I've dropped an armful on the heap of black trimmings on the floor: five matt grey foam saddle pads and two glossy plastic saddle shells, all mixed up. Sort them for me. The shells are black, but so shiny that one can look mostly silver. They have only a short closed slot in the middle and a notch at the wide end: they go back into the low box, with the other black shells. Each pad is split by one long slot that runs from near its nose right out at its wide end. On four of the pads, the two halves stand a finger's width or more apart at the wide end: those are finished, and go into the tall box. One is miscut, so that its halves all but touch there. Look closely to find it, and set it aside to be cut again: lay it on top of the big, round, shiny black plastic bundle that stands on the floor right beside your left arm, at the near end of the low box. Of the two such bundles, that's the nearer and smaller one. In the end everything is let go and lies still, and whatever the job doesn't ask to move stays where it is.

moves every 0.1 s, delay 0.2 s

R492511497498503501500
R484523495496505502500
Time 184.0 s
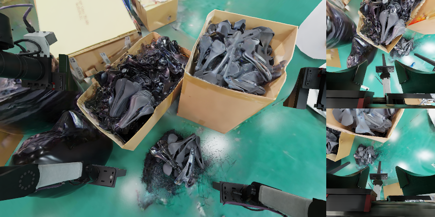C568 R596604297507587549599499488087 L410604314504588547599501488087

R477532492496508503500
R475529490498509501500
R477525491501511500500
R486514495503510499500
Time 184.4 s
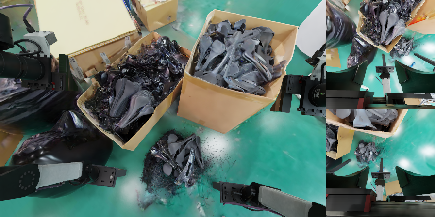C568 R589616296504592540599502486087 L410604314504588547599501488087

R487517497503511499500
R487522497503511499500
R482529494502510500500
R487519496503509500500
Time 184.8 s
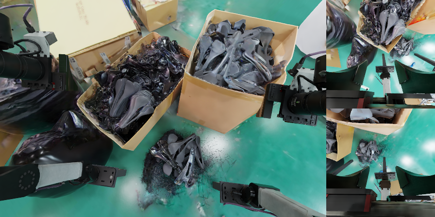C568 R582627293507593537598502478087 L410604314504588547599501488087

R488518499504509499500
R487522500504509499500
R483530497503508500500
R488521498503508500500
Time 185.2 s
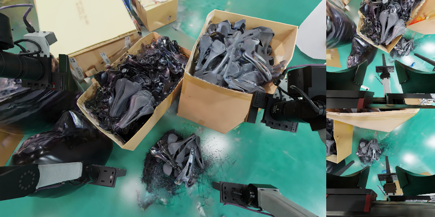C568 R577637292508594534596502474087 L410604314504588547599501488087

R489520500504508500500
R488522502505508500500
R485531499504508500500
R489522500504507500500
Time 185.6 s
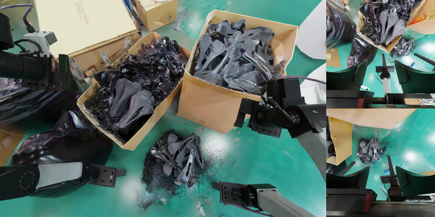C568 R573646291508594533595503470087 L410604314504588547599501488087

R489521503505508500495
R488523505506508500495
R485532502504508501500
R490524502503507500500
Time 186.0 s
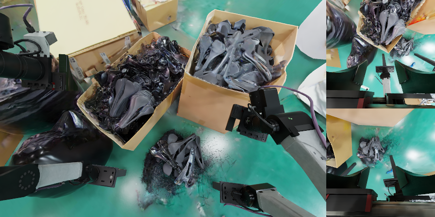C568 R568656290508594533594504466083 L410604314504588547599501488087

R490525505503507501500
R488530506503507501500
R486540503502507501500
R489530502501507500500
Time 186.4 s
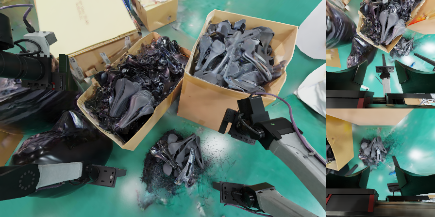C568 R564665289508594534592506462083 L410604314504588547599501488087

R489528506503507501500
R488529509504508502500
R486539505502508502500
R490530503502507501500
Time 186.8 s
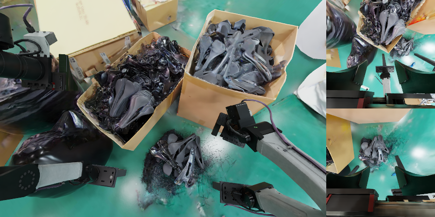C568 R559676289507594533590508458083 L410604314504588547599501488087

R489529506503507502500
R488530509504507502500
R486539506502508503500
R490530503502506502500
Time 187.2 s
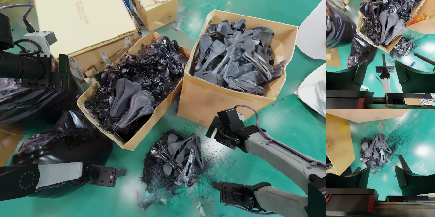C568 R555688289506595532588510454083 L410604314504588547599501488087

R489528506503507503500
R486530509504507504500
R484539506502508504500
R489531502501506503500
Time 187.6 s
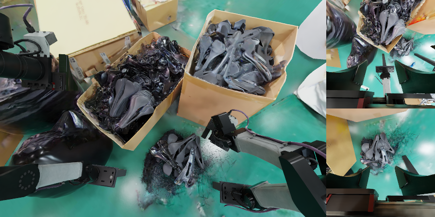C568 R552701289505595531585512449083 L410604314504588547599501488087

R488529505502507504500
R486530508503507506500
R484539505501507506500
R486530503501506505500
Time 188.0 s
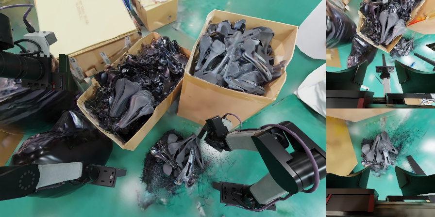C568 R549710290504595530582514445083 L410604314504588547599501488087

R483528508502506507500
R480529513504507508500
R479538511502508509500
R482528508502506507500
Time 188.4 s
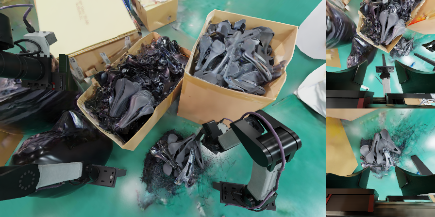C568 R547722289502596529578516440083 L410604314504588547599501488087

R482527510502506508500
R481530512503507508500
R481540510501508509500
R486531505500506507500
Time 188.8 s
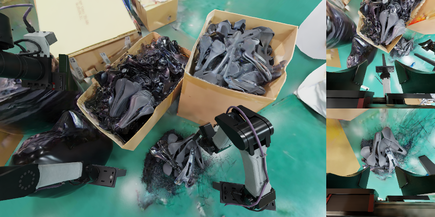C568 R544733290499595530574521436083 L410604314504588547599501488087

R486528506500507507500
R486525509501507507500
R487528508501507506500
R490526502499506505500
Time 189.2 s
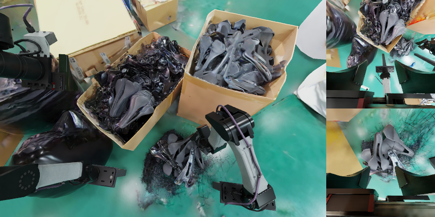C568 R540745293495595531567526431083 L410604314504588547599501488087

R491521501499505504500
R492516501499504504500
R493513501499503503500
R495512499498503502500
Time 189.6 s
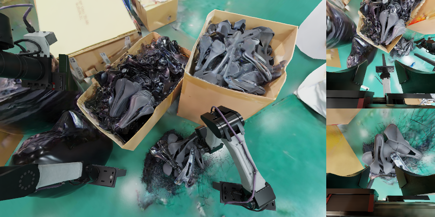C568 R539751294493595531563529428083 L410604314504588547599501488087

R496513498498502501500
R497513498498502501500
R497513497498502501500
R497513497497503501500
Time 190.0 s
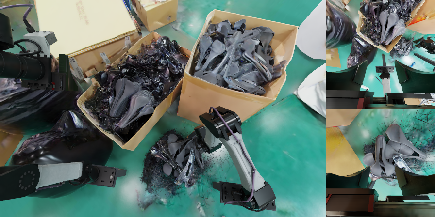C568 R538753295492594532561530427083 L410604314504588547599501488087

R497510497498502501500
R498507496
R499505493
R499505493
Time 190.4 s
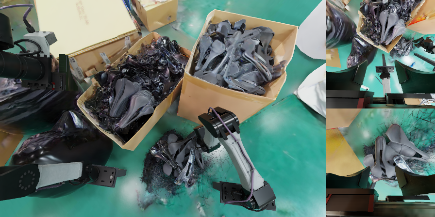C568 R538755296492594532560530426083 L410604314504588547599501488087

R499505493
R499505493497500500500
R499504494
R499503496
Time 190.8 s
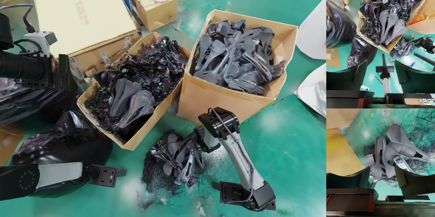C568 R537756295492594532560530426083 L410604314504588547599501488087

R500502497
R501502497
R502501497
R502501498
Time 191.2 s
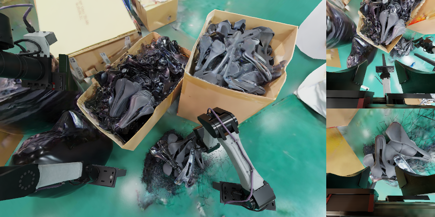C568 R537756295491594532559531426083 L410604314504588547599501488087

R502501498
R502500498
hold
hold
hold
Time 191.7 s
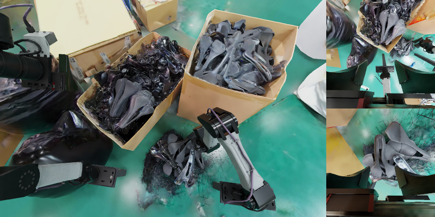C568 R537756295491595531559530425083 L410604314504588547599501488087

hold
R494512505496499496500
R487524510491498492500
R487524511492498492500
R496523502494499493500
R510524490494501493500
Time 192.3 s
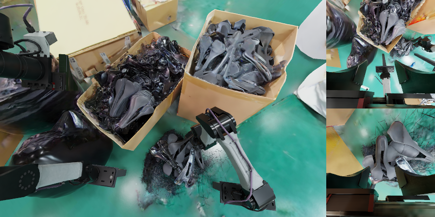C568 R531761301492596528562527426083 L410604314504588547599501488087

R515527487494502493500
R510524496497502495500
R505516506501502497500
R503512510502502497500
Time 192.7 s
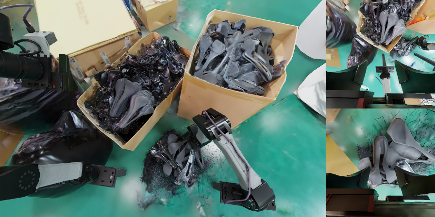C568 R533769297496598521563519425083 L410604314504588547599501488087

R504511508502502497500
R504511508501502497500
R504511508501502497500
R504510509501501497500
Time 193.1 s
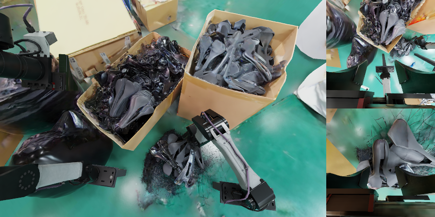C568 R532772299495597522563520425083 L410604314504588547599501488087

R504509508501501497500
R504508507501501497500
R505507506501501497500
R505506505501501497500
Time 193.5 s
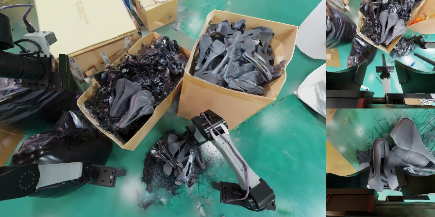C568 R531774301495597522563520425083 L410604314504588547599501488087

R506504504501501497460
R506503503501501497460
R506502503501501497460
R506502503500501497460
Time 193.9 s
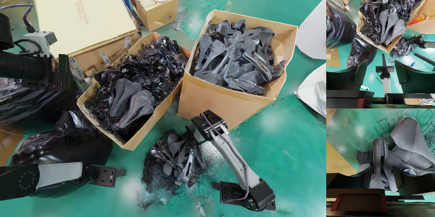C568 R530775301495597522563520425050 L410604314504588547599501488087

R506502503500501497460
R506502503501501497460
R506495502
R505489502
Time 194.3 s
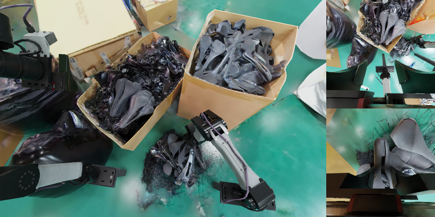C568 R531775301496597522563519425050 L410604314504588547599501488087

R504472502
R502456504
R499442507
R492436517503500502490
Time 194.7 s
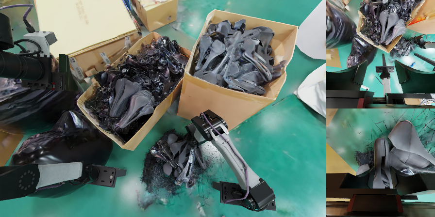C568 R534773298500598520563516424050 L410604314504588547599501488087

R488434522505500504490
R490435518504500503490
R493454512503500502490
R496472507
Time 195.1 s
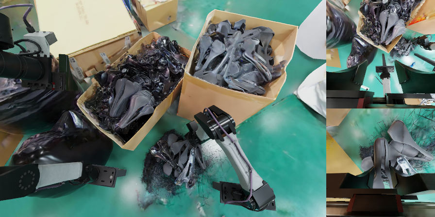C568 R533754301499598522563518424050 L410604314504588547599501488087

R497486504
R497488503
R496488504
R496488505
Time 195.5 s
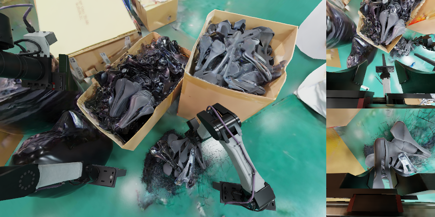C568 R533751301500598522563517424050 L410604314504588547599501488087

R495488507
R494489509502500503490
R495493507
R498497502
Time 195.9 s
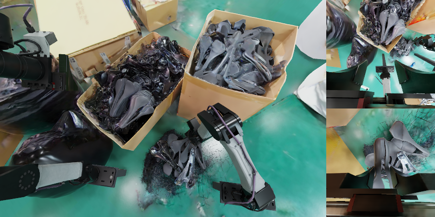C568 R532749301500597523563518424050 L410604314504588547599501488087

hold
R499501498
R498501498
R498500499
hold
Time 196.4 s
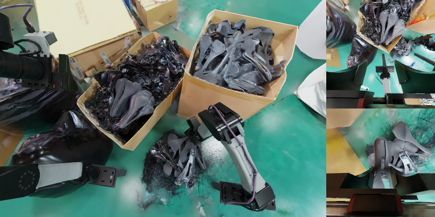C568 R532748302499597523563519424050 L410604314504588547599501488087

hold
hold
hold
hold
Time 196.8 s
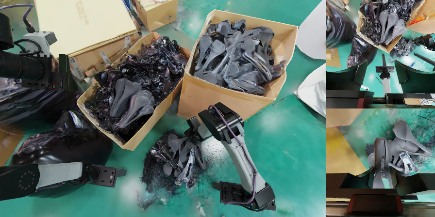C568 R532748302498597523563519424050 L410604314504588547599501488087

R501487497502496499490
R501473495503492498490
R500459495506488498490
R499454497509486497490
R499454498510485497490
R499469498508488496490
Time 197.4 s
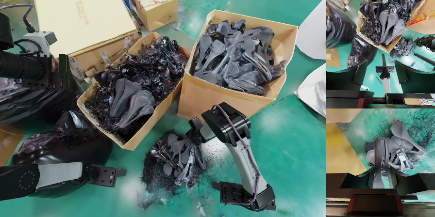C568 R533738299497597524568520429050 L410604315504588547599501488087

R500470497509487495490
R502467496509487494490
R504459493510486493490
R501467499510489495490
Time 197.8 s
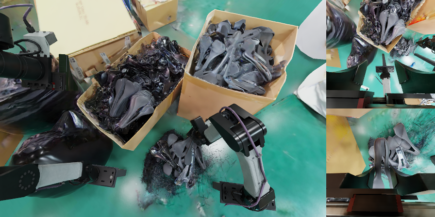C568 R534727296496595529575522438050 L410604315504588547599501488087

R502468498510488494490
R507469494508488492490
R508461492509487491490
R505468497508489493490
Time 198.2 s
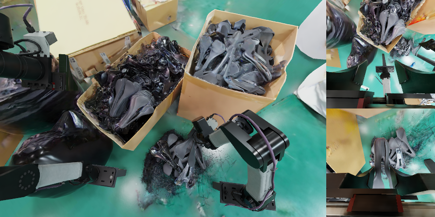C568 R534715295494593537582526449050 L410604315504588547599501488087

R506469497508489493490
R509470493507489491490
R511463490508488490490
R508470494507490491490
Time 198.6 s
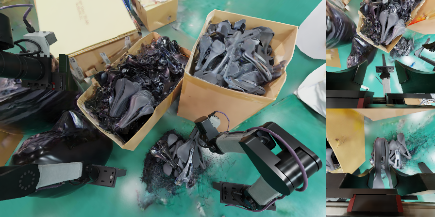C568 R535703294492590544587527459050 L410604315504588547599501488087

R509470496507490491490
R512471494506490489490
R513463493507489489490
R509471496507491491490
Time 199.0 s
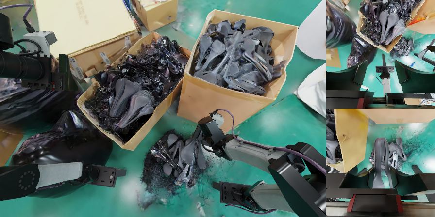C568 R537691292491586550592526470050 L410604315504588547599501488087

R511471496506491490490
R512470496506490488490
R512461498508489488490
R507465503508491491490
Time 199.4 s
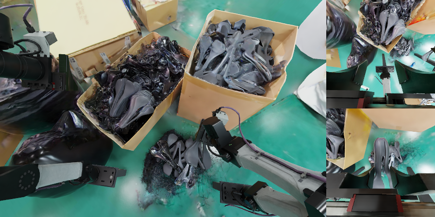C568 R539680291491584554595523480050 L410604315504588547599501488087

R506462507508491490490
R507459509508491490490
R508451510510491489490
R506458511510493491490
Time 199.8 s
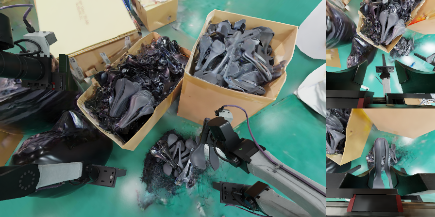C568 R542671290492581557598517490050 L410604315504588547599501488087

R509459511509493490490
R511459511508493489490
R512451513510492489490
R509456514510494491490
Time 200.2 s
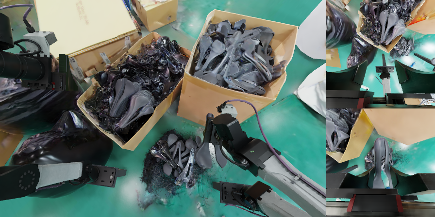C568 R543658291491578562599510501050 L410604315504588547599501488087

R512457516510495490490
R515457517508495488490
R516450520509495488490
R512457518509496490490
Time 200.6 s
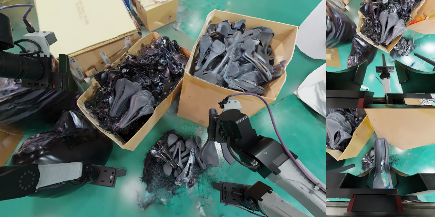C568 R545648293492575565600504507050 L410604315504588547599501488087

R513459519509496489490
R516460519508495487490
R518452525509495486490
R513460523508496489490
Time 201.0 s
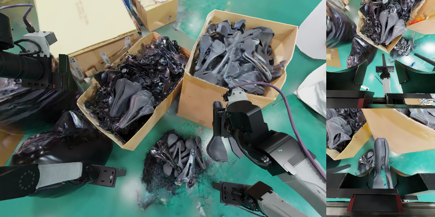C568 R548637296494572569599496513050 L410604315504588547599501488087

R513465525505496487490 L505507498499503500500
R515468526503496485490 L511514497499506501500
R517462532504495484490 L515520496498508501500
R513467527505496487490 L514512496501508501500
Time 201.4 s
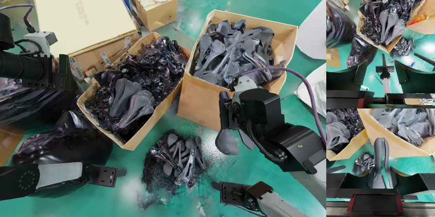C568 R552626302497570572597486517050 L410607314505589545599501487087

R514471529504495487490 L516513495503510502500
R515473533502495485490 L520519493503513502500
R518469540502494484490 L525527491502516503500
R512475533503495488490 L518519495502513503500
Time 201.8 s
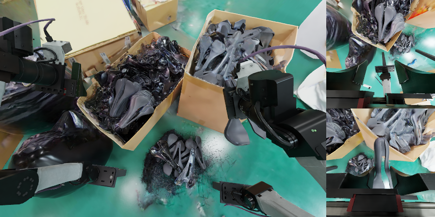C568 R557617310503568573594473522050 L417616312509591540597501476087

R512480534501494488490 L518520497503513502500
R512484537499492487490 L519522497504514502500
R514482547498491486490 L524529492503516502500
R510487538499493489490 L518520495503513502500
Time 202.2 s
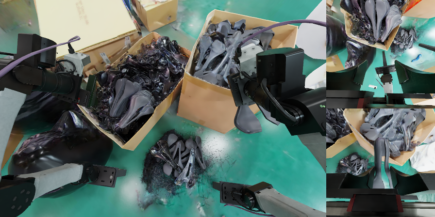C568 R561612318506568573590465525050 L423623310513592538594501465087

R509493537498492490490 L517520497504513502495
R509498539496491490490 L518523497504514502495
R511499549495490490490 L523530492503516502500
R508501540496492492490 L517521494503513501500
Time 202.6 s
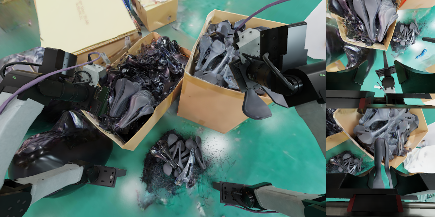C568 R566609330509571570584457533050 L430634306517593533587502450083

R506508537495491493490 L517521496504513501500
R506512537494490493490 L519523496505514500500
R508514546494489493490 L523530492503517501500
R506515538495492494490 L517522494503513501500
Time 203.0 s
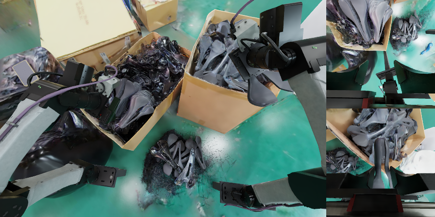C568 R569611339508574566579455541050 L435642304520593531580503441082

R505521534494491495490 L518521496504513500500
R503524532493491496490 L520525495504514500500
R505527540494490496490 L523533491502517501500
R504525532494492497490 L518524494502513500500
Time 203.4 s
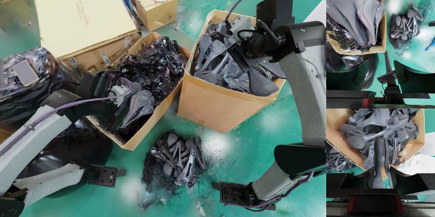C568 R571617351506579561573455551050 L442653300523593527570504428082

R503532527493492497490 L518525496502513500500
R502535526493491497490 L520530495501514500500
R502539530494491497490 L523538490500517501500
R502534525495493498490 L518530492500514501500
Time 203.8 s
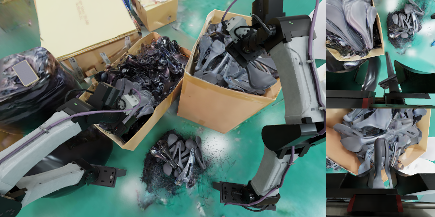C568 R573624357504582557569456557050 L447659298526593526561505421082

R502534518495493498490 L519528493501514500495
R501530513497493498490 L522530493501515499495
R500530514499492497490 L525538488499517500500
R500526515500494498490 L519530490499514500500
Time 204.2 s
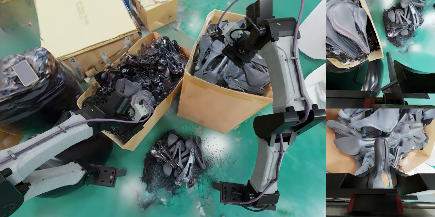C568 R574633362502585552565459564050 L452669296527594522550506414078

R499511517505496499490 L520529491500514499500
R499501519508497499490 L522530490500515498500
R499505517508498500490 L525538486499518499500
R499501516508498500490 L519530487498515499500
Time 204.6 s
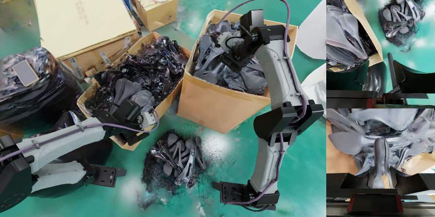C568 R574643361502589546562463569050 L458679293528594518538506408078

R499498515508499500490 L520528488499515499500
R499497514507499500490 L523529488500515498500
R499500514507500501490 L524538484498518499500
R499500514507500501490 L517531485498514500500
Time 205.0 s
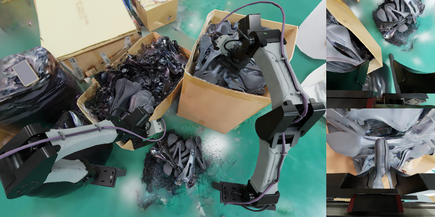C568 R574645362502588547561462570050 L464688290529595513524506403078

R498499513507500501490 L518530487498514499500
R498499513506500501490 L521530486499516499500
R498500513506500501490 L523537482498518500500
R498500513505500501490 L519528486498515499500
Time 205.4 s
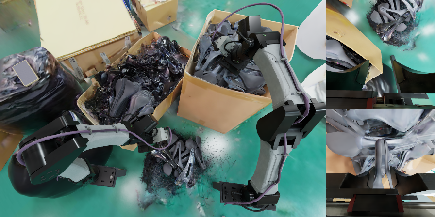C568 R574646362502588548561461569050 L469701285528596506509504400078

R498500513505500501524 L524525490499514497495
R498500513505500501524 L529526492500515496495
R498500513505500501522 L533533487499518497500
R498500512505500500500 L524526487498515498500
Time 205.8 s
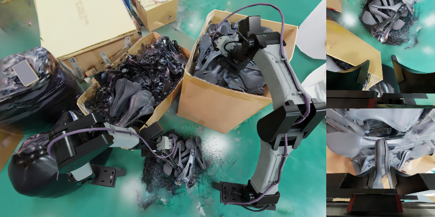C568 R574646362501588548561461569072 L473709282528596503498503400073

R499502509503500500500 L523526487498515499500
R499503505 L524528487498516499500
R499503503 L527535483498518500500
R499503501 L519528484498515500500
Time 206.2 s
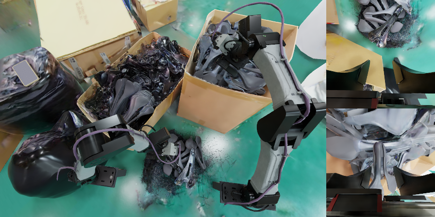C568 R574645365501585552561458568073 L480718279527596499484503401073

R500499498 L517528484497515500500
R500495496 L519530484497516500500
R500491494 L523537481497518501500
R500490494 L515529482497515501500
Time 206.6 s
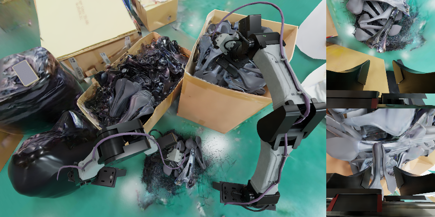C568 R574645365501585552561458567073 L487727276526596495470503405073

R500481490500500500500 L513529481497515501500
R500472486501500500500 L513531482497516501500
R500463483502500500500 L518539479497518502500
R500461484503500500500 L511531480497515502500
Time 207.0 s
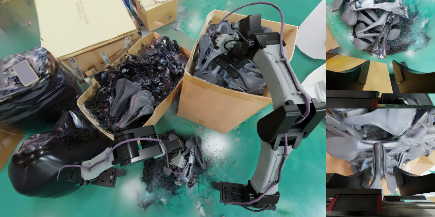C568 R574645364501586551561459568073 L493737272525596491457503410073

R500452482507500500500 L508531480496515503500
R499446480509500501500 L506533481496515503500
R499447478509500501500 L507538480496515504500
R499454483509500501500 L500534479496514506500
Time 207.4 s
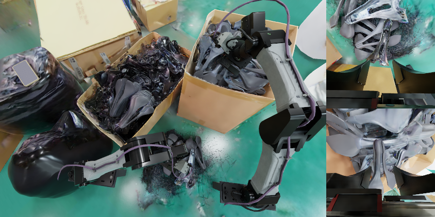C568 R574638361501585553561457567073 L501746269525596488446504416073

R499462485508500501500 L492526481496511507500
R498469487507500500500 L489519485496508506500
R498471488506499500500 L486516487496506506500
R498470490507499501500 L485515488496505506500
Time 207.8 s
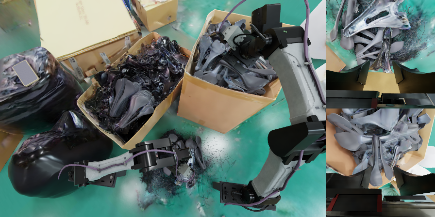C568 R574628357500581559561453564073 L505754266524596486438505422073

R499471491507500501500 L486514488495505506500
R498473491507500500500 L487513488495505506500
R497474492506499500500 L487512488496505506500
R498475492506500500500 L485512487496504507500
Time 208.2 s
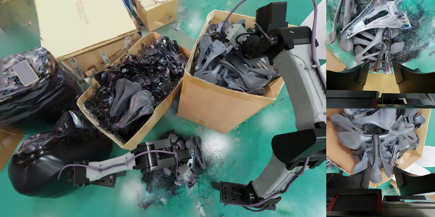C568 R575624355500579561561451563073 L505756266524596486436504423073

R499474492506500501500 L484512487496504507500
R499476492506500501500 L484512487496504507500
R499478493505500500500 L483510489496503507500
R498481494505500500500 L483509489496503506500
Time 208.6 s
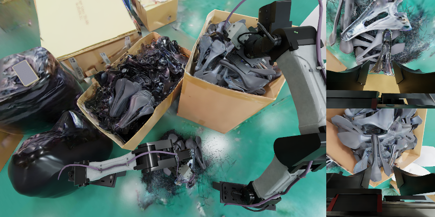C568 R575622354500578563561450562073 L506757265523596485435504424073

R498483496504500500500 L483509489496503506500
R499483496504500500500 L483509489496503506500
R498483495504500500500 L485508490496503506500
R498484496504500501500 L489504493497502504500
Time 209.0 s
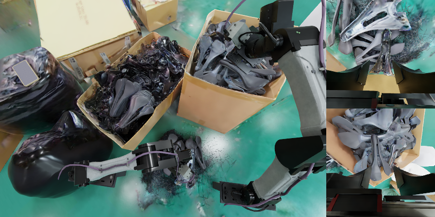C568 R575621354500577563561450561073 L504758264521596484434502425073

R498487497503499501500 L496501497
R498495499
R498502500
R499504501 L501499501
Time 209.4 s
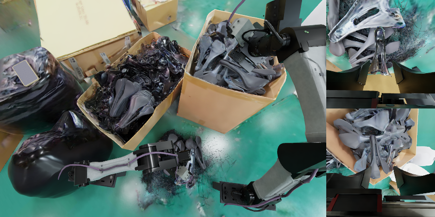C568 R575616353500575566561448559073 L502760262517597481433497426073

R499504501 L502499501
R499504501 L502499501
R499504501 L502499501
R499503501 L502499501
R499503501 L501499501
R499503501
R499503501
R500503501
R500503501 L500510499501500500495
R500503501 L499521496501500500495
R500503501 L499528495
R500503501 L496531493
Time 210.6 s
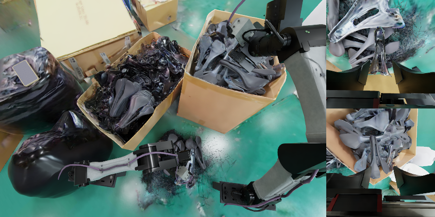C568 R575616353499575566561448559073 L502761262518597481433498426069

R500503501 L499526495
R500503501 L504521497
R500503501 L507516498501498497500
R500503501 L506515498501498498500
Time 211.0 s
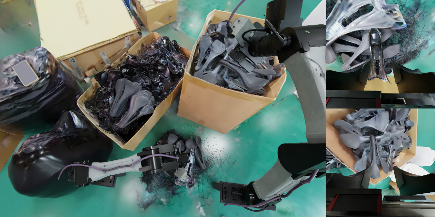C568 R575616353499575566561448559073 L500769260515597480431496428069

R500502501 L503515497
R500502501 L504515497
R500502501 L505513497
L504512498
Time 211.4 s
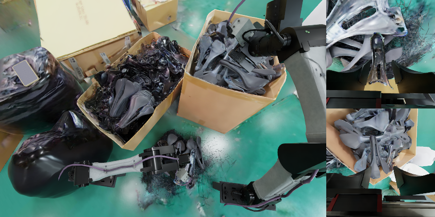C568 R575616353499575566561448559073 L503773259517597480431498428069

L502511497
L499510497
L495509497500498503500
L494509497500498503500
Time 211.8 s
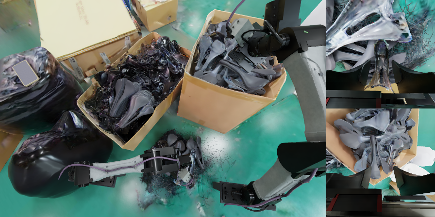C568 R575617353499575566561448560073 L506775259519596481431499427068

L494508497500498502460
L494508497501499502460
L495506499501499501460
L498505502502499500460
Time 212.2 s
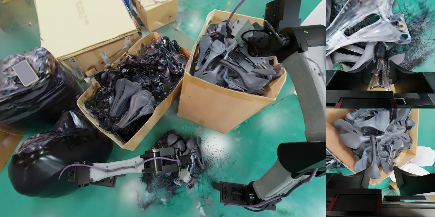C568 R575617353499575566561448560073 L505776258517596479432496427043

L498505502502499500460
L498505502502499500460
L497499503
L496492503
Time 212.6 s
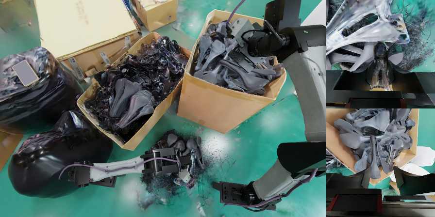C568 R575617353499575566561448560073 L505776258517596479432496427043

L495476505
L493460506
L497445508
L509435511502499497490
L518430513503499495490
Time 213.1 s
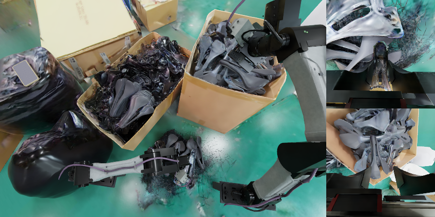C568 R575617353499575566561448560073 L498772257512597479432493427043

L516430515503499495490
L509449513502499497490
L503468511
L499483509
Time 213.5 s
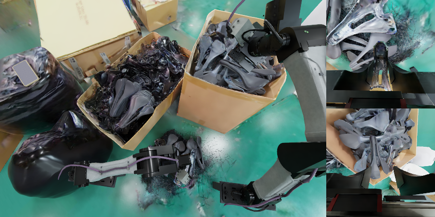C568 R575617353499575566561448559073 L503754258518596480432498427043

L495487507
L497487507
L497487507
L501487507
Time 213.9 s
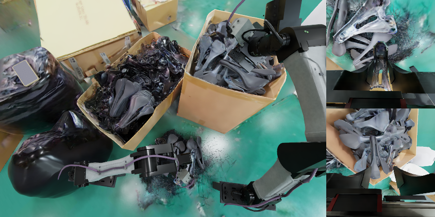C568 R575617353499575566561448559073 L502754258518596480432497427043

L506488507
L507491504
L502497502
hold
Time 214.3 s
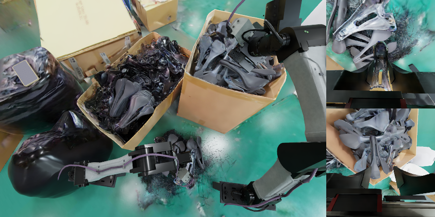C568 R575617353499575566561448559073 L503750260518596480432498427043

L497502499
L498502499
L499502499
L499502499
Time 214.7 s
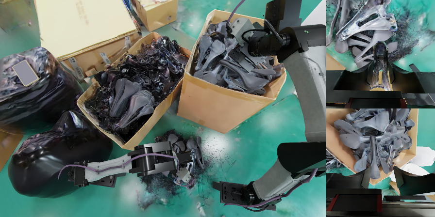C568 R575617353499575566561448560073 L503750260518596481432498427043

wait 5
L499487500
L499472500
L501458501501499500490
L509447504502499498490
L512445505503498497490
L506460503502498498490
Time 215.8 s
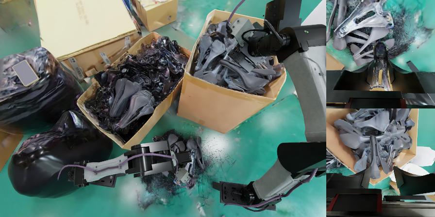C568 R575617353499575566561448560073 L501741260517597481432497427043

L499464504502497501490
L495463505502497502490
L495456506503496502490
L500461506503496500490
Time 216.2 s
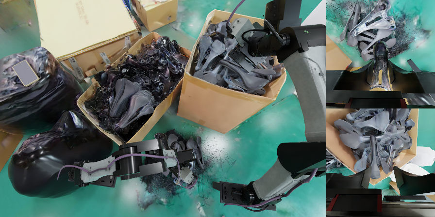C568 R575617353499575566561448560073 L503729261519597483432501426043

L501460510504494500490
L496461513504493501490
L491457516504492502490
L493464514504493501490
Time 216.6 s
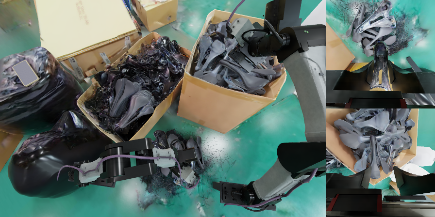C568 R575617353499575566561448560073 L504717263520597487434504425043

L492464517505492501490
L489465519505490501490
L485462523505489502490
L489467521505490501490
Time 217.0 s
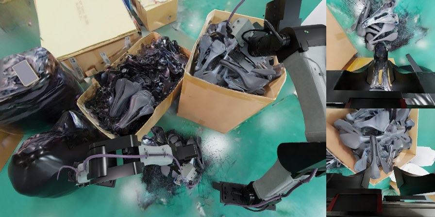C568 R575617353499575566561448560073 L503706268521597493439507421043

L488469523505489500490
L484471525505488500490
L480468529506487500490
L485472525506489499490
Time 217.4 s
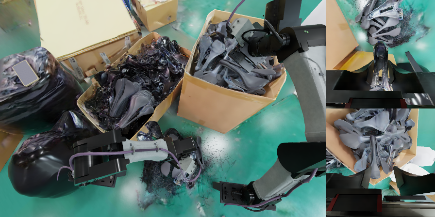C568 R575617353499575566561448560073 L499696275522598499446511416043

L484474526506488499490
L481476527505487499490
L476475532505485499490
L481478527505487499490
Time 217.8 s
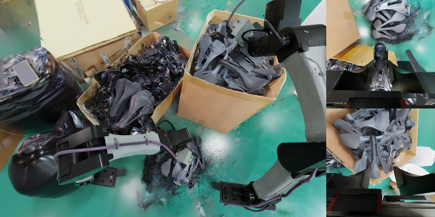C568 R575617353499575566561448560073 L493688284522597507458516411043

L481479528506487498490
L479481528505486498490
L474480533506484498490
L480482528505486498490
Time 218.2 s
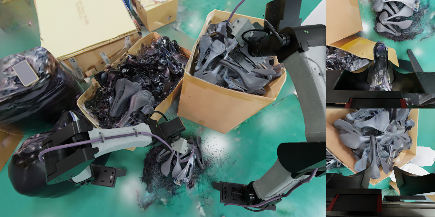C568 R575617353499575566561448560073 L488683291522597513468520407043

L480482528505486498490
L479483528505486498490
L474482534506483497490
L480485526505487497490
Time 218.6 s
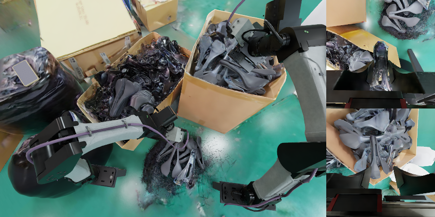C568 R575617353499575566561448560073 L480678302521596520484524404043

L480486526505487497490
L479486527505486497490
L473485533506483497490
L470484537507481497490
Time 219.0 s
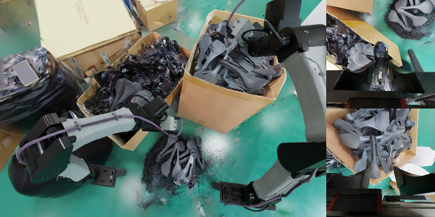C568 R575617353499575566561448560073 L473676308520595525495526404043

L471484537507482496490
L472484538507482496490
R495502492500502501500 L473483539508482495490
R491503484499504502500 L474482541509482495490
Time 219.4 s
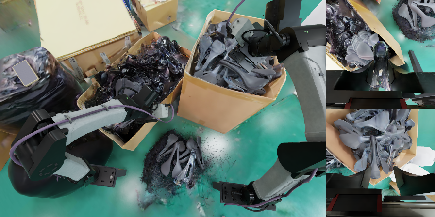C568 R575617353499575566561448560073 L462674318515594531513529405043

R487505476499506503500 L476480544511483494490
R490496479501506503500 L487480537510488494490
R490488473505508504500 L489479540512488494490
R489487469506511505500 L488478545513487493490
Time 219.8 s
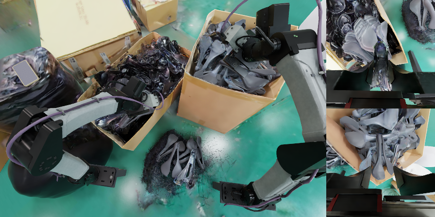C568 R570623348498580560562454563073 L450674325510594533529529409043

R485494460505512506500 L482478551514484493490
R487492471505511505500 L486480546513486494490
R488496474506512505500 L485484545512487494490
R489501474505513506500 L483488545511487494490
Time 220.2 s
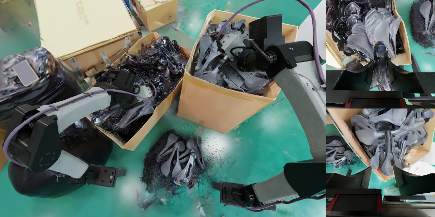C568 R564624338499580560567457560073 L443670333508591540542533415043

R487508466504513506500 L477490550512485494490
R490502474505511506500 L483491545511488495490
R490502476506512506500 L484492545511489495490
R489506477506512507500 L483492547512488495490
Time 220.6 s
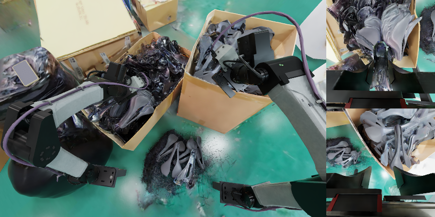C568 R559629328500581558573461556073 L435669341505589545553536423043

R486514471505513507500 L476492552513486494490
R489509478505511506500 L481492546512488495490
R490510481506511507500 L481492546512489495490
R490512482507512507500 L480493548513489494490
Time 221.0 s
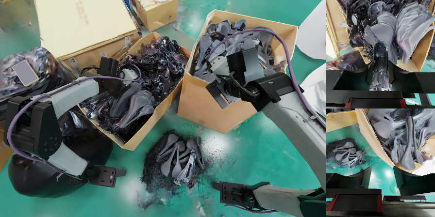C568 R553635320500582557578465551073 L426670349501587549563538432043

R488519476505512508500 L474494553514488494490
R490513482505510507500 L479494547513490494490
R491514485506511507505 L481494547513491494490
R491517486506511507505 L481495549514491494490
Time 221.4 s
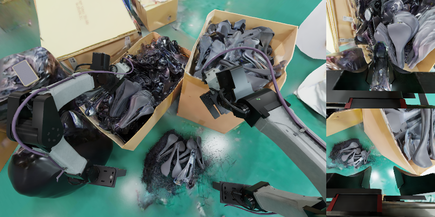C568 R548643312499583556583469546074 L417671357496585553572539443043

R488524481506511508500 L476496553516490493490
R491517486506510507500 L480496547514492494490
R491517488506510508500 L480498546515492493490
R490518490506510508500 L480500549516492493490
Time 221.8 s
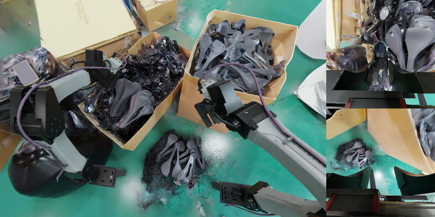C568 R544651306499583555586473542077 L409672364493582557578540452043

R488525486506510509500 L477503553518491493490
R491519489505509507500 L481501547516493494490
R491520491505510508500 L487503542516495494490
R490521493506510508500 L493503539516497495490
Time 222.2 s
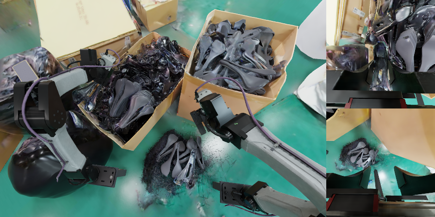C568 R540661300497584554590478538077 L401677371490579560583540462043

R489531488505510508500 L494507538516497495490
R492525490504509506500 L495505534514498496490
R492527493503509506500 L497505529513498496490
R491531494503510507500 L500503526512499497490
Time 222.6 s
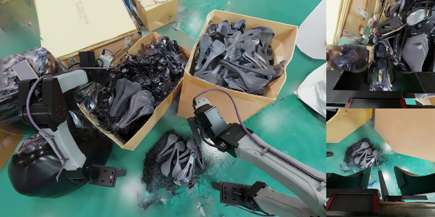C568 R536669296495583556593484533077 L398682375489576564585540467043

R490540489502510507500 L502505524511500497490
R494532490502508505500 L502506520509501497490
R492530493503509506500 L502507517507501497490
R490529495504509507500 L502507515507501498490
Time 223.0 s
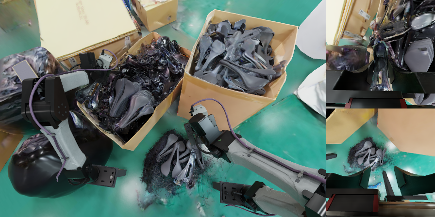C568 R533679292494584554595488530077 L398683378489573567586541469043

R490538491502509507500 L502508515507500498490
R495531492502508505500 L502508515507500498490
R494529494502509506500 L502508514506500498490
R491530495503509508500 L502507513506500498490
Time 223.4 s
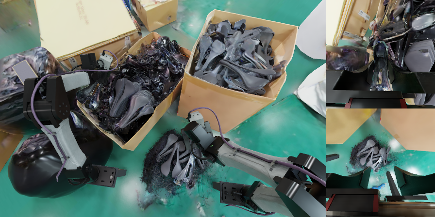C568 R530690288493585552596492526077 L398685378489573568586541470043

R491538491502509507500 L502507513506500498490
R496530492502508505500 L502506513506501498490
R494528494503509506500 L502506513506500498524
R491528496503509508500 L502505513506500498524
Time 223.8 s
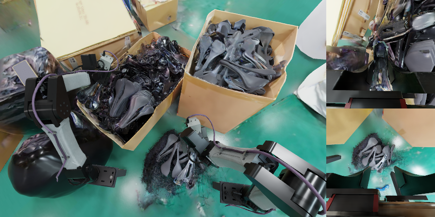C568 R527701285492586551597496522077 L398685378489573567586541469043

R492537492502509507500 L502505513506501498522
R497529492501508505500 L502506512506501498500
R495527493502509506500 L502506511506501498500
R492528495502509508500 L502505509505501498500
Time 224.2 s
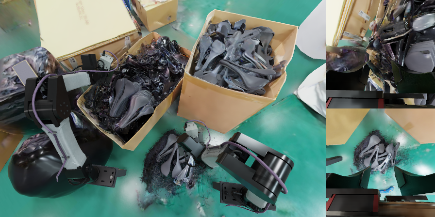C568 R523712282490586550598501518077 L398685379489572568586542470066

R492537493501509507500 L502502508504500498500
R493527496502508506500 L501498507503500498500
R487524500503509508500 L501493502
R484525501503509509500 L500490498
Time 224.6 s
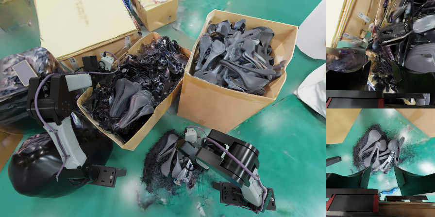C568 R522725278490587548599505512077 L398688381491570571586541471066

R486534498502510508500 L501487494
R493526497501508506500 L500487494
R493525498501509506500 L501476493
R491528500501510507500 L501464493503500500500
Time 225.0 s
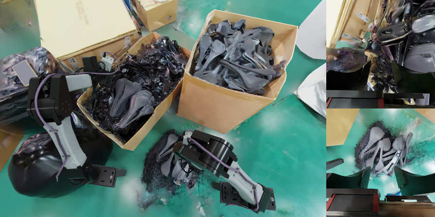C568 R518735276488587547599510508077 L399689379491571569587540470066

R489537498500510507500 L501456490504500501500
R495528496500509505500 L501457492504500501500
R496527498500510505500 L501455492
R495528501500511505500 L501457490
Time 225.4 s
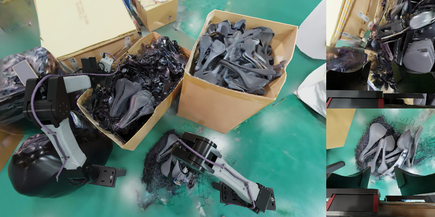C568 R515746275486587547599515502077 L399684377491570571587541471066

R495533502500511505500 L501458487
R499530500499511503500 L501459487
R502520500500509502500 L502461487
R503512502500508502500 L501464488
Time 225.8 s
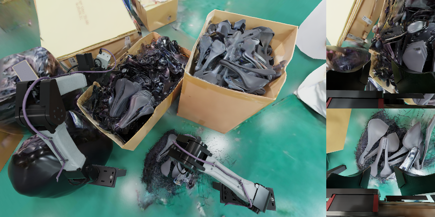C568 R511756275485587547598520494077 L399675376491568572587541472066

R506508502501507500500 L501466489
R508507501501506499500 L501467491
R510506501501506499500 L501466493
R511506500500506498500 L501466495
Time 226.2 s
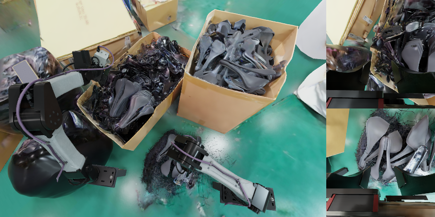C568 R509760276485587547597523490077 L399672374491570571587540471066

R512506500500505498500 L501465496
R511506501501505498500 L501463497
R513507501500505498500 L501462498
R513505500500505497500 L501464500
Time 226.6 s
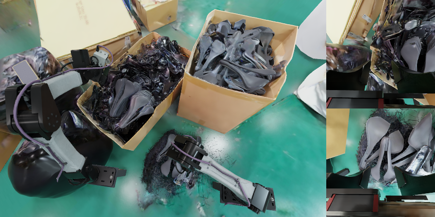C568 R509761277484587548596524488077 L399670372491571570587540470066

R513504500501505497500 L501466501503500501500
R513502499501504497500 L501468501503500501500
R514502500501504497500 L501469501503500501500
R515503499500504497500 L501469501503500501500
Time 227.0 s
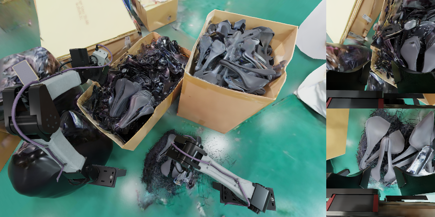C568 R508762277484586548596525487077 L399669372491572569587540470066

R515503499501504497500 L501469502504500501500
R514502499500503497500 L500471503504500501500
R510501499500502497500 L500481501
R507500500 L501495499
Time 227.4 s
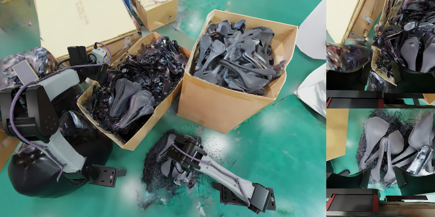C568 R509762277486586548596524486077 L399662373491570571587541471066

R505500499 L501505497
R504500499 L500507497
R503500499 L499506499
L499505500
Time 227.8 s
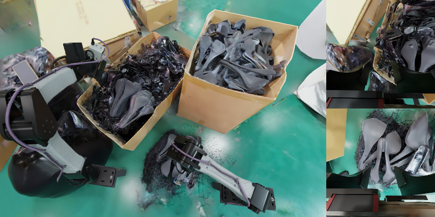C568 R511762277487586549596523485077 L399660372491569572587541471066

L499505500
L500505500
L500504500
L500504500
L499504500
R498499501 L500504500
R498499501 L500504500
R498499501 L500504500
R498499501 L499504500
R498499501 L499504500
R498507501501499503500 L500504500
R498514501502497504500 L500504500
R500522502501497503500 L500503500
R498526505501497503500 L499502500
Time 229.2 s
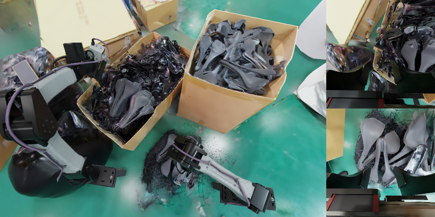C568 R513764277488587549596522484077 L399660372491569571587541471066

R492522509501497504500
R488517510501496504500
R489514508501496503500
R491514505500496502500
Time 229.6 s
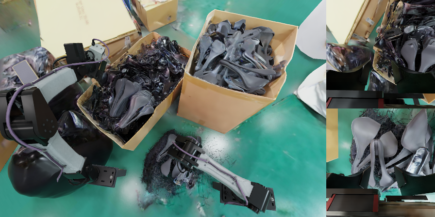C568 R513770279488586549596523483077 L399660372491570571587541471066

R493514503500496502500
R495514502499496501500
R496513501499496500500
R495512502498497500500
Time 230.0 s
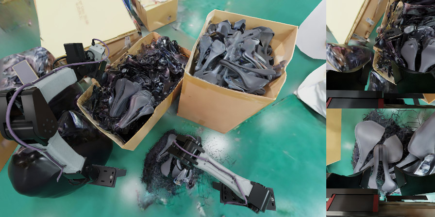C568 R510773282486585551596525484077 L399660372491569571587541471066

R496511501498497500500
R497511500498497499500
R500510498498496499500
R500510496498496499500
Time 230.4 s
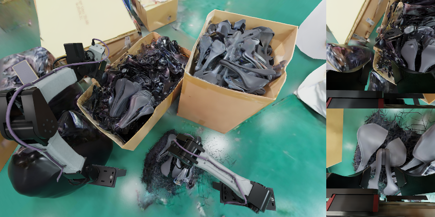C568 R508774285485585551595526484077 L399660373491569572587541471066

R501508496498496499460
R500508495498497499460
R500507495498497500460
R499506496499497500460
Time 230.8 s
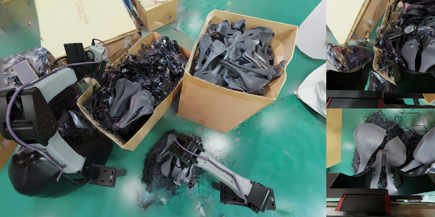C568 R508775285486585550596525485049 L399660372491569572587541471066

R499506496499497500460
R500506496499497500460
R497501502
R495495509
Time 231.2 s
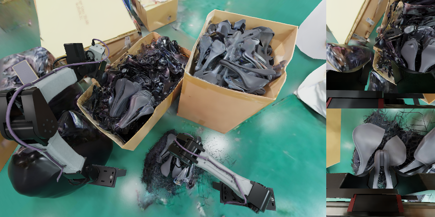C568 R508776285485585550596525485050 L399660372491569571587541471066

R493487516
R491478523
R488466528
R484455532
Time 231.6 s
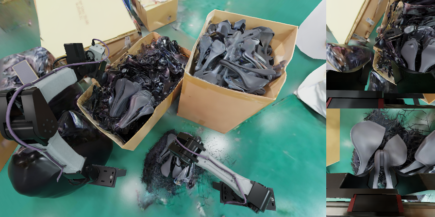C568 R509776286485587547596524486050 L399660372491569571587541471066

R479444529503500502490
R480439524503499503490
R484437517502500502490
R487437513
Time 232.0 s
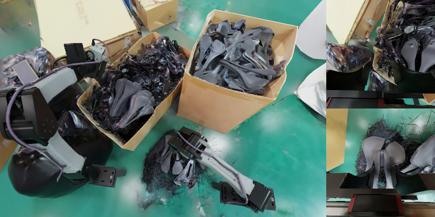C568 R506764292486587548596523486050 L399660372491569571587541471066

R489453510
R491468509
R494482506
R497487503
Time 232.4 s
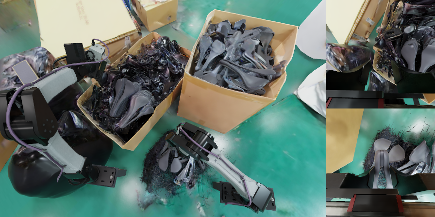C568 R504753295485586548596524487050 L399661372491569571587541471066

R496486505
R494485506
R493485507502500502490
R492487508502500503490
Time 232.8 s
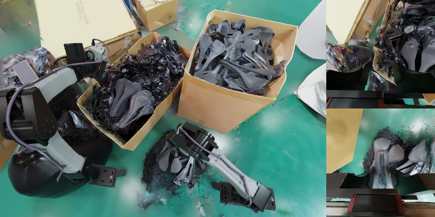C568 R505753293487587547597522486050 L399661372491569571587541471066

R494492506
R499498501
hold
hold
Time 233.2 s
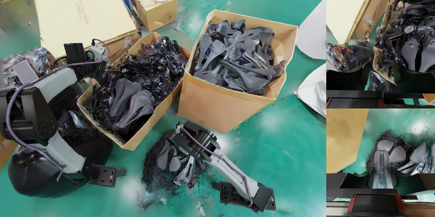C568 R503750296485586549596525487050 L399661372491569571587541471066

hold
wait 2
R499486501
R500473501
R499458502501500501490
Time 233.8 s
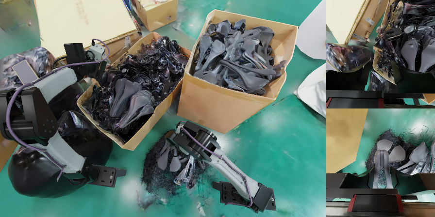C568 R504750295485586548596524487050 L399661372491569571587541471066

R498452505502501502490
R500453503
R504470500
R508473498499502499490
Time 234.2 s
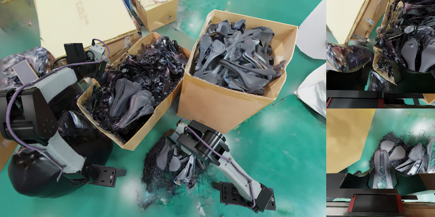C568 R502734296482584551595528488050 L399661372491569571587541471066

R511471497499502499490
R513463497499503499490
R507469501
R505468503500503501490
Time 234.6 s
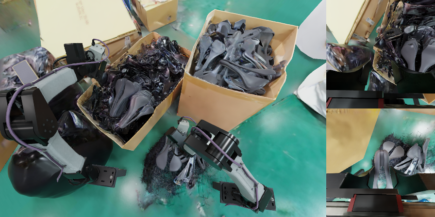C568 R505724296482584551595528487050 L399661372491569571587541471066

R510469500499504501490
R515464498499504500490
R511471499499504501490
R509470501500504502490
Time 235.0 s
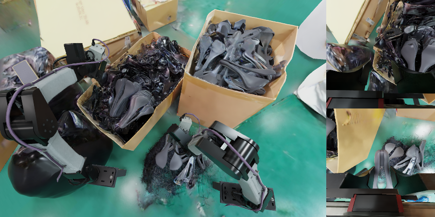C568 R506712297481582553594531486050 L399661372491569571587541471066

R512471499499505502490
R516465498499506502490
R511471500499505502490
R511471501500506503490
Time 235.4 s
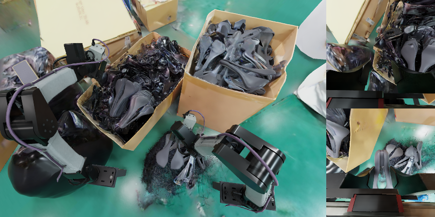C568 R508700298480580556593534484050 L399661372491569571587541471066

R514472500499507503490
R518467500499508504490
R512473502499507504490
R512472502500507505490
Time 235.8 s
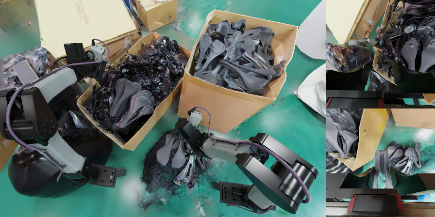C568 R512687300478577560590540481050 L399661372491569571587541471066

R515473500499507505490
R519467501500508506490
R514472503500507505490
R514473503500508505490
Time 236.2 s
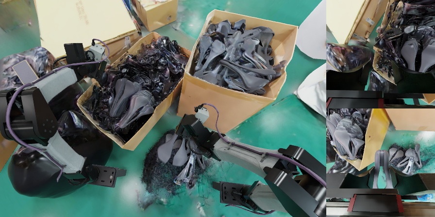C568 R516678301478575563587544478050 L399661372491569571587541471066

R516475502500508505490
R519467505501510507490
R514474504501508506490
R515475505501509506490
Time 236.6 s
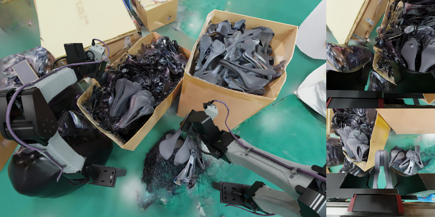C568 R521667303478571567583550474050 L399661372491569571587541471066

R517475505501509507490
R521466509503511508490
R515471508503509508490
R514472508503509507490
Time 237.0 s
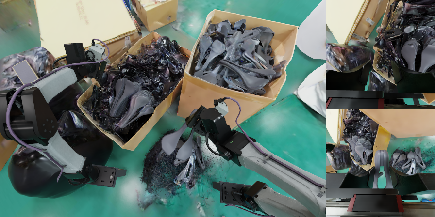C568 R527658305480567572578555470050 L399661372491569571587541471066

R516471510503510508490
R520463514505512509490
R514465514505510509490
R513463516506509509490
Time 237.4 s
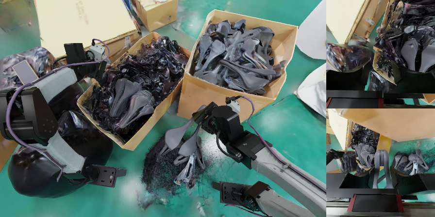C568 R534651307484563576572560466050 L399661372491569571587541471066

R515460518507510510490
R520454521509512511490
R513459518509510510490
R513459519509510509490
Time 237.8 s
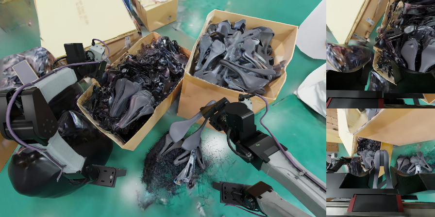C568 R541643310488559580565566462050 L399661372491569571587541471066

R516459520510510509490
R523453525512513510490
R517457521511510509490
R516455523512510509490
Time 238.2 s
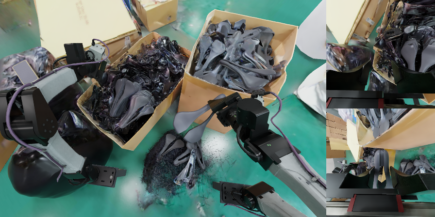C568 R547636314494553584558571460050 L399661372491569571587541471066

R519454526513511509490
R524449530515513510490
R518454526514510509490
R517453528515510508490 L506501493499499499500
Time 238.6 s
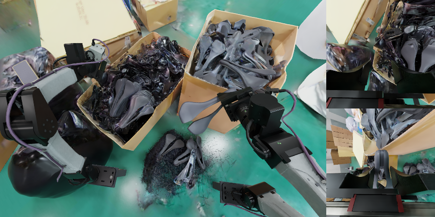C568 R556629319502547588550576458050 L399661372491569571587541471066

R520454531515511507490 L512502487498499498500
R526451536516513507490 L517502481498498497500
R520458532514511506490 L516494486500498497500
R521461533513511505490 L522487482501497496500
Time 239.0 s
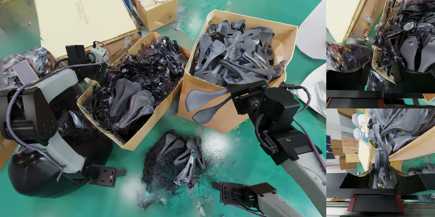C568 R562622323507541591545580460050 L400665369491573568587539470066

R524462535513511505490 L525480479502496495500
R531459541514514505490 L531480471501495495500
R524463534513511504490 L524481478501496495500
R522464535513511503490 L523487475499495495500
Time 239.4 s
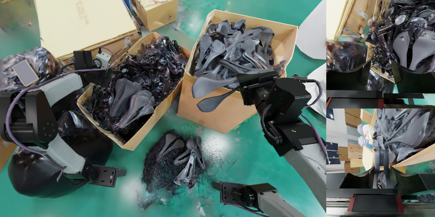C568 R571616332516536592539583461050 L409667362493575566589535470066

R523465538512511502490 L523492471498495495500
R529464545511513501490 L528496464497494495500
R524468537510511501490 L525492472498496496500
R523471538508510499490 L524492474499495496500
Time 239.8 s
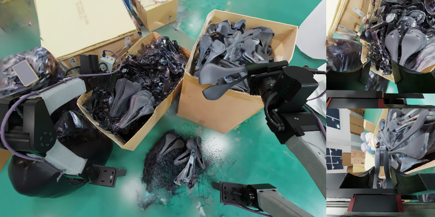C568 R576613339523532592537584461050 L416668354494577563591531471066

R522476541505510498490 L523494472499495496500
R526478549503511496490 L527497466497495495500
R521485537502509497490 L522494474498496496500
R517495532497507495490 L521495476499495496500
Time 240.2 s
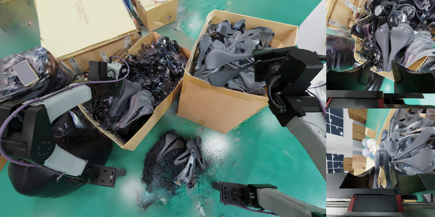C568 R582607350530529591535585461050 L425671346496580560592527471066

R513501532493506493490 L522498473499495496500
R513503540490506491490 L528502467498496496500
R511505530491506492490 L522497476500497497500
R508511524489505492490 L521497479500496496500
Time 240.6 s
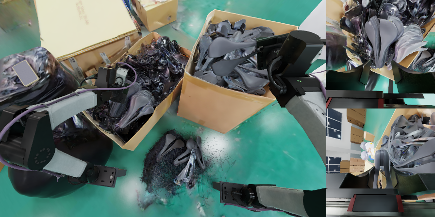C568 R585606360535532588538581456050 L433674338497582557593523471066

R505514521487504492490 L521499478501496496500
R502514526486503491490 L527502473500496496500
R501514520489502493490 L522499480501497496500
R498519516487501492490 L523498484502497496500
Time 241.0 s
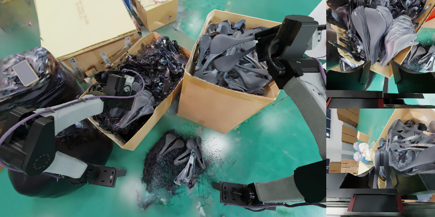C568 R588607367540538583542573446050 L440678329498585553593521470066

R495521515486501492490 L524501484503496496500
R492520520485500491490 L528505479502497496500
R492518515488500492490 L523503484502498496500
R491522512487499492490 L522506485502497496500
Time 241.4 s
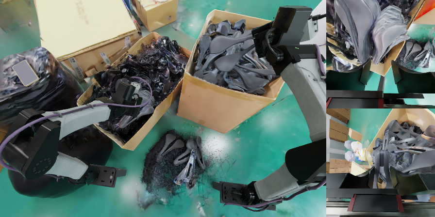C568 R587611372542546578547563438050 L449682321501585552593518468066

R491524511486499491490 L523510484501497496500
R490524515485499490490 L528516479500498497500
R491523512487499492490 L522514483
R490528508486499492490 L520515484500497498500
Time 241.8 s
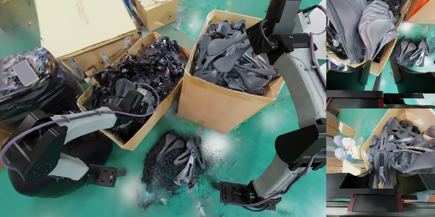C568 R585614375543551575552554434050 L456685316504585552593515467066

R490531506484499491490 L522516483501497497500
R488532509484498490490 L527520479500498497500
R489530506486498491490 L521515483
R491536501486499492490 L520515485500497497505
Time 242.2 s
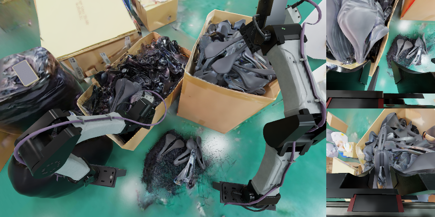C568 R583617379544556570557544430050 L464691310506586551593513465066

R494537499488500492490 L522516485501497497505
R494537502490500492490 L527521480500499497500
R494531503492500494490 L521516484
R495531503494500495490 L522514487501498497500
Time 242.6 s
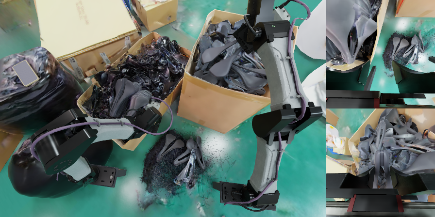C568 R581624379545561565561533428050 L472699302509587548592511463071

R497530503495501496490 L525515488502497496500
R498528503497501496490 L531520484501498496500
R497513505501501497490 L527513489501498496500
R497503507504501497490 L531511493502497495500
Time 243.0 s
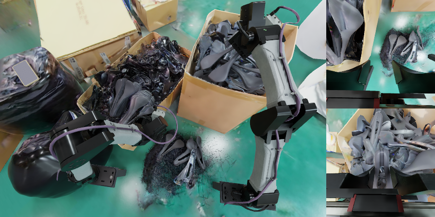C568 R580634378545566560562526426050 L476705296510588547592510462071

R497500506504501497490 L533512493503497494500
R497502506504501498490 L537518487502498495500
R497502506504502498490 L528513489502499496500
R497503506503502498490 L528513490502498495500
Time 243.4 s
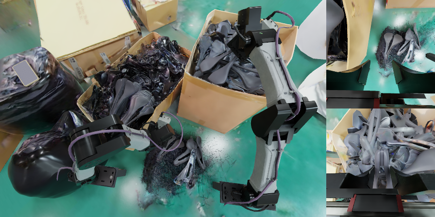C568 R580636379545565561562526426050 L484712291512588547592508461071

R497505506503502498490 L530515490502497495500
R497506505503502498490 L536521487501497495500
R497506505503502498490 L529515489501498496500
R497505505502502498524 L527514489501497496500
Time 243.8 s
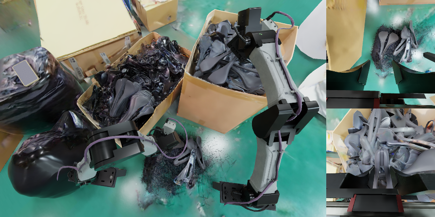C568 R580636379545564562562527426050 L492720285516588546591505460071

R497504505502501498524 L528516489501497496500
R497504505501502498522 L533523485501497495500
R497504505501502498500 L525517487500498496500
R497502504 L524517487500497496500
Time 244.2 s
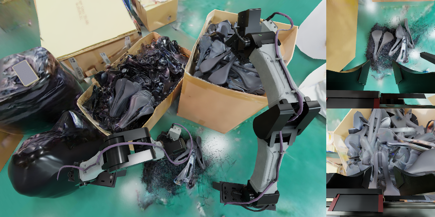C568 R580636379546564562562527426073 L500727280518587545591502460071

R497502505 L527518488500497496500
R498503505 L533524486500497495500
R500503504 L525518486500498497500
R499501499 L523519487500497497500
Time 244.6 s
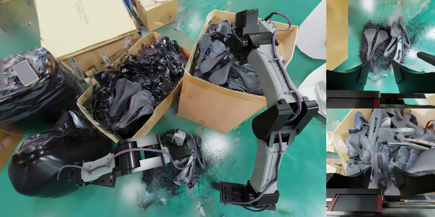C568 R579636379547562562562527426073 L507734275521587544592498460071

R497496496 L524521487500496497500
R495491493 L529527485500496497500
R495492493 L519521487500497498500
R494484488501499501500 L517521487500496499500
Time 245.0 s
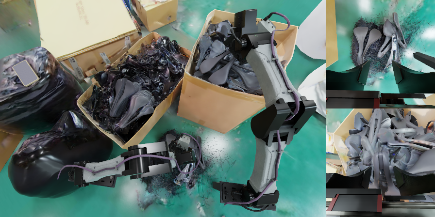C568 R579636380548562562562527426073 L514741271524587544592494461071

R494476483 L518523488500496499500
R493469478502499501500 L525530486499495498500
R494466480503500501500 L514523488499496500500
R495457476506499501500 L510526490499495502500
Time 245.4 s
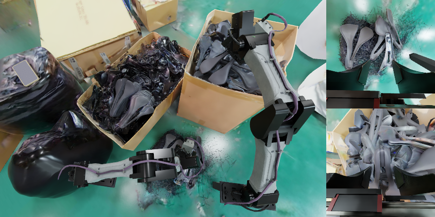C568 R577636379547563562562526426073 L523749267529586543592488462071

R497454475508499502500 L510528493499494502500
R498455474508498502500 L515532493499494501500
R498455481510498502500 L508528492499494502500
R497457485510498502500 L501521495500495504500
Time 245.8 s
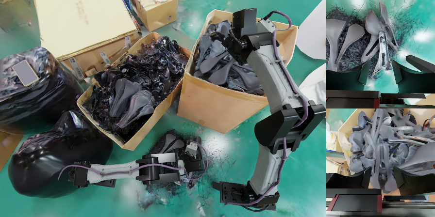C568 R575628372546560565563529428073 L530759264531585542593484466071

R496463485509498502500 L498514499500495504500
R496467485508497502500 L497509502501495504500
R497470485507497502500 L496508502501496504500
R497470487507498502500 L495508502501496504500
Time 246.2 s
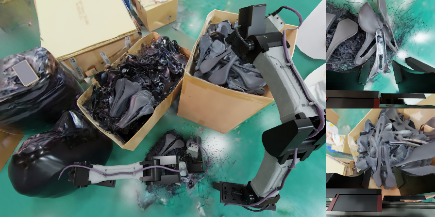C568 R574622370545557569563534430073 L532763263530586542593483469071

R497471488506497502500 L494508502501497504500
R496473488506497501500 L494507502501497504500
R496475487505497501500 L495507503501497504500
R496474487505497501500 L496506503501497504500
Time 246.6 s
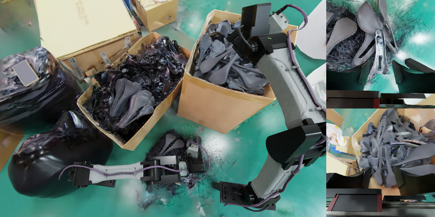C568 R574618369545554571563537432073 L532764263529586542594483470071

R497476488505497501500 L495505503501497504500
R498478489504498501500 L493504503501497504500
R499481490503498501500 L493504503501498504500
R499482491503498501500 L493504502502498504500
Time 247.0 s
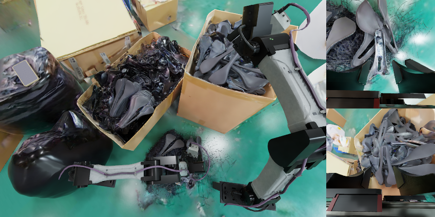C568 R574616368544553572564538433073 L533765263529586542594482471071

R499482491503498501500 L493503502502498504500
R499482491503498501500 L493503502501498504500
R499484491502498501500 L495502501501499503500
R498490494 L498501500
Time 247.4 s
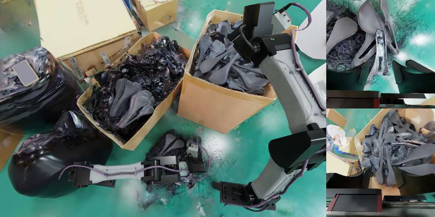C568 R574614367544552573564539434073 L532766263526586544595485472071

R498499497
R498506499
R498508500
R499505500
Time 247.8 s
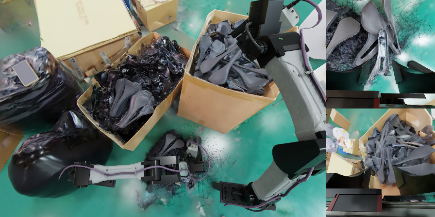C568 R574610366543551575564542435073 L531766264525586544595487473071

R499504500
R500504500
R500504500
R500504500
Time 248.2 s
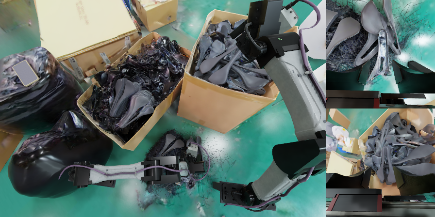C568 R573610366542551575564541436073 L531766264525586544595487473071

R500504500
R500503500
R500503501
R500503501
R500502501
R500502501
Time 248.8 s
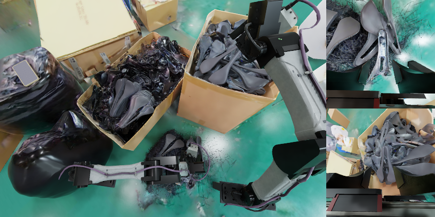C568 R573611365542552574564541435073 L531766264525586544595487473071

R500502501 L501509500500500498500
R500502501 L501518500500499496500
R500502501 L501525503500499497500
R500502501 L502525506
R500502501 L508518509500499497500
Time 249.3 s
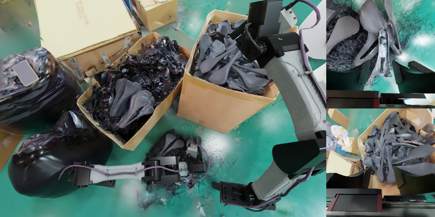C568 R573611365542552574564541435073 L529773263524586544595487473071

L512511511500499497500
L511507510
L507507511
L501509513
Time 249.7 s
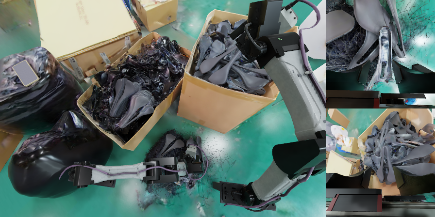C568 R573611365542552574564541435073 L534777264529585545595482473071

L498510514
L498509514
L500507513499501503500
L501505511499501503500
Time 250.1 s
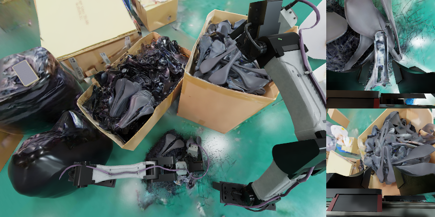C568 R573611365542552574565540435073 L536780266529584545595481474071

L501504510499501503500
L499504509499501503500
L497505508499501503500
L495504507498501503460
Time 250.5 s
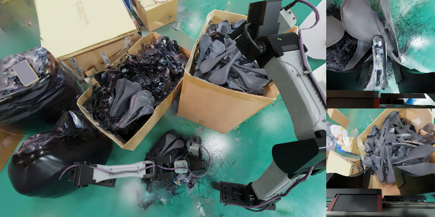C568 R573611365542552574565540435073 L538780267529584546595481474071

L494503506498501503460
L495502506498501502460
L497501505498501502460
L497501505498501502460
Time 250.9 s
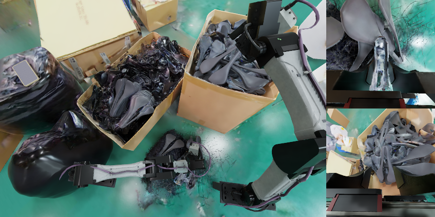C568 R573611365542552574565540435073 L538781268528584546595482474044

L497501504499501502460
L497494502
L497487501
L495471500
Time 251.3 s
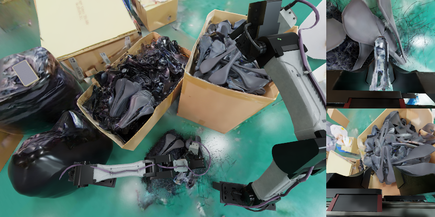C568 R573611365542552574565540435073 L537781269527585545595483474044

L494455500
L501441500
L519428502500500492490
L536436503501500487490
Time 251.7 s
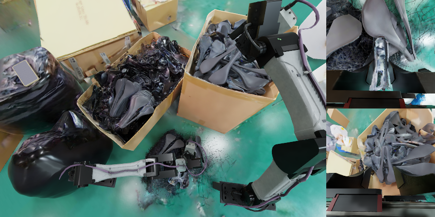C568 R573611365542552574565540435073 L524778268517588543596495473044

L538434503501500486490
L529435501501500488490
L518449499500500492490
L521461500500500492490
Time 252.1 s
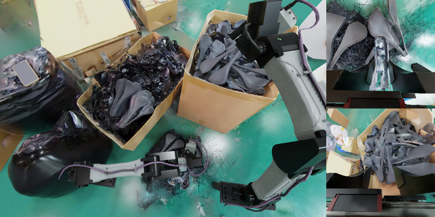C568 R573611365542552574565540435073 L526764269521587544596491473044

L525471500501500491490
L521476500500500493490
L520477500500500493490
L521476500500500493490
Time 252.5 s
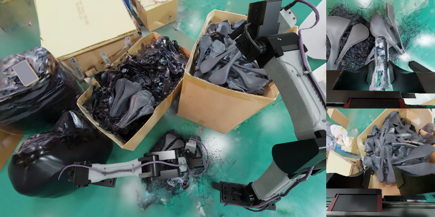C568 R573611365542552574565540435073 L527760269521587544596490473044

L520478500500500493490
L518481500500500494490
L512489499500500496490
L503498498
L497503498
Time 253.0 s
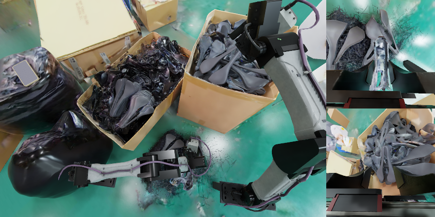C568 R573611366542552574565540435073 L533753269527586544595484473044

L496504498
L496504498
L496504498
L497504499
L497504499
L497503499
L497504499
L497503500
L494490503
L491476505501499501490
L488463508
L496448515502498498490
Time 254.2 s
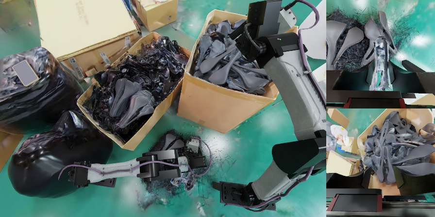C568 R573611366542552574565540435073 L528754268524587544595487473044

L502441521503497496490
L504454520503497497490
L495461521503498499490
L486465521503498502490
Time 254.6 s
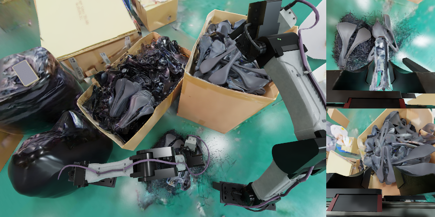C568 R573611366542552574565540435073 L527739272525586545596484476044

L478462523503498504490
L487466521503498502490
L489462522504498501490
L485462523504498502490
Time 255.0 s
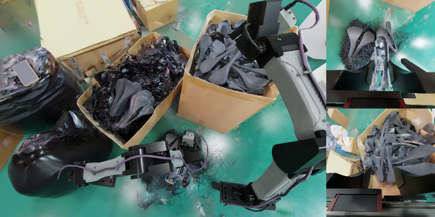C568 R573611366542552574565540435073 L522730277523586546597486479044

L477460525504497504490
L482467523504497503490
L482467525504497503490
L478467525504496504490
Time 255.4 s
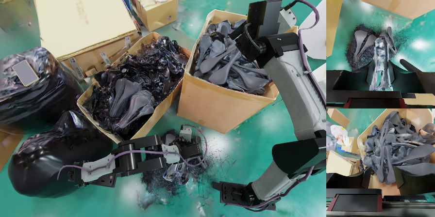C568 R573611366542552574564540435073 L518721281521586547597486482044

L472464528504495505490
L478469524505496504490
L479468526505496504490
L476468526505495505490
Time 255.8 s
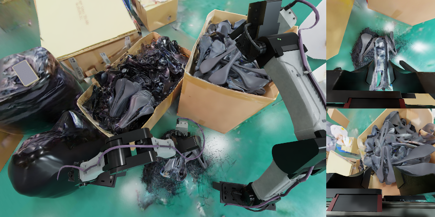C568 R573611366542552574564540435073 L513713287518586549598487487044

L470465529504494506490
L475470526505495505490
L475470527505494505490
L472471527504494505490
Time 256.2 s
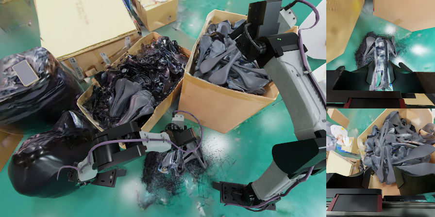C568 R573611366542552574564540435073 L509704294514585550599488492044

L467469530504493506490
L472473527504494505490
L473472527504493505490
L472472527504493505490
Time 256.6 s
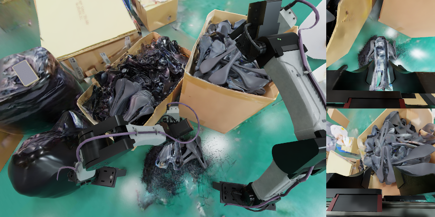C568 R573611366542552574564540435073 L503697301510585552599488499044

L468469531504491505490
L474472528505493504490
R495500492499498500500 L476471529505492504490
R491501484497497499500 L476470530505492504490
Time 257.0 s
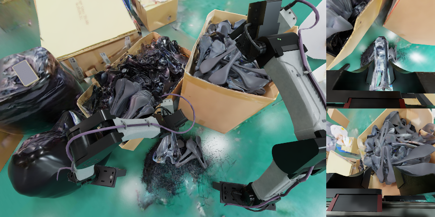C568 R573611366542552574564540435073 L496691308504585553599490508044

R487499477495495499500 L473466536505490503490
R489488479498496500500 L480467533505492502490
R488483469498494500500 L482465535506491501490
R486484459496493500500 L481466535506491501490
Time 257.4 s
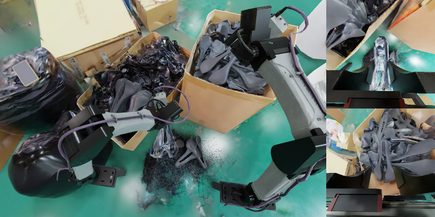C568 R569617363540556572567535435073 L489686316498584554598491518044

R481488451493491499500 L476465539506489501490
R483487460494492499500 L479468534506490501490
R484495460493491499500 L480468536506490501490
R485503458491490499500 L480469537506489501490
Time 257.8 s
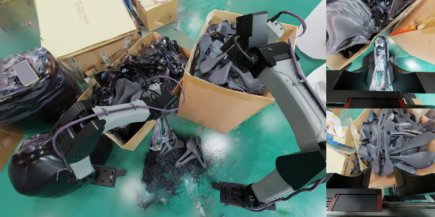C568 R563616354537559572571532437073 L484681325493584554596491527044

R483508452490488499500 L477467542506487500490
R485501460493489500500 L479473535506489501490
R485502461493489500500 L478478535505488501490
R485505461493489500500 L477481535504488501490
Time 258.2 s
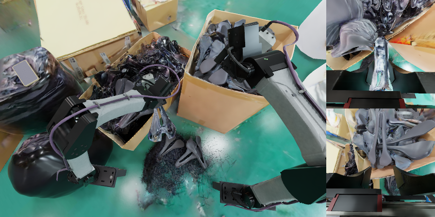C568 R558622344533564569576525441073 L480675335490582556593487536044

R482512457491488500500 L476480542505486500490
R485507464493489501500 L478487536504487501490
R487508466494489501505 L478496534503487502490
R488512465494489501505 L478500534502487502490
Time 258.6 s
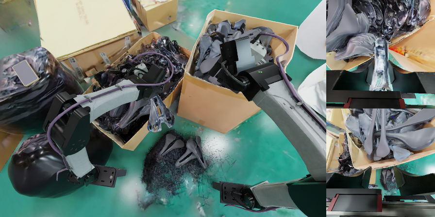C568 R552628335527569567582520446073 L475667346487580559588482545044

R486517461493487501500 L476499541502485501490
R486508471496489502500 L478497536503487501490
R486508475497489502500 L478498537503487501490
R486511476498489503500 L479501537503487501490
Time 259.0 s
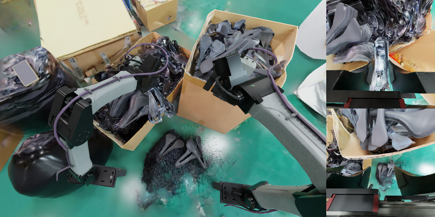C568 R549637325523575562587513452077 L470666357481580557581479555044

R485518471497487503500 L478503543504486500490
R488511477498489503500 L479504535503487500490
R487511480498489503500 L478505535504487500490
R487513481499489504500 L480506538504487499490
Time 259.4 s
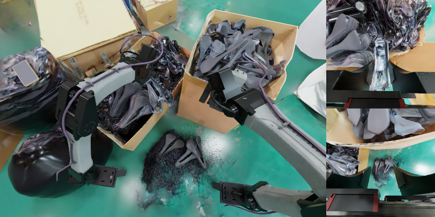C568 R546647317518579559591509459077 L466667367478579557574475563044

R486521475497487503500 L480508545505486498490
R489514480498489503500 L481509536504488499490
R488513483499489504500 L480512535504487499490
R488515484499489505500 L482515536504487499490
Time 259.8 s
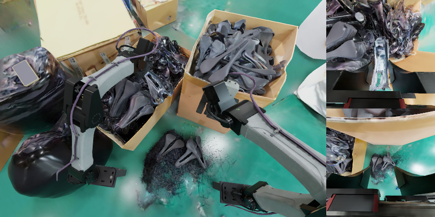C568 R543657310514582556594507467077 L463668379475578558566469569044

R488522479498488504500 L484516544506486498490
R489515483498489504500 L483515534504488499490
R488516485499489504500 L481520531503488499490
R488518486499489505500 L482523531504488498490
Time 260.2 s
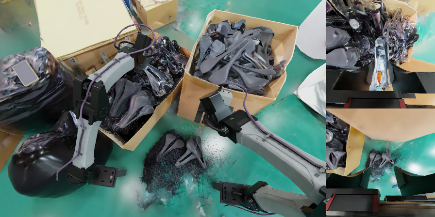C568 R542666304510584553596505473077 L462671389474576559558464573044

R489527481498487504500 L484527538506488497490
R490520485498489504500 L484526528504489498490
R489521487498489504505 L486526520503491499490
R489525488498489504505 L487525514502492500490
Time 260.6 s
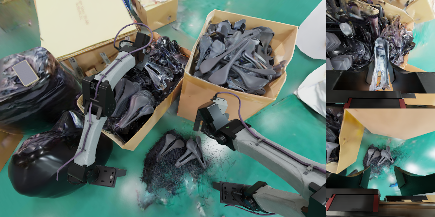C568 R541675299505586551598505481077 L460678399473575560550458575044

R491536482496487503500 L490524515503493500490
R492530484495489502500 L490520513503494500490
R491528487496489503500 L488520508502495501490
R490528489497488504500 L488518507502495502490
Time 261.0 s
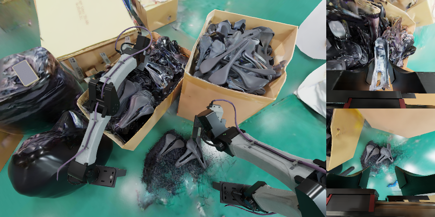C568 R541685293501588548599505489082 L459684402472575560547456577044

R492536484496487504500 L489519507502496502490
R494529485496489503500 L490519507502496502490
R492527488497489504500 L490520507502496502490
R491527490499488505500 L490520506502496502490
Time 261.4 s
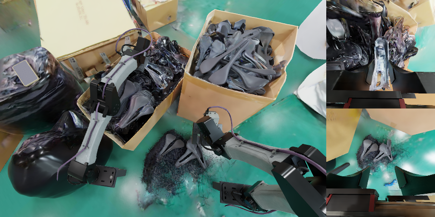C568 R541696289498590543600504496082 L459686402472576559546456577044

R493536486497487504500 L490520507503496502490
R494528486497488504500 L490518507503496502490
R492527490498488505500 L490517506502496502490
R492527492499488506500 L490514507503496502490
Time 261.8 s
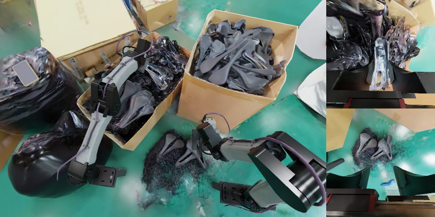C568 R542707284495592540600504504082 L459689401472576559546457578044

R495536488497487505500 L490515507503496502490
R496528488497489504500 L490515507503496502490
R496526491499489505500 L490515506502496502524
R495527493500489506500 L489514505502496502524
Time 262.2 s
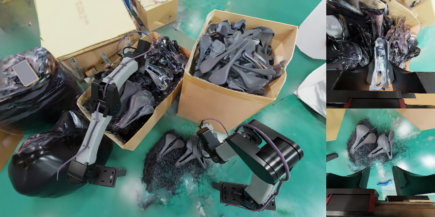C568 R543718279491593535599505513082 L459689402472575559546456577044

R499536489498488506500 L489514505502496502522
R499527490497490505500 L489515505501497503500
R500526494498490506500 L489514504501497503500
R499527497500490507500 L490513503501497503500
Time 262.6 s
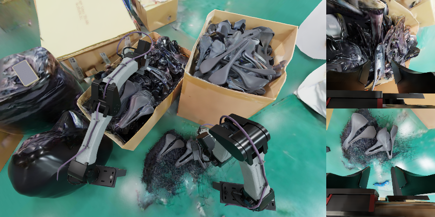C568 R544730274486594532597507522082 L459690402472575560545455577067

R502536493498489506500 L492508503501498502500
R500527495498491506500 L495503502
R499525499500491507500 L500498498
R500527500500491507500 L502496494
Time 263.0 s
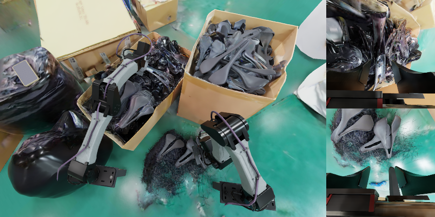C568 R548740270484595528596508528082 L457692404469574560544455578067

R507536492498490506500 L504492491
R505528492497491505500 L505487493
R506526494498491506500 L509469494503501499500
R507527496499492507500 L511459491503501499500
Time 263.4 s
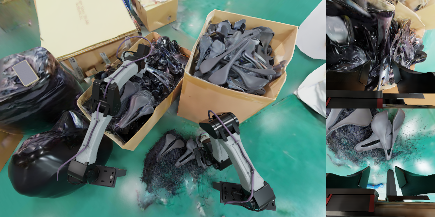C568 R551750268481595526594510533082 L455696401467575558544458579067

R513534493497492507500 L512451488503502499500
R511526491496493506500 L513451492504502498500
R511525495496492507500 L515443492506503497500
R511526497496491509500 L516437493508504496500
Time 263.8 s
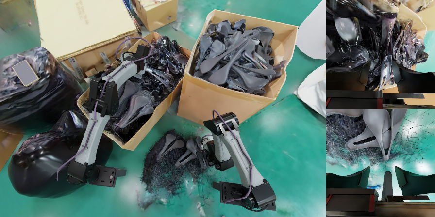C568 R556760266478595524593512535082 L454694398466576556543460581067

R515530495494492509500 L516434493509504496500
R514525488492492508500 L517435497510504496500
R504518484491490507500 L518438498510504496500
R496512483492490507500 L517445496508504496500
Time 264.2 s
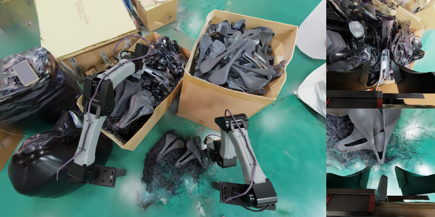C568 R563769270474593525591515538082 L454685395468574559544457579067

R492509483492491506500 L515450494507504497500
R492507482492493506500 L514452495507504497500
R492506483492494506500 L514453496507504497500
R492505485492496506500 L514454497507504497500
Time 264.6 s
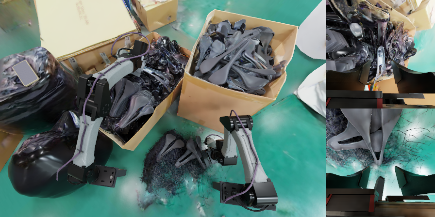C568 R563772270472593523589517543082 L455680393468573560544455578067

R492505485492496506500 L515454497507504497500
R493505485492496506500 L514455496506504497500
R493505484492496506500 L514455496506504497500
R493503483493497506500 L514458497506504497500
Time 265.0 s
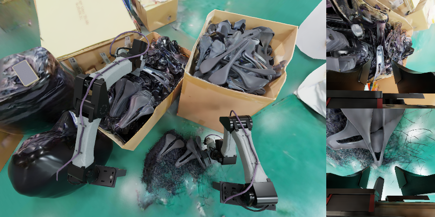C568 R562774270471593521588518545082 L455677393469572562544453577067

R493502484493497505500 L514462497505504497500
R493501485493498505500 L514465498505504498500
R494500486493498505500 L514466498505504498500
R494500486493498505500 L514466498505504498500
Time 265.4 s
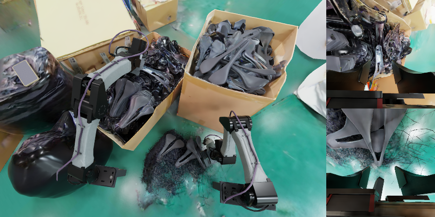C568 R562774270470593520587518546082 L455675393469572563544452576067

R494500486494498505500 L513466498505504498500
R494500488494498505500 L512468499504504498500
R496500490496499503500 L508475500503503498500
R498500493497500502500 L503487500
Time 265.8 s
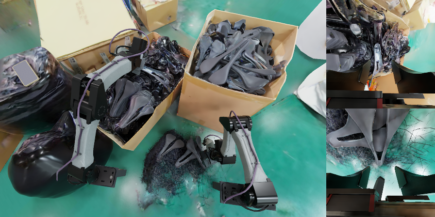C568 R561774268467593517586522547082 L458670392471570565544449574067

R500500495 L501498499
R501500498 L500503499
L500503499
L500503499
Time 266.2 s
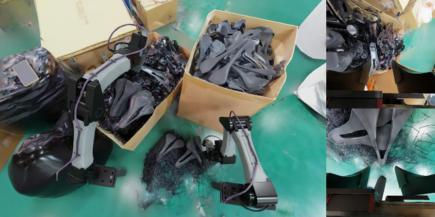C568 R560774266465593514585525546082 L459666392473569567545447572067

L500503499
L499503499
L499503499
L499503499
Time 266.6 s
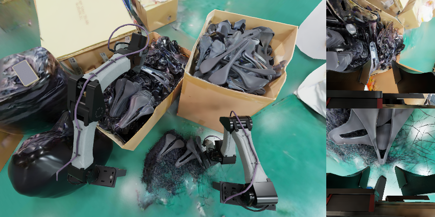C568 R560774266465593514585525546082 L459666392474569567545447572067

L499502499
L499502500
hold
hold
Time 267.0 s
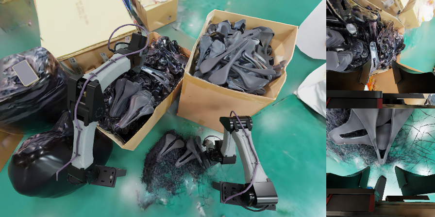C568 R560774266465593514585525546082 L459666392474570567546448572067

hold
R498507498501499500500
R496514495501498499500
R494521495
R492523499
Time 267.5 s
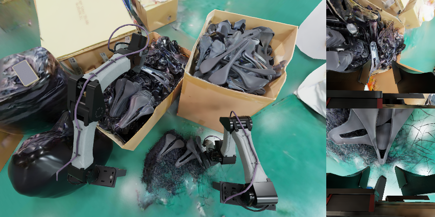C568 R560776265465593514585525546082 L459666392474570567546448572067

R491521506
R492518509
R493515509
R494513507
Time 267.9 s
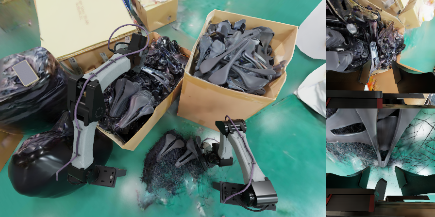C568 R558783263464593513584526549082 L459666392474570567546448572067

R494511505 L500502500
R494510505 L500502500
R495507505 L500502500
R495506505 L500502500
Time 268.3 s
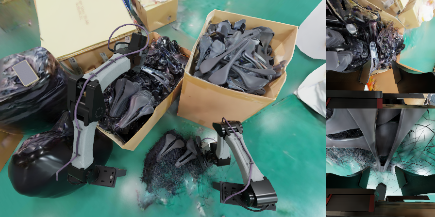C568 R557787265464592514584525549082 L459666392474570567545448572067

R495506504 L500502499
R496506502 L500503499
R496506501 L500503499
R497506500 L499502500
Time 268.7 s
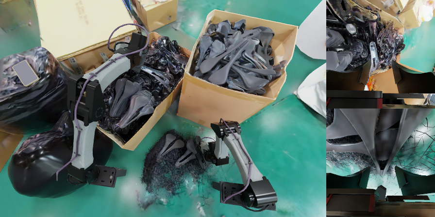C568 R555788267464592516584524549082 L459665392474570567545448572067

R497505500 L499503500
R497504499 L500503499
R498503498 L500502499
R498503498 L500502500
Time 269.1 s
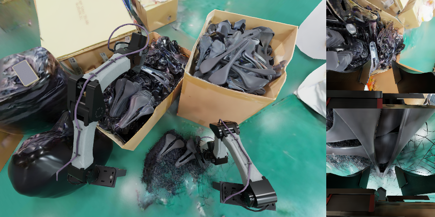C568 R555789268464592516584524549082 L459665392474570567545448572067

R498503498 L499502500
R498503498 L500502499
R498503498 L500502499
R498503497 L500502499
R498503498 L499502500
R498503498 L499502500
R498503498 L500502500
R498503497
R498503497
R498503498 L500502500
R498503498 L499502500
R497505498 L500502500
R497507498
R497507497498501499460
R497506496497501499460
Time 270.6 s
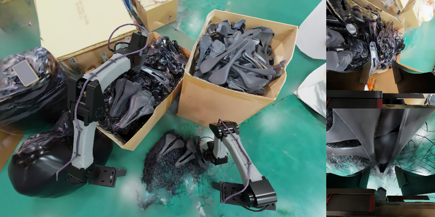C568 R554789268465592516584524549082 L459666392474570567546448572067

R497504494497501500460
R497502495497501500460
R497503495497501500460
R497503494497500499460
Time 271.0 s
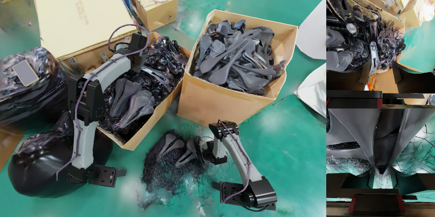C568 R554790269465592516584524548048 L459666392474570566546448572067

R498496494
R498489493497501500490
R498473495
R497458495
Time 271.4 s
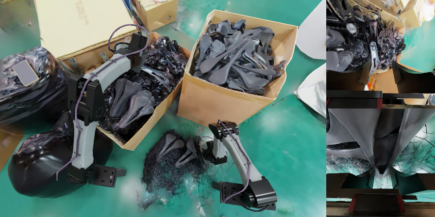C568 R554790269465592516584523548048 L459666392474570566546448572067

R495446507
R492444523505500501490
R491445528507500502490
R492446524507500502490
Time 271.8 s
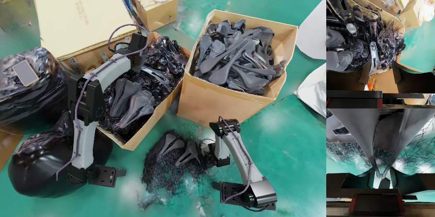C568 R556777261467594508585526546048 L459666392474570567546448572067

R493462518506500502490
R494478515505500501490
R494490514505500501490
R495492513505500501490
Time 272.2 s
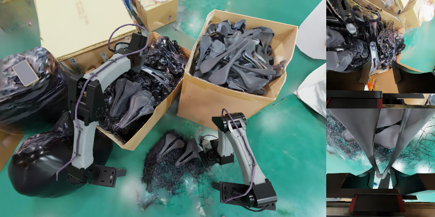C568 R555766264466594510585525547048 L459666392474570567546448572067

R495492514505501501490
R495492513504501501490
R496493513504500501490
R496495512504500501490
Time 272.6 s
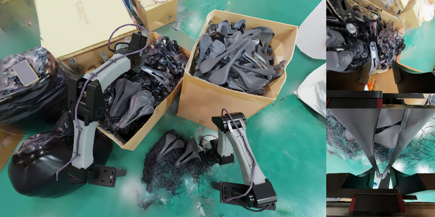C568 R555765264466594510585526546048 L459666392474570567546448572067

R498498508
hold
hold
hold
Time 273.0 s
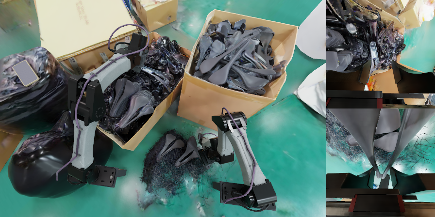C568 R554764268465593514585525547048 L459666392474570567546448572067

hold
R501486499500499499490
R500471499501498499490
R500459501502496499490
R499456505504495499490
R500458506504494499490
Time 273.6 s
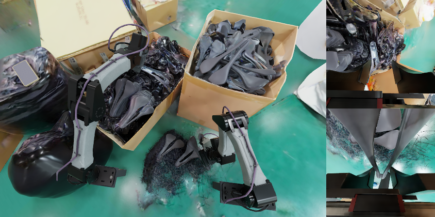C568 R553754267465593515584524549048 L459666392474570567546448572067

R501470502502494498490
R502471499502494497490
R503469496501493497490
R504461494501492497490
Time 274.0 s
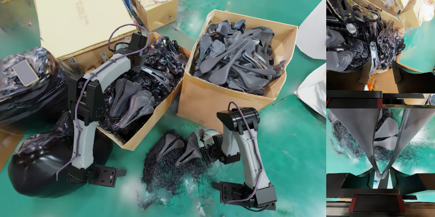C568 R552743271464591519583522552048 L459666392474570567546448572067

R503470497501493497490
R503471499502492497490
R504470496501492496490
R505463495501491496490
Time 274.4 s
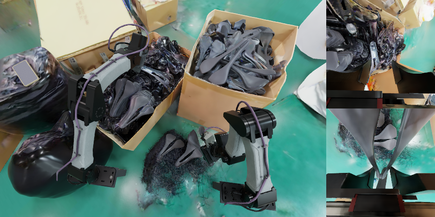C568 R551730272463590522580519557048 L459666392474570567546448572067

R504471497501492496490
R505472497501492496490
R506471494500492495490
R506464495501492495490
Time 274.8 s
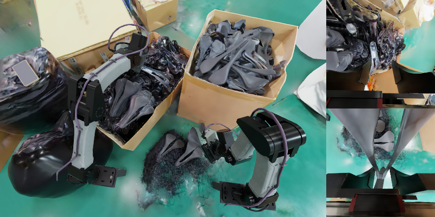C568 R551718274463589525577514562048 L459666392474570567546448572067

R505472496500493495490
R506473497500493495490
R508472494499492494490
R507464499501492494490
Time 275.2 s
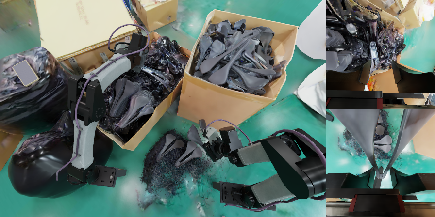C568 R551706275463588529574510567048 L459666392474570567546448572067

R506471502502493495490
R506470505502493495490
R506468506502492494490
R506458512505492495490
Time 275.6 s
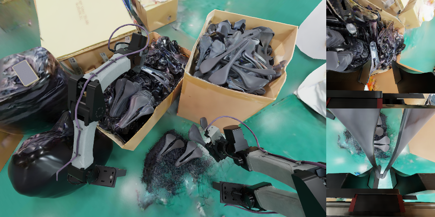C568 R552696275463588531571505570048 L459666392474570567546448572067

R504464513505493496490
R506465512505494495490
R508465510504494494490
R509457516506494494490
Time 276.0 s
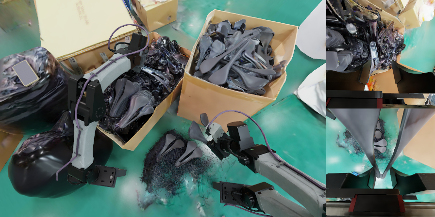C568 R552685278463587534567500575048 L459666392474570567546448572067

R507462517507495495490
R509462518507495495490
R511462517507496494490
R512455522509495494490
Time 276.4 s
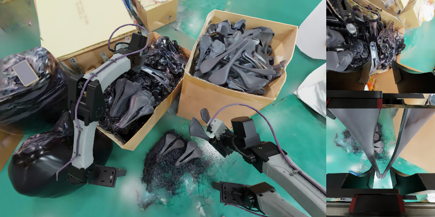C568 R553674281463585537562493578048 L459666392474570567546448572067

R510460522509496495490
R511460522509496494490
R513461522508496493490
R514454526510496493490
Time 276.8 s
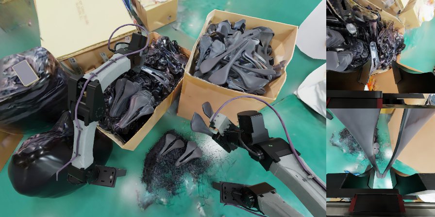C568 R554664286465584542559485579048 L459666392474570567546448572067

R512460524509497494490
R513461524509496494490
R515462525509496493490
R517456531511496492490
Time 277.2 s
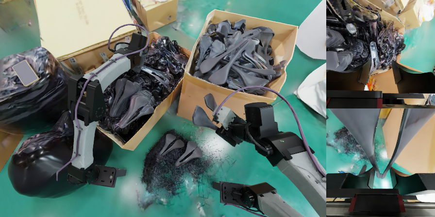C568 R556655291466582547556478580048 L459666392474570567546448572067

R514464527509497492490
R515467528508497491490 L505499492500502501500
R517469529507496490490 L511498485499504503500
R520463535508496489490 L514498479498506504500
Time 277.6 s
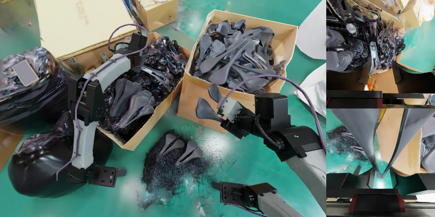C568 R559643298469579553552467579048 L459667392474570566546449573067

R517467531508497491490 L515494480499506504500
R517469532507497490490 L519486475500508505500
R519471533506496489490 L521479470501509505500
R522468539507496488490 L524478465501511507500
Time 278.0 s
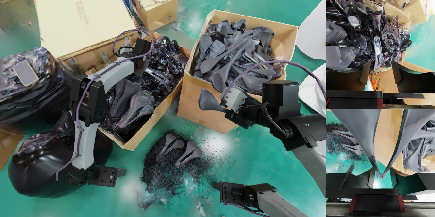C568 R562636305472577557548459578048 L464672386475573564551454573067

R520472533507497490490 L520478472502510505500
R520473534506496489490 L520483472502510506500
R521475536505496487490 L518488470501511507500
R524472544506496486490 L520490466501512508500
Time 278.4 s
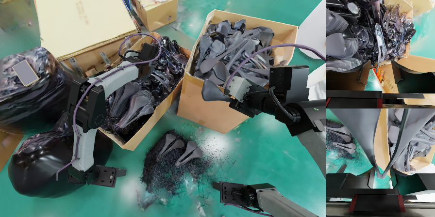C568 R566629314476576560542452577048 L471670375478574564561459568067

R521478535505497488490 L519487473502511506500
R522481536504496487490 L519487473503511505506
R523483538502495486490 L518490472503511505506
R525481546502494484490 L518494467502513506500
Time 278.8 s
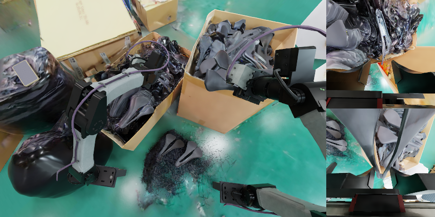C568 R570623324481576562534446577048 L478672365480575564571466562069

R523485538502496486490 L517492474502511505500
R523490536500495486490 L517494474502512505500
R523493537499494485490 L516496473502512505500
R525494546498493483490 L516500466502513506500
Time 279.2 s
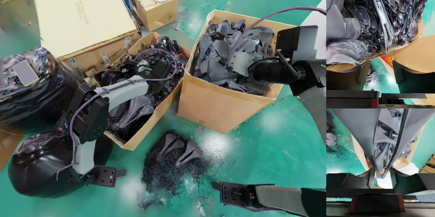C568 R574619336487577562523441578048 L484675354484575564580473553073

R523498537498494485490 L515497473502511505500
R521503533496494485490 L515498473503512504500
R521506530494493485490 L514500474503512504500
R522507537494492483490 L513506468502514505500
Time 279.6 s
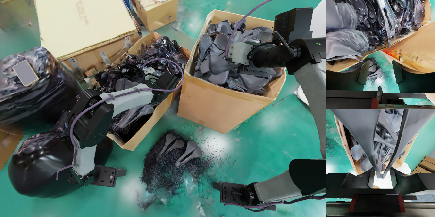C568 R578619346491580560512441580048 L489679345487576563587478545073

R521509529494494486490 L513502475502512504500
R520517524493494486490 L513502475502512503506
R518521522492493486490 L513504475502512503506
R518523526492492485490 L513510468501514504500
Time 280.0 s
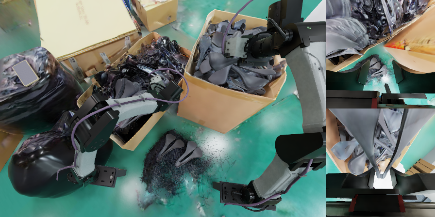C568 R580620356496583556500444583048 L492684336490577563593484534075

R517522522492493487490 L512507473501512503500
R515525514492493488490 L513509473501513503500
R513527507493494489490 L512513473501513503500
R513528507494494489490 L511520467500515505500
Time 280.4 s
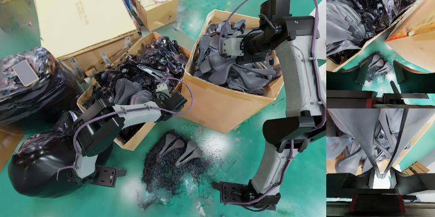C568 R582626364500585552489448585048 L496689327494577563597488523078

R511526508496495491490 L509518472500513504500
R510516511500496493490 L508523472499513505500
R509514511502497495490 L506529471499513506500
R508510510503498496490 L505537464498515507500
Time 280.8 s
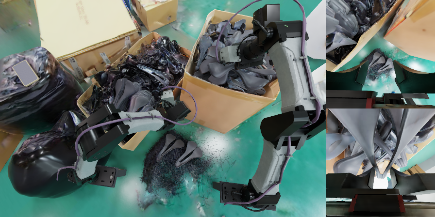C568 R583634363503589545482456588048 L500692319500577564599491511078

R508502510504499496490 L502534467497513507500
R508492510506499497490 L502533468497513507505
R508491509507499497490 L503533469498514506505
R508494509506499497490 L503538464497516507500
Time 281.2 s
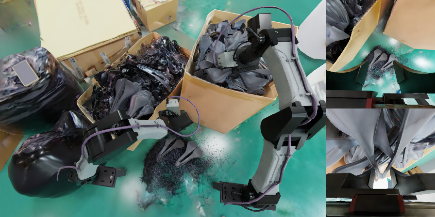C568 R583641363503591542481459589048 L503700310503578563600496500080

R507493509506499497490 L500534467497514506500
R507494509505499497490 L501534467497514506500
R508495508505500497490 L501534468497514506500
R508496508504500497490 L502538463497516506500
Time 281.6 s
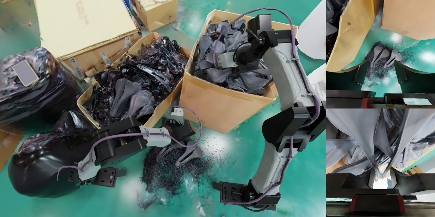C568 R583641363503590544480457588048 L505708302507579561599501487083

R508497508504500497490 L499534467496514506500
R508496508504500497524 L499534467497514506500
R508496508504500497524 L499534468497514506500
R508496508503500497522 L500539464497516507500
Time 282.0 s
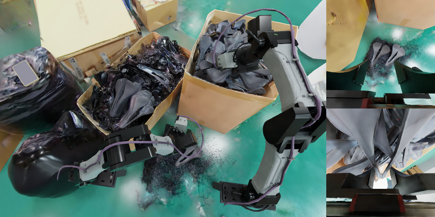C568 R583641363503589545480457588049 L507716293511580559597506475083

R508499503501500497500 L500532469497514506500
R509500501500500497500 L502531470497515505500
R508500501 L506530472498515503500
R508500501 L508534468498516503500
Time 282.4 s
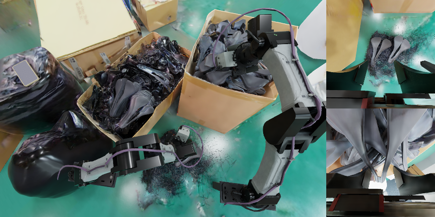C568 R583640365503588548479454586071 L507727283513582556591512462083

R507500501 L506529471498514503500
R505496499 L505530471498515504500
R503492497 L506531472498515504500
R501488495 L506536469498516505500
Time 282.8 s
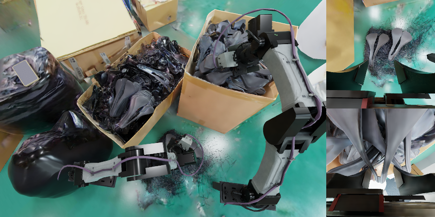C568 R584640365505588548478454586071 L508735276516583554586515451083

R499487495 L501531472498514505500
R498478492 L499532472498514505500
R497469490502500501500 L500533473498515505500
R496461488504500501500 L502538471498516506500
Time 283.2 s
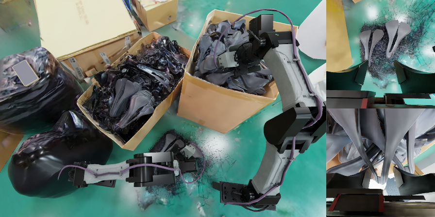C568 R585640364506588547478456587071 L510744269519583552578518441083

R496464489504499501500 L499532474498514506500
R495457486507499502500 L498534477498514506500
R495452485509499502500 L498537480499513506500
R494451484510499502500 L499541481499513507500
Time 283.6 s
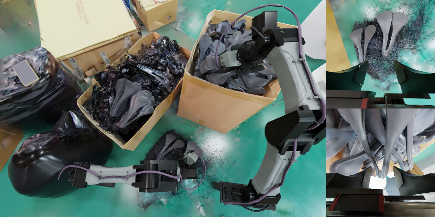C568 R586634362507588547478455587071 L512753262523584549570521432083

R494459485509499502500 L495538482499512507500
R494468488507499502500 L492528487498510507500
R493474491507498502500 L491519493498507506500
R493476494507498502500 L490515497499505506500
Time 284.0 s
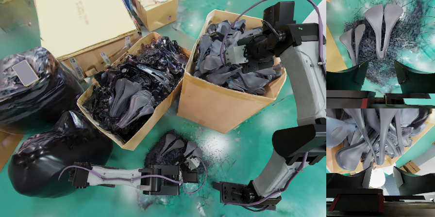C568 R586622357506584554478448583071 L515763258526584547563523425083

R493476494507498502500 L489514497499504506500
R492474497508498502500 L486515498499504507500
R492476498507498502500 L483515498499503507500
R492478499507498502500 L482514498499503507500
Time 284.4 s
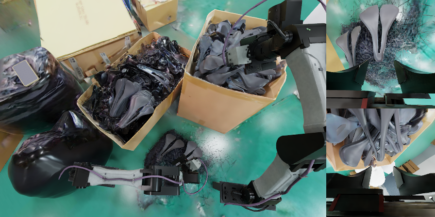C568 R586618354506582556478446581071 L518765258527584547561523424083

R492479499507498502500 L482514498499503507500
R492478498507498502500 L483513498499503507500
R492478498507498502500 L484512498498503507500
R492481500506498502500 L483511498498503507500
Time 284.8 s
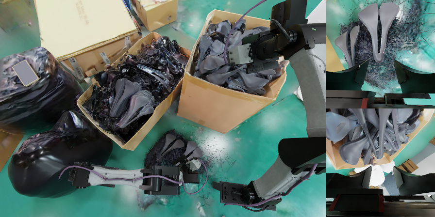C568 R586616353506581558478444580071 L517767258527584547560523424083

R492484501505498502500 L483510498498503507500
R492487502505498502500 L483510497498503506500
R492487502505498502500 L483510497499503506500
R492487502505498502500 L483510497499502506500
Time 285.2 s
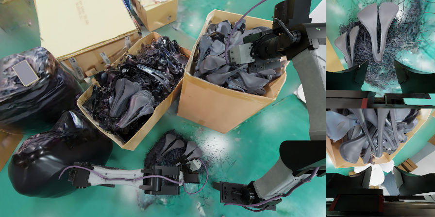C568 R586615353506581559478444580071 L518767258527584547560524423083

R493488501504499502500 L484509497499502506500
R494490501504499502500 L488506499499501504500
R495494501502499501500 L493502499
R495496502 L497500500
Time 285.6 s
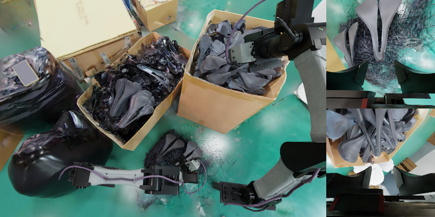C568 R586612353506579561478441578071 L514770257523586545557526422083

R496499501 L497500500
R496500501 L498500500
R497500501
hold
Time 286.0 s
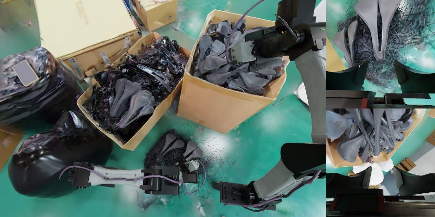C568 R585611353506578562478441577071 L513770257523586545557526422083

hold
hold
L501498500
R500502500 L502499500
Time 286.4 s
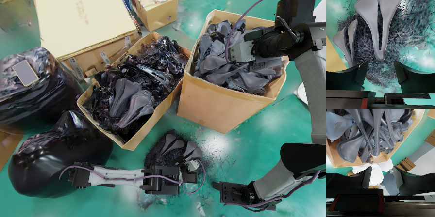C568 R585611353506578562478440577071 L513770257523586545557526422083

R500503500 L502498500
R500503500 L504498500
R500503500 L504498500
R500503500 L504501504496499496500
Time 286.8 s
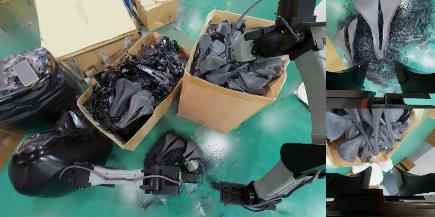C568 R585610353506578562478440577071 L512770257522586545557526422083

R500503500 L503504507493499494500
R501503500 L503507509490499491500
R501503500 L506507512488498489500
R500503500 L512512511491499490500
R501503500 L514517507494500492500
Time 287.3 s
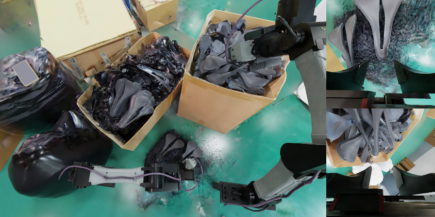C568 R585610353506578563478440577071 L510772259524589539559519422083

R501503500 L514520504497502495500
R500503500 L512521503498502497500
R500503500 L512517505499501497500
R501502500 L511513507
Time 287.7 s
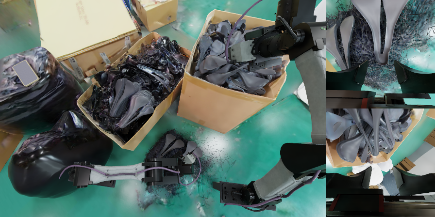C568 R585610353506578563478440577071 L512777261528589535560512421083

R501502500 L508512508
R500502500 L507512508
R500503500 L504509506
R500503500 L503508505
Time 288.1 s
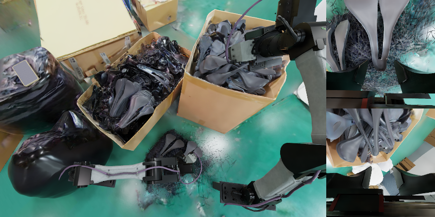C568 R585610353505578563478440577071 L516780262531588536561510421083

R500503501 L503508505
R500503501 L503508505
L502509505
L500509506
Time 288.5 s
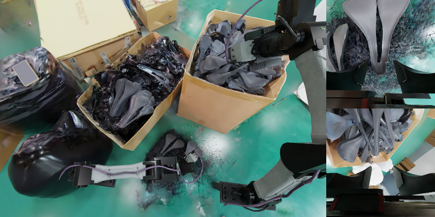C568 R585611353506578562478441577071 L519781263532588536561510421083

L499509505
L497510505
L495510504
L494509504
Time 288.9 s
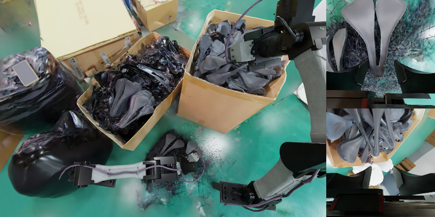C568 R585611353506578562478441577071 L520782264532588536561510421083

L493509504
L492509504
L493509504
L493509504
L492509503
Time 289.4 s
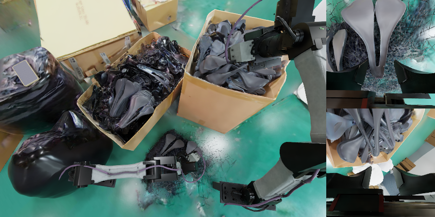C568 R585611353506578562478441577071 L521782264532588536560510421083

L491509503
L490509502
L490508502
L490508502
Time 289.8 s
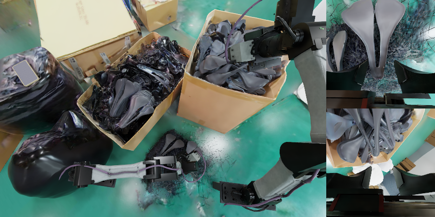C568 R585611353506578562478441577071 L521782264532588536560510421083

L490508502
L490508502
L489506502
L489504501
L489504501499500502460
L488505501499500502460
L491504497498500501460
L497504490496500499460
L496504490496500499460
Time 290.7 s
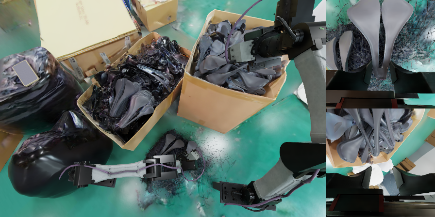C568 R585611353506578562478441577071 L519782267529587539560515422052

L497504490496501499460
L497498490496501499490
L497491490496500499490
L496475490496500499490
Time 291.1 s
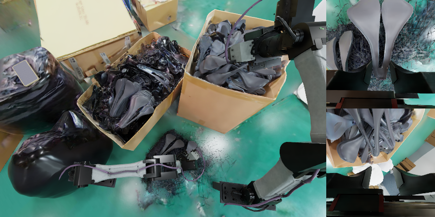C568 R585611353506578562478441577071 L519782267529587539560515422052

L498460490495501500490
L505445493497500499490
L516436496498499497490
L526428499500499494490
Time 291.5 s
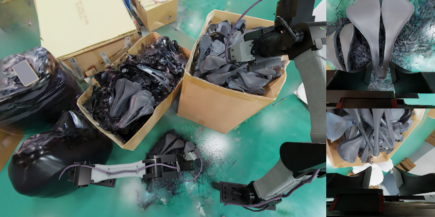C568 R585611353506578562478441577071 L512778265526590535559514420052

L532424500500499492490
L531439501500499492490
L527458500500499493490
L519474500500499495490
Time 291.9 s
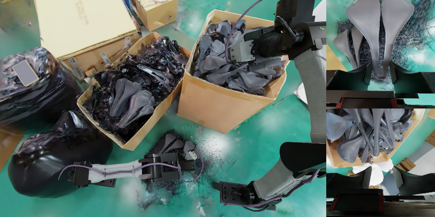C568 R585611353506578562478441577071 L514762265527590534559513420052

L512480499500499497490
L513480499501499496490
L514480500501499496490
L517480500501499495490
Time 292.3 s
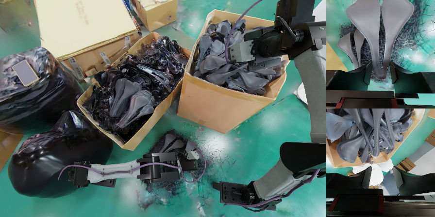C568 R585611353506578562478441577071 L514761265527590534559513420052

L519481500501499495490
L515486500501499496490
L507494499
hold
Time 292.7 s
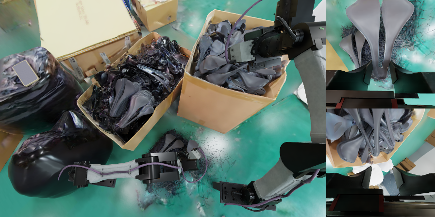C568 R585611353506578562478441577071 L518756265530589534560510421052

L498503500
L498503501
L498503501
L498503501
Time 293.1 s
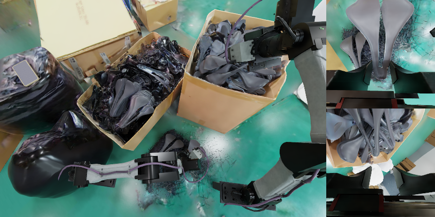C568 R585611353506578562478441577071 L519755265530589534560510421052

L498503501
L498503501
L498503500
L498503500
L498503500
L499503499
L497489500
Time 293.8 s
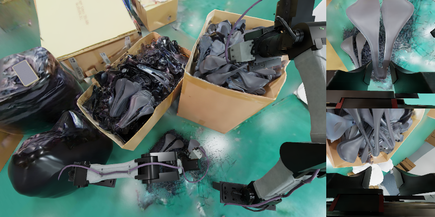C568 R585611353506578562478441577071 L519755265530589535561511421052

L496474500500500500490
L492461502500499499490
L494447504500498497490
L501441507500497494490
L505453507500497494490
L497458508500495495490
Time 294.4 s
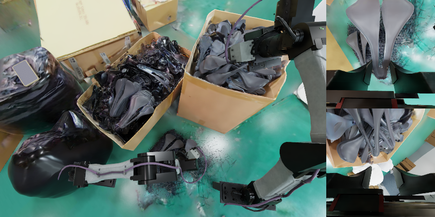C568 R585611353506578562478441577071 L514745265528589535560512421052

L486461511500494497490
L478456513500493497490
L488462513500493496490
L490460514501493494490
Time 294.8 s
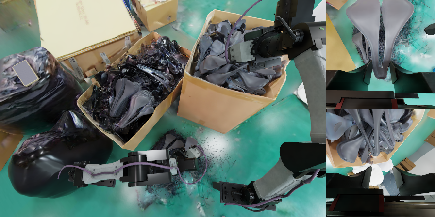C568 R585611353506578562478441577071 L510734266529589536563511423052

L485461513500492495490
L475458514500492496490
L485465514501492495490
L484465514501492495490
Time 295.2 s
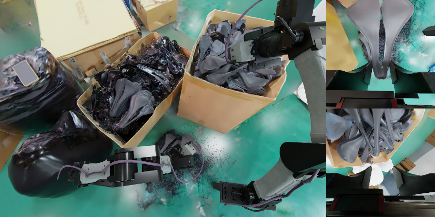C568 R585611353506578562478441577071 L505724268529588537567509427052

L478467513501492495490
L469463514500491496490
L478469513501492496490
L480469514501492495490
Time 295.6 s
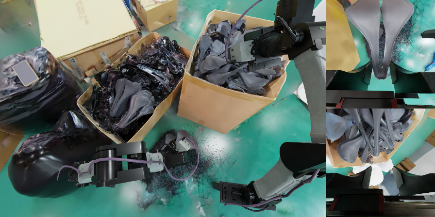C568 R585611353506578562478441577071 L498714271529587540572508431052

L474470512501491496490
L464468513500490496490
L473473512501491496490
L474474512501491496490
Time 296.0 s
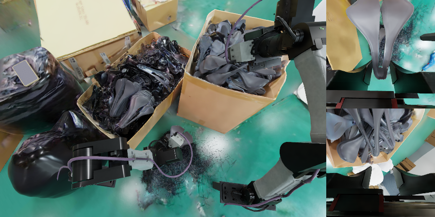C568 R585611353506578562478441577071 L491705274529586543577506437052

L470475511501491497490
L461472511500490498490
L469477510500491498490
L468479509501491498490
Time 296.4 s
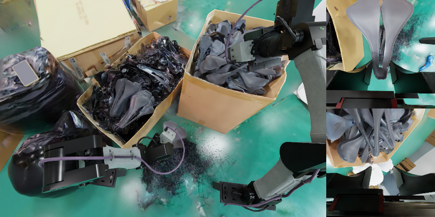C568 R585611353506578562478441577071 L482696278528584546583503444052

L463481508500491498490
L455478509500489499490
L466481508500491498490
L467483506500491499490
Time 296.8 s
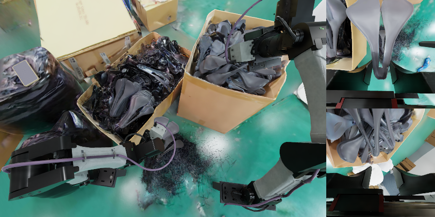C568 R585611353506578562478441577071 L474690280526583549587502451052

L461486504500490500490
L453483505500488500490
L463486504500490500490
L462488503500489500490
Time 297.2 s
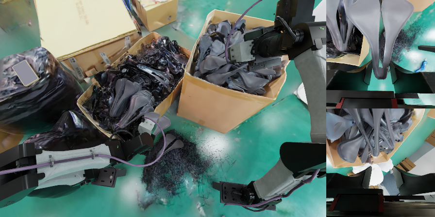C568 R585611353506578562478441577071 L465683283524582552591500459052

L458490501499488501490
L450488502499485501490
L461491501499488501490
L460493499498488502490
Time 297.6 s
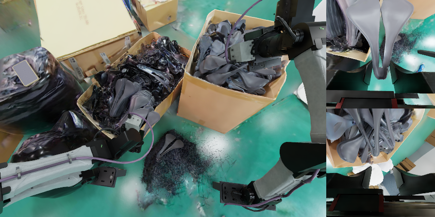C568 R585611353506578562478441577071 L455677285520580556595498470052

L456495497498487502490
L452491498498484501490
L450490497499483501490
L450492495497482502490
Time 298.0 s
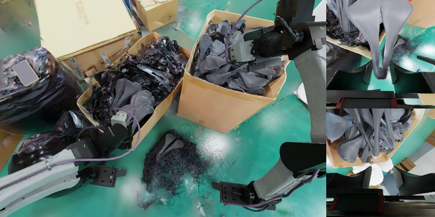C568 R585611353506578562478441577071 L442671287510579561599496488052

L459495494497485502490
L461494494497485501490
L461490495498483500490
L471490497499487499490
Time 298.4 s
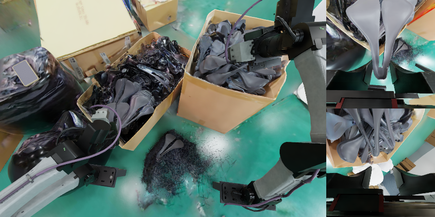C568 R585611353506578562478441577071 L427669287495580560599498510052

L474488497500487499490
L473486497500486498490
R492502489499504503500 L466484498501481498490
R483504478498508505500 L465485498501480498490
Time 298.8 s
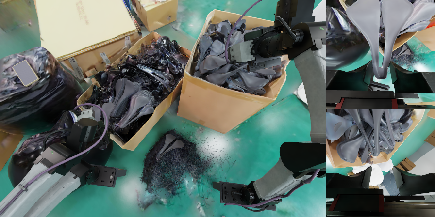C568 R585611353506578562478441577071 L418666286484580558596499528052

R474505468498512507500 L472487498502484498490
R472499463500514508500 L478488498502487498490
R477495461501517508500 L482489499503489497490
R489493472502516506500 L490490502503494497490
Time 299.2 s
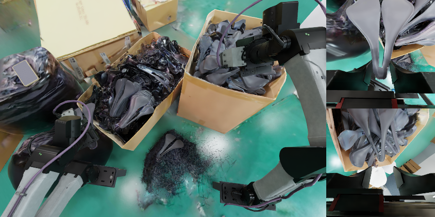C568 R575617347503582557485444582071 L406664284469580552586500552052

R490499474501517505500 L489490502503493497490
R488505471499518505500 L487489503503492498490
R483510465498518506500 L482489502503489498490
R488503473499515505500 L487491503503493498490
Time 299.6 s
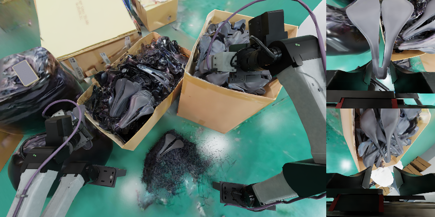C568 R568618339505583555500445583071 L401662283463580547578499563052

R490504472500516505500 L487493503502493498490
R490507471500518505500 L485492503503493498490
R484513465498518506500 L480490503503490498490
R488507475500515505500 L485490506504493499490
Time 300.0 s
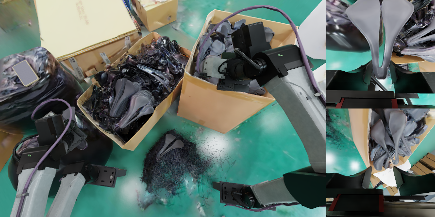C568 R561623331506585552513447584071 L395661281457580541568500573052

R490508476500516505500 L485490507505494499490
R490511476500518505500 L481490507506492499490
R484516471500519505500 L474489506506489500490
R488510478501515504500 L480488510507493501490
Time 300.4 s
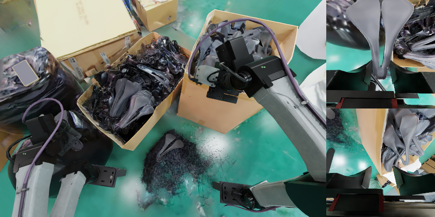C568 R554629323507587548526452583071 L389661279453582532558501582052

R489511480501516505500 L479488511507494501490
R489512481502518505500 L475488510508492501490
R485518477501519506500 L468487507507489502490
R488513482501515504500 L475488510507493502490
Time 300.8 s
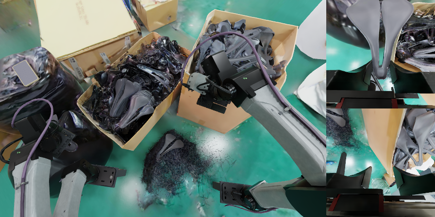C568 R548636317508589545539456581071 L383660276449582524545502589052

R489514484501516504500 L472488509508494503490
R488516485502517504500 L467489506508492503490
R484525481500518505500 L460489502507489503490
R489520484500515503500 L468489507507494503490
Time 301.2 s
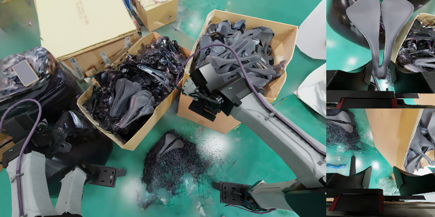C568 R541642311508590543552459575071 L376660274447583516532502595052

R489522487500516503500 L465490506508495504490
R487526488500517503500 L460492502508494504490
R484534484498518503500 L451492497508491505490
R489529488498515501500 L460490503507495506490
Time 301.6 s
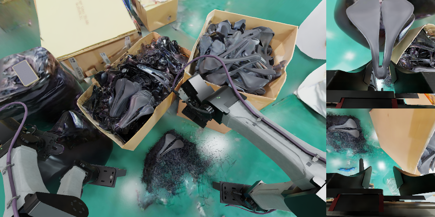C568 R535648306508591542563463568071 L367661270447585508519502598052

R489531489497516501500 L460494502507497506490
R487533489498517501500 L458497499508497507490
R484539485497518502500 L452502491507494506490
R489533487497514500500 L460499497507498507490
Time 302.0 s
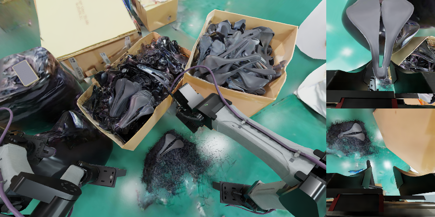C568 R529656302508592539574468560071 L358663266448585502507502600052

R489533488497515500500 L466500503507501508490
R487534489498516501500 L471502506507503509490
R484541486497518502500 L472508504507502508490
R490534487496514500500 L479508503506502506490
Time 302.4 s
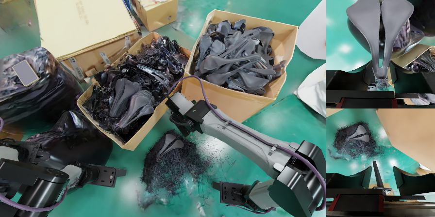C568 R523665299509593536582472550071 L350667263447585500500501600052

R490534488496515500505 L486510505505503505490
R487536488496516501505 L491510507504504504490
R483543485496517502500 L493513507504504504490
R489535486496514501500 L494510506504504503490
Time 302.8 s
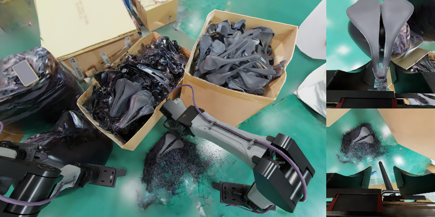C568 R518675296511594533589476539075 L346670262445583500499499600052

R489535486496514501500 L495508506504504503490
R488536487496516501500 L494506506504504504490
R485544486495517501500 L495508506504503503490
R490536487495514499500 L496508505504503503490
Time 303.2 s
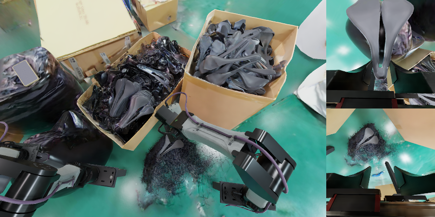C568 R512686293511595530595481526076 L346673262444583500499499600052

R488534489496515500500 L496507505504503503490
R484533491497516501500 L496506505504503502490
R480539490496517502500 L497506505504503502490
R485531491497513501500 L497505505504503502490
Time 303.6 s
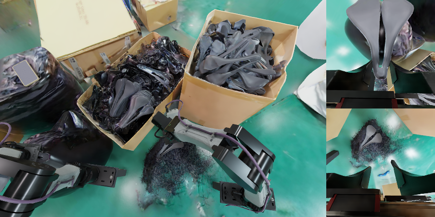C568 R509696290513596526597483515076 L346674262444583500499499600052

R485531492497514501500 L498505505504503502524
R483532493497516501500 L498504505503503501524
R480540491496518501500 L499504504503503501521
R487534490496514500500 L499504504503503501500
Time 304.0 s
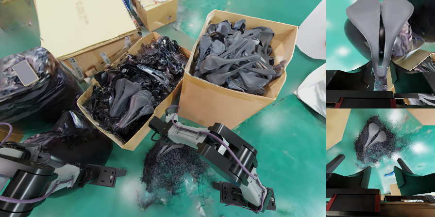C568 R503705288512597523599487502076 L345675262443582501500499600074

R489534489496514500500 L498503505504503501500
R487535491497515500500 L499502504503503501500
R483542492496517500500 L499502503502502501500
R489535491496514499500
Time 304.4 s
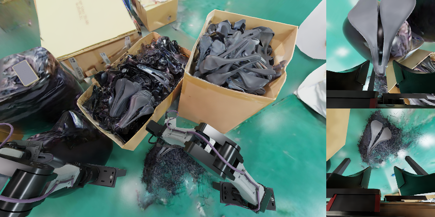C568 R497717285512598519599490487076 L345675263443582504501497600075

R491535489496514498500 L502496500
R490536490496516498500 L504491499
R486544490496517499500 L506488498
R494537489496514498500 L506488498
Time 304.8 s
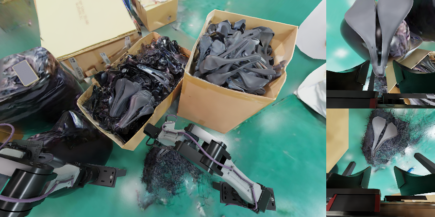C568 R491727284512598515596492474076 L345675264442582505503496600075

R498538487495514497500 L509481498
R496539489496516497500 L512476498
R491546491496518497500 L514469498
R498537489496514496500 L509472499
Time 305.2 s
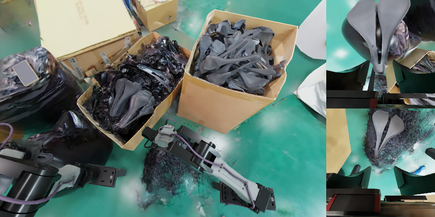C568 R488736283512599513593494463076 L347673263442582505503496600075

R503539488495514495500 L508468499500500499500
R505538489495515495500 L510466499
R504542490496516495500 L510462500499501499500
R510538487495514493500 L509465500
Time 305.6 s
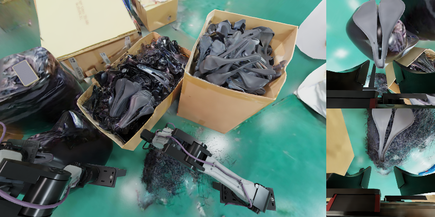C568 R482748283511599510586496449076 L349664263442581505503495600075

R514529486495511492500 L511471499
R515521488495508493500 L511475498
R517516489495506492500 L510474499
R519515489495505492500 L508474500
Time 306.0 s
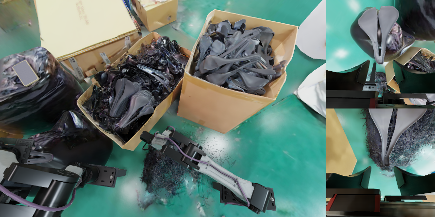C568 R481755282511599509581496442076 L350658262442581505503495600075

R520516489495504491500 L508477500500501500500
R522516488495503491500 L508479500
R522516488495503491500 L507479500
R523515488495503491500 L506478501
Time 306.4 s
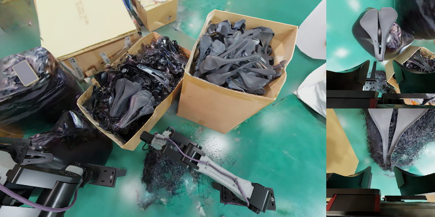C568 R480756282510599509579497439076 L351654262443582505503496600075

R522515488495503491500 L505478501
R521514488495502491500 L505481501
R521512489495501491500 L505484500
R521511488495501491500 L505486500
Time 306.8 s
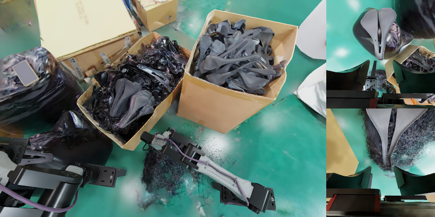C568 R480758282511599508578497437076 L351651262443582505503496600075

R522511488495501491500 L504486501
R523511488495501491500 L503486501
R522510488495501492500 L503486501
R518506490496501493500 L502488501
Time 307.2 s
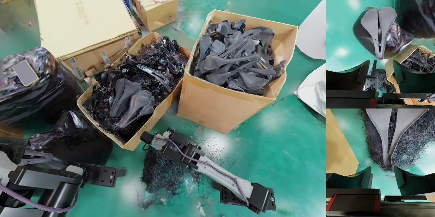C568 R481759282512599507578495437076 L352651262444582505503496600075

R511502494497500495500 L503493501
R505499498498500497500 L502499501
R501499500
hold
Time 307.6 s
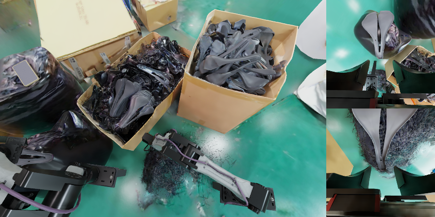C568 R485761279518598504577488437076 L352648262442581506504495600075

hold
hold
hold
hold
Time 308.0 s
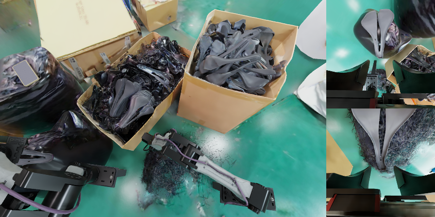C568 R486761279519598503577487437076 L352648262443582506504495600075

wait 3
R499507498501500501500
R499515496502501502500
R501522497502501502500
R500525499502501503500
R496522502503501503500
R492518505503501504500
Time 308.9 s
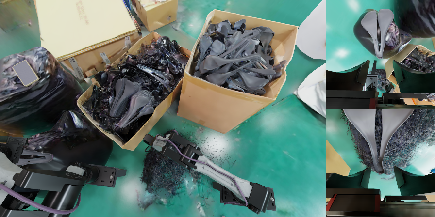C568 R489766277520598502576485437076 L352648262443582506504495600075

R490514507503501504500
R491512507503501504500
R493511506503501503500
R494511506502501503500
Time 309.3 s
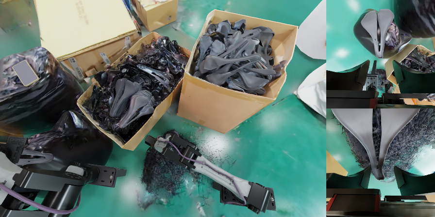C568 R489772277520598503576486437076 L352648262443582506504495600075

R493510507502501503500
R493509507502501503500
R494507505
R495507505
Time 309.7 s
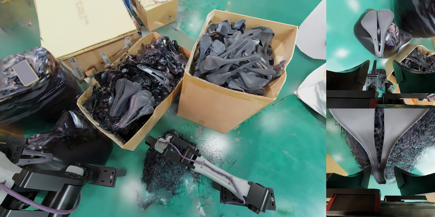C568 R488776278518598503576488437076 L352648262443582506504495600075

R496505505
R498504504
R500501502500500500460
R501500502500500499460
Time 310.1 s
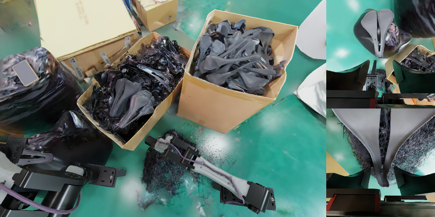C568 R486778279516599505577491436069 L352648262443582506504495600075

R503500501500500499460
R509502498499500497461
R507502498499500498461
R507502498499500498461
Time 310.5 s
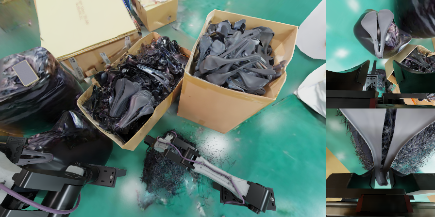C568 R484777280515599505576492436040 L352648262442582506504495600075

R507495498
R507489498
R507473498
R507457499
R501444503
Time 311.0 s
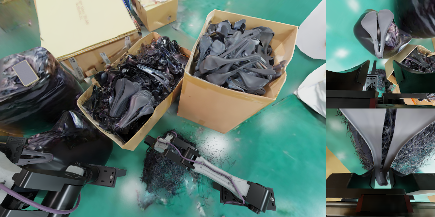C568 R486777278516599504576491436040 L352648262442582506504495600075

R482432514503500504490
R468425521506500508490
R467440521506500509490
R475444517505500507490
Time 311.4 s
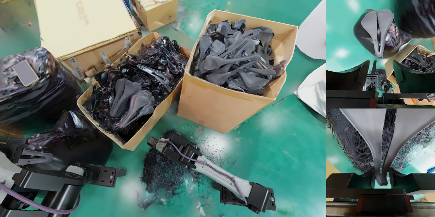C568 R493764275523597500575482436040 L352648262442582506504495600075

R483462512504500504490
R488471509503500503490
R484477511504500504490
R483478512504499505490
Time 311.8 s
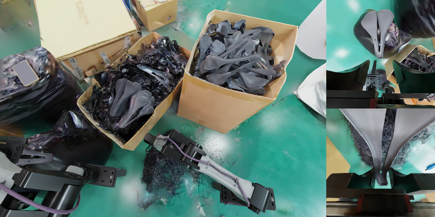C568 R490756276521598501576484436040 L352648262442582506504495600075

R483478512504500505490
R483478512504500505490
R483479512504500505490
R486484510503500504490
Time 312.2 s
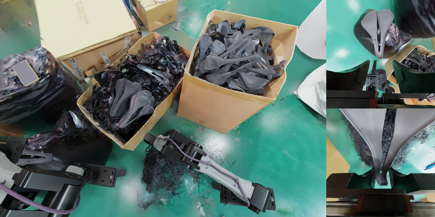C568 R489754277520598502576486436040 L352648262442582506504495600075

R493492506502500502490
R500500502
R502503501
R502503500
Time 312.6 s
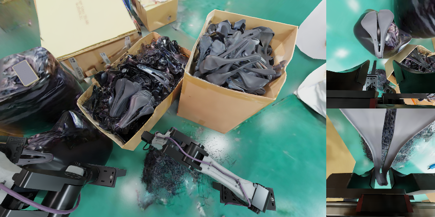C568 R485750279516599504576490436040 L352648262442582506504495600075

R502503500
R502503500
R502503500
R502503500
R502503500
R501503500
R501503499
R502488499500498500490
R502474499
R503450499501495502490
R495426503503493506490
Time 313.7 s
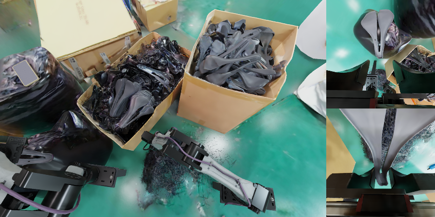C568 R488750278519598503576487436040 L352648262442582506504495600075

R493412505505490509490
R494411506507489511490
R504418502508487511490
R509425500508487510490
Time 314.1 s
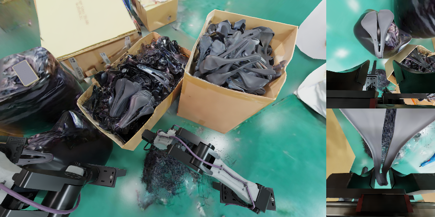C568 R490723277512599508582494443040 L352648262442582506504495600075

R511427501510486512490
R509426504512485514490
R511425505514485515490
R512425507515484515490
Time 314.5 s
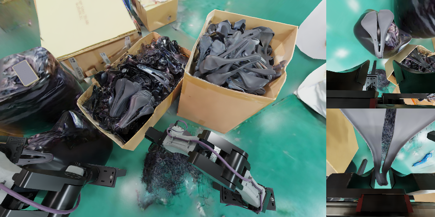C568 R497700275502599516588505453040 L352648262442582506504495600075

R515427508517484515490
R519429508518485514490
R523430509519486513490
R526431510520486512490
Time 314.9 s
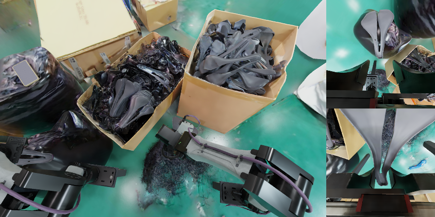C568 R505678276487595529591523467040 L352648262442582506504495600075

R531434511521488510490
R537437511521489507490
R541441512521491504490
R543443515522492502490
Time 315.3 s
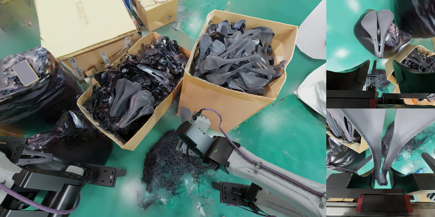C568 R515659278475586544591537479040 L352648262442582506504495600075

R546447517521495499490
R548450519521497496490
R549452523519499494490
R549449528519501493490
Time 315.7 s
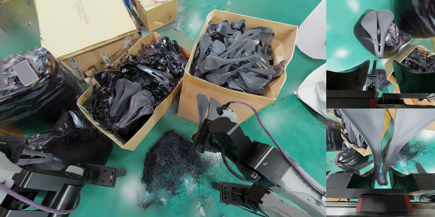C568 R533641283475576560591540488040 L352648262442582506504495600075

R541450530517501493490
R532454527515500494490
R526459525513499494490
R516466520511497496490
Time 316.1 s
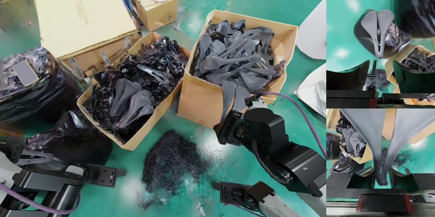C568 R549632290487571569593532484040 L352648262442582506504495600075

R516468523510497496490
R517470527508498495490
R523469532508500494490
R515471528508498496490
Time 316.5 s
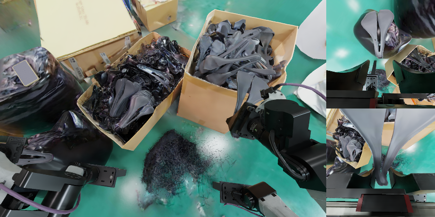C568 R559627294496570571595525481040 L352648262442582506504495600075

R515473529507497496490
R517474532505497496490
R523474538504498495490
R516476532505497496490
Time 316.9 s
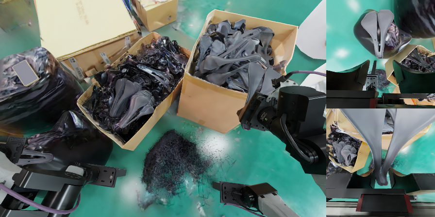C568 R568624301504571570596517477040 L352648262442582506504495600075

R515478532504496496490
R517480534502495496490
R523481541500496495490
R517483535502495496490
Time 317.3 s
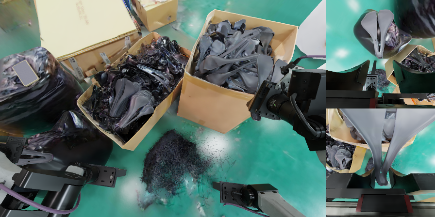C568 R577622308511574567596510473040 L352648262442582506504495600075

R515487534500494497490
R517489535498493497490
R523489542496493497490
R517491535498493498490
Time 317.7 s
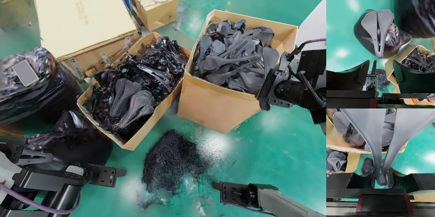C568 R585621316515578561596503473040 L352648262442582506504495600075

R515496533496492499490
R515499533494491500490
R519501541492491500490
R514502533494492501490
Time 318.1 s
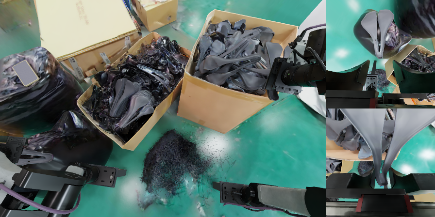C568 R593622325516583553597498475040 L352648262442582506504495600075

R512509529493491501490
R512512528491489502490
R516515536490489503490
R510514527492491503490
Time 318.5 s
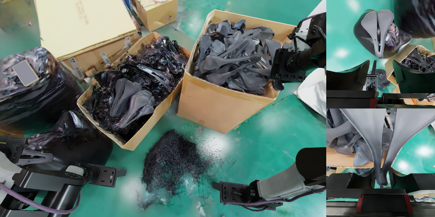C568 R601625334515589544598494480040 L352648262442582506504495600075

R504523516492489503490
R500527510493488503490
R498526512497489503490
R498526514500492503490
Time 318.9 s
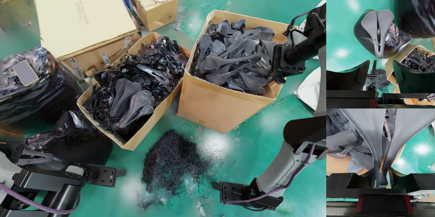C568 R606633341511594533599492489040 L352648262442582506504495600075

R497522513503495503490
R496515516506496502490
R496506517509497502490
R495498518510497502490
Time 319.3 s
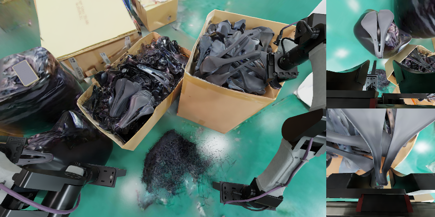C568 R606643339509596526599493492040 L352648262442582506504495600075

R495495518510497502524
R495494518509497502524
R495494518509497502522
R492494517509497503500
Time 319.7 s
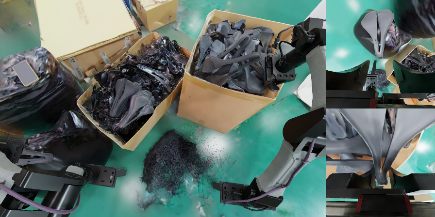C568 R607644340510596527599492492061 L352648262442582506504495600075

R491494517509497503500
R492494516508498502500
R495493513507498502500
R496485506505499501500
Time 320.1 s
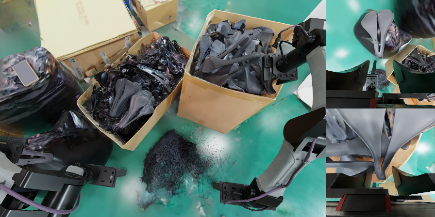C568 R606644341508595530600494493063 L352648262442582506504495600075

R497478501504499500500
R497463494505500499500
R497452486506500498500
R495442474509501497500
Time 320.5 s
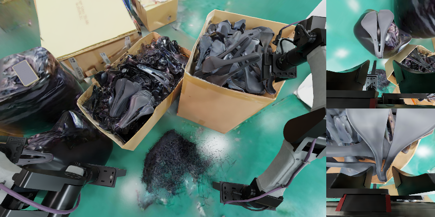C568 R606639344507593537600495494063 L352648262442582506504495600075

R494436465513501496500
R493436461515501495500
R495440466518501494500
R499463483512501496500
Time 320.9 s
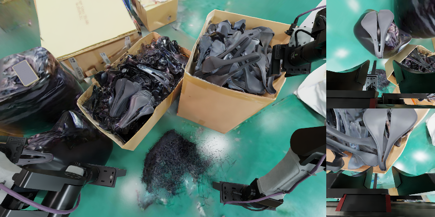C568 R603621335509587548600493493063 L352648262442582506504495600075

R502486495506501497500
R504503504
R504510503497502499500
R504508502497502499500
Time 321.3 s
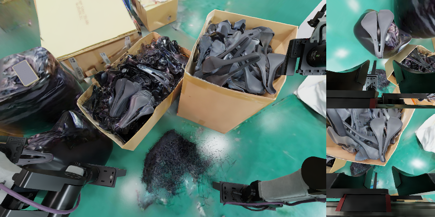C568 R602610331512580559599491492063 L352648262442582506504495600075

R504507502497502499500
R503507502497501499500
R503507502
R503505501
R502502500
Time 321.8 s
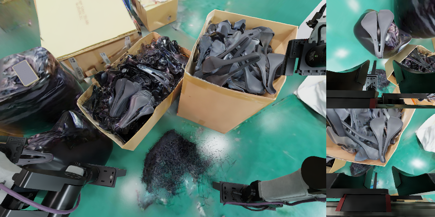C568 R602611331512580558599491492063 L352648262442582506504495600075

R502499499
R501497498
R501498498
R500499498
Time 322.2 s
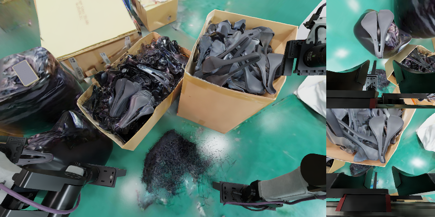C568 R603612332512581558599491492063 L352648262442582506504495600075

R500501498
R499502498
R499502499
hold
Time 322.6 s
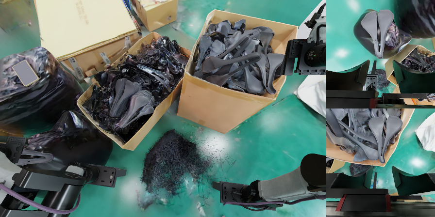C568 R603611331513581557599490492063 L352648262442582506504495600075

hold
hold
hold
hold
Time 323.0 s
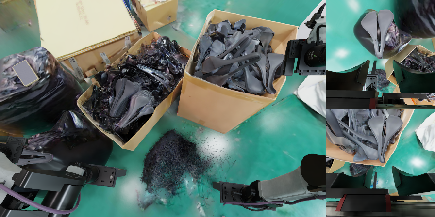C568 R603611331513581557599490492063 L352648262442582506504495600075

hold
hold
hold
hold
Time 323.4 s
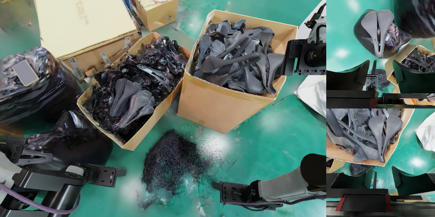C568 R603611331513581557599490492063 L352648262442582506504495600075

hold
hold
hold
hold
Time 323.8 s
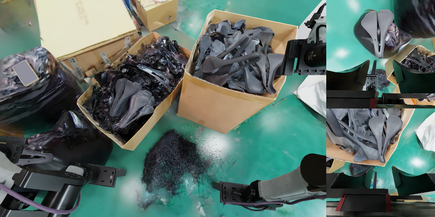C568 R603611331513581557599490492063 L352648262442582506504495600075

done
